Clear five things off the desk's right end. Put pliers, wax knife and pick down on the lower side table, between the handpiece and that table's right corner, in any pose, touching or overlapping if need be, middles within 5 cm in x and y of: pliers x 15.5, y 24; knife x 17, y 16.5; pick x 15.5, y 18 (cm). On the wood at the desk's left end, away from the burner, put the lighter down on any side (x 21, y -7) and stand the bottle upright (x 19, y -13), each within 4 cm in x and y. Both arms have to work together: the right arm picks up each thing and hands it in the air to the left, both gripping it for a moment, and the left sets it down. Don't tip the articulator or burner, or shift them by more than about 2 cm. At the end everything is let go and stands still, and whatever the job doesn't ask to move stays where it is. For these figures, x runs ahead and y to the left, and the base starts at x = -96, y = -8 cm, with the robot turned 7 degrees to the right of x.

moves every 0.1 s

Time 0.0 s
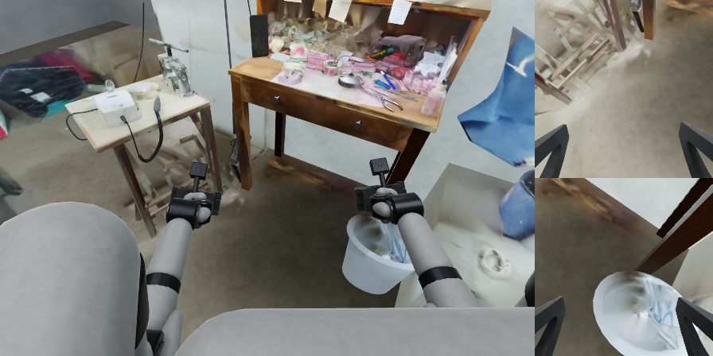C545 R586654390512566575598479503089e579601272 L451656386490566574598518497089e460602269

R504492495499498500500 L501494499
R509483491498497501500 L501490496498500499500
R515471484497494502500 L502480493496500499500
R521465477496493502500 L501474491495500499500
R526460473495492501500 L502468490495501498500
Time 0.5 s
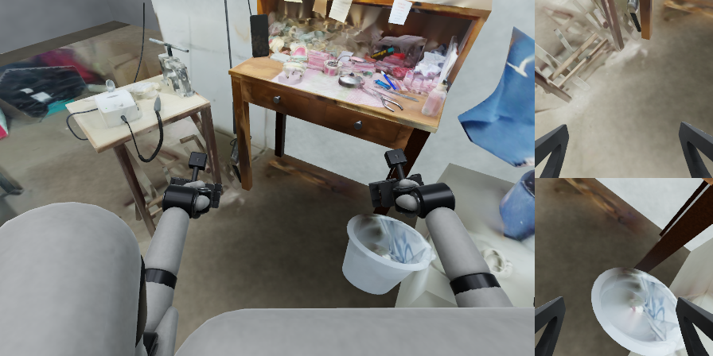C545 R592640383504569573598482512089e588599266 L453645385492569572599516496089e458601268

R524460472495491502500 L503466489494501497500
R523458473495491502500 L501463489493500497500
R522459472495491501500 L501461490494500498500
R521458472495491501500 L503458492495501498500
R521459472494491502500 L502460491494501497500
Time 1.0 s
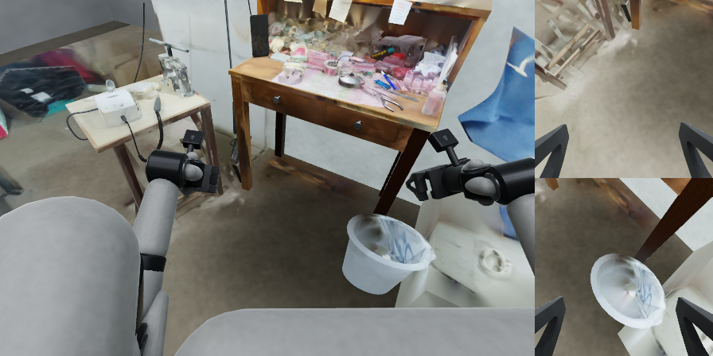C545 R604617370491574567595487527089e605590257 L455627379496577563599510493089e455599271

R520459472494490502500 L502460491494501497500
R520458473495490501500 L502459492495500498500
R519459472494491501500 L504459492495500498500
R518460472494491502500 L504460493497502496500
R510478483496494501500 L496474493495500500500e487470505
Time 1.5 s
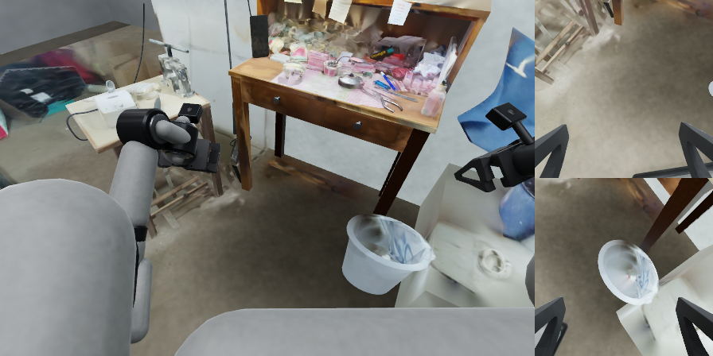C545 R615597358480578559590491542089e618576249 L459608376504581558599503489089e450592278

R509476483496494502500 L490475494496500501500
R507482487496496502500 L498484493495499500500
R515467485497495500500e507456487 L499478492497501499500
R507476489498495501500 L499484492495498500500
R513471487497496501500 L500482493496500499500
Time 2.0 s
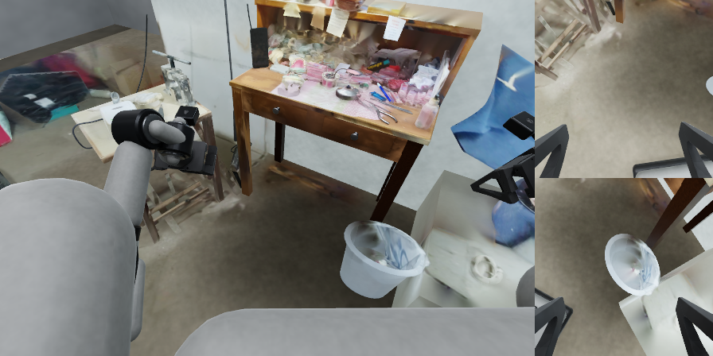C546 R621600346475580555588495547089e619575238 L461612373506583556599502487089e448593276

R505483489497497501500 L500487494494499500500
R513472487498496500500 L502483492494499500500
R511470486498495501500 L502482492496501499500
R510478490498498501500 L500485494496499500500
R506482492498497501500 L500486494495499500500
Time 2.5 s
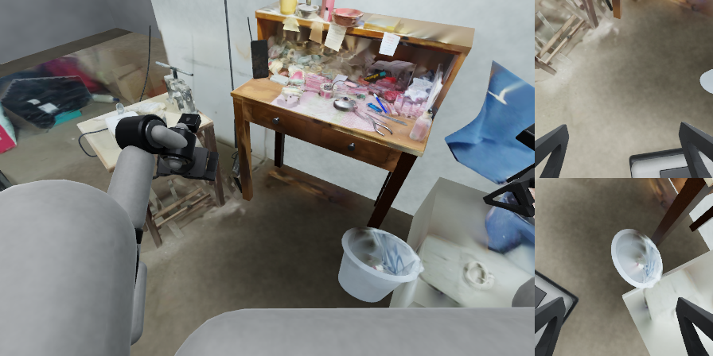C545 R617603343469581549584499554089e612574236 L454616372506585552599500487089e441594276

R504488493498498501500 L501493494496499500500
R504490497 L500497495
R500495500 L500502496
R500497500 L499504496
R500497500 L499504496
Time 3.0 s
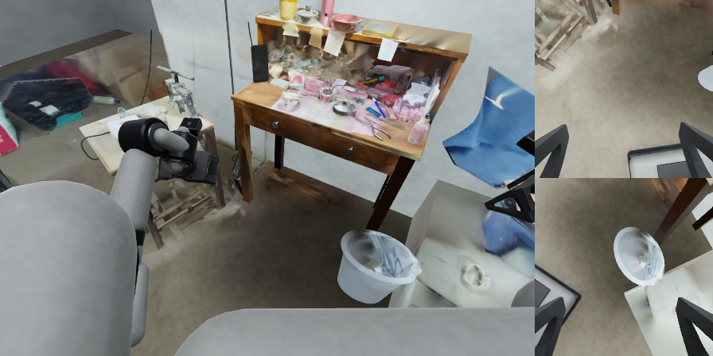C546 R621607340468582548584500555089e615576234 L456621369506586550599500488089e445596274

R500497500 L499502497
R499498499 L500501499
hold
hold
hold
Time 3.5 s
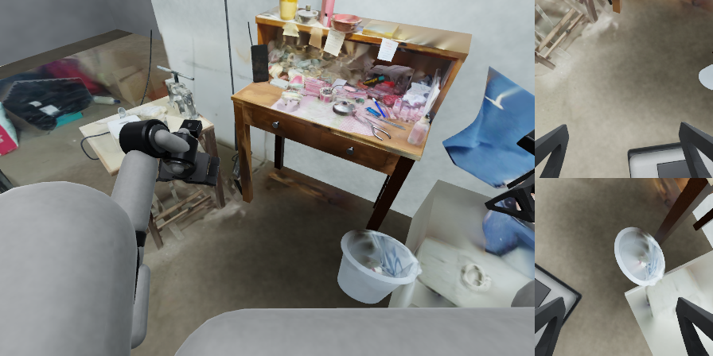C546 R621607340468582548584500555089e615576234 L456621369506587550599500489089e445596274

hold
B505501499
B509502498
B514503498
B518504498
B519504498
B519505498
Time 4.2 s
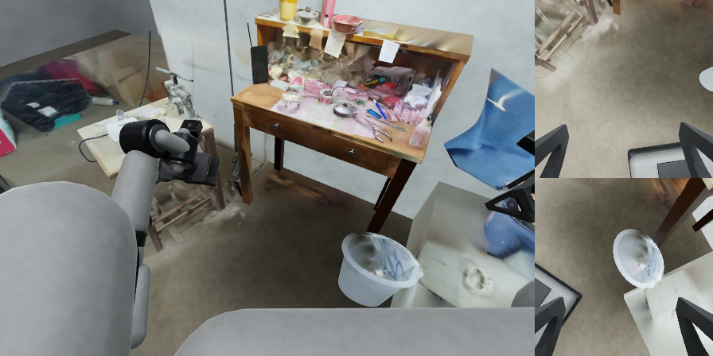C546 R625604340468582548584501555089e619573233 L460618368506587550599500489089e449593273

B519505498
B519505499
B519504499
B519504498
B519504498
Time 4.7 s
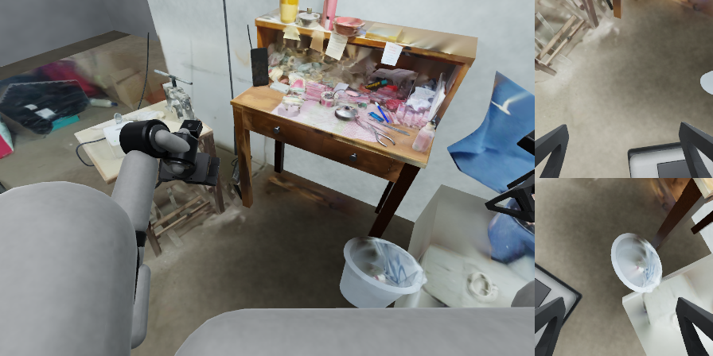C546 R624610340468582548584501555089e617579233 L459625369506587549599500488089e448600274

B519505498
B519505498
B519505498
B519505498
B519504498
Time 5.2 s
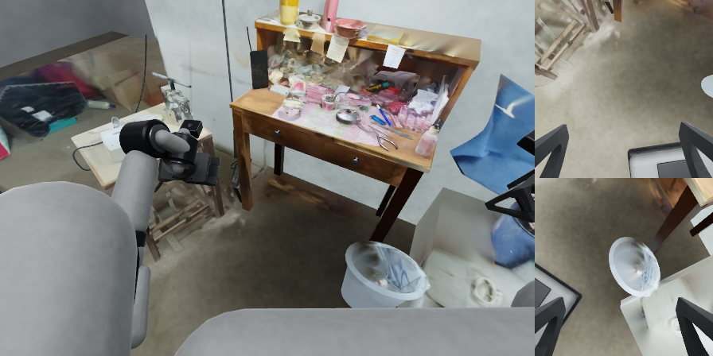C545 R624606341469582548584501554089e616575235 L459621373507587549599500487089e447595278

B519504498
B519504498
B519505499
B519505498
B519505498
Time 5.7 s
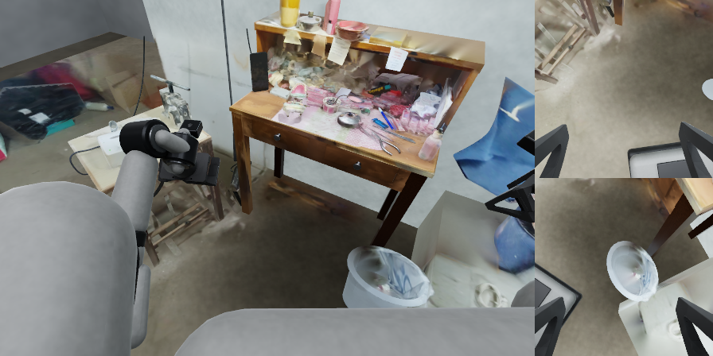C546 R618604339468582548584501554089e612573232 L454619368506587549599500488089e443593273

B519505498
B519504498
B519504498
B519504498
B519505498
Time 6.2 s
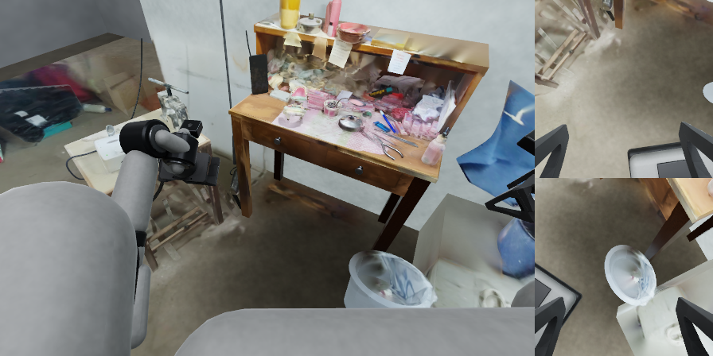C546 R618604339468582548584501555089e612573233 L453619368506587549599500489089e443593273

B519505498
B519505499
B519505499
B519504498
B519504498
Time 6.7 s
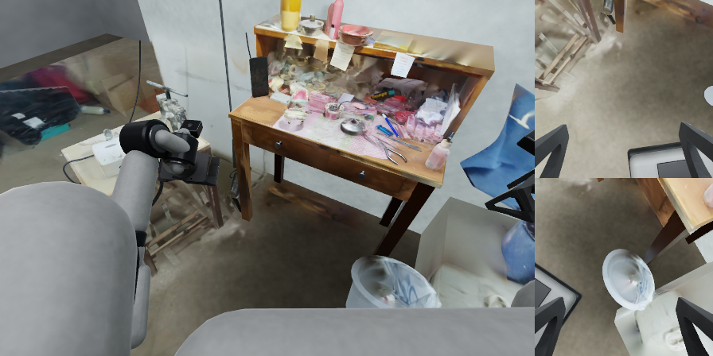C546 R620608339468582548584501555089e614576232 L456622368506587549599500488089e445597272

B519504498
B519505498
B519505498
B519505498
B519505498
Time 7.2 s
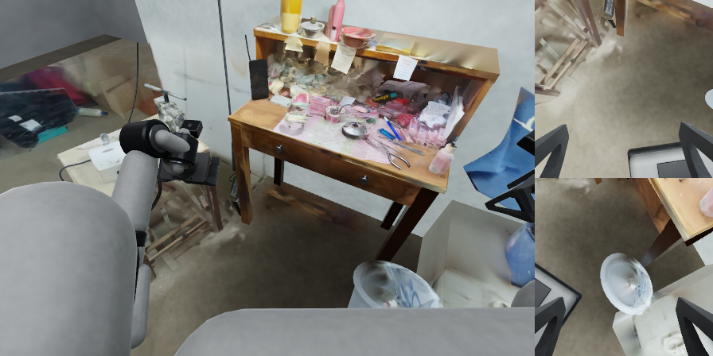C546 R622606342468582548583501556089e617575235 L457621369505587550599500490089e447595273

B519504498
B519504498
B519504499
B519505498
B519505498
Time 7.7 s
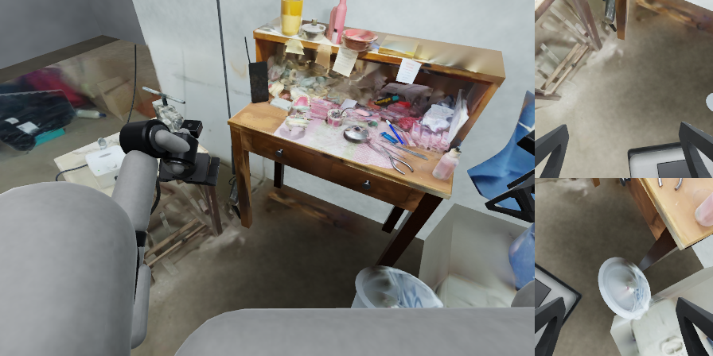C545 R622603343468582548583501555089e616572237 L457618371506587549599500489089e447592276

B519505498
B519505498
B519504498
B519504498
B519504498
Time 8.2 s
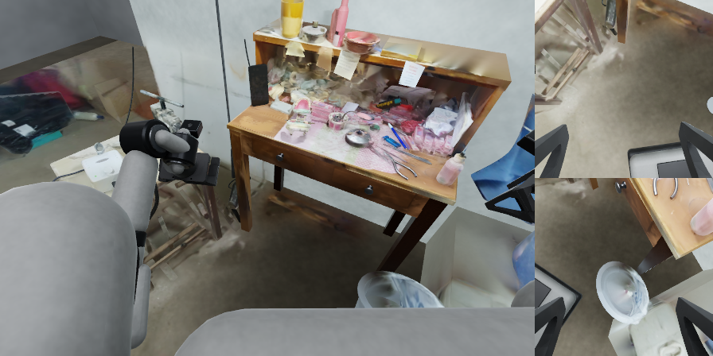C547 R619608336469582548584501554089e612577230 L455623367506587549599500487089e443597272

B519505498
B519505499
B519505498
B519505498
B519504498
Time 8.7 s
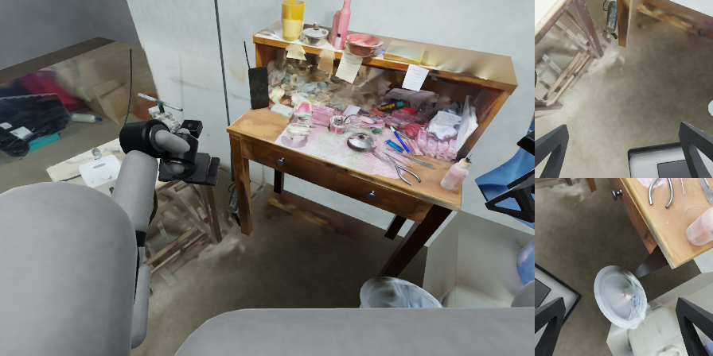C545 R621605341468582548584501555089e615574234 L457620369506587549599500489089e446594274

B519504498
B519504498
B519505498
B519505498
B519505499
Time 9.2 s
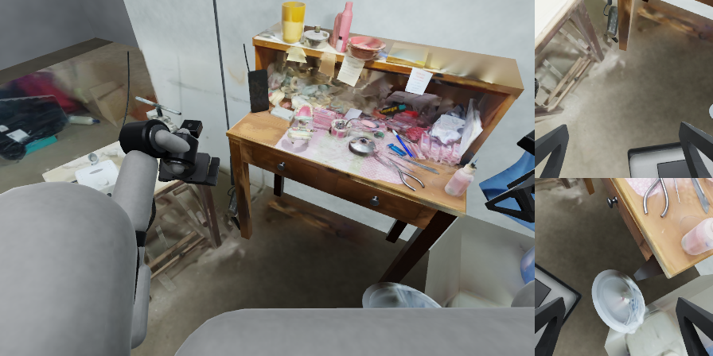C546 R620606337468582548583501555089e614575231 L455620365506587549599500489089e444595270

B519505499
B519505498
B519504498
B519504498
B519504498
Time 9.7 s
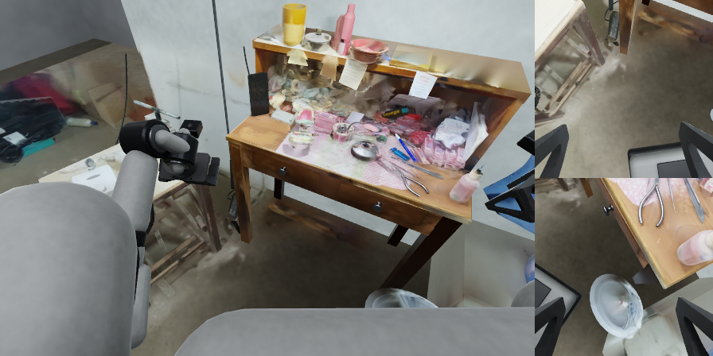C546 R622606340468582548584501555089e616575234 L458620369506587549599500489089e447595274

B519505498
B519505498
B519505498
B519505498
B519505498
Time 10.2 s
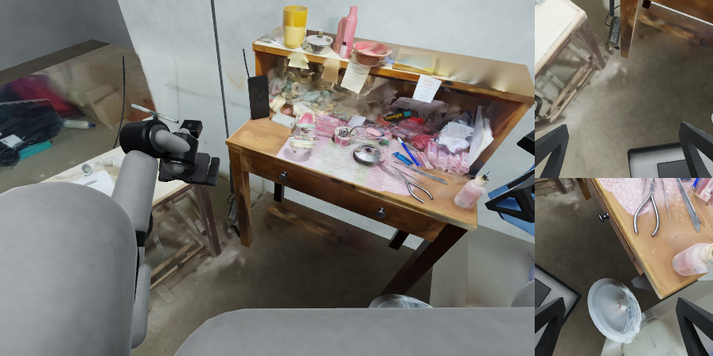C545 R623605340469582548584501554089e615574234 L458619371506587549599500487089e446594276

B519504498
B519504498
B519504499
B519505499
B519505498
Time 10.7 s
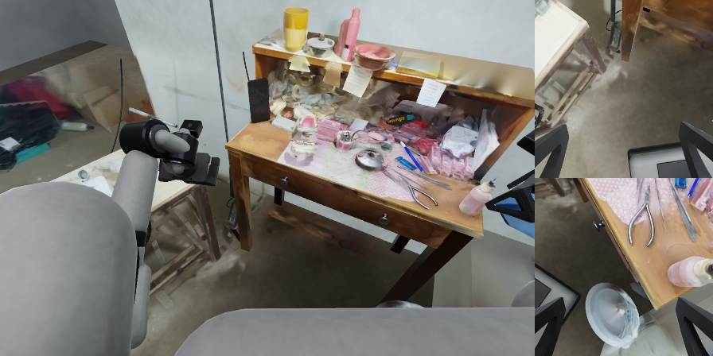C546 R618606343468582547583501556089e613575237 L453620370505587549599500490089e443595275

B519505498
B519505498
B519504498
B519504498
B519504498
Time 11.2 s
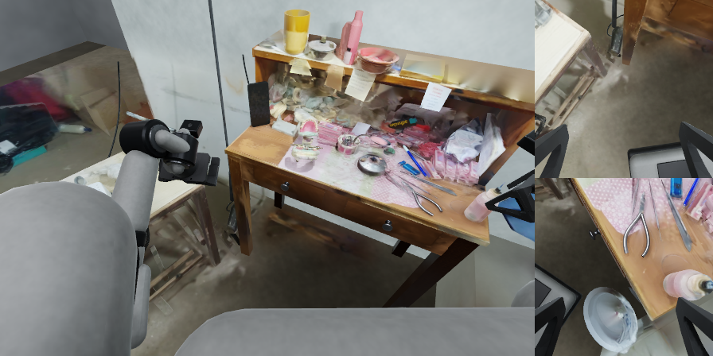C546 R624607341469582548584501554089e617576234 L459621371506587549599500488089e448596276

B519505498
B519505498
B519505498
B519505499
B519505499
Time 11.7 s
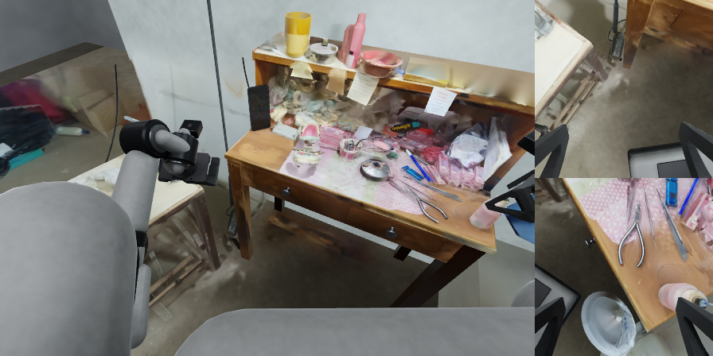C546 R624603339468582548583501555089e619572232 L459618367506587549599500489089e449592272

B519505498
B519504498
B519504498
B519504498
B519505498
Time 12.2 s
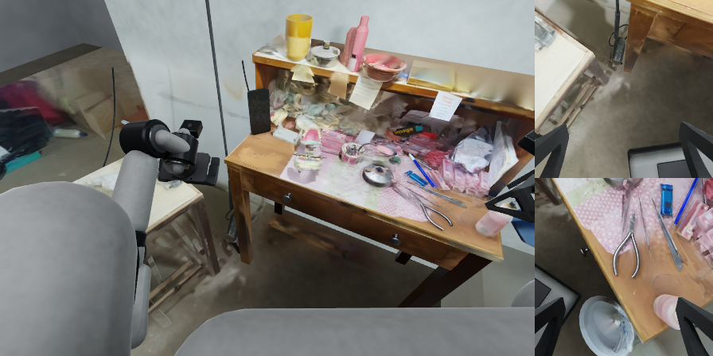C546 R620610337468582548583501556089e615579230 L455625364505587549599500489089e445599269

B519505498
B519505498
B519505498
B519504498
B519504499
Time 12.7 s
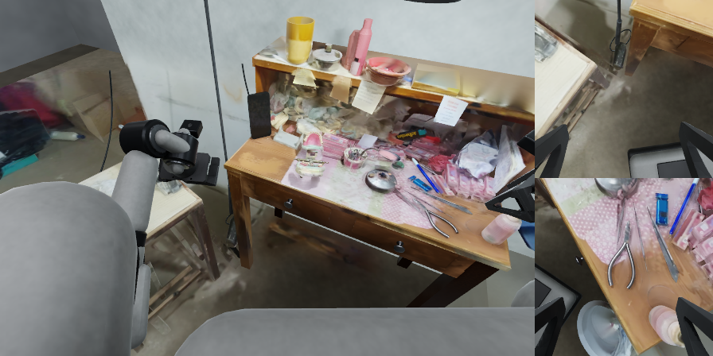C545 R621605342468582548583501556089e616574235 L456619369505587549599500490089e446594274

B519504499
B519505498
B519505498
B519505498
B519505498
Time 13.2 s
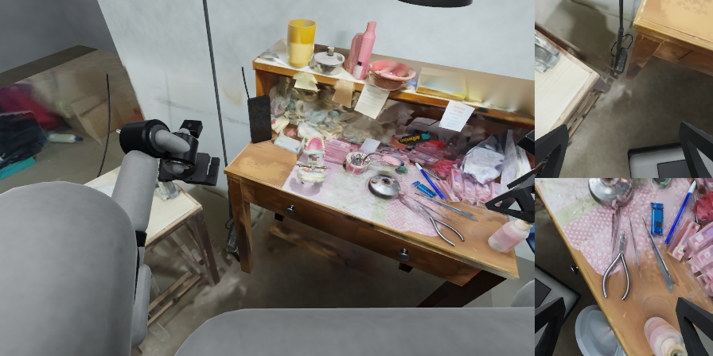C546 R620608341468582548583501555089e615577234 L455622369506587549599500489089e445597273

B519505498
B519505498
B519504498
B519504499
B519504498
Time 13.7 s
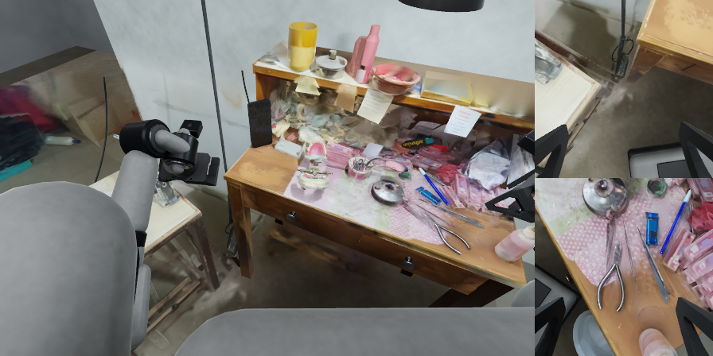C545 R623608344468582548583501555089e617577237 L458623372505587549599500489089e448597276

B519505498
B519505498
B519505498
B514504499
B509503499
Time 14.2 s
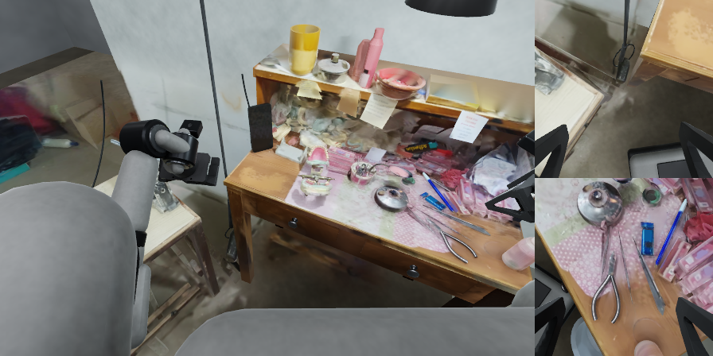C546 R622606340468582548584501555089e616575233 L457621369506587549599500489089e446595274

B505501500
hold
hold
hold
hold
R500508503499500499460
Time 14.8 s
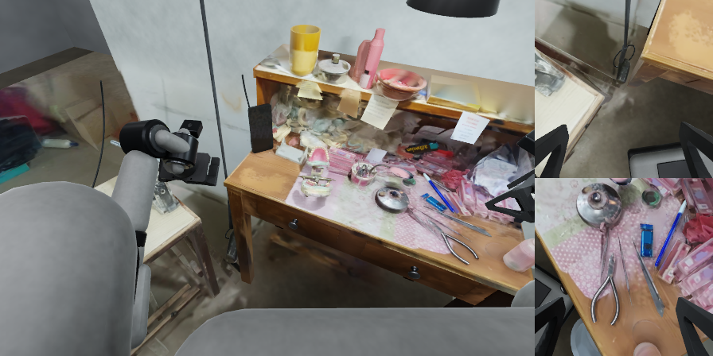C546 R620607338468582548584501554082e614575232 L456621368506587549599500488089e444595273

R499517506499500499460
R499528509498501499460
R502529513499501498480
R501525513499501497500
R501523514499501497500
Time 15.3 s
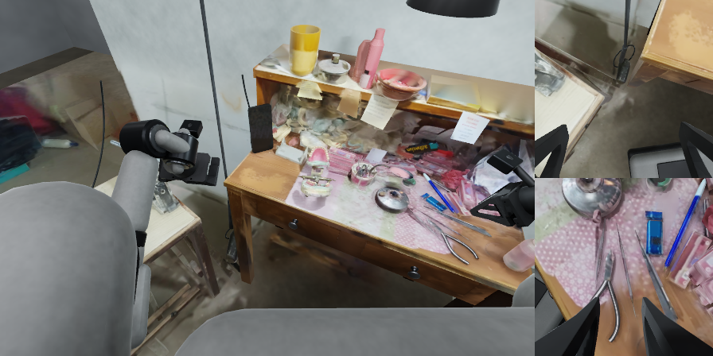C546 R618622342470585544585502553033e614576236 L456621368506587549599500488089e444595273

R501525517499501497500
R501527518499501497500
R500521524500501497500
R500515531500501497500
R500510534501501498500
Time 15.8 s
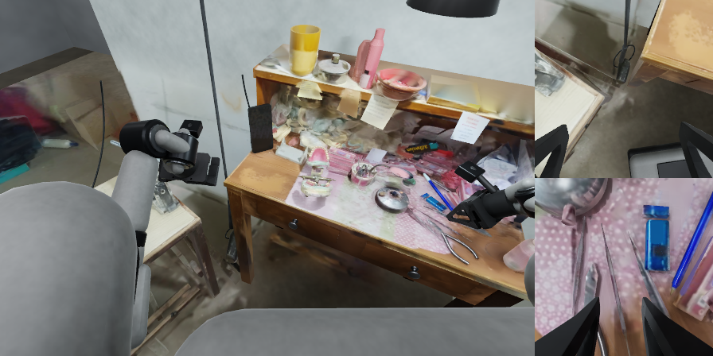C546 R617638351473588539585503552033e615574248 L456621368506587549599500488089e444595273

R500501535502501498500
R499496532
R498493528502501499500
R499495522
R498497515
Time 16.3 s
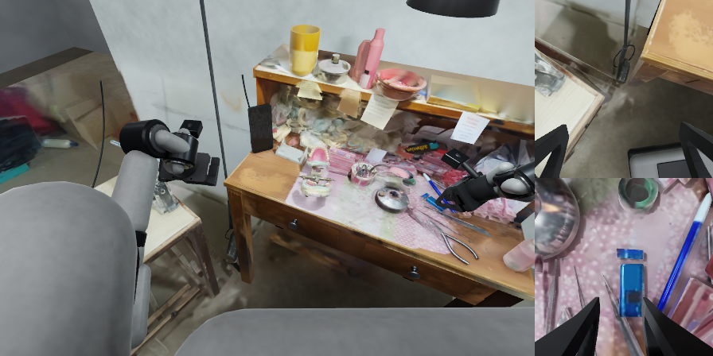C546 R616639362476588540586500551033e613573260 L456621368506587549599500488089e444595273

R498498511
R498499510500500500500
R498499510
R497498510
R497498509
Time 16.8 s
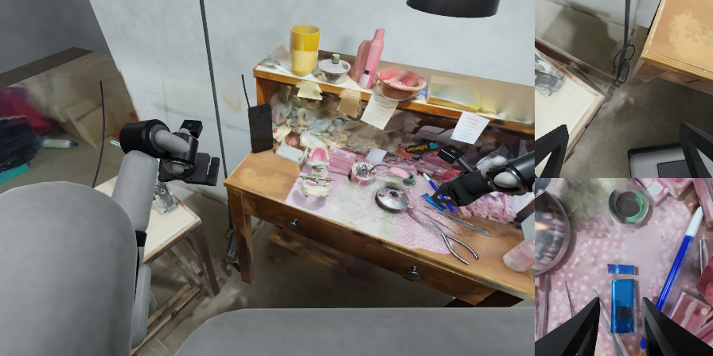C546 R616639367477588540586500550033e611573264 L456621368506587549599500488089e444595273

R497498509500500500500
R498498507
R498498505
R499499502
hold
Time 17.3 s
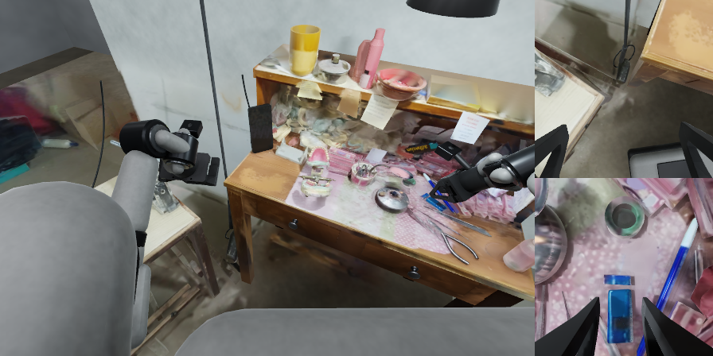C546 R615638369477588541587499550033e610573266 L456621368506587549599500488089e444595273

hold
hold
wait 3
R500507500
R501514499
R500516499500499500500
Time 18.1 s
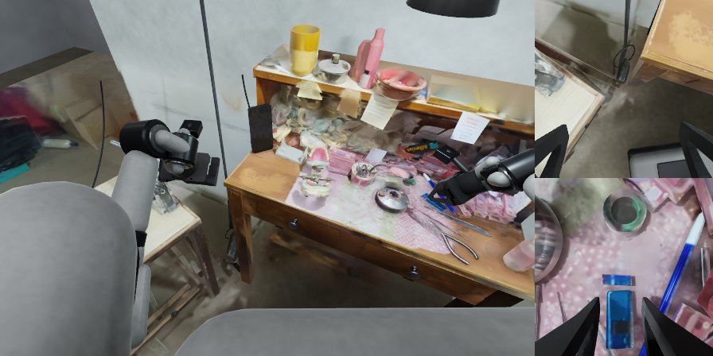C546 R616642369477589540586500550033e609574267 L456621368506587549599500488089e444595273

R500513500
R499511499
R499509501
R500505501500500500466
R500502500500500500466
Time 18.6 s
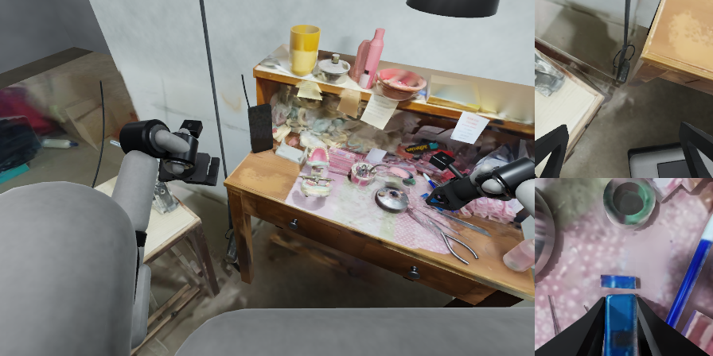C546 R615647368476589539586501551023e608576268 L456621368506587549599500488089e444595273

R501500500500500499477
R501500500501500499477
R501500500501500500477
R501489500 L505498500500500497471
R499480498 L510497499501501493471
R492477488500501501490 L515496498501501490484
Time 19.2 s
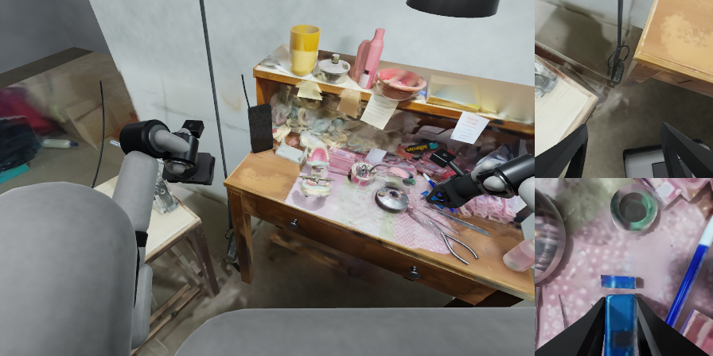C546 R614642368475588540586501551023e609575266 L458621368510586549599495488058e445596273

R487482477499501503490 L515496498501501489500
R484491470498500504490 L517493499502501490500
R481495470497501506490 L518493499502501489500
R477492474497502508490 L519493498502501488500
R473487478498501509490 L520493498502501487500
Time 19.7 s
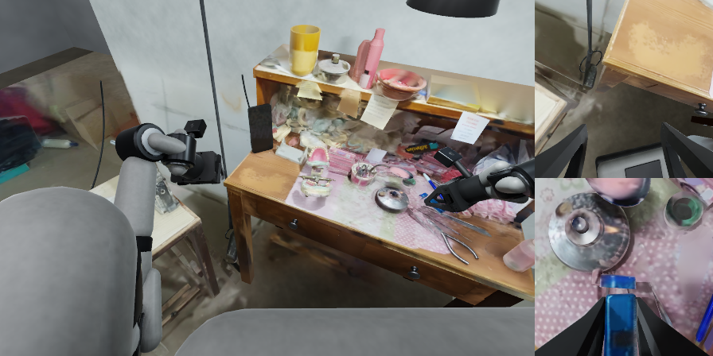C546 R604634358467586540586510550023e613576255 L465620367525583550597480486059e449598272

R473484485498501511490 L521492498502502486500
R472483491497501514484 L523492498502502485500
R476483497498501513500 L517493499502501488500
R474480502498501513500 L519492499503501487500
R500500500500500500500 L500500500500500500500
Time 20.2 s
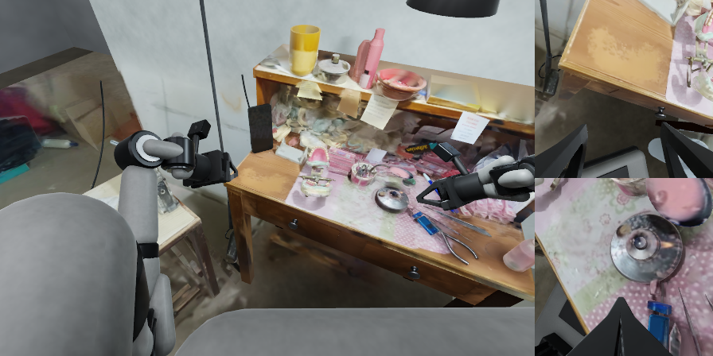C546 R592627355451579538583529547000e611579253 L474618366543574551590459483059e453601270

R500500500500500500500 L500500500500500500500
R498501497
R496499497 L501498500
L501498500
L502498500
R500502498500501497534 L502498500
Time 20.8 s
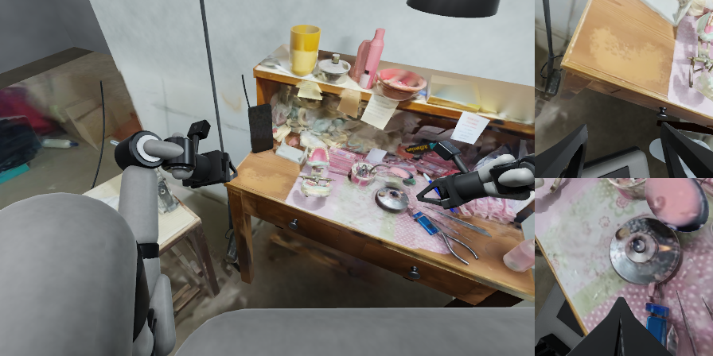C546 R593627354452579538584528547004e611579253 L474618366542575551590460484059e453601270

R501504497500502494534 L501498500
R503508496500503488526
R507511495501504484506
R505511494501504483500
R505514492500504482500
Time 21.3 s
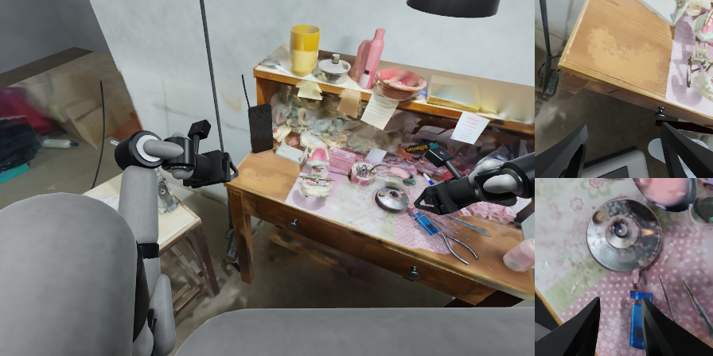C546 R595630353472587541590509542032e610581252 L474618366543574551590459483059e453601270

R505512493501504482500
R506509494501504484500
R504507495501503489500
R503506497501502491500
R504505497500502490500e500499501
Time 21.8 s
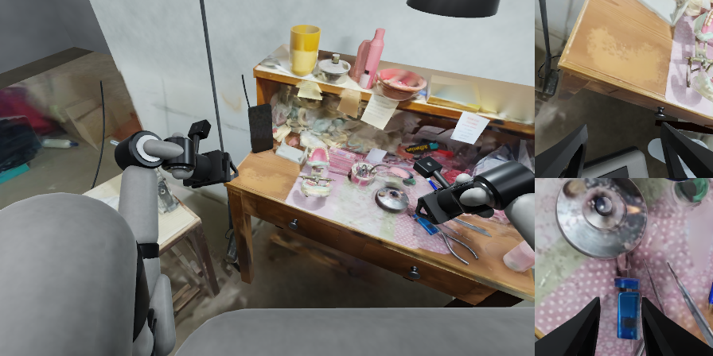C546 R598636351498590543592484537032e608585251 L474618366543574551590459483059e453601270

R503506496500502490500e500499501
R502501498501501494500
R503499500501501494500
R503502498501502492500
R502501498500502494500
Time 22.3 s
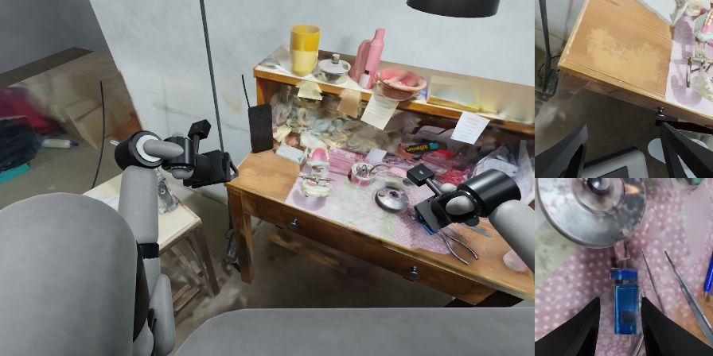C546 R599638349511590543590473534032e607586251 L475618366543574551590459483059e453601270

R501498500
R501497501
R501497502
R501497502
R501497501
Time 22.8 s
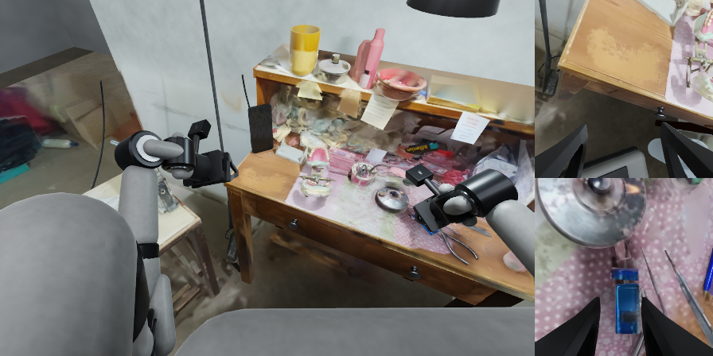C546 R599638349512589543590472534032e606586251 L475618366543574551590459483059e453601270

R501498500
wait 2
R503505502500499500500
R505509503501498500500
R505510503
R504509501
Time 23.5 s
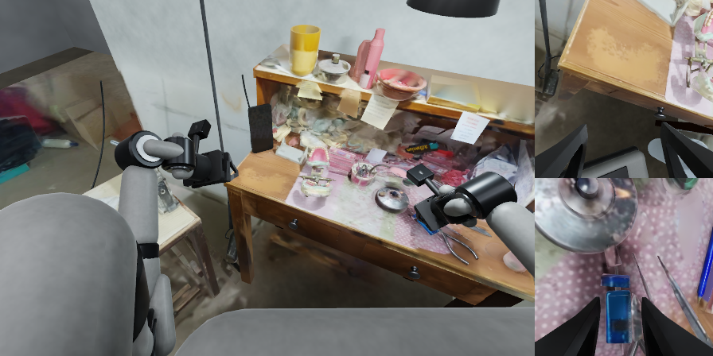C546 R601640351512588546589470534032e607586251 L475618366543574551590459483059e453601270

R501511499
R501509500
R500506500e504494501
R500506500e504494501
R502506501
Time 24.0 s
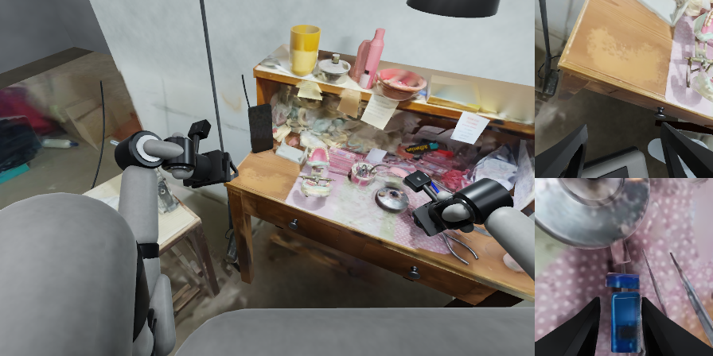C546 R601644350511589544589472535032e607585251 L475618366543574551590459483059e453601270

R503504502
R501502501500499500467
R501499502500499500467
R501499501500499500477
R501499501500500500477
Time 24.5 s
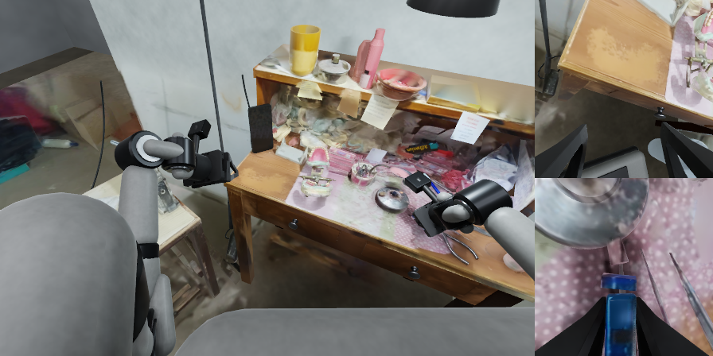C546 R602645350511589544589471535023e607585252 L475618366543574551590459483059e453601270

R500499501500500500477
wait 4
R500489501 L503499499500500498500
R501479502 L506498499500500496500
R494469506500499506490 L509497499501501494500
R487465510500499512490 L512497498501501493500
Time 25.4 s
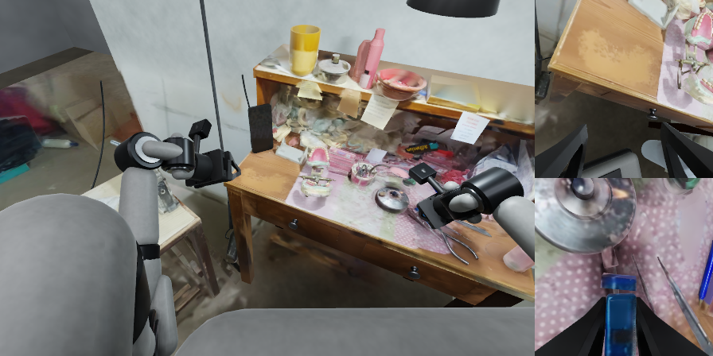C546 R601637352506590544590476536023e609582253 L477617366548571551587454482059e454602270

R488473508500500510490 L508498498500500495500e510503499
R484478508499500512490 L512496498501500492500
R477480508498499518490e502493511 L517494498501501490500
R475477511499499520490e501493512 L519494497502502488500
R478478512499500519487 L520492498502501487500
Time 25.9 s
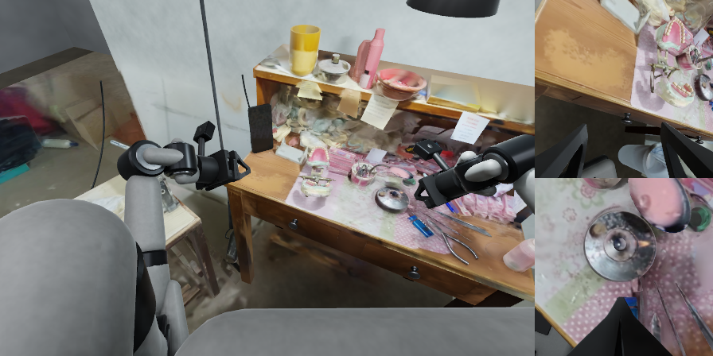C546 R591626357482589542593502537000e609580258 L484615365560561552578441480059e458604268

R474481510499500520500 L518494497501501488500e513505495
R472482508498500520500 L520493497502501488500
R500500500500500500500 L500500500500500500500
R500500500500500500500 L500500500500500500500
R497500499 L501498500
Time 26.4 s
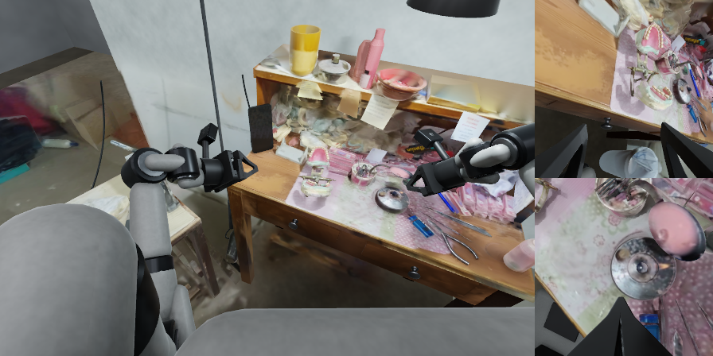C546 R586622359470586542592514536000e608580261 L488614365566554552571433479059e461605267

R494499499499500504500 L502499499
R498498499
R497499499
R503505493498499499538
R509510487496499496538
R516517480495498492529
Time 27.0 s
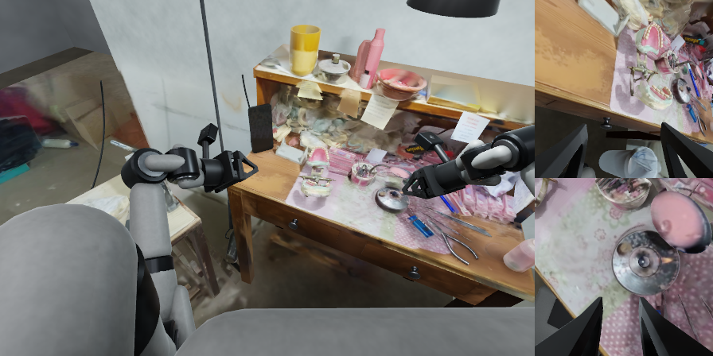C546 R588624357470587539592515536032e609579260 L488614365566554552571433479059e461605267

R519521475494498491509
R518521476494498492500
R515518479495498493500e512485491
R513515483496498493500e511484493
R513513485496498494500
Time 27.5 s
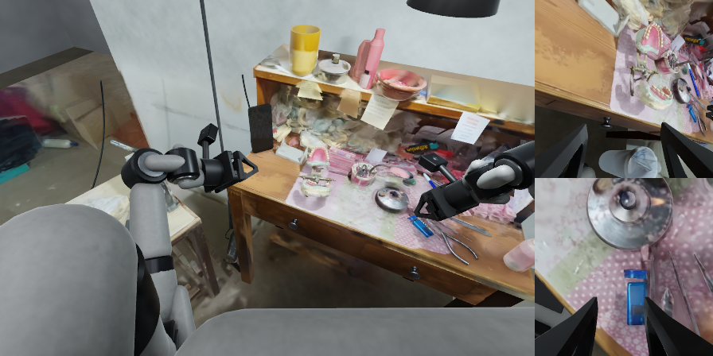C546 R595633347480593530592507538036e614574255 L488614365566554552571433479059e461605267

R511511487496499495500
R507508491498499497500
R505507492498499497500
R505507492498499497500
R505505493498500497500
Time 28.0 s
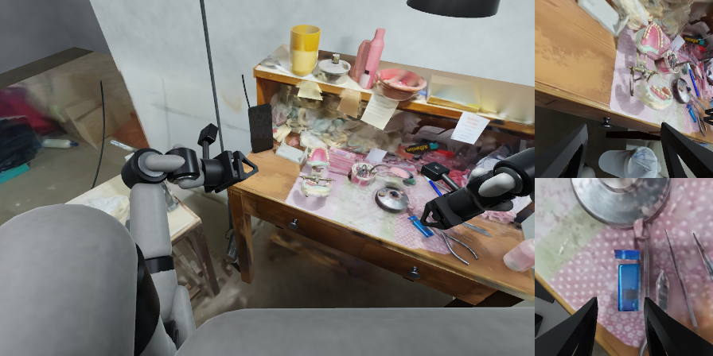C546 R598636344485595527592504539036e615572254 L488614365567554552571433479059e461605267

R505506493
R505506493499499498500e504491498
R505506492498499497500e505490499
R504504495
R502502497
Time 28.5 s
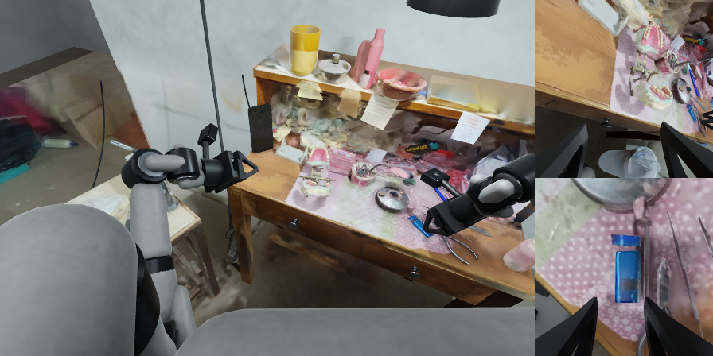C546 R600638341488596524591502540036e617570253 L488614365567554552571433479059e461605267

R502500499
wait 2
R499503507500500499494
R496506515500500499494
R495505520
R495501522503500500500
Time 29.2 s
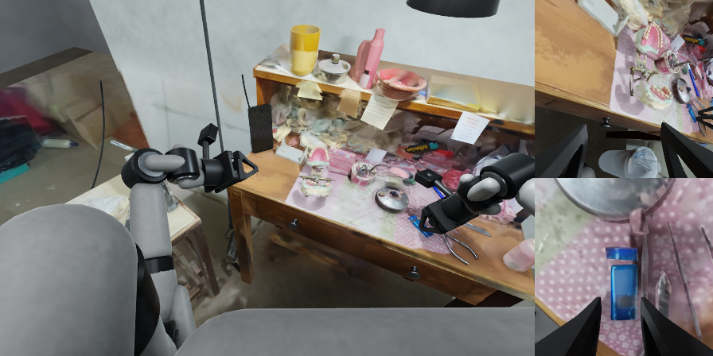C546 R600642345489597523592500540031e615570258 L488614365567554552571433479059e461605267

R497503513
R496506506
R497506502
R495505501
R494501500
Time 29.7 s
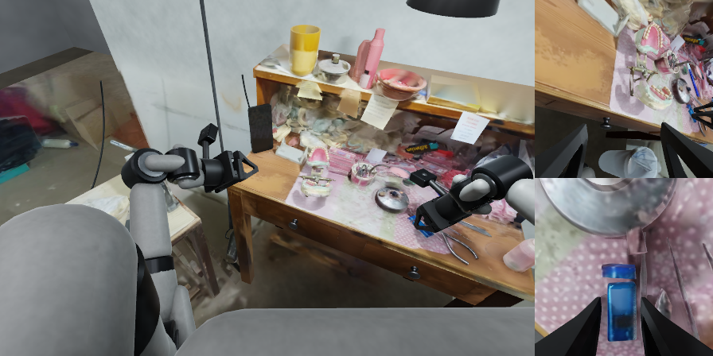C546 R599645347489596524592500540031e613572260 L488614365567554552571433479059e461605267

R494501499
R495503499
R495506498e500498501
R497507498e500498501
R498507499
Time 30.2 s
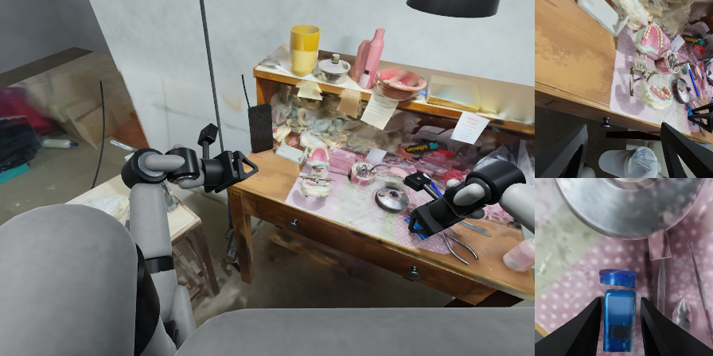C546 R596647346488596524591501540031e613573260 L488614365567554552571433479059e461605267

R501503501
R501502500500500499469
R501502500500500499469
R500500499500500500477
R499499499500500500477
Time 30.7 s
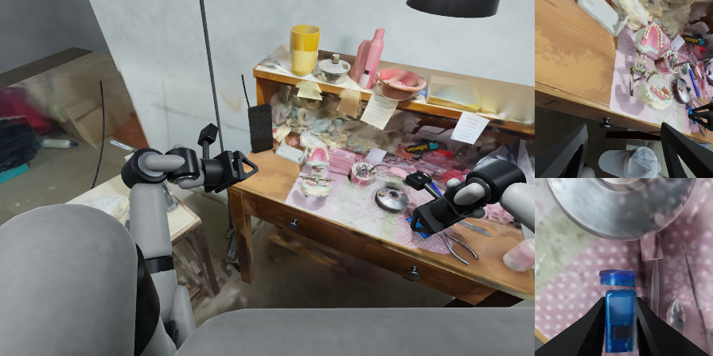C546 R597647347489596525592500540023e613572260 L488614365567554552571433479059e461605267

R499499499500500500477
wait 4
R499496499
R499493499
R501490499
R503490499
R501494499
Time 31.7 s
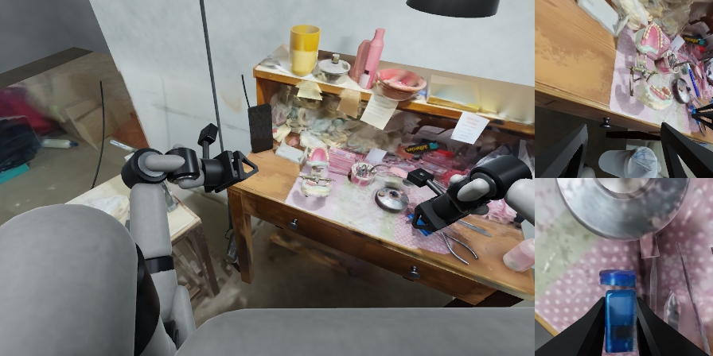C546 R596644347489596525592500540023e614572259 L488614365567554552571433479059e461605267

R501498498
hold
hold
hold
hold
R501489499 L502499500500500499500
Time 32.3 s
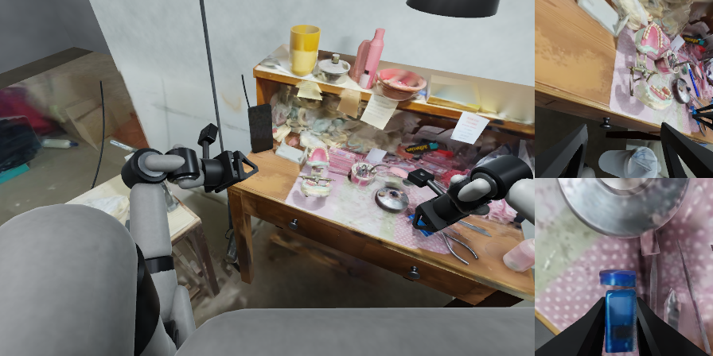C546 R597644346489596525592500540023e614571259 L488614365567554552571433479059e461605267

R502479499 L504498500500500497500
R500469500500500501490 L506498500500500496500
R498465499500500502490 L508497499501501495500
R497473499500499502490 L506497499501501495500e495500496
R487480501499500509490e505487502 L508498499500501494500
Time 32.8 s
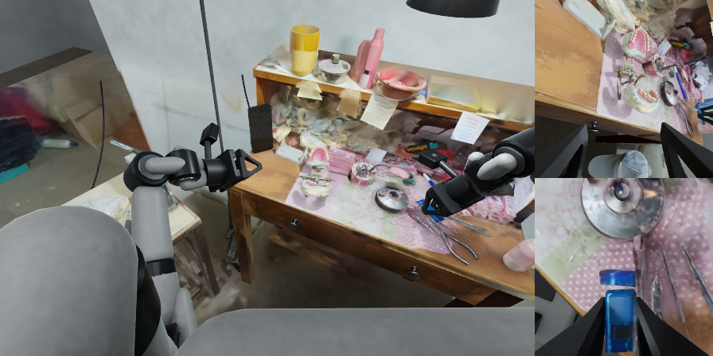C546 R597629347487596526592501540023e616567259 L491612365570548552566428477059e462606266

R474482502498501516490e502490505 L510499499500500494500
R484484506500501510490 L508502499499500495500
R483485509501500510490 L511499498500501493500e495500495
R474486509500501516490 L514497499501501491500e493500494
R466484510500501520490 L513501497500501491500
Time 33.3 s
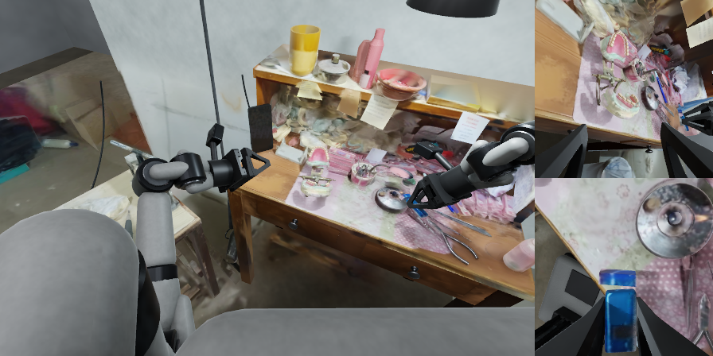C546 R583623347462590523588527538023e616566261 L497610364576537553556421475059e462606264

R466485511500501520490e497500508 L512502497499501491500
R467486511500501520490e497498508 L515499497500501490500
R470486512500501519490 L517497498500501489500e496501494
R470486512500501520490 L517497498500501489500e495500493
R466486512500500521490 L513500497500501491500
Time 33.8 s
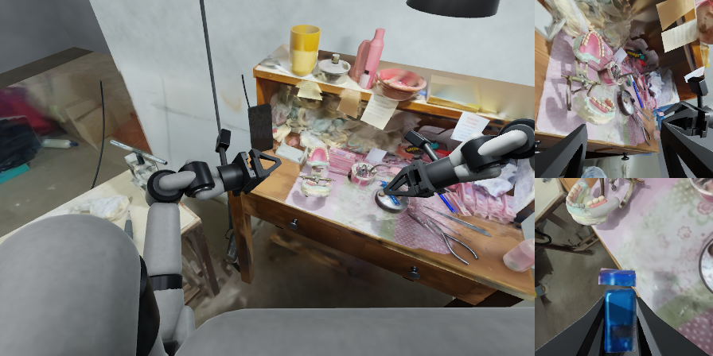C546 R568617352435573522575556536023e613569264 L504608363582523552541413473059e462607261

R466487512500500520490 L513500498500501490500
R468486513500501520490 L516499497500501490500
R468485514500501520490e490507510 L515498498500501490500
R468486513500501521490e490507510 L516496498501501489500e502501496
R469485513500501520490 L515497499500501489500
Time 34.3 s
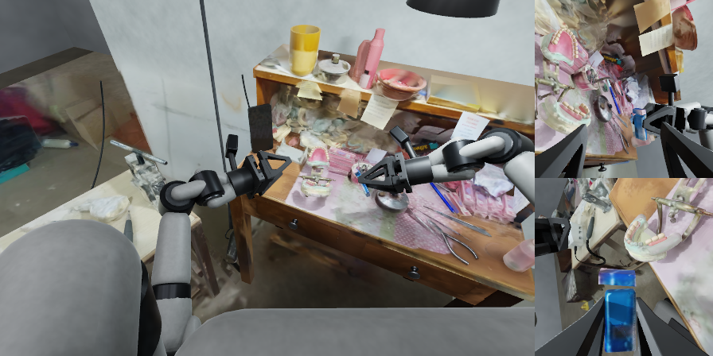C546 R553612357415547523552578533023e608574269 L511606362586508551526408471059e464608259

R470486513500501520490 L515498497500501489500
R468486513500500521490 L513499499500501490500
R468486513500500521490 L515498498500501490500
R470486513500501519490 L512498500500500492500
R473486512500501517490 L510500499500500493500
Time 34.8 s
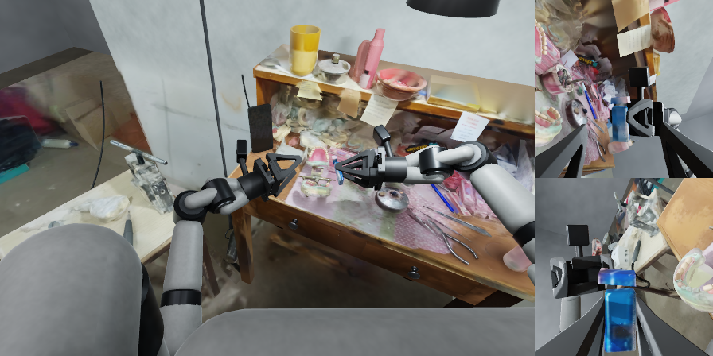C546 R540608362405520524527591531023e601581273 L517604361587494549511405469059e466609257

R480489509500500513490 L507501500500500495500
R484490507501500511490 L506501500500500497500
R486490507501501510490 L505501500500501497500
R487492506501501509490 L505501500500501497500
R489494505500500507490 L504502501
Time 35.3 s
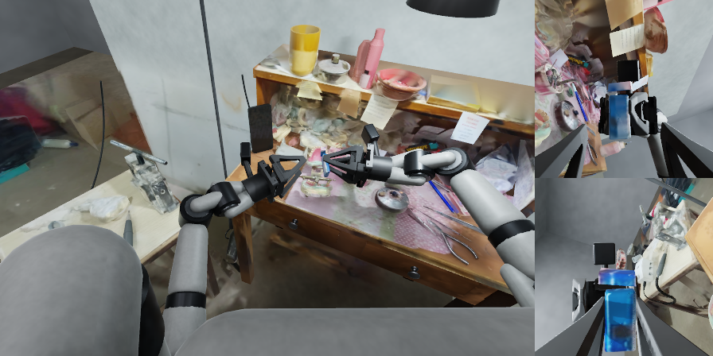C546 R532604365403502525510595531023e595585275 L520604361587488548505405468059e467609257

R492496504500500505490 L504500500500500498500
R493496503500500505490 L503500500
R492493504501500505490 L503502500499500498500
R491494504501500505490 L504502500499500497500
R491493504501500506490 L505501500499500497500
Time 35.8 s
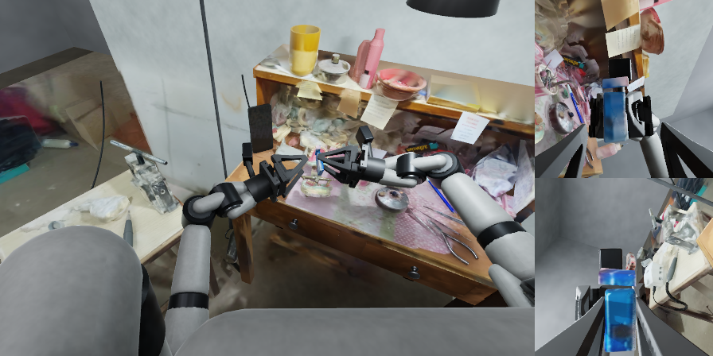C546 R529604366403496525504595530023e593586276 L521603361586486548502405468059e468609257

R494495503501500504490 L503501500
R497497502 L502501501
R499497502 L501502501
R499496502 L501502501
R499496502 L501502501
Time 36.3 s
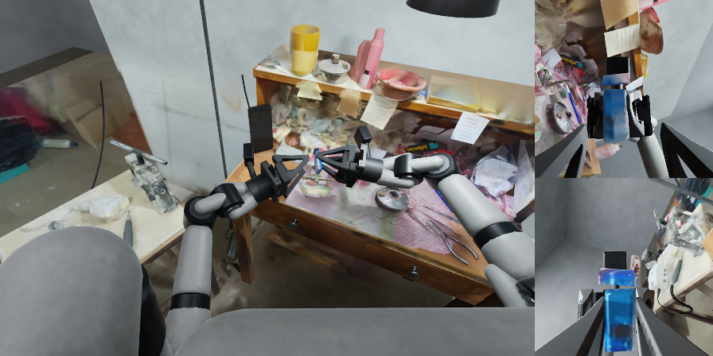C546 R528603367403493525501595530023e592586277 L522603361586485548501405469059e469610257

R498496502 L501502501
R498497501
hold
hold
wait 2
L506500500501500500488
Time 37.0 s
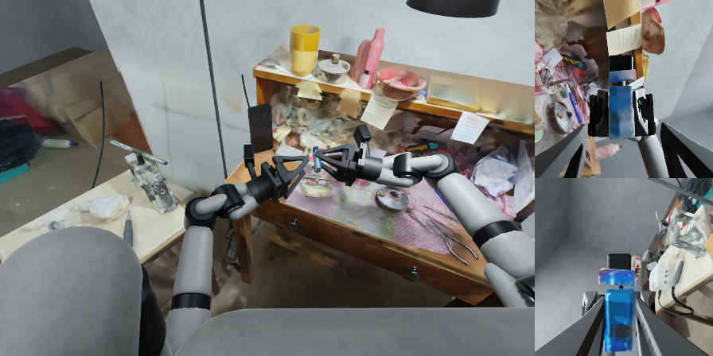C546 R527603367403492525500595530023e592586277 L522604361586484549500405469056e469610257

L511501499501500500488
L509501499500500500494
L506502500
L506503500
L508503499
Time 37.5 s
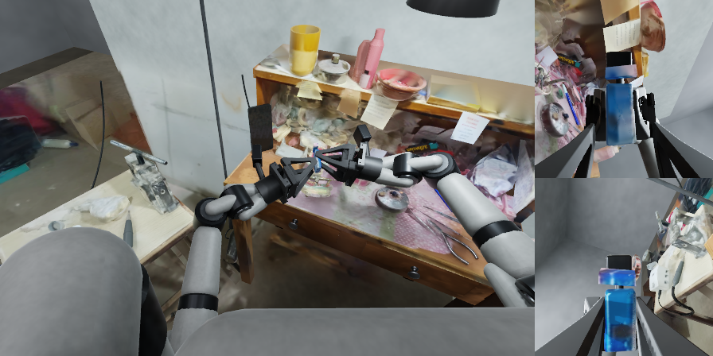C546 R527603367403492525500595530023e592586277 L527604361586483548500405468046e470610257

L505502500
L505502501
L506502501
L507502500
L503501500500500501460
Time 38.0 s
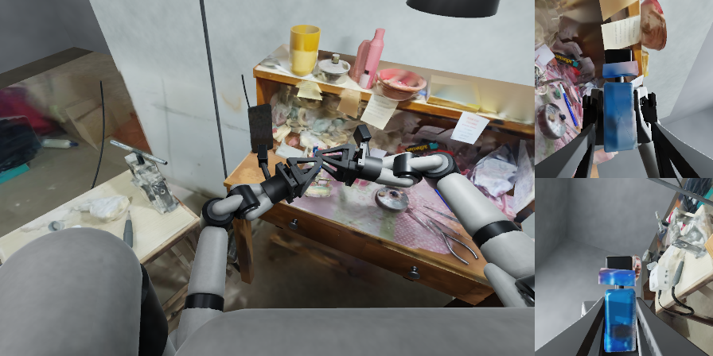C546 R527602367403492525500595530023e592586277 L530604361586483548499405468039e472610257

L500502500499500501460
L499502500499500501468
L499501500500500501476
L499501500500500501476
L499501499499500500476
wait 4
R501500500500500500519
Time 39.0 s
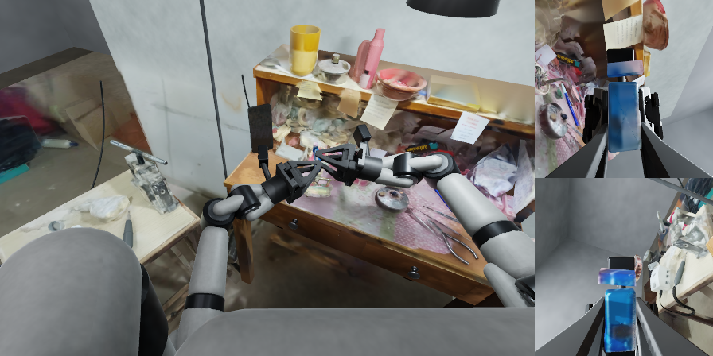C546 R527602367403492525499595531023e592586277 L530604361586484548500405468025e472610257

R501500500500500500519
R501499501500500500517
L500498501
L500497501
L500497501
L500498501
R510499500 L491499501
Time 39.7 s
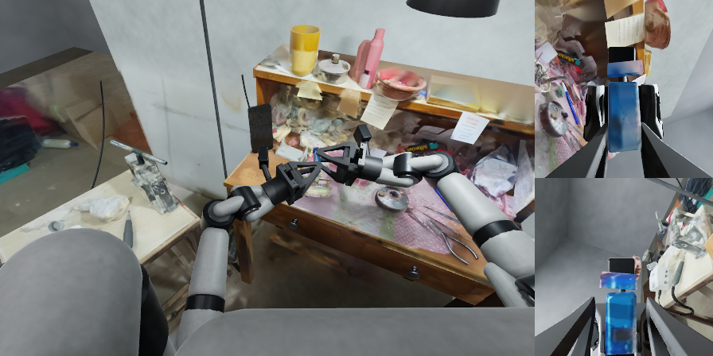C546 R528602367403492525500595531040e593586277 L530605361586484548500405469025e471610257

R520500499 L482499501
R530503495502498493481 L475503505501500507490
R536506492504496487481 L476506507501501513490
R527502494504497489490 L483503506501500511490
R524501492505496488500 L485504508501500513490
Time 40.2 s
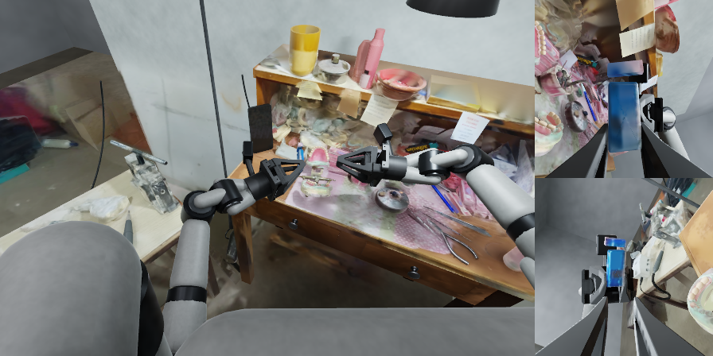C546 R541605365402504521512593535020e600579276 L521607363587494548511406469025e466608260

R526504488506495485500 L484509509501501517490
R533506488506495483500 L480511513501500520490
R532506488507495483500 L480510514500500520490
R532506488507494482500 L482511512500500520490
R531507487506494482500 L479512514500499520490
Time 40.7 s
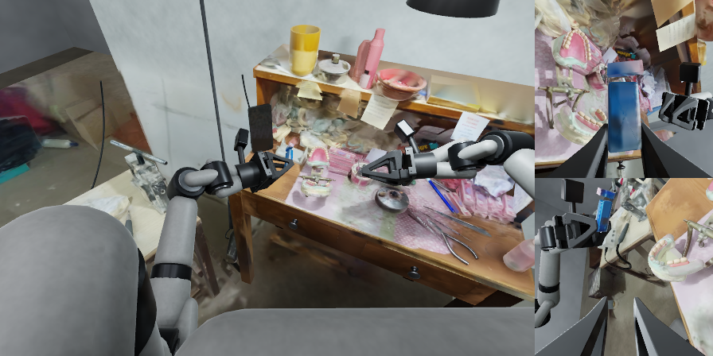C546 R556609359406531514534581548020e609569272 L513611369585521548539414468025e460605266

R532507487506494482500 L480514513500500520490
R531507487507494483500 L480514513500500519490
R531509487506494483500 L480513512500500519490
R532510486506494483500 L482514510500501520490
R532514485505495483500 L481515511500501520490
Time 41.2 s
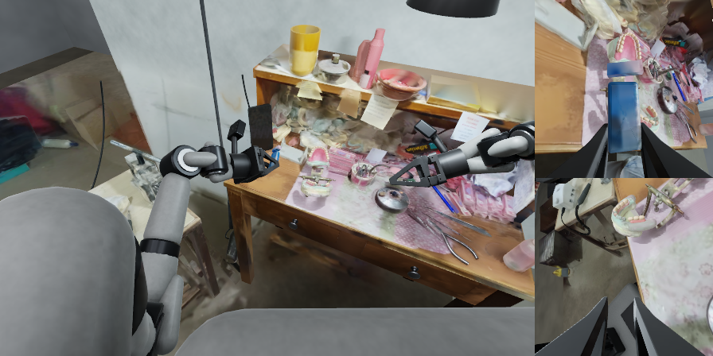C546 R572613354419557511551560561020e616558267 L504617375574547548565431468025e454599274

R532515484505495483500 L480514512500500520490
R533517485506495482500 L480515512500500520490
R535517487506495482500 L481515512500500519490
R521512491503497489500 L486509507499500512490
R519514491503497490500 L485508507500500512490
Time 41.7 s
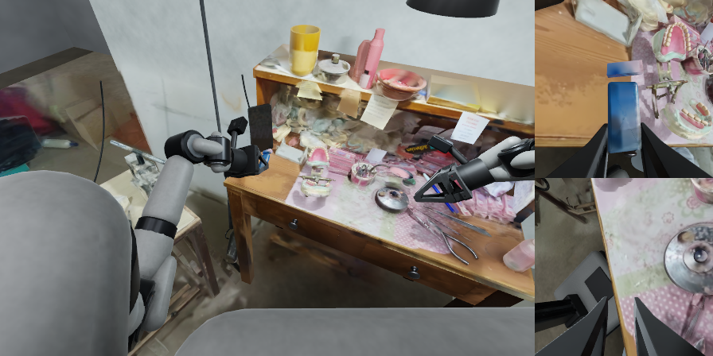C546 R586620348435575511558540571020e620550261 L497623380559565548581450468025e450593280

R524518491505496486500 L483513509500500515490
R522515491503497488500 L485511508500500513490
R521516492503497490500 L485508509500500512490
R524520493505496488500 L484510510501500514490
R523521492504497489500 L484510509501499513490
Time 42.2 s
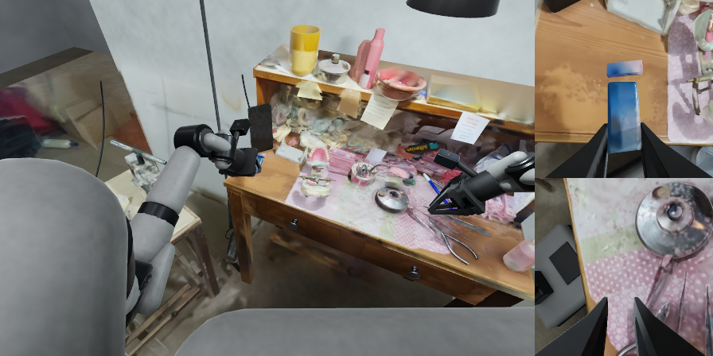C546 R598628345451586514560521577020e621547258 L491629383544577547589469468025e449589284

R523520497503497489500 L485509509501499512490
R527520503504497488500 L484510510501500513490
R527519506504497489500 L486509510501500513490
R522516511503498493500 L486506509501500512490e505495507
R516510515502498496500 L488505508501500510490e506497505
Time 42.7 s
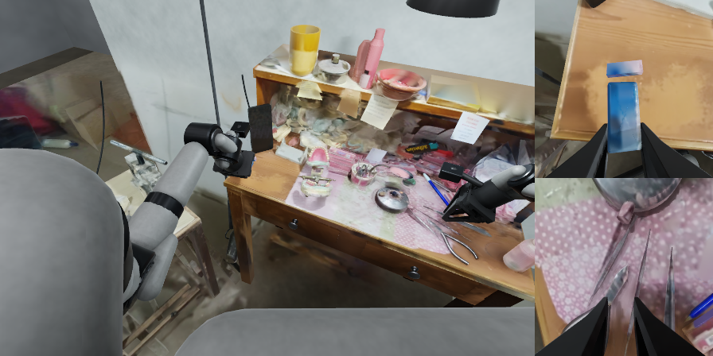C546 R612637348468593517559505581020e621552258 L484635387526584548594489468025e449585288

R510505516502499498500 L495504505500500506490
R507500516502499498500 L496504504500500505490
R504501510 L497502503500501504490
R503501507 L497501503501501504490
R503501507500499500500 L496501504501500504490
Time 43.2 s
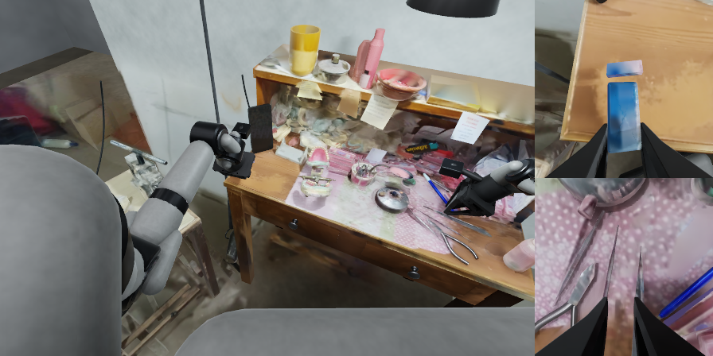C546 R616638354471594519558502582020e618558262 L483637388521586547595495468025e451584290

R503501507 L497502503501500503490
R501500507501499499500 L497501504
R502500506 L497500504501500503490
R502501505 L496500504501500504490e506501502
R502501505 L498499504501500503490e506501501
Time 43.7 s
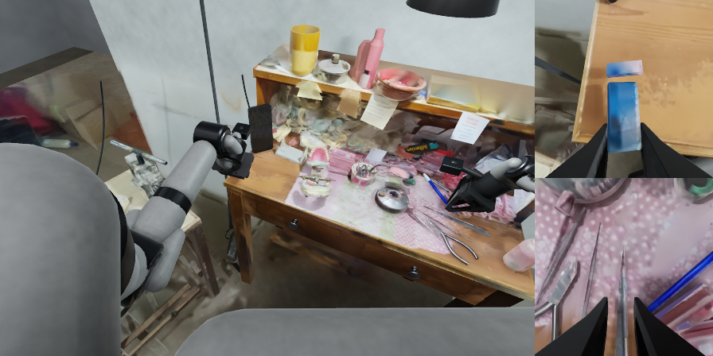C546 R619639357472594519557500582020e617560264 L481637390516586549595501468025e452584290

R499500503 L502500501
R498499501
hold
R498500499
R498500499
hold
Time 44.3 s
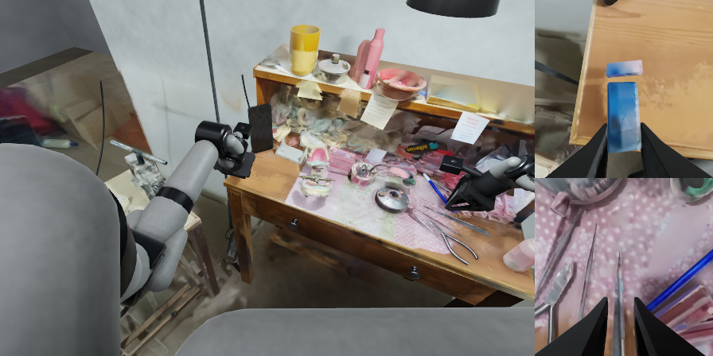C546 R619639358472594520557500582020e616561265 L481637390516586549595500468025e453584291

hold
hold
hold
R498507500 L501505501500501500490
R498512500 L502509503
R497513500 L502507504
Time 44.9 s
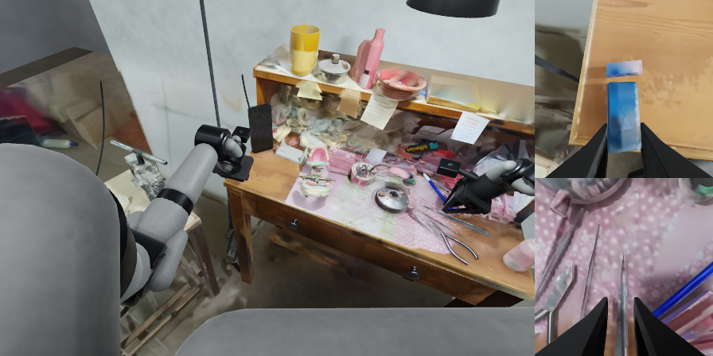C546 R618642357471594519557501582020e615562265 L480641390516587547595500469025e453584291

R499509501 L506504504501502500490
R500508501 L507502505
R500508501 L505503505
R500506501 L504502504
R501505501 L504501503
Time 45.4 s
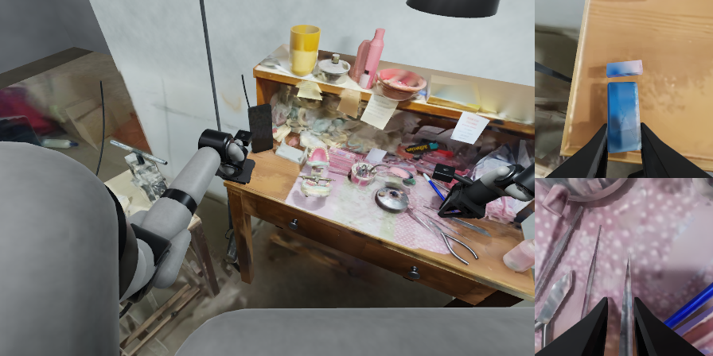C546 R617646357471594518557502582020e614565266 L481644391516587547595500468025e454584292

R502506501 L504502503
R502505502 L504502502
R501503502501501499479 L504499502501502500514
R501501501501501499479 L504497502501502500512
R501501501500501499492 L502497502501501501510
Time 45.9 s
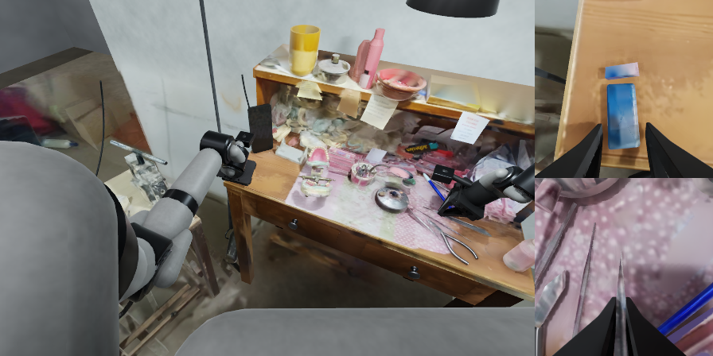C546 R617647357471594519557501582007e614565266 L482645391517587547594499467034e455584292

R501500501500501499493 L500498502
R500501500500500499493 L501498502
R500501500500500500493 L501498502
L501498501
hold
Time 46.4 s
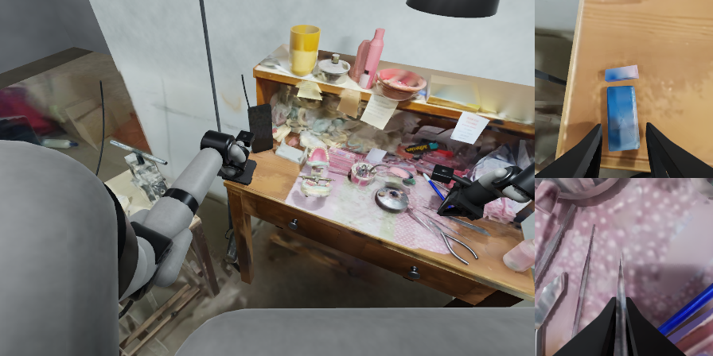C546 R617647358472594519557500582007e614565266 L482645391517586547594500466035e454584292

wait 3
R500490497 L500489500
R499480495 L500480500
R488466493498502504493 L505472496500500493500
R479458491497504509493 L507470491499499488500
R474462493496504511493 L506476488499499486500
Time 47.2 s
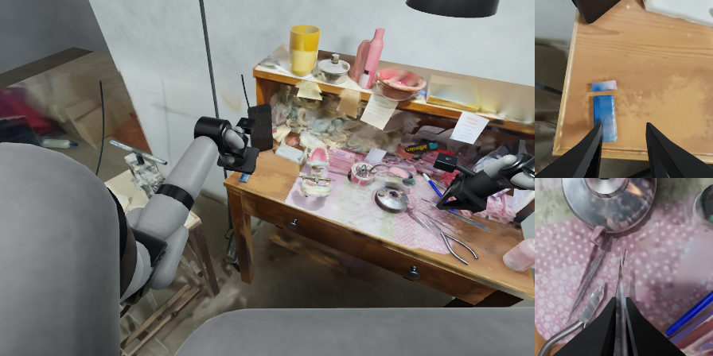C546 R610634355464591518559508580007e618558263 L487633390527583549593490466035e453585290

R476473493495504511493 L508488485498500487500
R476480494496503511493 L506495486498499489500
R472480495496503512493 L508493487498499487500
R472478495495504513493 L511490487499500485500
R476482496496503511493 L510491488499501488500
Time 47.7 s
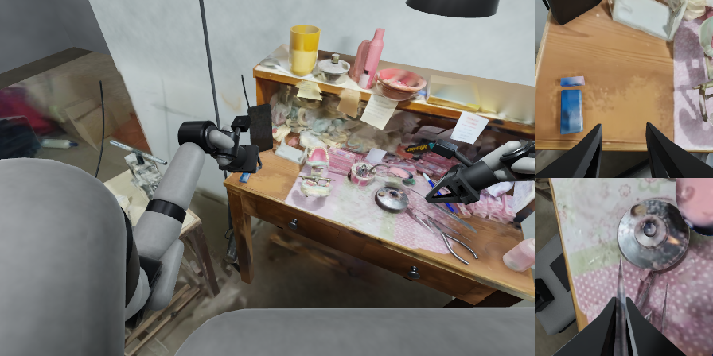C546 R596625353447583515562527574007e619555262 L492628385544576549589470466035e452590285

R475482499496503512493 L511491487498500487500
R470482500495504514493 L512488486498500484500
R475485500496503511493 L510491490499500488500
R474482504497503512493 L513492488499501487500
R470480506496504515493 L515488486499500484500e500509487
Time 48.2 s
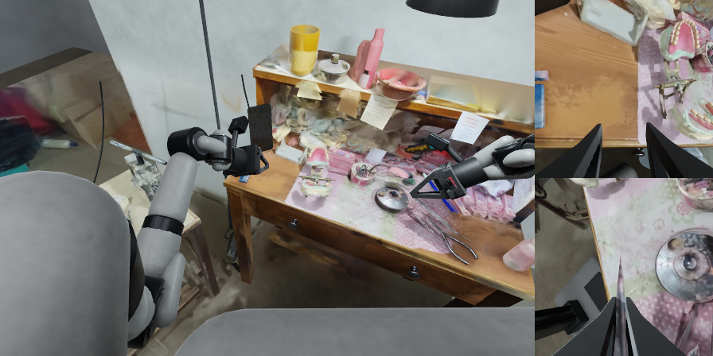C546 R584620352431572512559545566007e618557263 L498623380560564548580450467035e453595280

R476485505498502512493 L510491489499500488500e497505490
R477486506497503512493 L507492490500500489525
R471484508495505515493 L508489489500499486525
R477486506497503511493 L507492491500500489513
R478487508498503511493 L511492490500500488500
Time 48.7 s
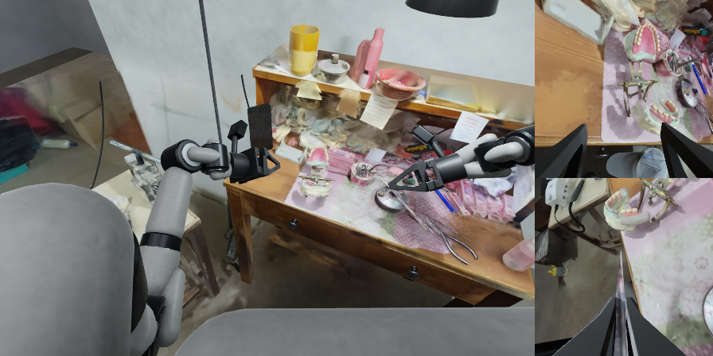C546 R571615355418556512552562559007e615563266 L503620375571552547569435468059e455599274

R473486510496505514493 L514486488500500483500
R478488508497503511493 L510489491500500487500
R478488508497503511493 L509492491500500488500
R474486511496506515493e486521507 L512486489501499484500
R465485513495506518493e480527509 L516484486501499480500
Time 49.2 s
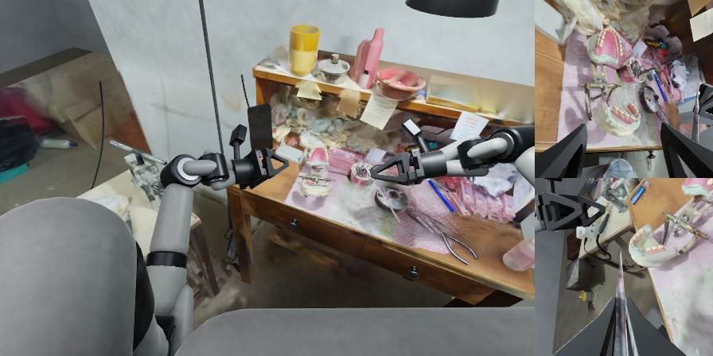C546 R560610359410540516543574551007e610570270 L508615371580536548554422468059e459603269

R464488512494505519493 L516487485500500480500e508509482
R466490511494506518493 L514487486500500481500e508508483
R465489512495506518493 L513487485500500481500
R467489512495506518493 L514487485500500481500
R471491511495505516493 L512488487500499483500
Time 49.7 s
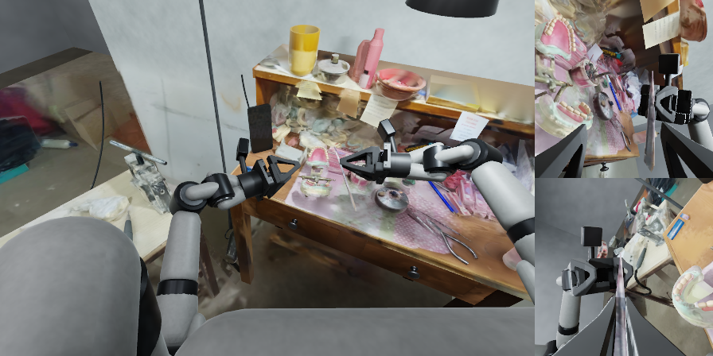C546 R541605366403511524520590539007e597583274 L516610363587506548524408469059e464608260

R480492507496503512493 L508489491500499488500
R485492506497503510493 L508490493501500490500
R488493506497503509493 L507490493501501490500
R488495505497502508493 L507491493501501491500
R491496504498502506493 L505494494500500493500
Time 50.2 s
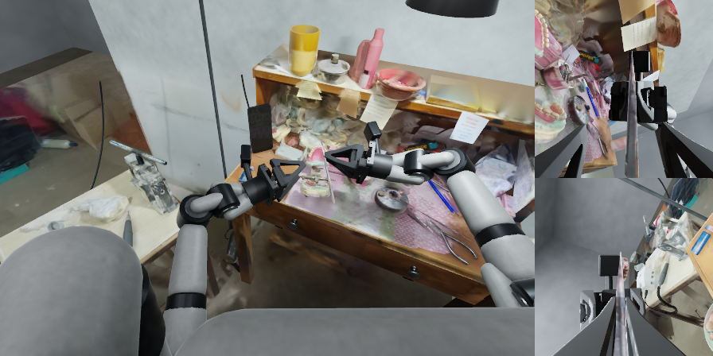C546 R533603369404498528507594533007e590589276 L520607360587493548510405469059e468610256

R494495502499502504493 L504495495500500495500
R496496502499501504493 L503494496500500495500
R496496502499501504493 L503492497501500495500
R495494503499501504493 L503492496501500495500
R494494503499502505493 L503493496501500495500
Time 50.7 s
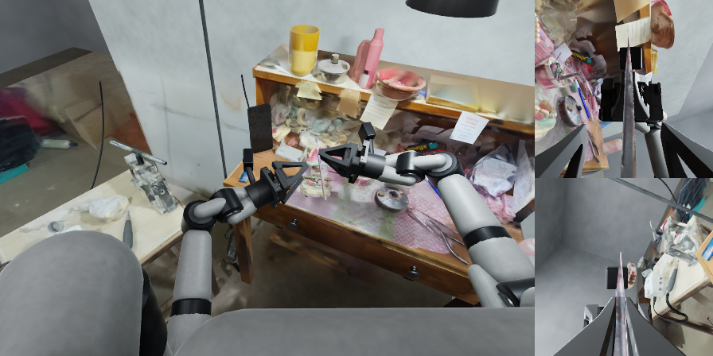C546 R530602370405493530503595531007e587591276 L521607359587489549505405470059e470610255

R495496502499502504493 L503492496501500495500
R499498501 L502493497501501496500
R502497501 L500494498
R503496501 L499495499
R503496501 L500497499
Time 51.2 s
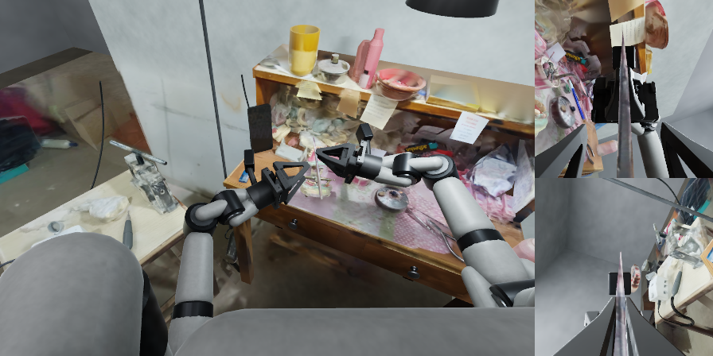C546 R528602370405491531500595530007e585592276 L522606358586486549502405469059e471610254

R502498501 L499497499
L499498499
hold
hold
hold
L506501498500500500476
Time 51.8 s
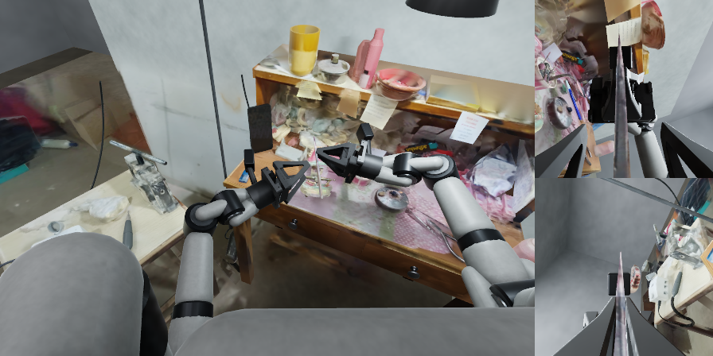C546 R528602370405491531500595530007e585592276 L522605358586484548500405469053e471610254

L511501498500500500476
L510501498500500500488
L507501500
L507501501
L509501500
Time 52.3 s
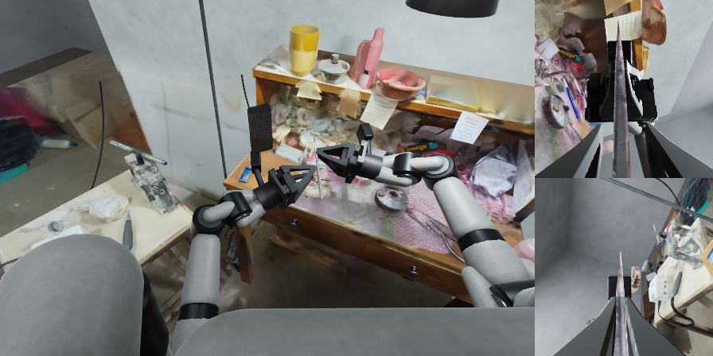C546 R528602370405491531500595530007e585592276 L526605357586484548500405469034e472611253

L506501500
L506501501
L508501501
L508500501
L504501501500499501466
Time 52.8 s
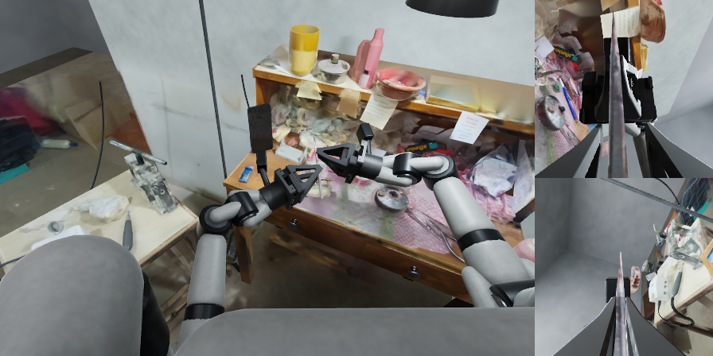C546 R528602370405490531500595530007e585592276 L529605357586483548499405468027e473611253

L501502501499499501466
L501501501499499501480
L501501500499500500488
L501501500500500500488
L501499501500500500488
L501500500
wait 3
R499499500500500500520
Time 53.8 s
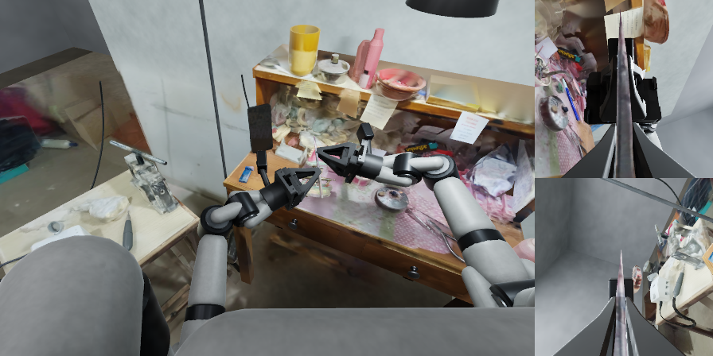C546 R528601370406490531499595530007e585592276 L529605357586484548500405468013e473611253

R500499500500500500520
R500499500500500500516
hold
hold
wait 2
R510499500 L489500500
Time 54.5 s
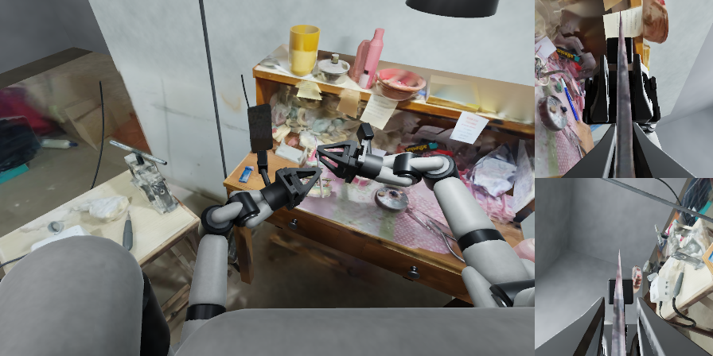C546 R529601370406490531499595530025e586592276 L529605357586484548500405468012e473611253

R519500499 L480500500
R527503495501498494490 L469504500500500506490
R529503491502497489490 L466505499501501511490
R525501490503497490494 L468502500502501511490
R522502488503496489500 L469504500502501512490
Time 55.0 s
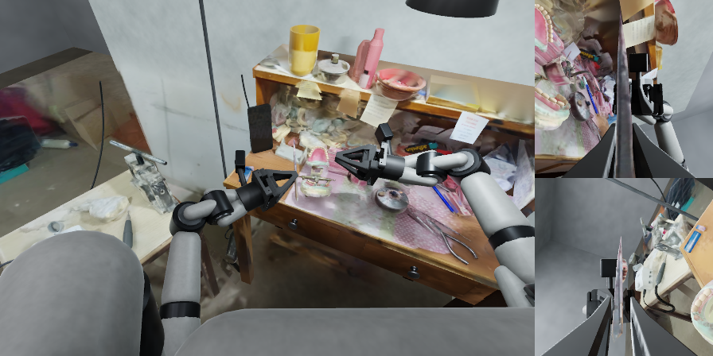C546 R541604367404501529511594533015e594587274 L515609358587494548511406469012e466610254

R522505486502496486500 L467507499501501514490
R519503488502497488500 L471504500501501513490
R518503488502497489500 L472505500501501514490
R521505486502496487500 L468506500502502515490
R519505488502496489500 L469506501502501513490
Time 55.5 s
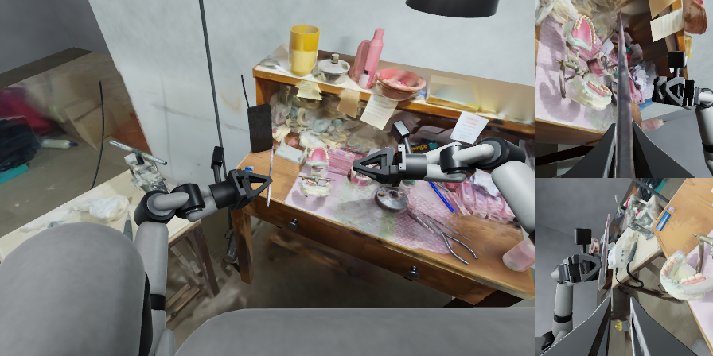C546 R551606362405521524529588538015e603581270 L500613358587514548532411468012e454607255

R519505488502497489500 L471505500501501513490
R521505486502497487500 L469507499501501515490
R518504488502497489500 L470505501502501513490
R519505489502497489500 L471505501502502513490e471485501
R520507487502496488500 L468508500501502514490
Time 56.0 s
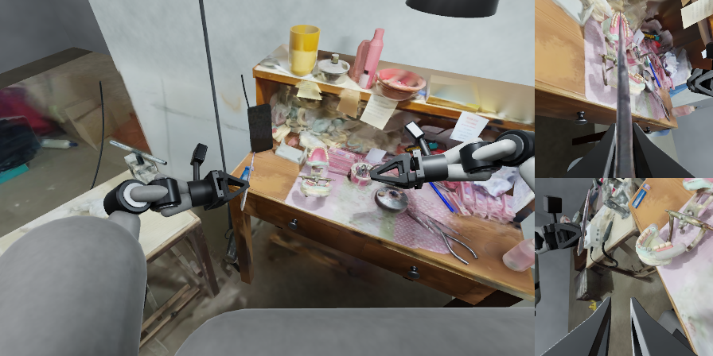C546 R559609357410538520543580543015e609575267 L488617358584530546548419467012e444603256

R519506488502497489500 L469507501501501513490
R520506489502497489500 L468508502501500513490
R520508488502496487500 L466511502501500514490
R519507489502497489500 L467510502501500513490
R519506490502497489500 L467510502501501512490
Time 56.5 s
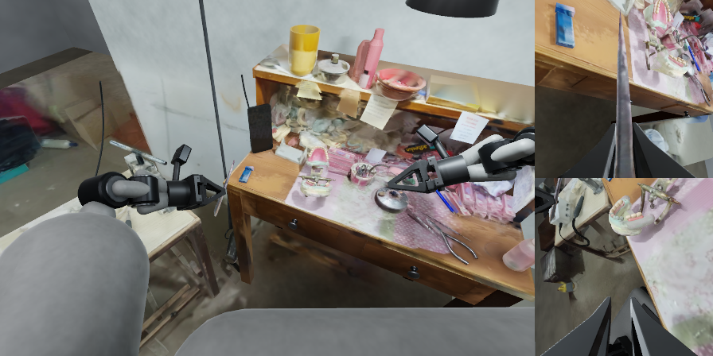C546 R569612352419556518557567549015e615568262 L472624358575548545565432466012e433596255

R521509489501496488500 L466511502502501513490
R520509490501497489500 L467512502501501513490
R520508492502497489500 L469513501501501512490
R521511492502496488500 L467515501501501513490
R522511492502497488500 L468516500500501513490
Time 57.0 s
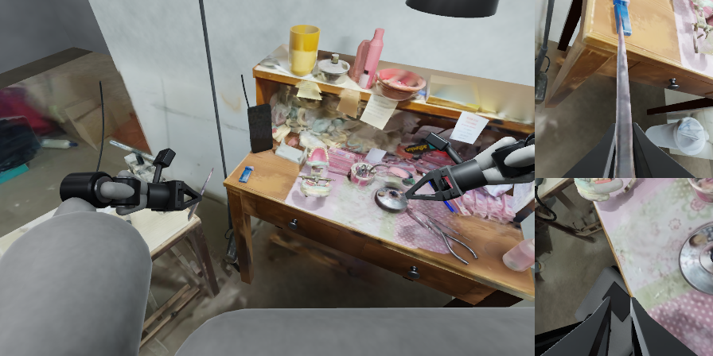C546 R581617348433572517567550555015e619561259 L454632359562564546579450464012e425589255

R521510493502497489500 L469518500500501513490
R522513493501497488500 L469517502501502512490
R523514494501497488500 L468518501501502512490
R523514496502497488500 L468519501501501512490
R524515497502497488500 L470520502501501512490
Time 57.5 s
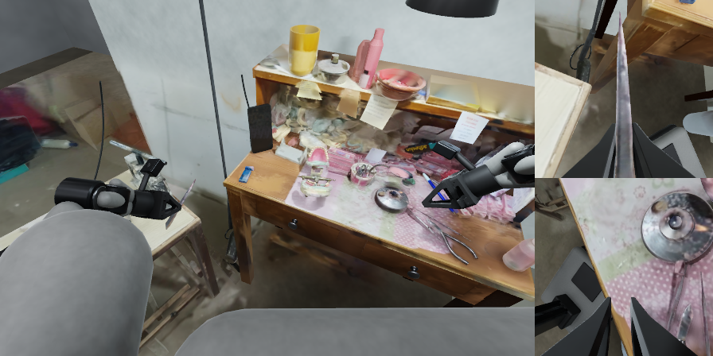C546 R593623346448584517573533560015e621556257 L439642359547575546587468463012e421584255

R524516497501497488500 L471521502500501512490
R525518498501497488500 L472521504500501512490
R527518500502497488500 L473522506501502512490
R527516502503497488500 L475522507501502512490
R516508502502499493500 L487511505501501506490
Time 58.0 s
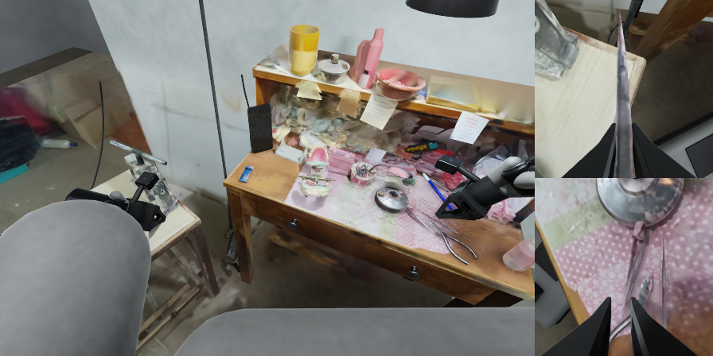C546 R604632346464592517574517565015e621556256 L425655360532583545591486462012e420582259

R514507502501499494500 L496510508501501505490
R516509502501498493500 L496514510502501506490
R516509502501498493500 L496517509501500506490
R511507503501499495500 L496513507501500505490
R507503503501500497500 L498506507501500503490
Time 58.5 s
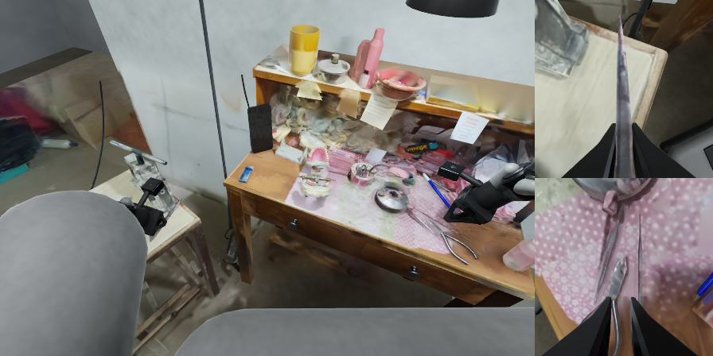C546 R612636346474595518574507567015e620556257 L423663362525586545592494461012e424584263

R506502502501499497500 L498503508502500503490
R506503502501499497500 L499504507502501503490
R506504501501500497500 L501506505
R505503502 L500505504500500502490
R505503501501499498500 L500504505500500502490
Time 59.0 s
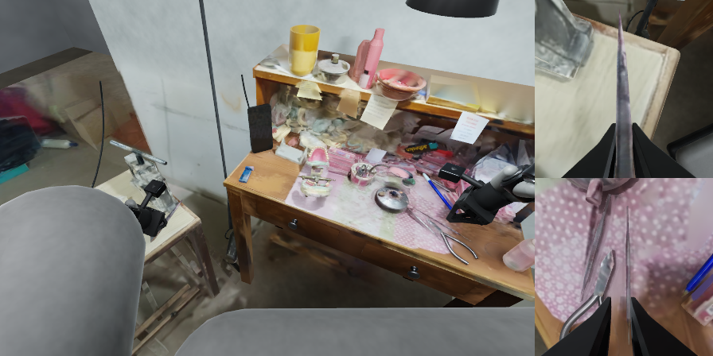C546 R615638347479596519573502568015e620557257 L422667364521586546592497461012e426585265

R505504500500499498500 L501504506501501503490
R504503500 L500503505
R501502500 L501500504
L500498503
L500497503
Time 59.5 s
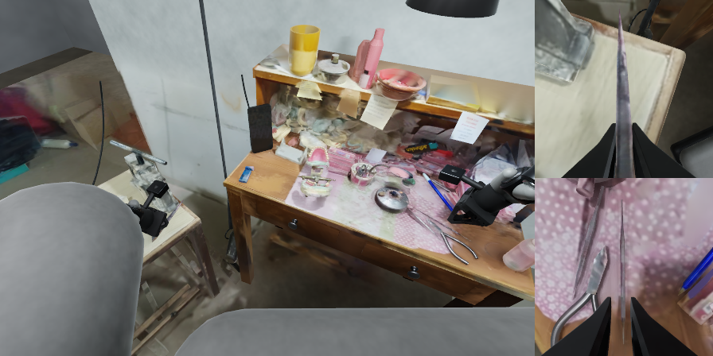C546 R616639347481596519573501568015e620558257 L422668365520587546592499461012e427585267

L500498502
L500498502
L500498501
L500499501
hold
R497505504500499499500 L500504501
R495510507 L500509500
R492510507 L501510499
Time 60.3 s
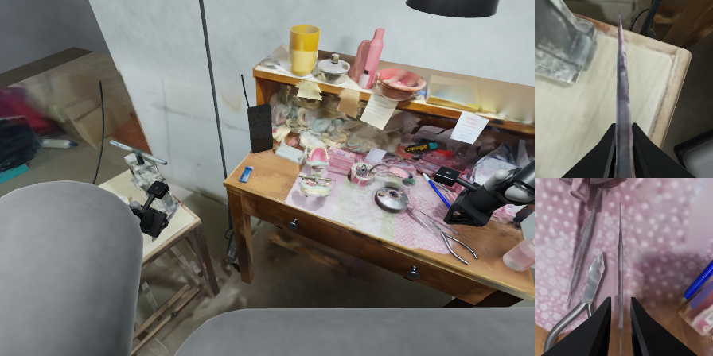C546 R615642349482596519572500569015e618561259 L422670366519586546592500461012e428586268

R495508506 L502509500
R497506504 L502507501
R497506503 L502506501
R497505502 L502505501
R498504502500499501500 L501504500
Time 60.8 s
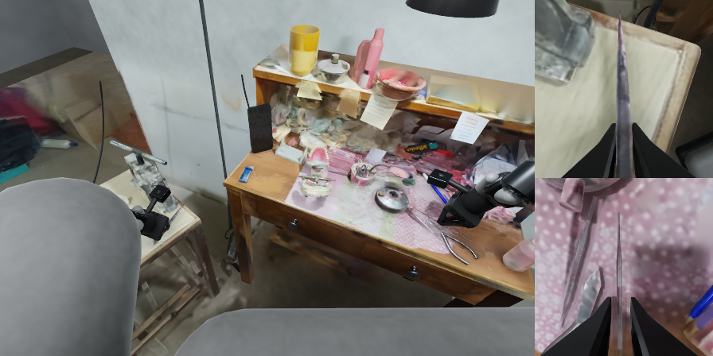C546 R614646350482596519572500569015e617564260 L421674366519586547592501461012e430587270

R499505501 L502504500
R500506500 L502504500
R499503499500500500484 L502503499500500499514
R499502499500500500484 L503500500500500499512
R499499498 L502499500500500499510
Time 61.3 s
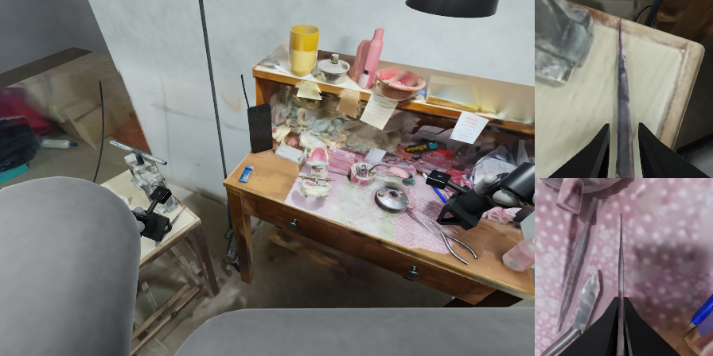C546 R614647351481596519572500570003e616565261 L422675366519586547592501461023e431587270

R499499498
hold
R501500498
R501500498
R501500498
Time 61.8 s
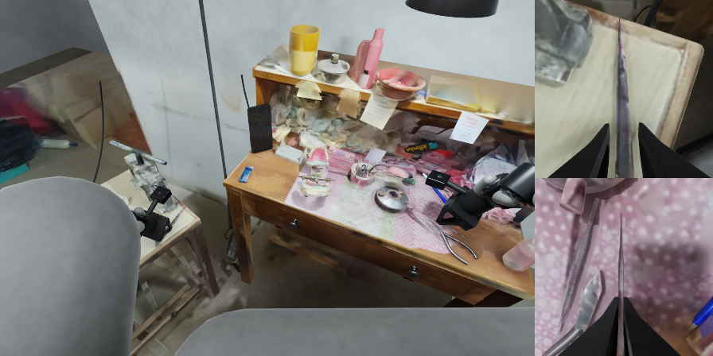C546 R613647350481596519571500570003e616564260 L422675366519586547592501461023e431587270

hold
hold
R504491499 L501490500
R508481498 L501480500
R510463499500500502497 L498464494500500497500
R510451499499501503497 L494455486499499494500
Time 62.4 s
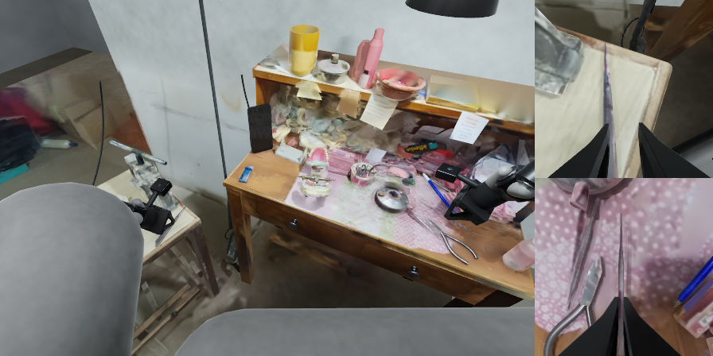C546 R615640350479596520572501569003e619560259 L426667367524585547592497460023e428586267

R495461499498501507497 L497459484498499492500
R479475499497502511497 L506468485498499491500
R469484498496502513497 L514474485498499489500
R470484501497502512497 L520476488498500489500
R469483504498502512497 L521477491498500490500
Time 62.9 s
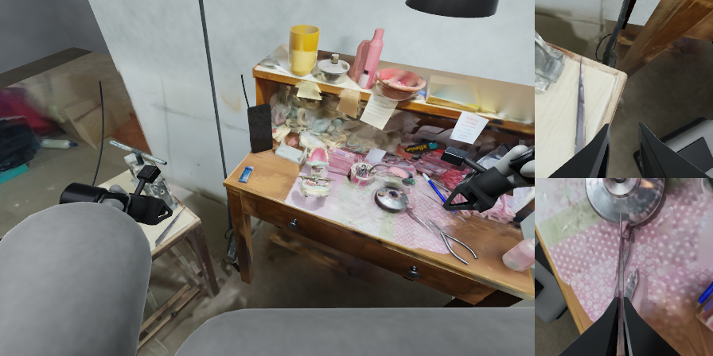C546 R606627348463592515574519565003e620554259 L432648361539579547590478462023e420582258

R468482505498502513497 L526477494499500489500
R480488504499501508497 L514487496499500493500
R481489505500501508497 L515489496499499493500
R475487505499502511497 L524483497499499491500
R469486505498502513497 L531478499500500489500
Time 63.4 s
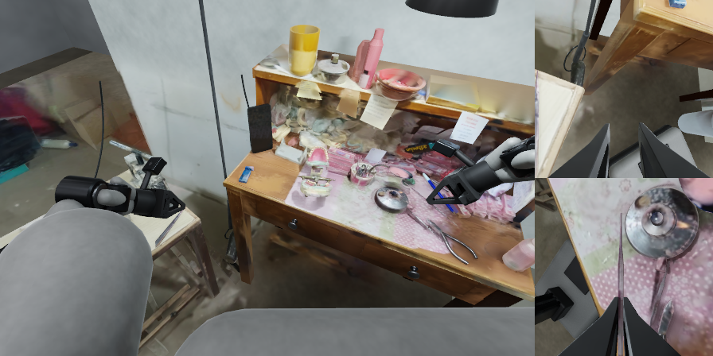C546 R594623349448584514572534561003e619557261 L444639360553572546584462462023e421584256

R481489505499501508497 L517487499500499494500
R481489505499501509497 L515489499499498494500
R476488505498502511497 L524485498499499490500
R471487507497502513497 L533480500500499488500
R472486508498502514497 L531482500499499488500
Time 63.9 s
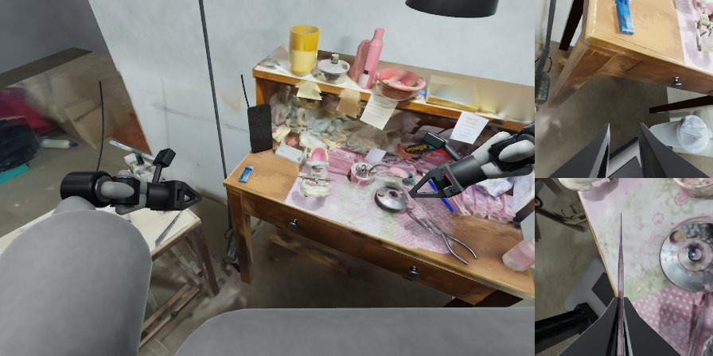C546 R583619351435575513567548556003e617561263 L457631359564562546577448463023e425588255

R471486509498503515497 L532483499499499487500
R472489507497503513497 L529483500499499488500
R473487509498502513497 L529483500500498488537
R472486510498502514497 L531485500500498488537
R475488509498503513497 L529487500499499489522
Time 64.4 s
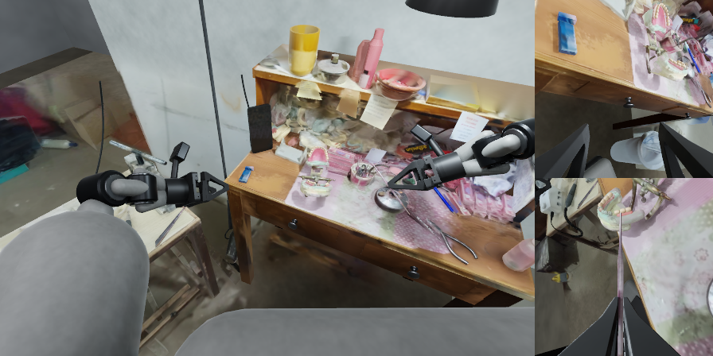C546 R569614355420558513556566550003e612568267 L473622359576546546563431465057e433596256

R473489508498503513497 L530488500499499488500
R472489510497503514497 L532486500499499487500
R477490509498503512497 L530488499499500488500
R476489510498503512497 L531490498499500488500
R473488511498503514497 L533489499499499486500
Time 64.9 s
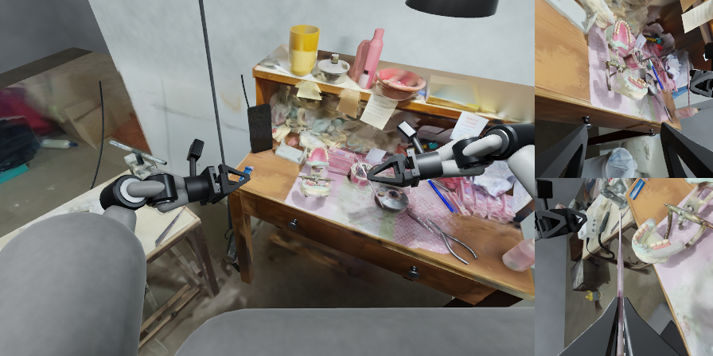C546 R558611358410542515544578545003e607575270 L485616360583530547549420465059e442601257

R477491509498503513497 L530491498498500488500
R476490510498503513497 L529491499499500488500
R474489511497503514497 L531490500499499487500
R476492508497502512497 L529493500499499488500
R476491509498502512497 L528493501498499488500
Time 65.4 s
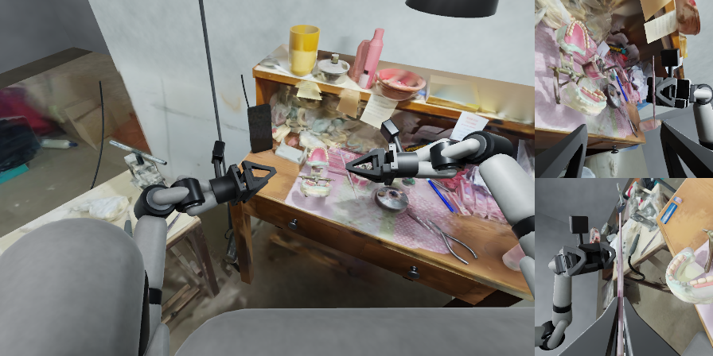C546 R544606362404520518526589538003e598583274 L503610359588509547528410466059e454607257

R475491510497503514497 L528492502498498487500
R476492508497503513497 L528493500498499488500
R480493507498502511497e489506504 L522496501499499490500
R484494506498502509497e493502503 L518497502499499492500
R486495506498502507497 L517497500499499492500
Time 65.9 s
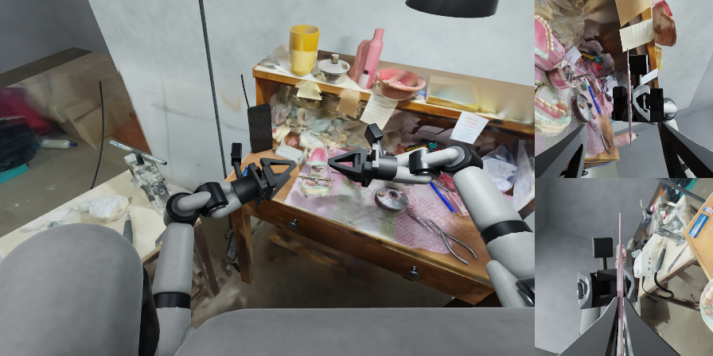C546 R534604365402503521510594532003e591588276 L515606360588494547511406467059e463609256

R489492507500502506497 L513497500499499494500
R492494506500502504497 L509500500498499496500
R494495505500502504497 L507500501499500497500
R495497504500501504497 L507500501499500497500
R494497504500501504497e500498502 L508500500499500497500
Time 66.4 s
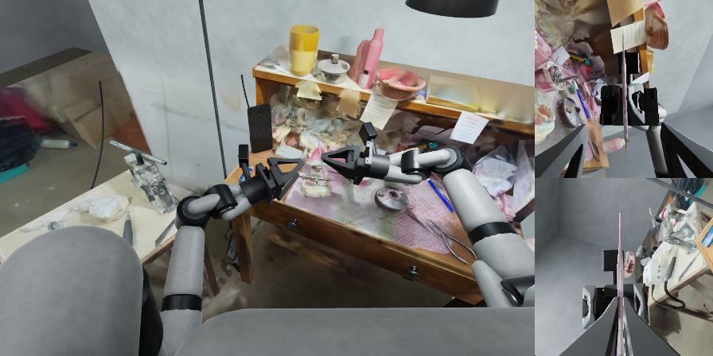C546 R531602367403496524503595531003e588590277 L519604360587488548505406468059e466609256

R494496504500501504497 L508499500499499496500
R494496503499501503497 L508501500499499496500
R497496505 L507501500499500497500
R497495504 L504501500
R498497502
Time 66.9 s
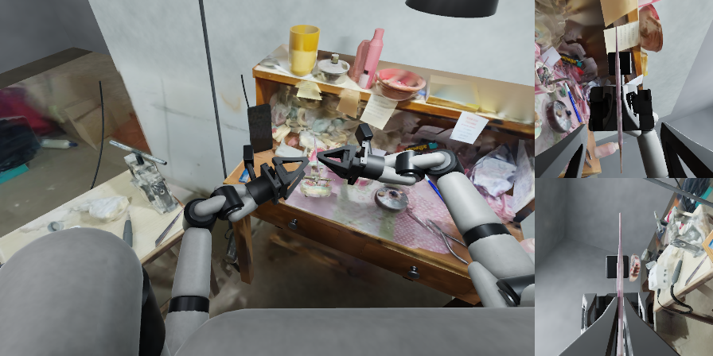C546 R528602367403493524501595530003e587590277 L522603360586484548501405468059e468610256

R500497502 L501502500
R500497502
R500497502
R500497502
R499498501
R499498501
R500498501
hold
hold
R500498501
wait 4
L505501499500500500467
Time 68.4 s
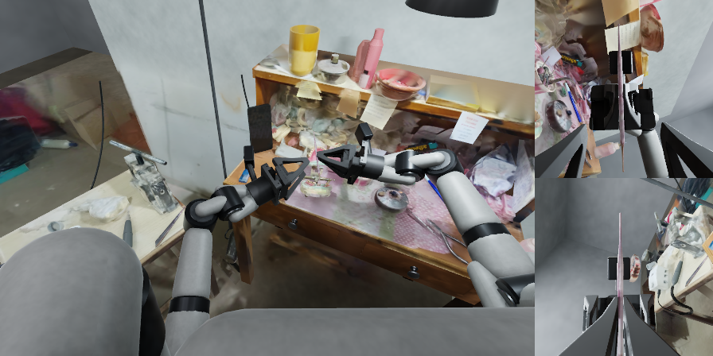C546 R528602368403493525501595530003e587590277 L522604360586484548501405468052e468610256

L510502498500500500467
L509502498499500500481
L506501499
L506501500
L508502499
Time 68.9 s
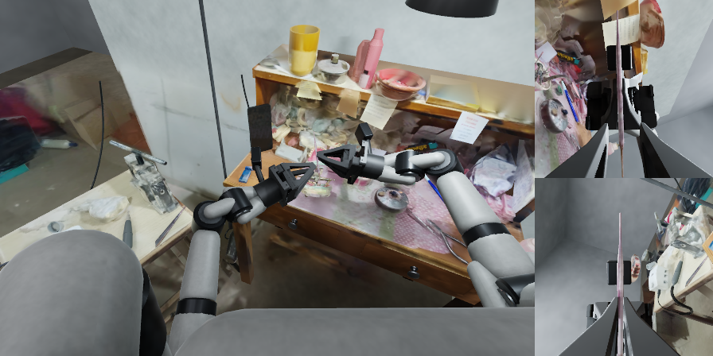C546 R528602368403493525501595530003e587590277 L526604359586483548499405468025e470610255

L506502500
L506502500
L506502501
L506502501
L502502501500499501474
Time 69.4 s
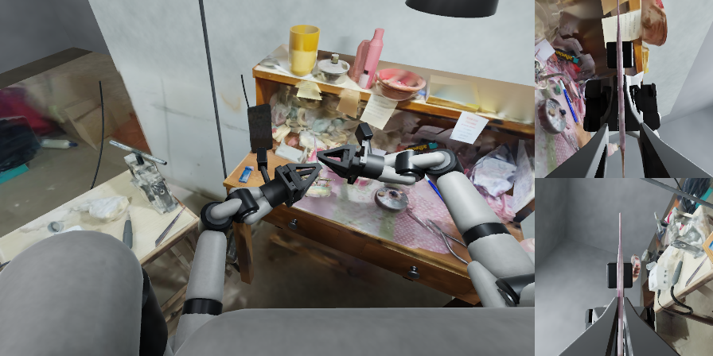C546 R528602368403493525501595530003e587590277 L529604359586483548499405468018e471610255

L500501500500499501474
L500501500499500500489
hold
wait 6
R500499499500500501519
R500499499500500501519
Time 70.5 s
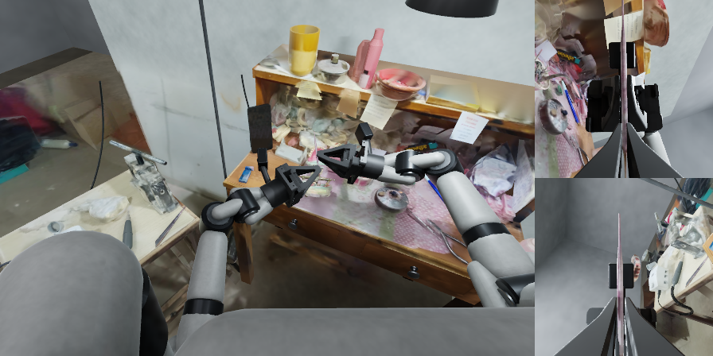C546 R528602368403493525501595530013e587590277 L530605359586484548500405469003e472610255

R500501500500500500515
hold
hold
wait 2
R509500500 L490499500
R518500500 L480499500501500501497
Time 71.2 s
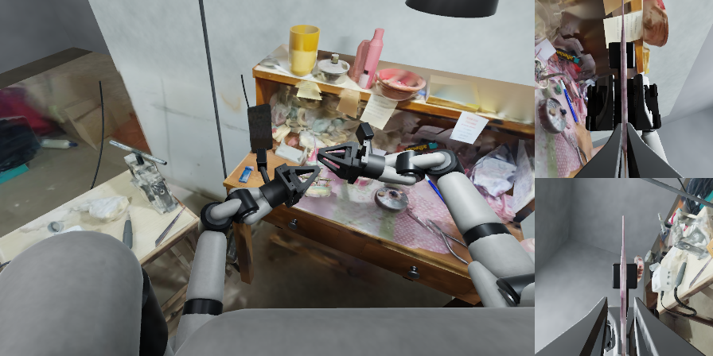C546 R530601368403491524498595530021e588590277 L528605359586484548500405469003e471610255

R525504497500500494500 L468504500501500507497
R528505494501500489500 L465505498501500511497
R525504493501499489500 L468502500502500511497
R522506491501499488500 L469505500501501512497
R522508489501499486500 L466508499501502515497
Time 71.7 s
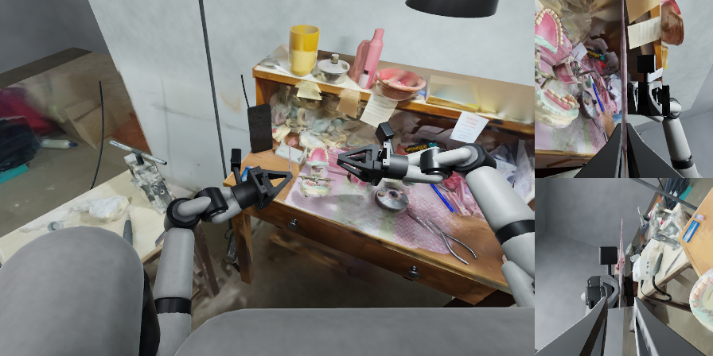C546 R541604366403503524511594532021e595586275 L514609359587497548513406470003e463609255

R519506491501500488500 L470505500502501514497
R519511490500500487500 L471506500502501514497
R520513487500499485500e519486489 L468509499501501515497
R519509490500500487500e518485491 L469508501501500514497
R520508491500500487500 L471506500502501514497
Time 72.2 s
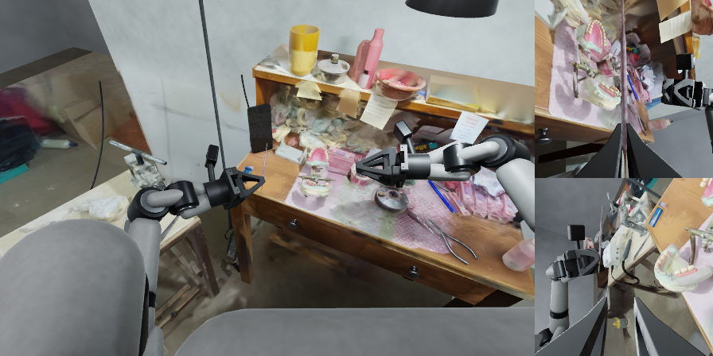C546 R552607361407526524533588535021e604580270 L497615359586518548536412469003e451605256

R520510490501500486500 L468507499502501515497
R519509490501500487500 L468506500501501514497
R520510491500500487500 L470506500501502513497
R520511490500500486500 L468507500501502514497
R520509491500500487500 L467508500501500514497
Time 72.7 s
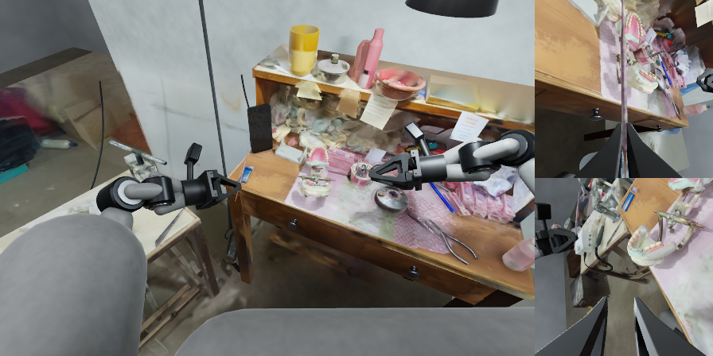C546 R559610358413542525549579537021e608576266 L483619359581536547553422468003e441601256

R520510490500500487500 L468509499501501513497
R521512490500500486500 L467511498501502513497
R521511490500500487500e512485491 L465510501502501514497
R521511491500500487500e511484492 L464510502502500514497
R522510492501500487500 L464512500501500513497
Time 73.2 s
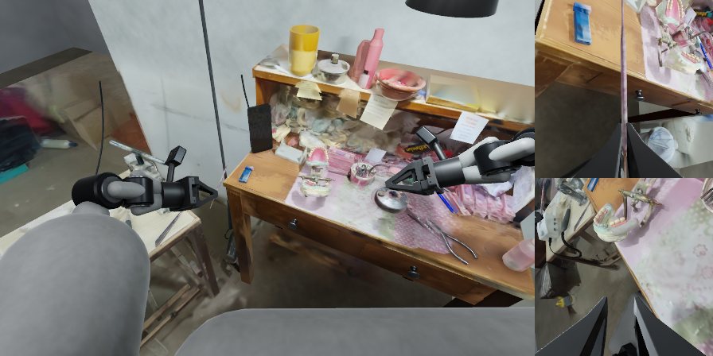C546 R570614353424560526565566538021e614570262 L466626358570554546570437467003e430594254

R520511492501499487500 L462513500501500513497
R522512493501500487500 L462515500501501513497
R522511494501500487500 L463515499501501513497
R522511493501500487500 L464516498500501513497
R513507495500500491500 L480509498500501508497
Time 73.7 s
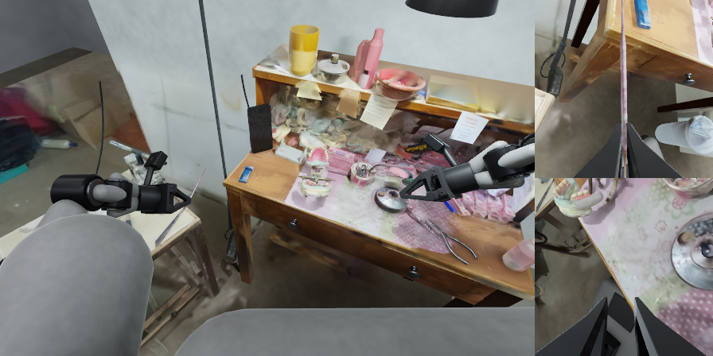C546 R579619350437573526576551539021e617566258 L449633358557567547582454466003e423587253

R514508496500500491500 L480511497500501507497
R519511496501500489500 L473515498501501509497
R522514494501500487500 L465520496500501512497
R514509495500500492500 L479513496499501507497
R514508497501500492500 L482512497500501507497
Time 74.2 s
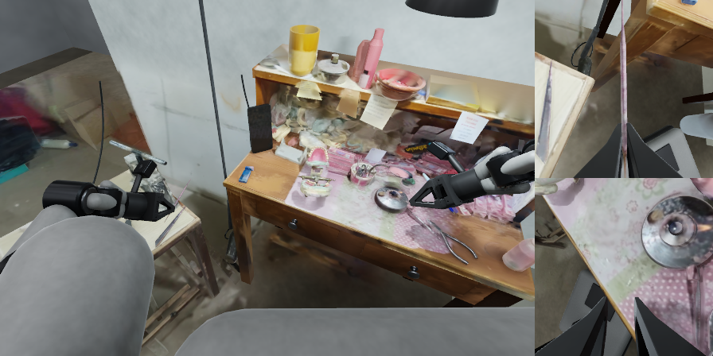C546 R586624348448581527582540540021e618565256 L437640357548574547587464467003e420584252

R520510498502499489500 L475516499500502509497
R523514496501499487500 L467521497500502511497
R514509497500500491500 L479512498500501507497
R514510497500500492500 L482510502501501508497
R519514497501500489500 L478519503500502510497
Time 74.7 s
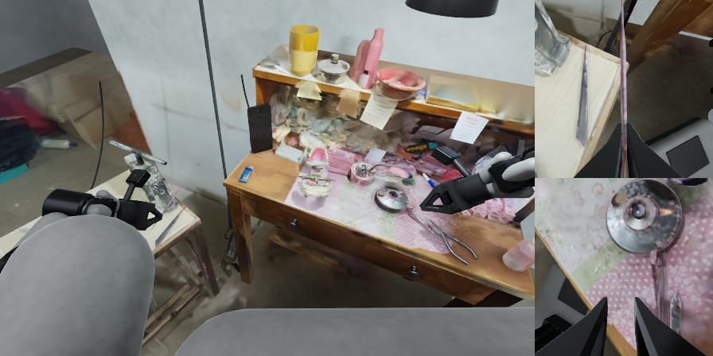C546 R596628348463588529588524541021e619563255 L425650356537580547591479465003e419582253

R524517496501500487500 L472524502500501512497
R514512496500500492500 L482511503501501507497
R512509498500500493500 L491510507502501506497
R515509499500500492500 L494516510501501507497
R514509499500500493500 L495519508500501506497
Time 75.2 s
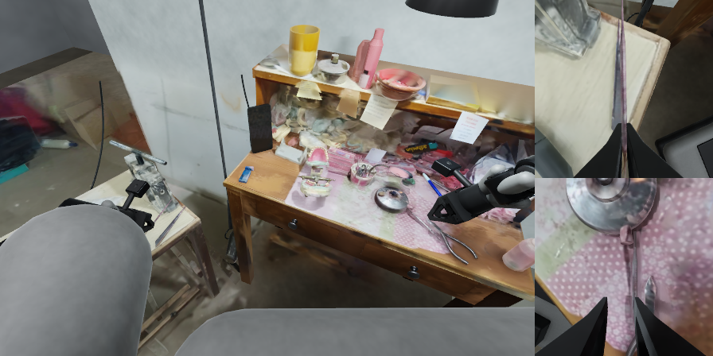C546 R602635346474592529590512542021e619563255 L418660357526585546593491465003e420582257

R514505501501500493500 L495513508501501505497
R510502502502500495500 L495504508502501504497
R508502501501500496500 L498503507502501503497
R508503500500500496500 L499505506501501503497
R508503499500500496500 L500506505501500503497
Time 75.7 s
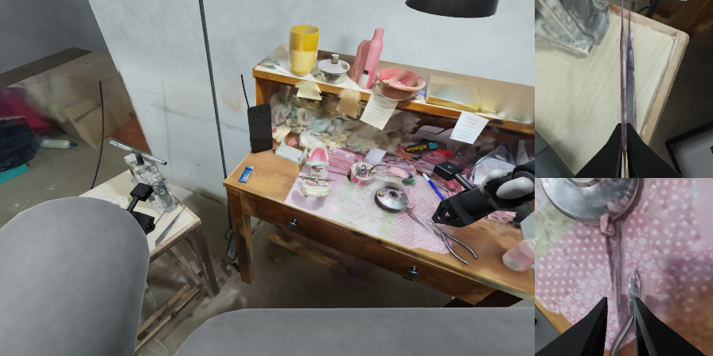C546 R606637346480593529590506542021e619563255 L416665359521586546594496465003e423584260

R507502501501500496500 L500505506501501503497
R508502501501500496500 L500505506501501503497
R507503500500500496500 L500504505
R506502500500500497500 L500503505
R504499501 L500501504
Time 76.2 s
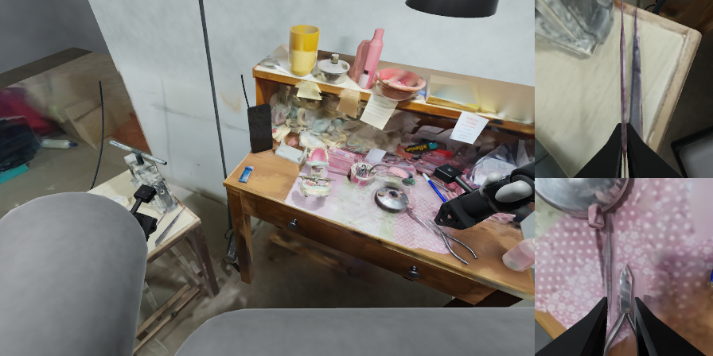C546 R608639346484594529590502543021e619563255 L416668360519586547594499465003e425585262

R503498502 L501499503
R503498502 L501497502
R503498502 L501498502
R502499501 L501498502
L501498501
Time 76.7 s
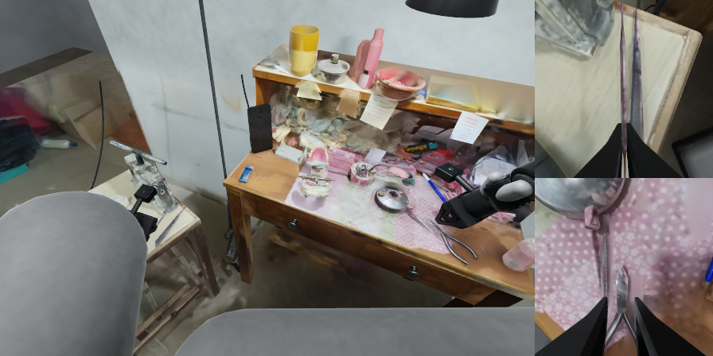C546 R609639347484594530590501543021e619563255 L416668361518586547594499465003e425585263

L500498501
hold
R501506500 L500504500
R502511500 L500508500
R500511500 L501510499499500501497
R498508501 L502509499
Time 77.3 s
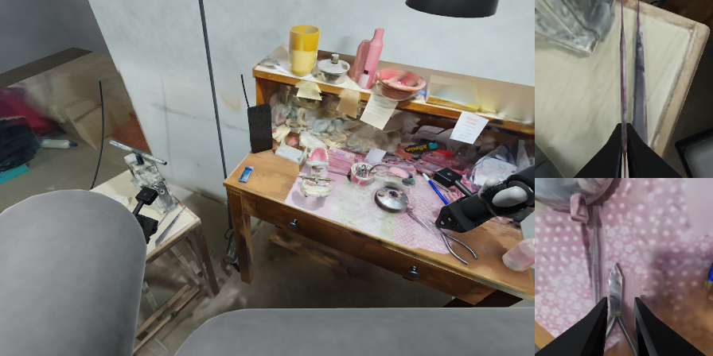C546 R610642346486594530591500542021e618564255 L415670361517587547593501464003e426586264

R499506502 L502506501
R499507501 L500506500
R497505500 L501506499
R496504500 L502506499
R497507499 L502506500
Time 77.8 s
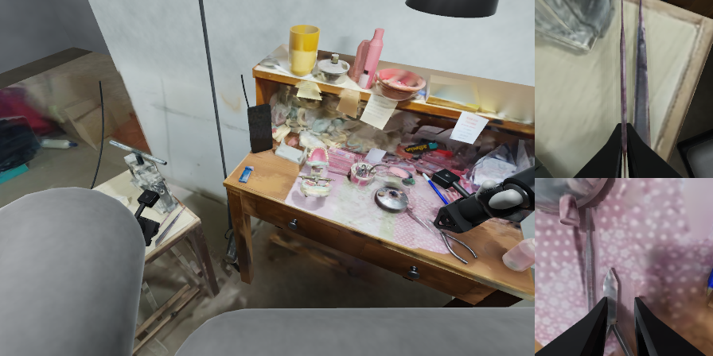C546 R611644348487594531591499542021e618565256 L415673361517587547593501465003e427586265

R497508498 L502505500
R497506496499501501478 L502503499500500499514
R496506494499501501478 L502501499500500499512
R497506494498500501491 L502501499500500499509
R498506495
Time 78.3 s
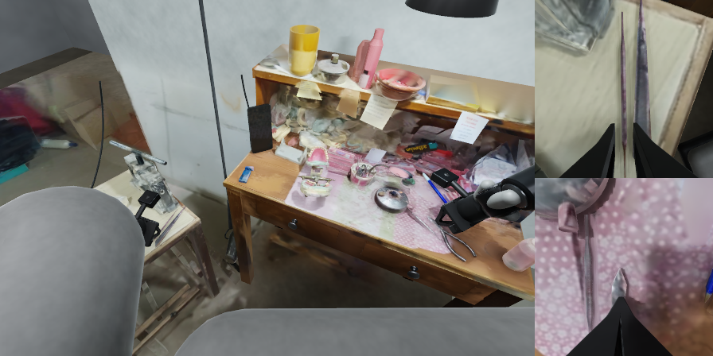C546 R611645349487594532591498542000e617566256 L415674362517586548593501464014e428587266

R498505495
R498505494
R498505495
R498505495
R498505495
R498505495
R498504495
R498504495
R498505495
R498505495
R498505495
R498505495
R498505495
R498505495
R498504495
R499498498499502501500
R501492501499503501500
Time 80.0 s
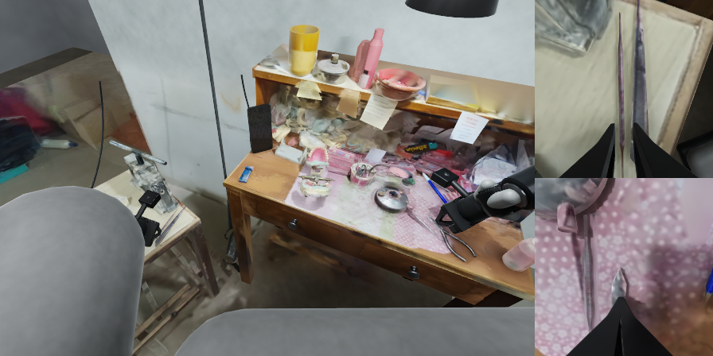C546 R611645349487594532591499542000e617566256 L416674362517586548593501464014e428587266

R501488502499503500523
R501484505500501500523
R500488505501500500518
R500489506
R501491505
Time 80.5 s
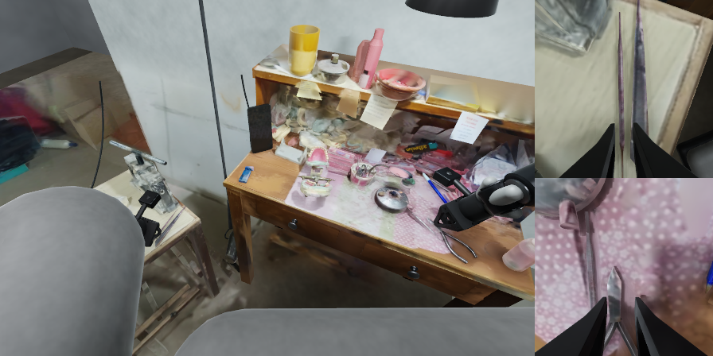C546 R611643348486594530592501539022e617566256 L416674361517586548593501464014e428587266

R501492504
R501493505
R500492505
R500495503
R500496503
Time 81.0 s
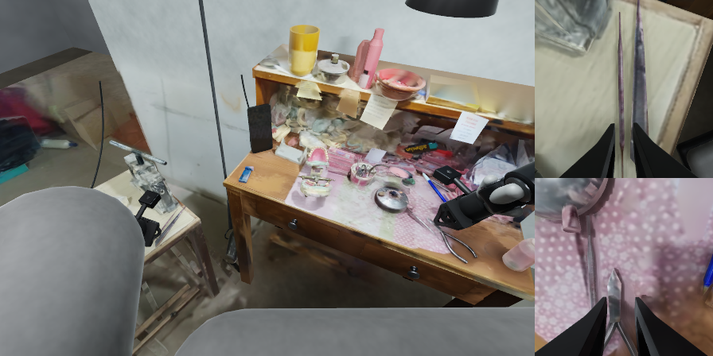C546 R610642348486594531592501539022e617566256 L416674361517586548593501464014e428587266

R501497502
R501498500
hold
hold
hold
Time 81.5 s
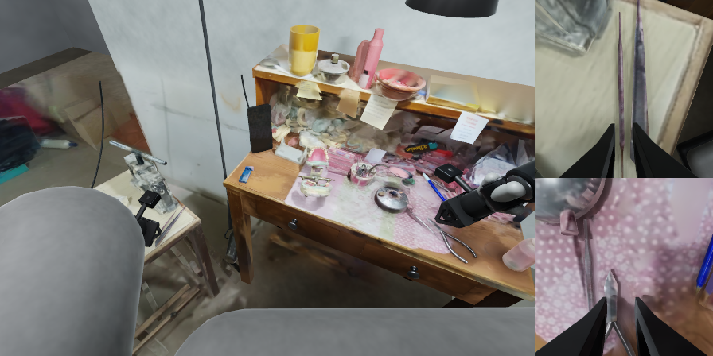C546 R611641349487594531592500539022e618565256 L416674361517586548593501464014e428587266

hold
R497502498
R496504496500498500500
R497507496
R499509497
R499505500
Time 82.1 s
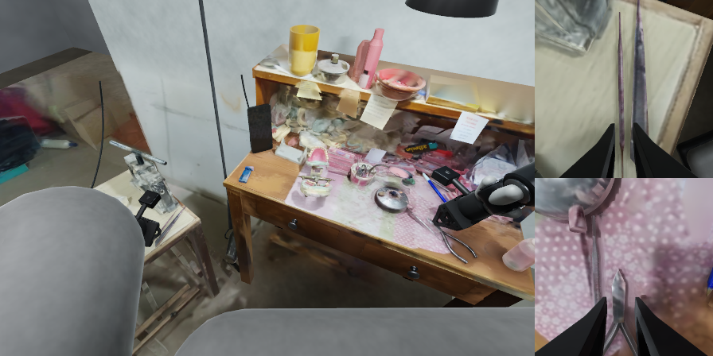C546 R609642348486594531591500541022e618565256 L416674361517586548593501464014e428587266

R499506500
R501508500
R501506500
R501505501
R500506502
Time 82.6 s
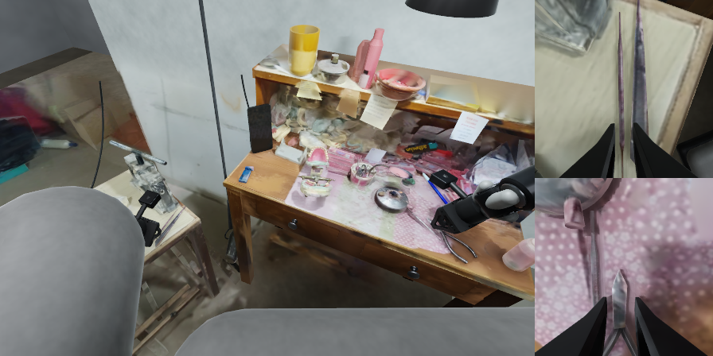C546 R609645348486594531591500541022e617567256 L416674361517586548593501464014e428587266

R500505501
hold
R501499502
R501499502
hold
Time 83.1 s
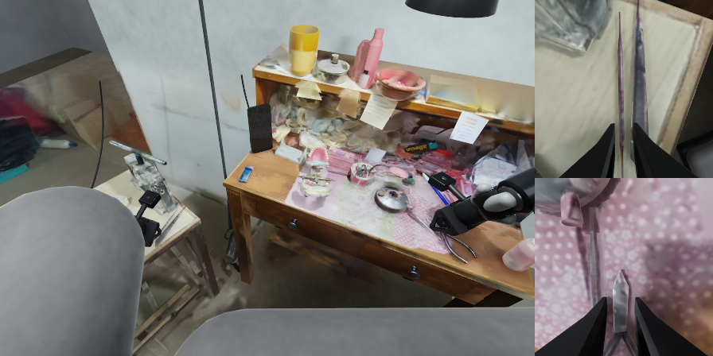C546 R609647347486594531591500541022e617567256 L416674361517586548593501464014e428587266

hold
hold
hold
R500499500500500500478
R500499500500500500478
R500499500500500500490
R500500500500500500490
R500499500500500500490
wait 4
R499490499 L500489500
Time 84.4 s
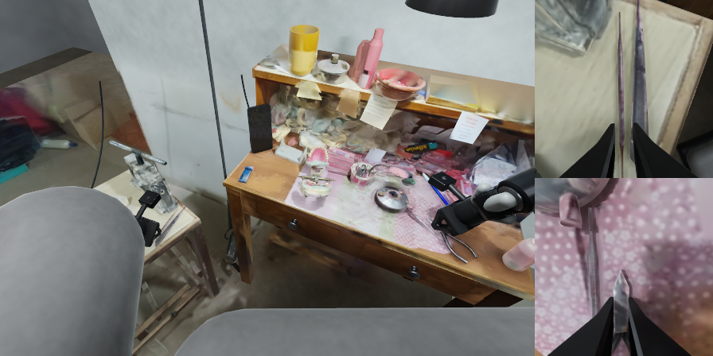C546 R609647347486594531591500541011e617568256 L416674361517586548593501464014e428587266

R498481498 L500479500
R488470497499500505490 L498461495500500497500
R481465497499500509490 L495450490500499493500
R477472498498500511490 L501455488499499492500
R476483496497500512490 L513468487498500490500
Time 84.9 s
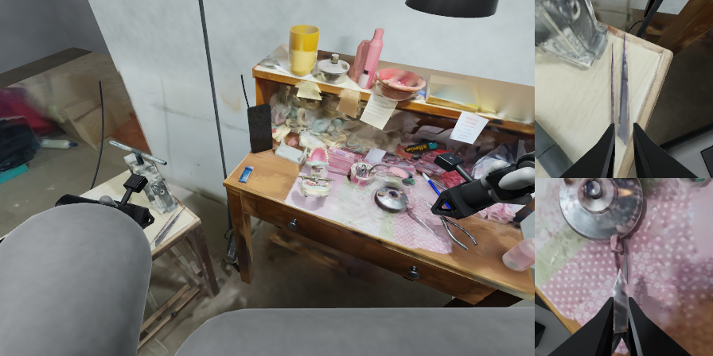C546 R602632348474591531591512540011e619563255 L418655359527583549593490465014e420582257

R475486498498501513490 L522474487498501489500
R476484502499501512490 L525477491498501489500
R475486501498500512490 L526475497499500490500
R475485502499500513490 L531476499500500489500
R485489502500500508490 L519485499500500494500
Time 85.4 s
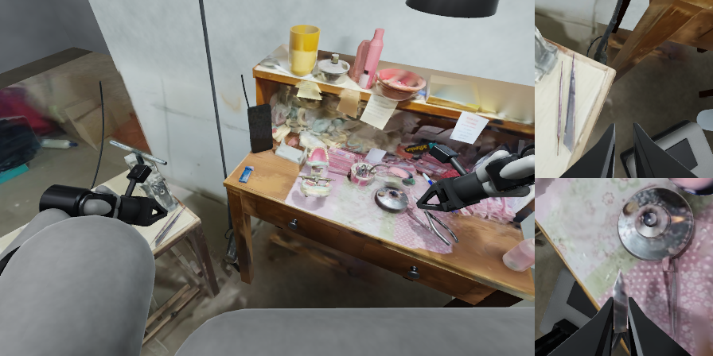C546 R591626349457585530587531539011e618565256 L431643357543577547589471465014e418582253

R485491502499500508490 L521488499499500494500
R480489503499500511490 L528483500499500491500
R477486506499500513490 L534477504501500490500
R485492503499500508490 L519485503500500495500
R485492503499500508490 L520487502500500494500
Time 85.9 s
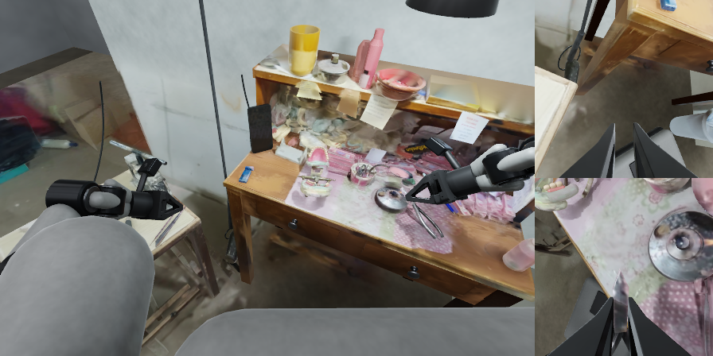C546 R583622351444578530581544538011e616567258 L443637356554570546584459465014e421585252

R480491504499501511490 L527483502499499491500
R476488506499501513490 L535478504500499489500
R484493503499500508490 L522484504501500494500
R485492504499500508490 L521485503501500493500
R481491505499500511490 L527483502500500490500
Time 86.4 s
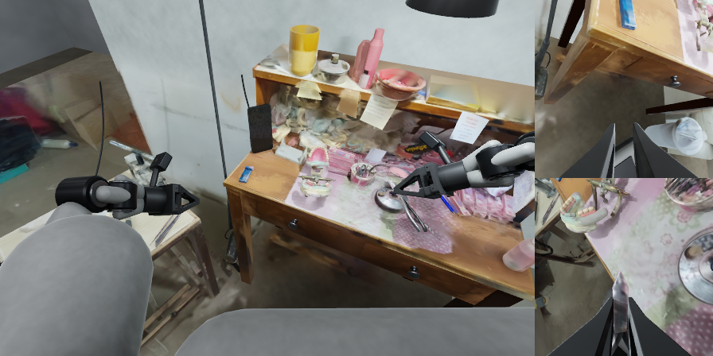C546 R574618354433568530574556537011e614571260 L456631357564561546576445466014e425589253

R476489506499500513490 L536479502500500488500
R484493504499500508490 L522486502501500494500
R484492505499500509490 L522486502501500493540
R480490507499500512490 L527485501500499490540
R476490507499500513490 L534482500500500488540
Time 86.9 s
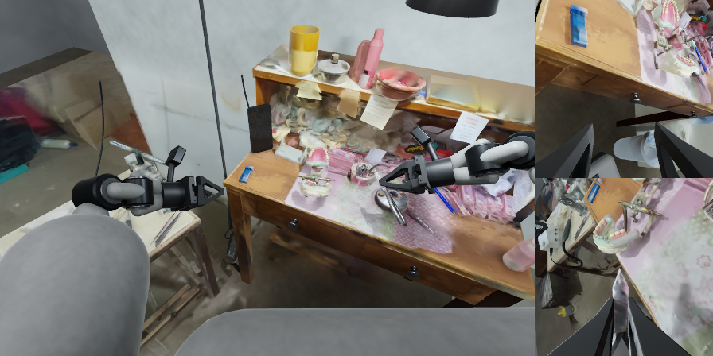C546 R565614357422555530563569535011e610575263 L470624358574548547565432467054e432595254

R475489507499500513490 L534483500500500487530
R474489508499500514490 L535485499499500487518
R476490508499500513490 L533487498499500488506
R476489508499500514490 L535487498500500487500
R475488510499500515490e489506511 L536487497500500487500
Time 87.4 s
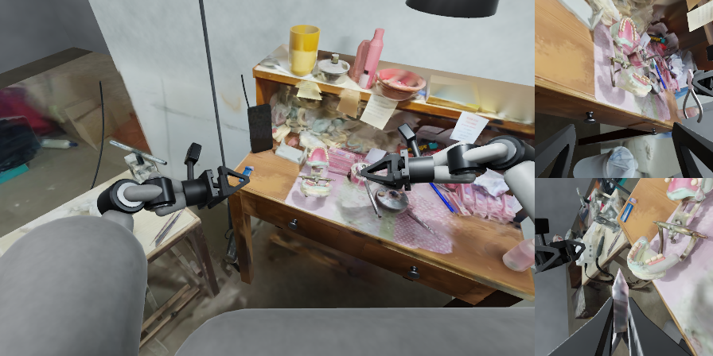C546 R555611361413540530549581533011e605580267 L484618358582532548550420468078e441601255

R476489508499499513490 L533488497500501488500
R477488509500500513490 L532487498500500488500
R475487512500501515490 L533487499500499486500
R478489510500500513490 L532489498500500487500
R476489508500500513490 L530489498500500488500
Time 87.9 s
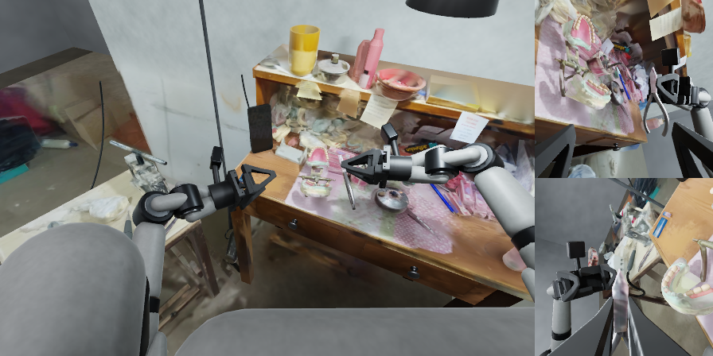C546 R544608365407520530530590531010e599584271 L501613357587512547530410468078e453607254

R476487511500500514490 L531487499500499487500
R478488510500500513490 L530490498499500488500
R481490508500500511490 L523493499499500490500
R484490507500500510490 L518494500500499492500
R486491505500500508490 L518493498500500492500
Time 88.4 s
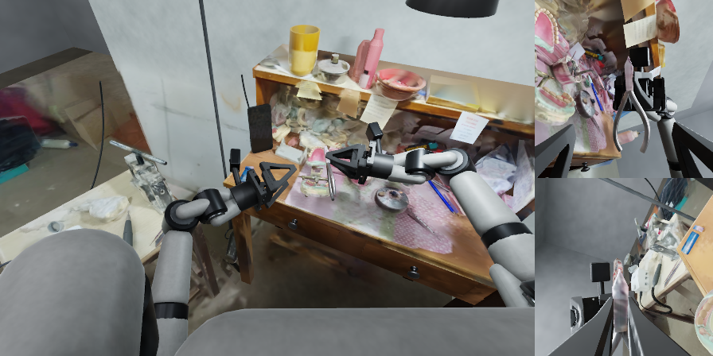C546 R534604370405502531512595530011e592587276 L514608357587495548512406468078e462609253

R488491504501500507490 L515494498500500493500
R492494503501500505490 L510496500500500496500
R493496502500500504490 L509497499500500496500
R494495503500500504490 L508497500500500496500
R493495503500500504490 L509497499499501497500
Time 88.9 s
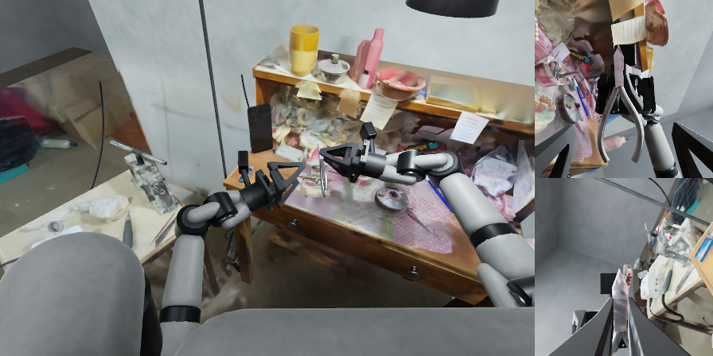C546 R530603371405495531505595530010e590589277 L519606357587488549504405468078e466610252

R493494502500500504490 L508497499500500497500
R493494502500500505490 L509497499500500497500
R494495502500500504490 L508498499
R496496501 L505499500
R498495501
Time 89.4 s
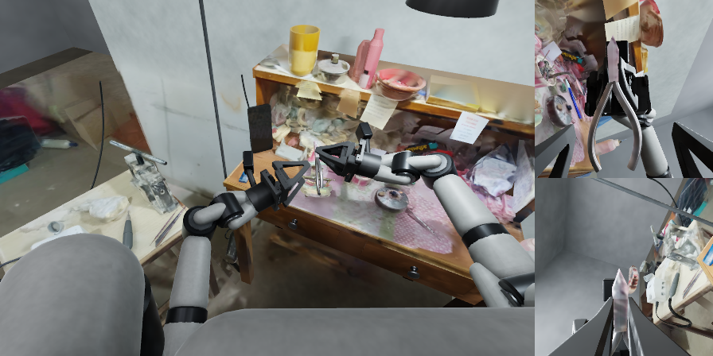C546 R528602372406492532502595530010e588589277 L522605356586484548501405468078e467610252

R499496501
R499496500
R499497500
R499496500
R499497500
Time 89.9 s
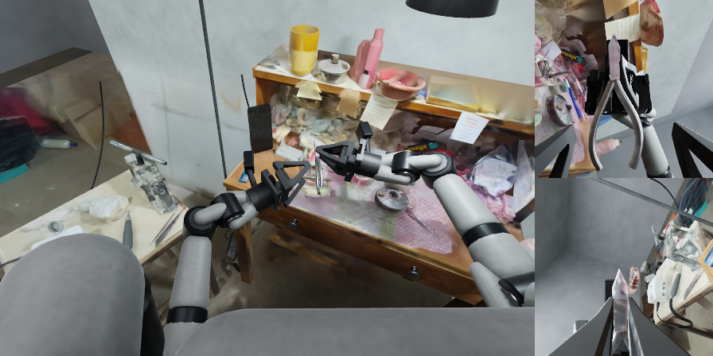C546 R528602372406491532501595530010e588589278 L522605356586484548501405468078e468610252

R499498500
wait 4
L505502499
L510505498
L508504498
L506503499
L506500499
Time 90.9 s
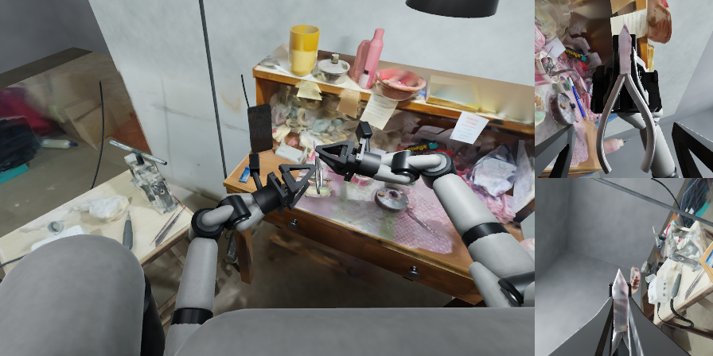C546 R528602372406491532501595530010e588589278 L526607356586486549502405469078e469611252

L508500498
L506500499
L506499499
L507498499
L506499499
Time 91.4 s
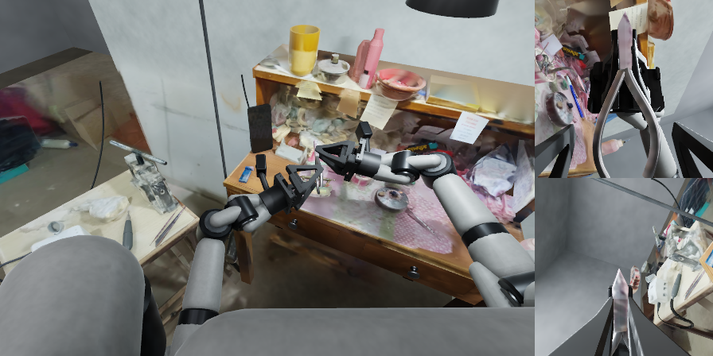C546 R528602372406491532501595530010e588589278 L529607356586486549502405469078e470611252

L503499499500500498460
L501499500500500499460
L500499499500500499460
L500499499500500499460
L500499499500500499460
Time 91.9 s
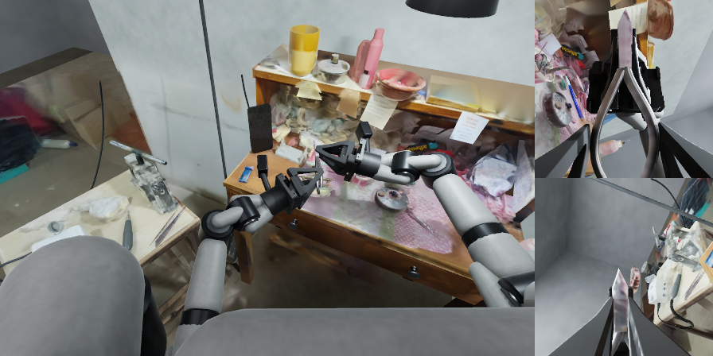C546 R528602372406491532501595530010e588589278 L530608356586485549501405469054e470611251

L500499499500500499460
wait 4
R500499500500500500519
R500499500500500500519
R501499500500500500516
hold
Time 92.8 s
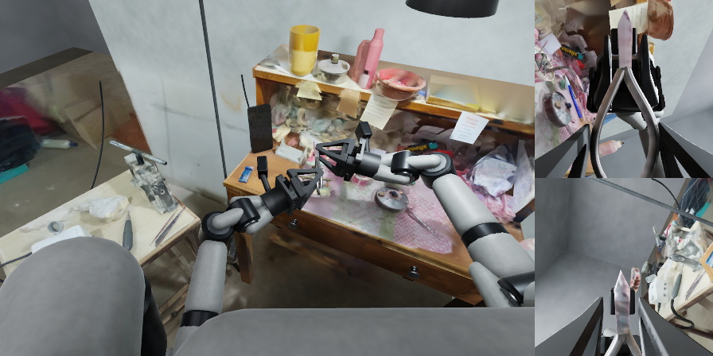C546 R528602372406490532500595530028e588589278 L530608356586484549500405469054e470611251

hold
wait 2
R510500500 L489499500
R519500499 L479500500500500501490
R529503492501501495540 L467504502498498506490
R533507484503501491540 L465504501497497511490
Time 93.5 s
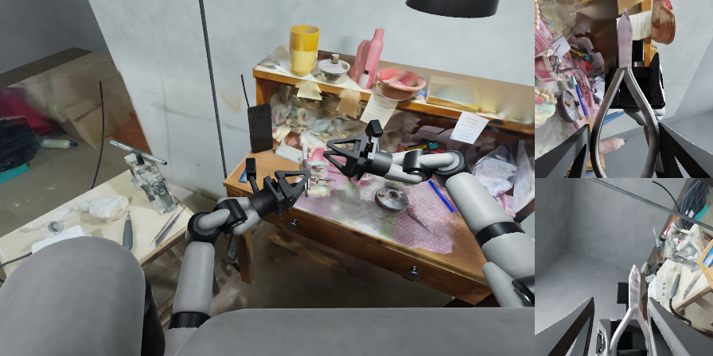C546 R535600371406491532502594533052e592587276 L521610356586489551505404472054e468611250

R530508480503501491533 L467502502498497512490
R528513477502501491514 L470504501497497511490
R528513475502502491505 L470506501496496512490
R530511475503502490500 L471505502497496513490
R518510484501501493500 L482502501498498508490
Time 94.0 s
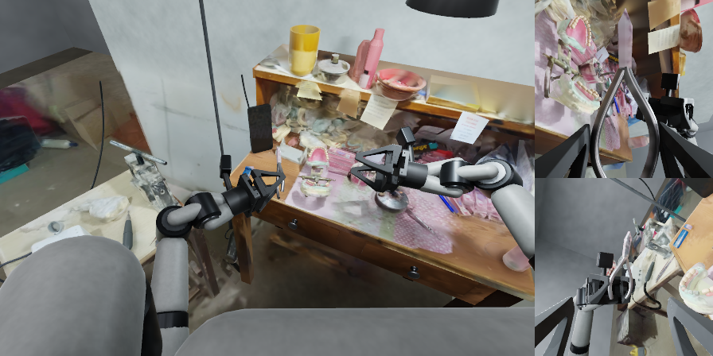C546 R549603361406503533516591538074e601586264 L508613357583507556523405478054e464610250

R517509484501501494500 L481502501498498508490
R523507479503501492500 L475503501497497511490
R531511475503502489500 L468505503497496514490
R517510483501501493500 L482501501498498508490
R515510482501500494500 L481501501498498508490
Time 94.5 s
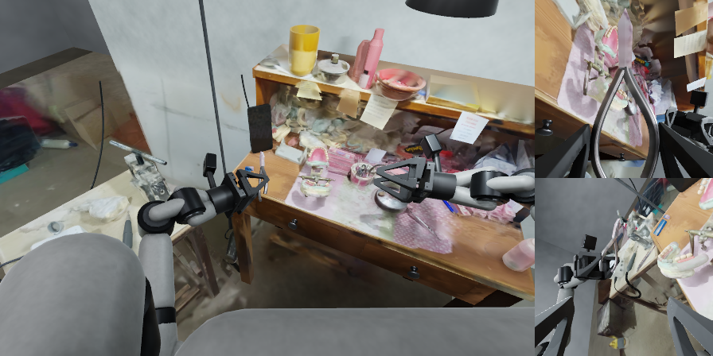C546 R560605352407513535529586542074e608584253 L497616357578523559538409485054e462610251

R522508478503501492500 L475503501497497511490
R530511475503502489500 L467504503497495513490
R515511482501501494500 L481500501499498508490
R515511482501500494500 L480502500498498509490
R523508479503501491500 L474505500497497512490
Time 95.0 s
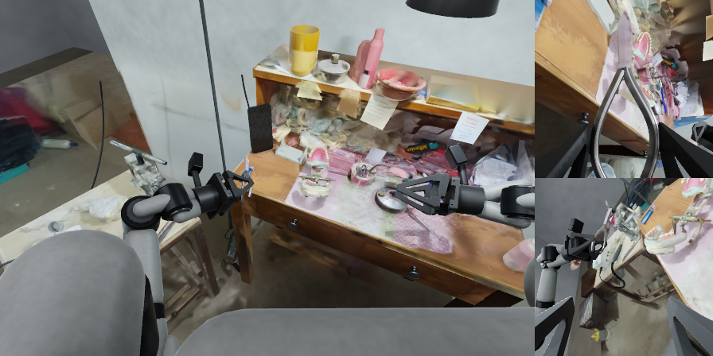C546 R569607344410521538538580546074e610582243 L487619357571536560551414492054e460609252

R529509476503502489500 L466505502497496513490
R514510482500500494500 L479501501498498508490
R515511482500500494500 L478504501498498509490
R523508480503501491500e496501477 L472508500497497511490
R529509477504502490500 L462511500496495514490
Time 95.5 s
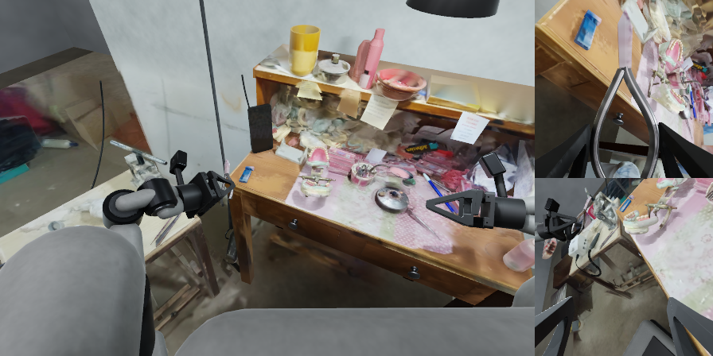C546 R583609334416534542553568550074e611581231 L473623358559551562566425499054e455608253

R515509483501501495500 L475508500497497510490
R516509483501501494500 L475509499496497509490
R523506481503501491500 L468512499496496512490
R530507478504502490500 L459514499495495515490
R517509484501501495500e489508487 L474508499497497509490
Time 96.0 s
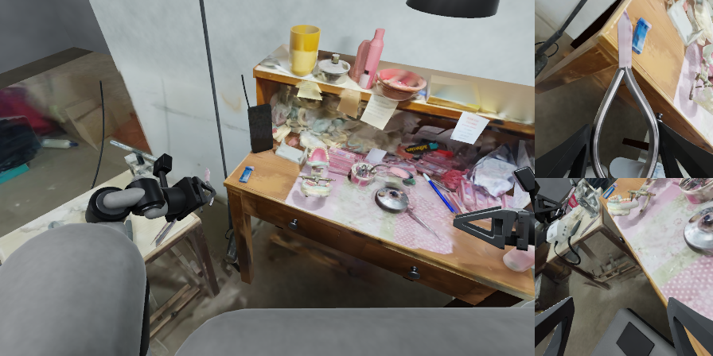C546 R594611327421542546562558553074e608580222 L462628357547563562577436507054e451606253

R518508484501501495500e488510489 L473508499497497509490
R523503484503501492500 L467512498497496511490e495497502
R531502482505502489500 L459515498496495513490e494497502
R519507485502501494500 L474508499497497508490
R521508485501502494500e488509492 L477508499497498507490
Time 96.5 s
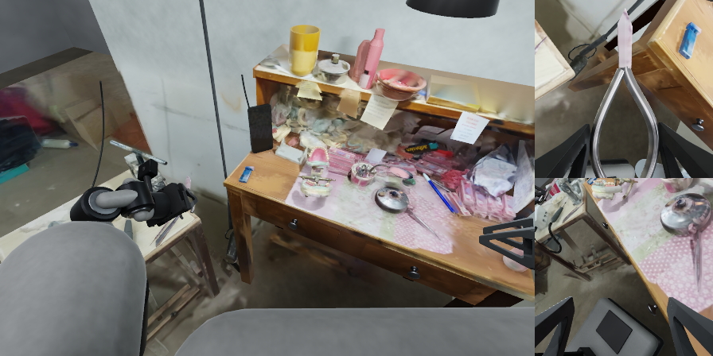C546 R605613318428549549569547555074e604583215 L448635357532573560585450515054e448605254

R527504484503502491500e486510492 L468512497497497510490
R532501484505502491500 L461516496497496512490
R521501489503501494500 L473510498498498508490e498498501
R523505487501502493500 L474512497497498507490e501499502
R528504486503502491500e491506496 L472515497497496508490
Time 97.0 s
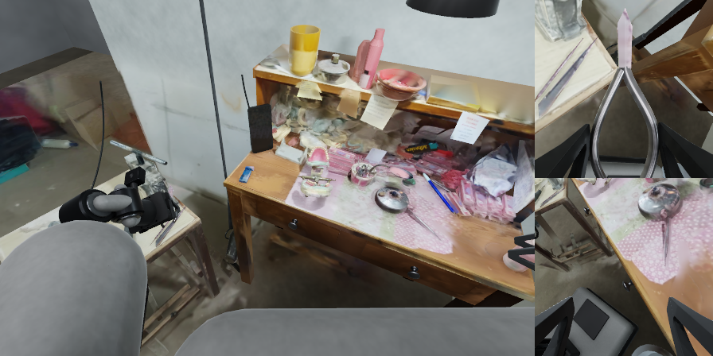C546 R616614313435555553575535556074e600585212 L435641355520580557591463520054e445604253

R535503484504502489500e489508497 L465515499497496511490
R523502489503502494500 L474509499498498508490
R524501494503502493500 L478512501498498508490
R531503495504501490500 L473517503498497510490e501499506
R537504492504502489500 L468522500496496512490e502499507
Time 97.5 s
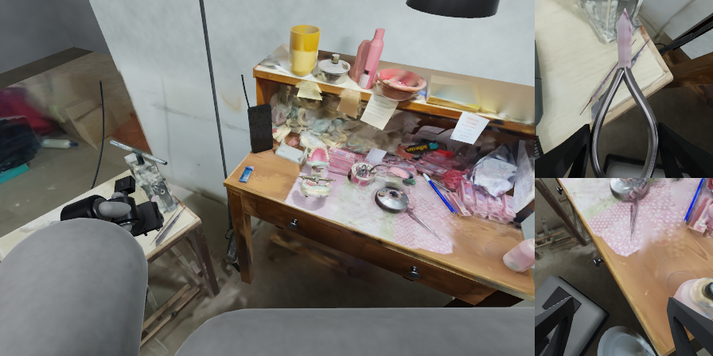C546 R632616307447561559581517555074e597587212 L420652354502585553594480527054e442602254

R524502495503502493500 L480512502498497507490
R520503503502501494500e500505510 L488512507499498506490
R522505507502501493500e502505514 L487515509499497508490
R520504508503501495500 L488517506498497508490e509501511
R517504505502501496500 L488512506499497507490e511502511
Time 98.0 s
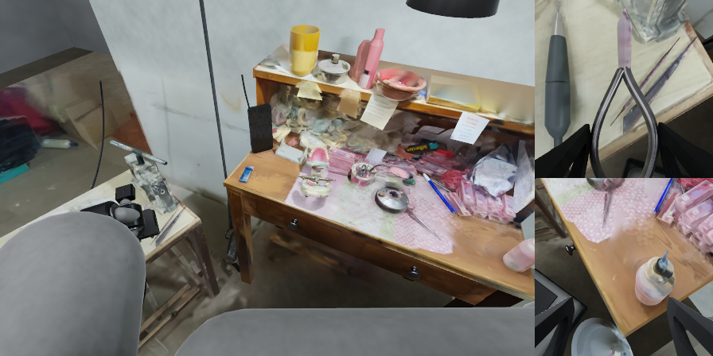C546 R643618308454563562583507555074e598588215 L413661355490587549594493532054e443602258

R512504504501501496500 L495506507501499503490
R510502506501501496500 L497504507500499503490
R509502507501501497500 L497505506500499504490
R509503506 L498504506500499503490
R508502505501500497500 L497504505500499503490e510502508
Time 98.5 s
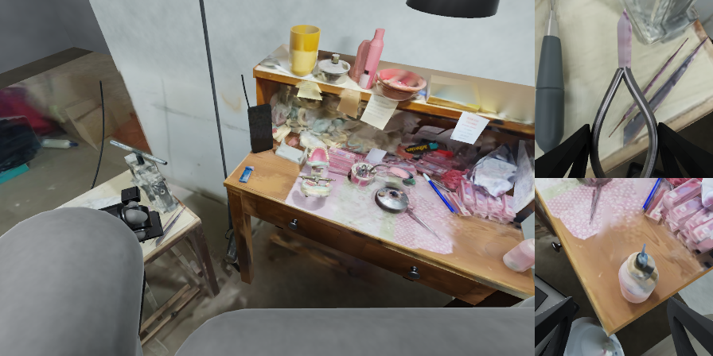C546 R646620311456563563584504555074e600588218 L413666357487587548594497533054e446602261

R508502505501500497500 L495503505500499504490e512502508
R508502505 L499503506501499502490
R508502505500501498500 L496502505500498502490
R505501503 L496499504
R503500502 L497496504
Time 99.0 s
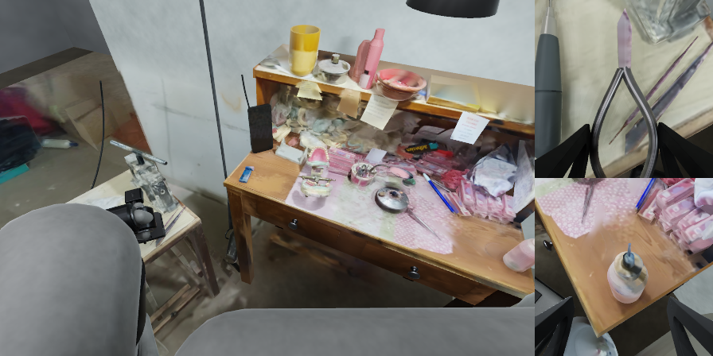C546 R648620312457564564584502555074e601588220 L413668358485587547594498534054e449602263

R502500501 L496495503
R502500501 L495496502
R502501501 L495496502
R502501501 L497497502
R501500500 L498498501
hold
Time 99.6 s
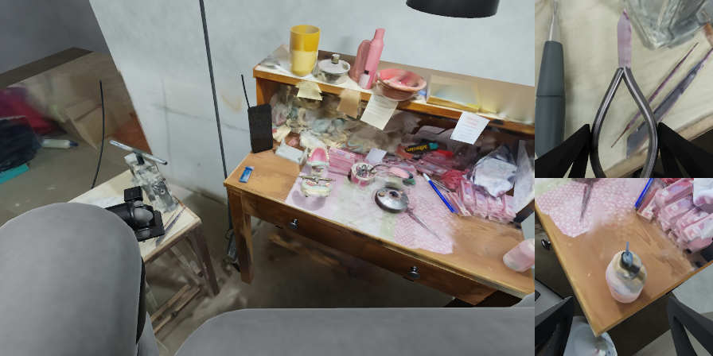C546 R649621313458564564584501554074e601588220 L412668359483587547594499534054e449602264

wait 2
R498506506 L499504499
R494513512 L499508499
R492516515 L500509499
R494512514 L502508500
R495509512 L503506502
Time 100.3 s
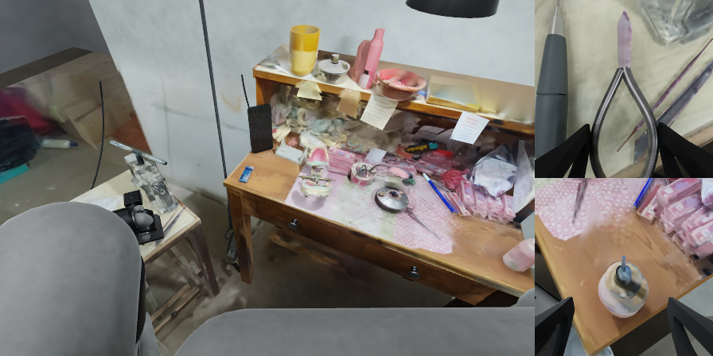C546 R646627318458564564584501554074e602589222 L411671358482587547593501536054e449602264

R497506507 L503504502e507501502
R498505506 L503504501e507502502
R498505506 L503503501
R496505506 L500503500
R498504504 L499502501
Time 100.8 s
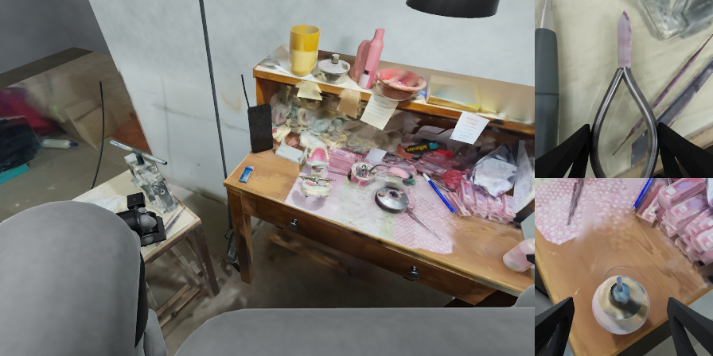C546 R644630321458564564584501554074e602589224 L412674358482587547594501535054e451602265

R497504504 L500502501
R497505504 L501502501
R497505505 L501502501
R498502503 L502501501
R500500501500501500460 L502500501501500499514
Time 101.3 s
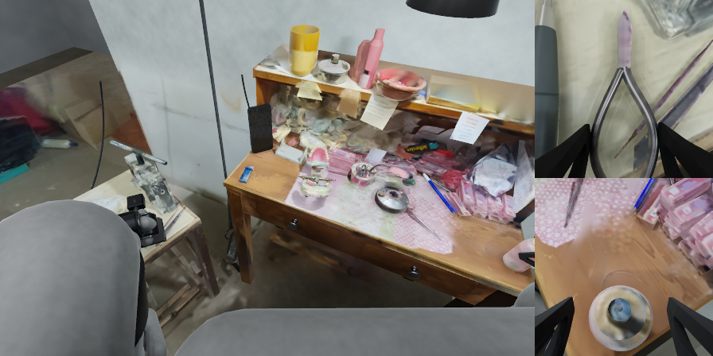C546 R643632323458565564584501555074e602589225 L411675358482587546594501535054e451602266

R500500500500501500460 L502499501501500499511
R500500499500500500460 L501499500501501500510
R500500499500500500460
R499501499500500501460
R499500499500500501460
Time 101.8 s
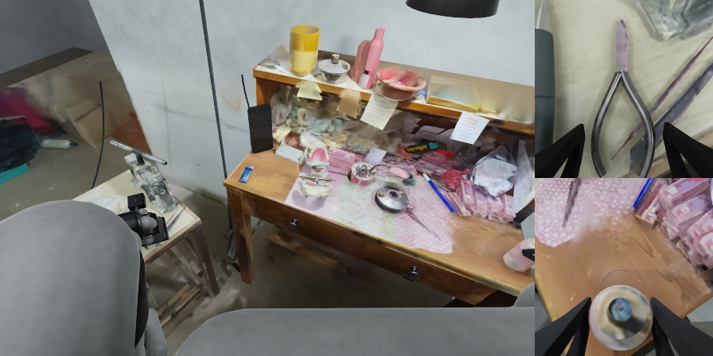C546 R644632323459565564584500554046e602589225 L412674359482586548594500535063e451602266

hold
hold
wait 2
R500493500 L499490500
R500486500 L499480500
R495474502500498499490 L501465494501504498500
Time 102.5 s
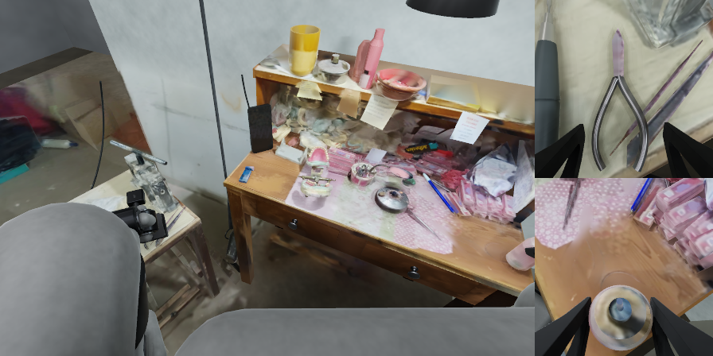C546 R644629323459565564585500553046e602589225 L413668360484585549595499532063e450603263

R489466504500496500490 L501454488502507497500
R478472507500492500490 L507460486503510498500
R472480510500489500490 L515470487503512497500
R472486509500490500490 L518480488502511496500
R473490508500491500490 L520482493502510497500
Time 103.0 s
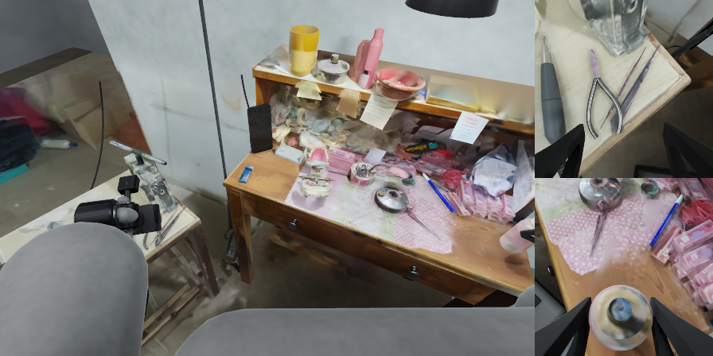C546 R635618327452564560578499563046e603587224 L418651356496582557599494516063e444604252

R470492509499489500490 L525481497503511498500
R470492509499489501490 L530481499503512497500
R471491510500490500490 L531484499502512497500
R471491511500490500490 L534485499502511496500
R469490512500489500490 L535484500503511496500
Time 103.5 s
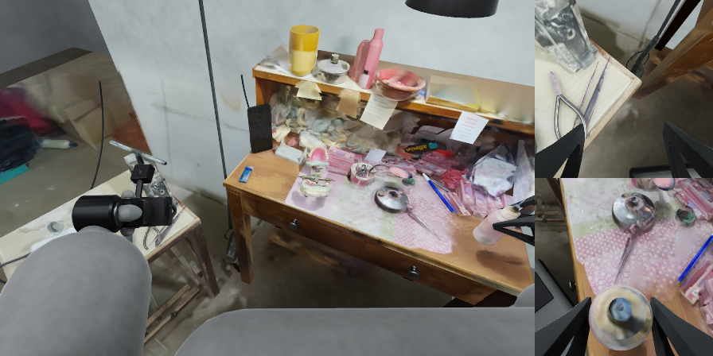C546 R619616331442565549565500576046e605586226 L433640356512577562599490494063e440602247

R482492507500493500490 L522491499501507498500
R482492507500494500490e509490503 L522492500501508498500
R475494509500492500490e510489505 L528488501502510497500
R470494511500491499490 L536483503504512496500
R468493511500491500490 L535483503505512497500
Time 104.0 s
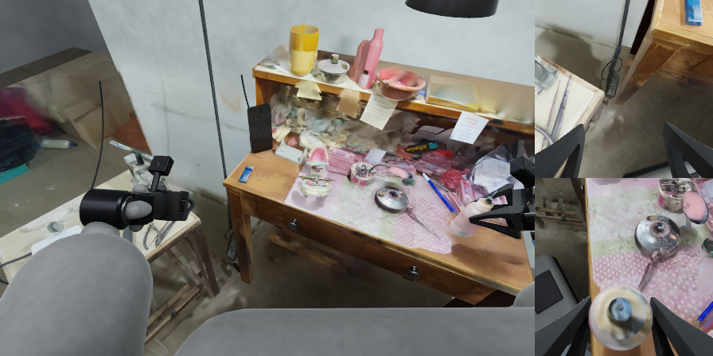C546 R608614334436565541555502583046e608583228 L445634357524574563597487479063e438601246

R469490514501492500490 L535484503504513497500
R473490513501493499490 L532487502503512497500
R471491512501492499490 L531487503504512497500
R468491513501492499490 L533483504505513496500
R472491512501493500490 L528486503504511497500
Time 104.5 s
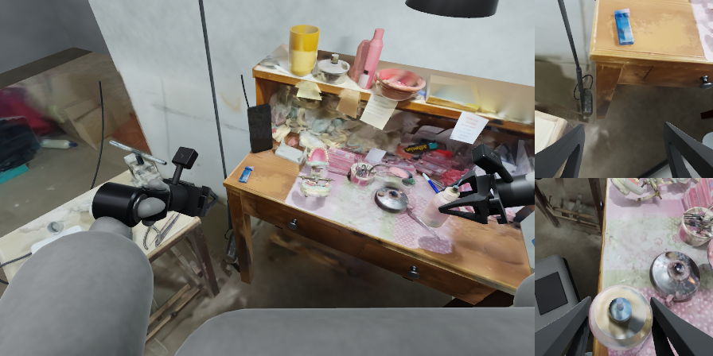C546 R591612340430564531542501591046e612580234 L462627358542567561588484456063e434598247

R473491512501493500490e510485516 L527487503504512497517e487488507
R470492514501492499490e511484519 L531487503505514497517e485486509
R473492511501493499490 L525489503504511498509
R473489512502493499490 L523490503503510498500
R470491514501493499490 L527490503504512497500
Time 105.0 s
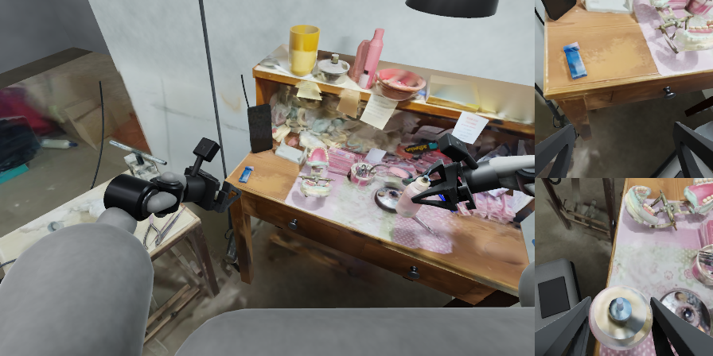C546 R576610345426564522530502595046e615575243 L478621359559559555575484436079e429594250

R473492512501493499490 L522492503504511497500
R475489513502494498490 L518493504503510498500
R472489515502494498490 L522493504504512498500
R475491512502494499490 L521492504504511498500e493488513
R476489514502494499490 L519493504504510498500e494489514
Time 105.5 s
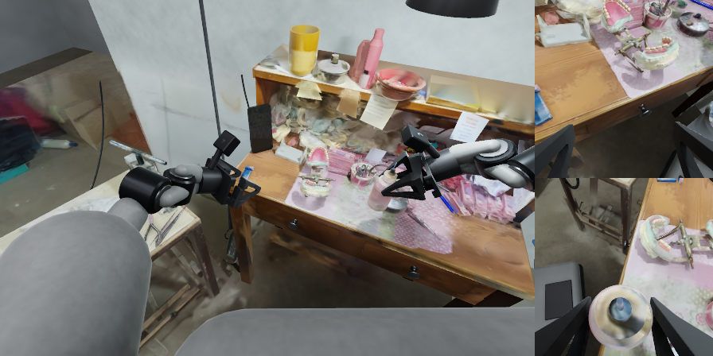C546 R563609348424564513519503598046e616570253 L489617360571553547561487422079e427591255

R471490516502494499490 L522493503504512498500
R474489514502495500490 L520493502503510498500
R475488515502494500490 L518493505504510498500
R472491515501493499490 L523492505505512497500
R472491511501494500490 L522492504503510497500
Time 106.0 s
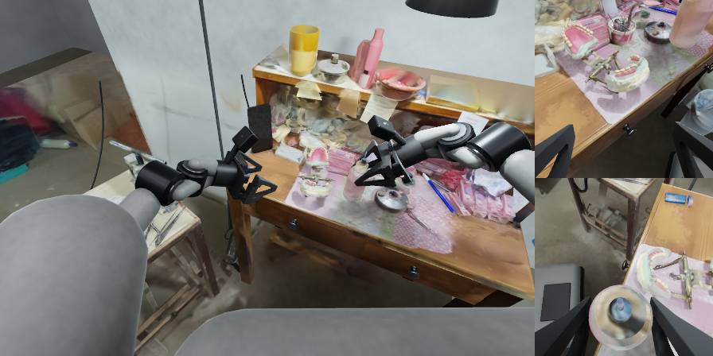C546 R547607355424564505507501600046e611571265 L501613360582546533541491409079e427588262

R473489512502494500490 L522490505504510497500
R472491512501494500490 L523491505505511497500
R473492510500494501490 L522493504504510497500
R479492509500495500490 L519493504503509498500
R484493509501496500490 L516493504503508498500
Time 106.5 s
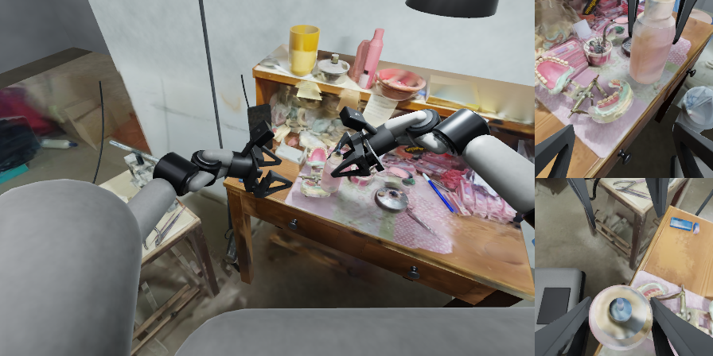C546 R535605360423564498498501600046e605573275 L511610361589541520523496403079e430587269

R485493508501497500490 L515493504503506498500
R487496505 L512495504502505498500
R492496503500498500490 L508497502501503499500
R495496503 L506498502500502499500
R495497503500498499490 L507498502501503499500
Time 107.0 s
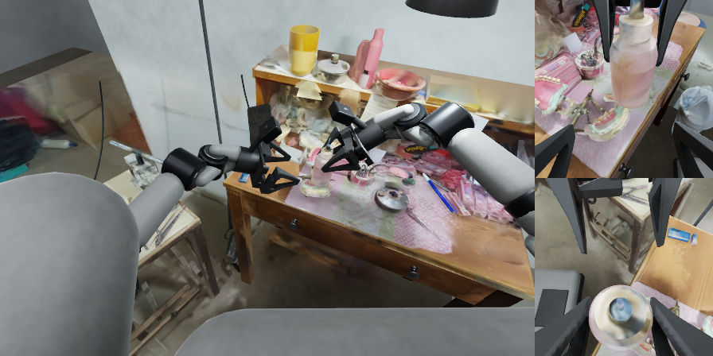C546 R530604362423564496495500600046e602573279 L516608361591539514516499401079e433587272

R493497502 L508498502501503499500
R493497503500498500490 L507497502501503499500
R494497503e498492507 L507497502501503499500
R495497502e500491506 L506499502
R499495503 L504499502
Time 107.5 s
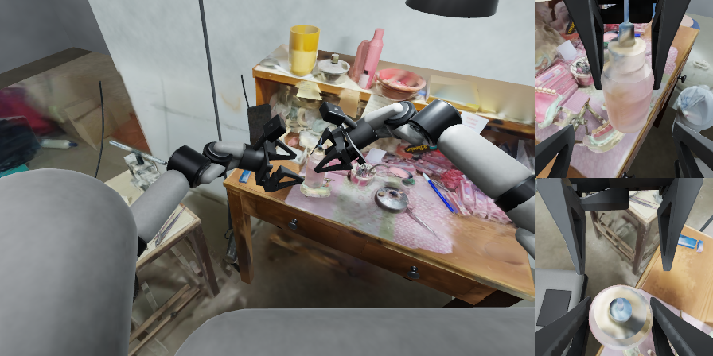C546 R526604362424564493492502600046e600572281 L518607362592537511512501401079e434587274

R501496503 L502500501
R501497502
R501497502
R502498502
R502497502
R501498502
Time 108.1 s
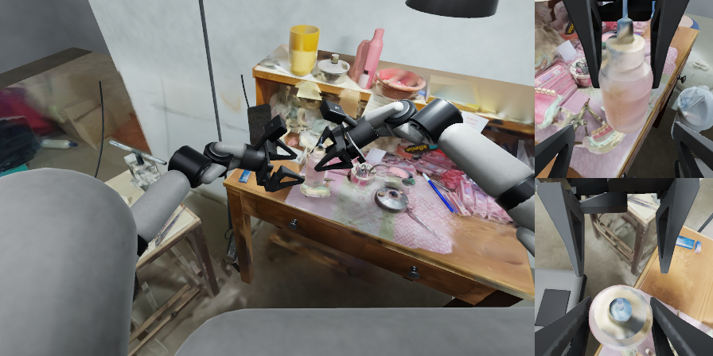C546 R526603362424564493492501600046e600571282 L519608362592537511512501401079e435587274

R501498502
hold
hold
hold
L506503501500500500490
L512507502500500500490
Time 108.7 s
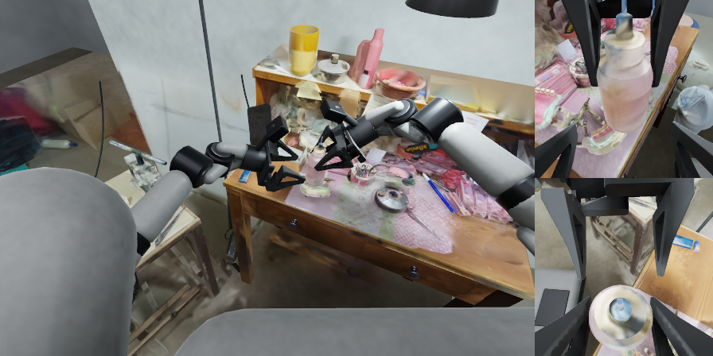C546 R526603362424564494492501600046e600571282 L520609362592538510511500401072e436587275

L518509501500500499495
L517507503
L515505503
L508502502
L506501502
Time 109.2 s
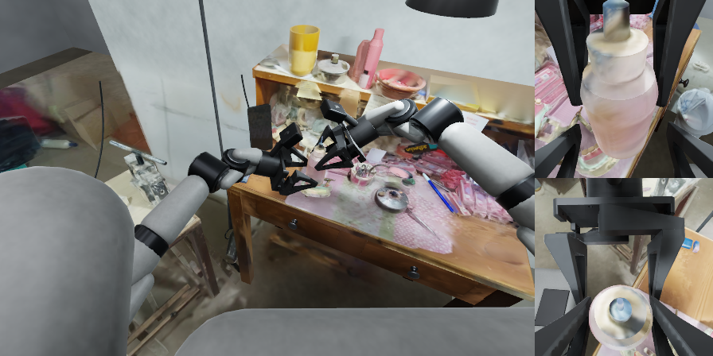C546 R526603363424564494492501600046e600571282 L527613362592537510511500401069e440589276

L506503503
L508503502
L506501502
L505500503
L506501502
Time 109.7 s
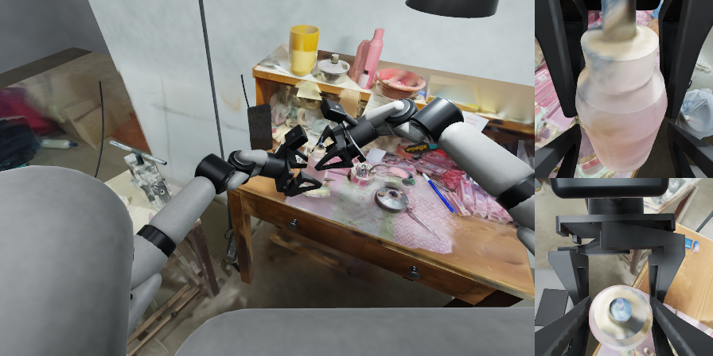C546 R526603363424564494492501600046e600571282 L530614362592537510511500401069e442590277

L507502502
L504501502
L501499502500500500460
L500498502500500500460
L500499501500500500460
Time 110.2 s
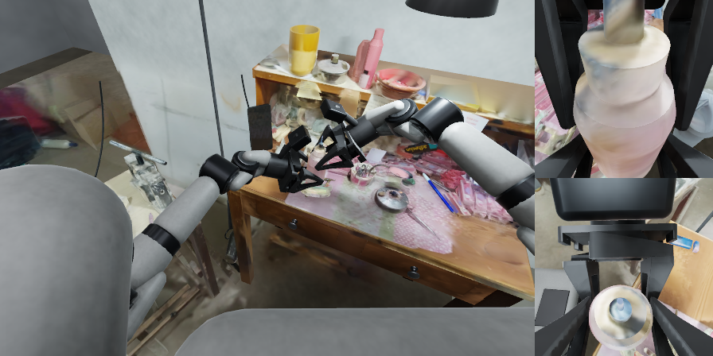C546 R526603363424564494492501600046e600571282 L532615363592537510511500401046e443590278

L500499500500499500460
L500499500500499500460
L500499500500500500460
L500498500500500500460
hold
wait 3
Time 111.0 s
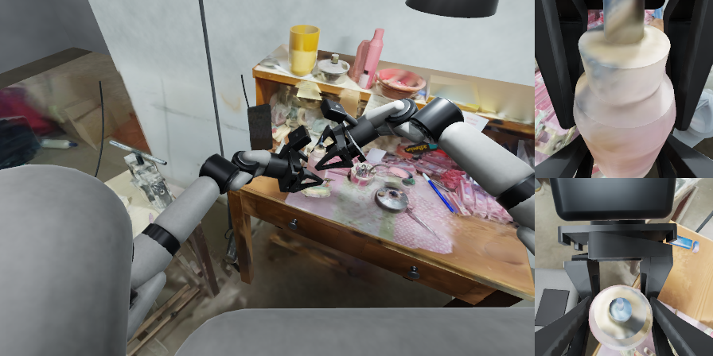C546 R526603363424564494492501600046e600571282 L532615363592537510511500401045e443590278

R500500499500499500525
R500500499500499500525
R500500499500499500522
R500500500500500500505
hold
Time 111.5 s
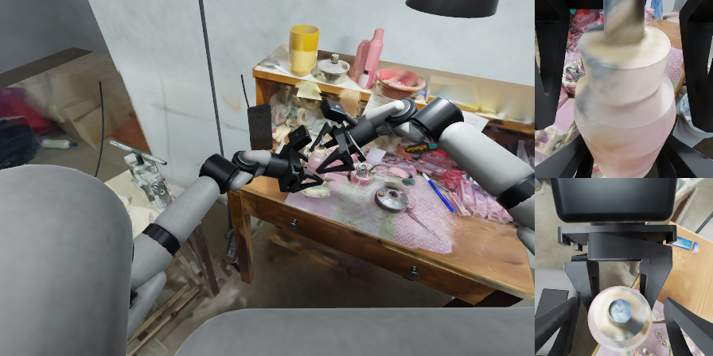C546 R526603363424564494492500600069e601571281 L532615363592537510511500401045e443590278

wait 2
R510497500 L490499499
R520494501 L480500498
R531493496 L471501505500494500490
R534495488 L468502511500489500490
R526500486 L477501510500491500490
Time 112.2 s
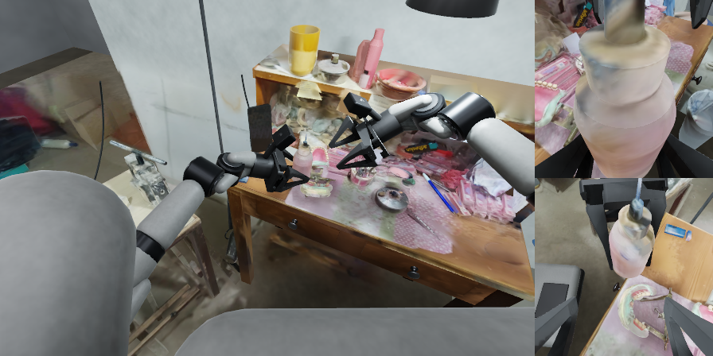C546 R538599362424564495493499600069e606568278 L522615365591537518519501402045e439590274

R518502482e516487485 L480503515500488500490
R515502478e518485482 L480501521500483500490
R511502486 L480501524500481499490
R505504494 L483501524500481499490
L485501524500481499490
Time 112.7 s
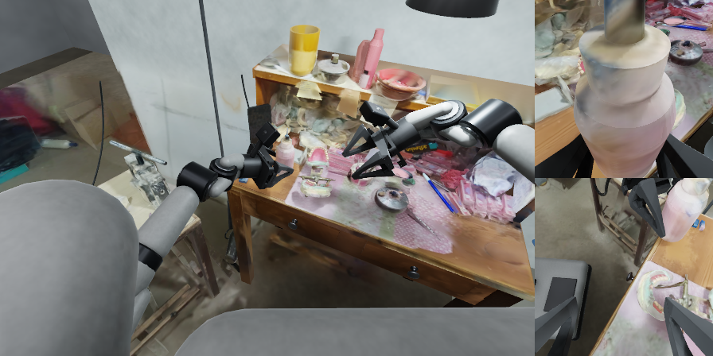C546 R544600356424565494492501600069e611564272 L513617375581538544548501412045e441594271

R498499500 L485499524500481499490
R498498500 L484502525500481499490
L484504525501481499490
L484515523500481499490
L482526522499481499490
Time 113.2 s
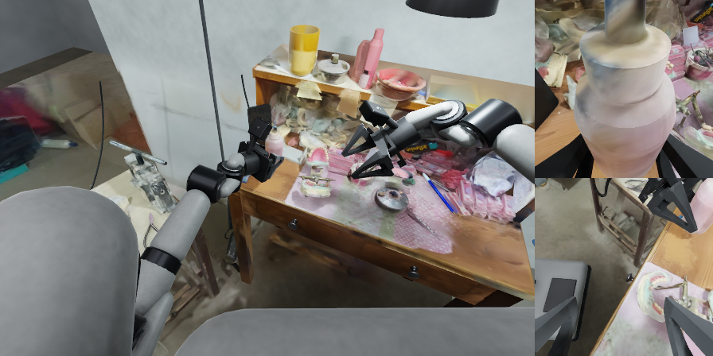C546 R543600356424565494492500600069e611564272 L505620387563537569574501432045e448598270

L488534515499486500490
L494532508500491500490
L497525504500495499490
Re501494501 L499521503500497499490
Re501493501 L499518503501497500490
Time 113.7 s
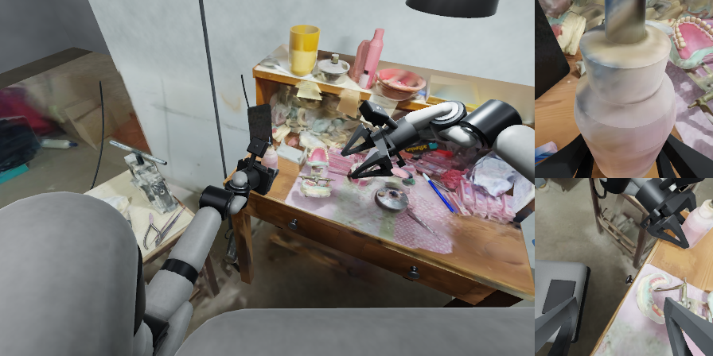C546 R543600355423564494492500600069e611564272 L503635390554538575581500442045e455601270

L498514503
R502499502 L499511502
L499510501
L499509501500498500490
L499505502
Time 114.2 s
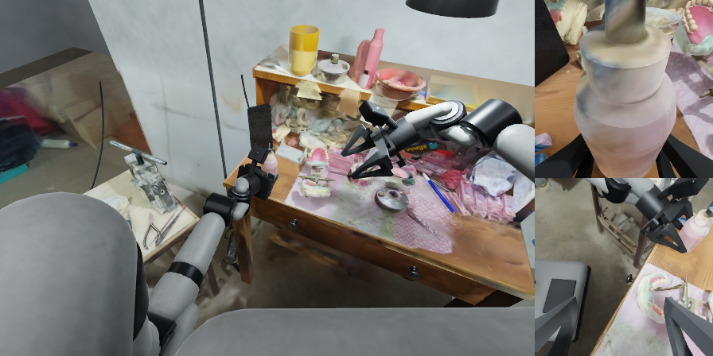C546 R543600355424564494492500600069e612563272 L503640391552538576582500443045e457602270

L499504502
L498506502
L498508501
L498507501
L498503502
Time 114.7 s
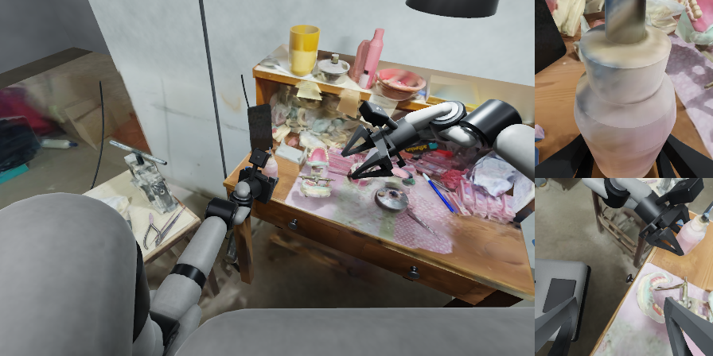C546 R543600355424564494492500600069e612563272 L503643390552538577583500444045e458602270

L498501502
L498499502
L498499502
L498499502
L498500501
hold
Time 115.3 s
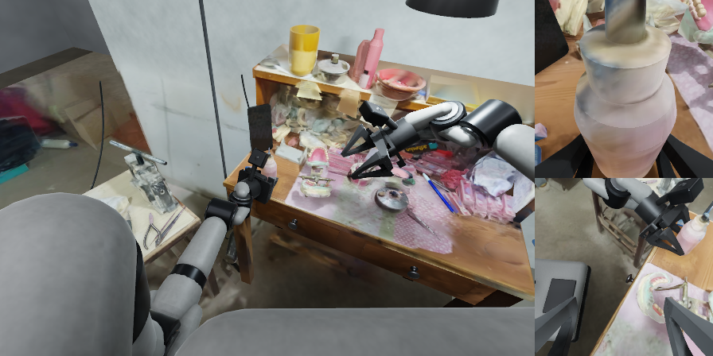C546 R543600355424564494492500600069e612563272 L502643391551538577583500444045e458602270

hold
hold
hold
L500499500500500500518
L500499500500500500518
L500499500500500500516
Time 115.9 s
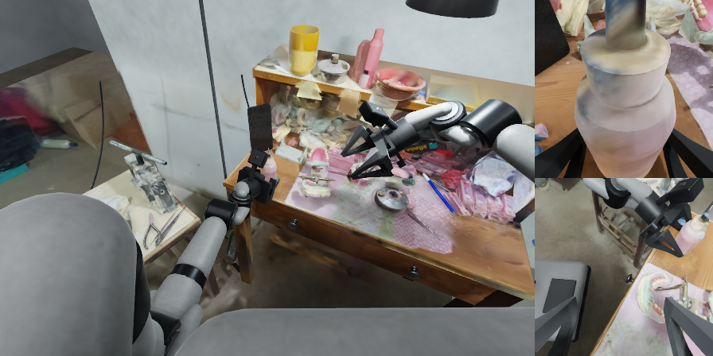C546 R543600355424564494492500600069e612563272 L502643391551537577583500445060e458602270

hold
hold
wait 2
L496497495
L493495489
L486492480
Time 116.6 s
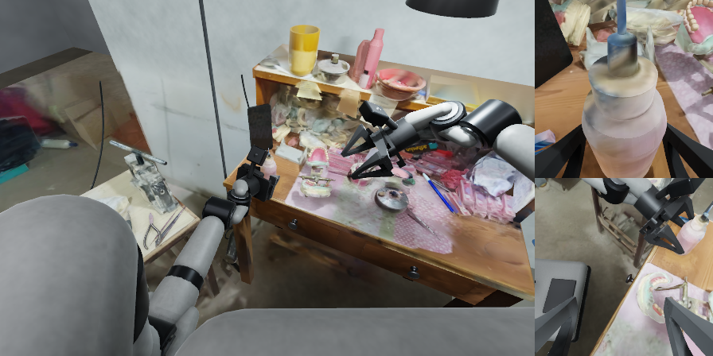C546 R543600355424564494492500600069e612563272 L501639389552535578583501444061e456603268

L482497473
L485501479
L488501482
L490497484
L489497486
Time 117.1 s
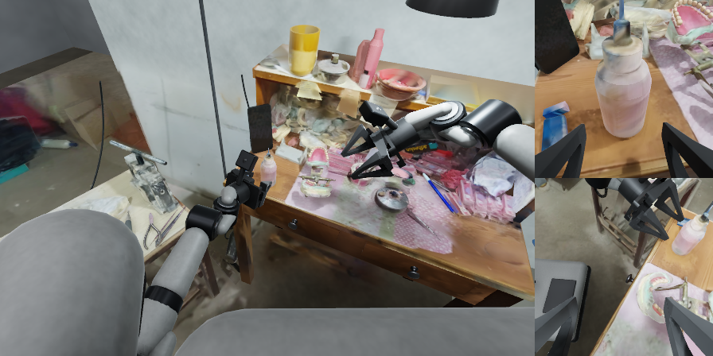C546 R543600355424564494492500600069e612563272 L496636381552536577583501444061e450604259

L491500487
L495501490
L495501492
L495500492
L494499492
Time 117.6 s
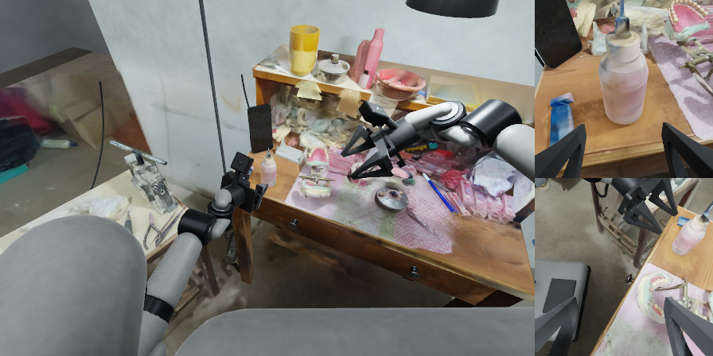C546 R543600355424564494492500600069e612563272 L493635377552536577583501444061e447604255

L495500492
L495501491
L496501493
L497503495
L499502497
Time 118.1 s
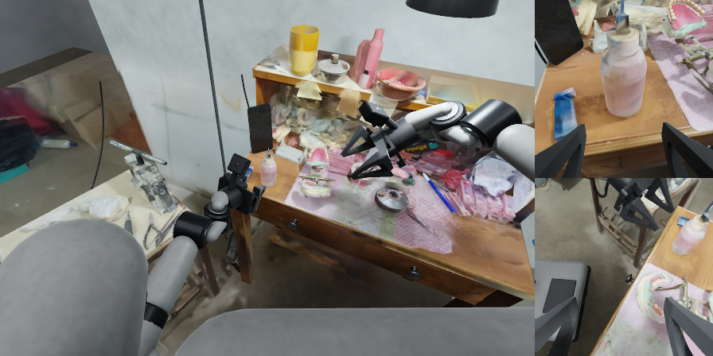C546 R543600355424564494492500600069e612563272 L492634375552536577583501444061e446604253

L499502498
L499501498
L499502498
L500501498
hold
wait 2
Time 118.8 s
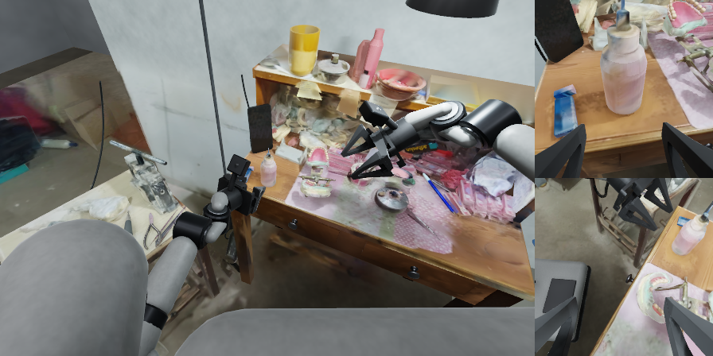C546 R543600355424564494492500600069e612563272 L491635375552537577583501444061e446604253

hold
hold
hold
hold
hold
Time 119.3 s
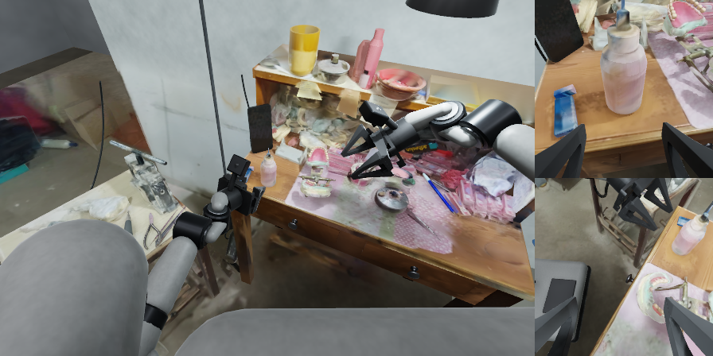C546 R543600355424564494492500600069e612563272 L491635375552537577583501444061e446604253

hold
hold
hold
hold
hold
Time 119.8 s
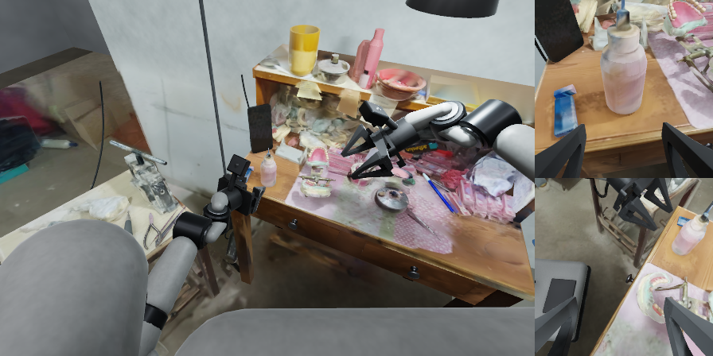C546 R543600355424564494492500600069e612563272 L491635375552537577583501444061e446604253

done
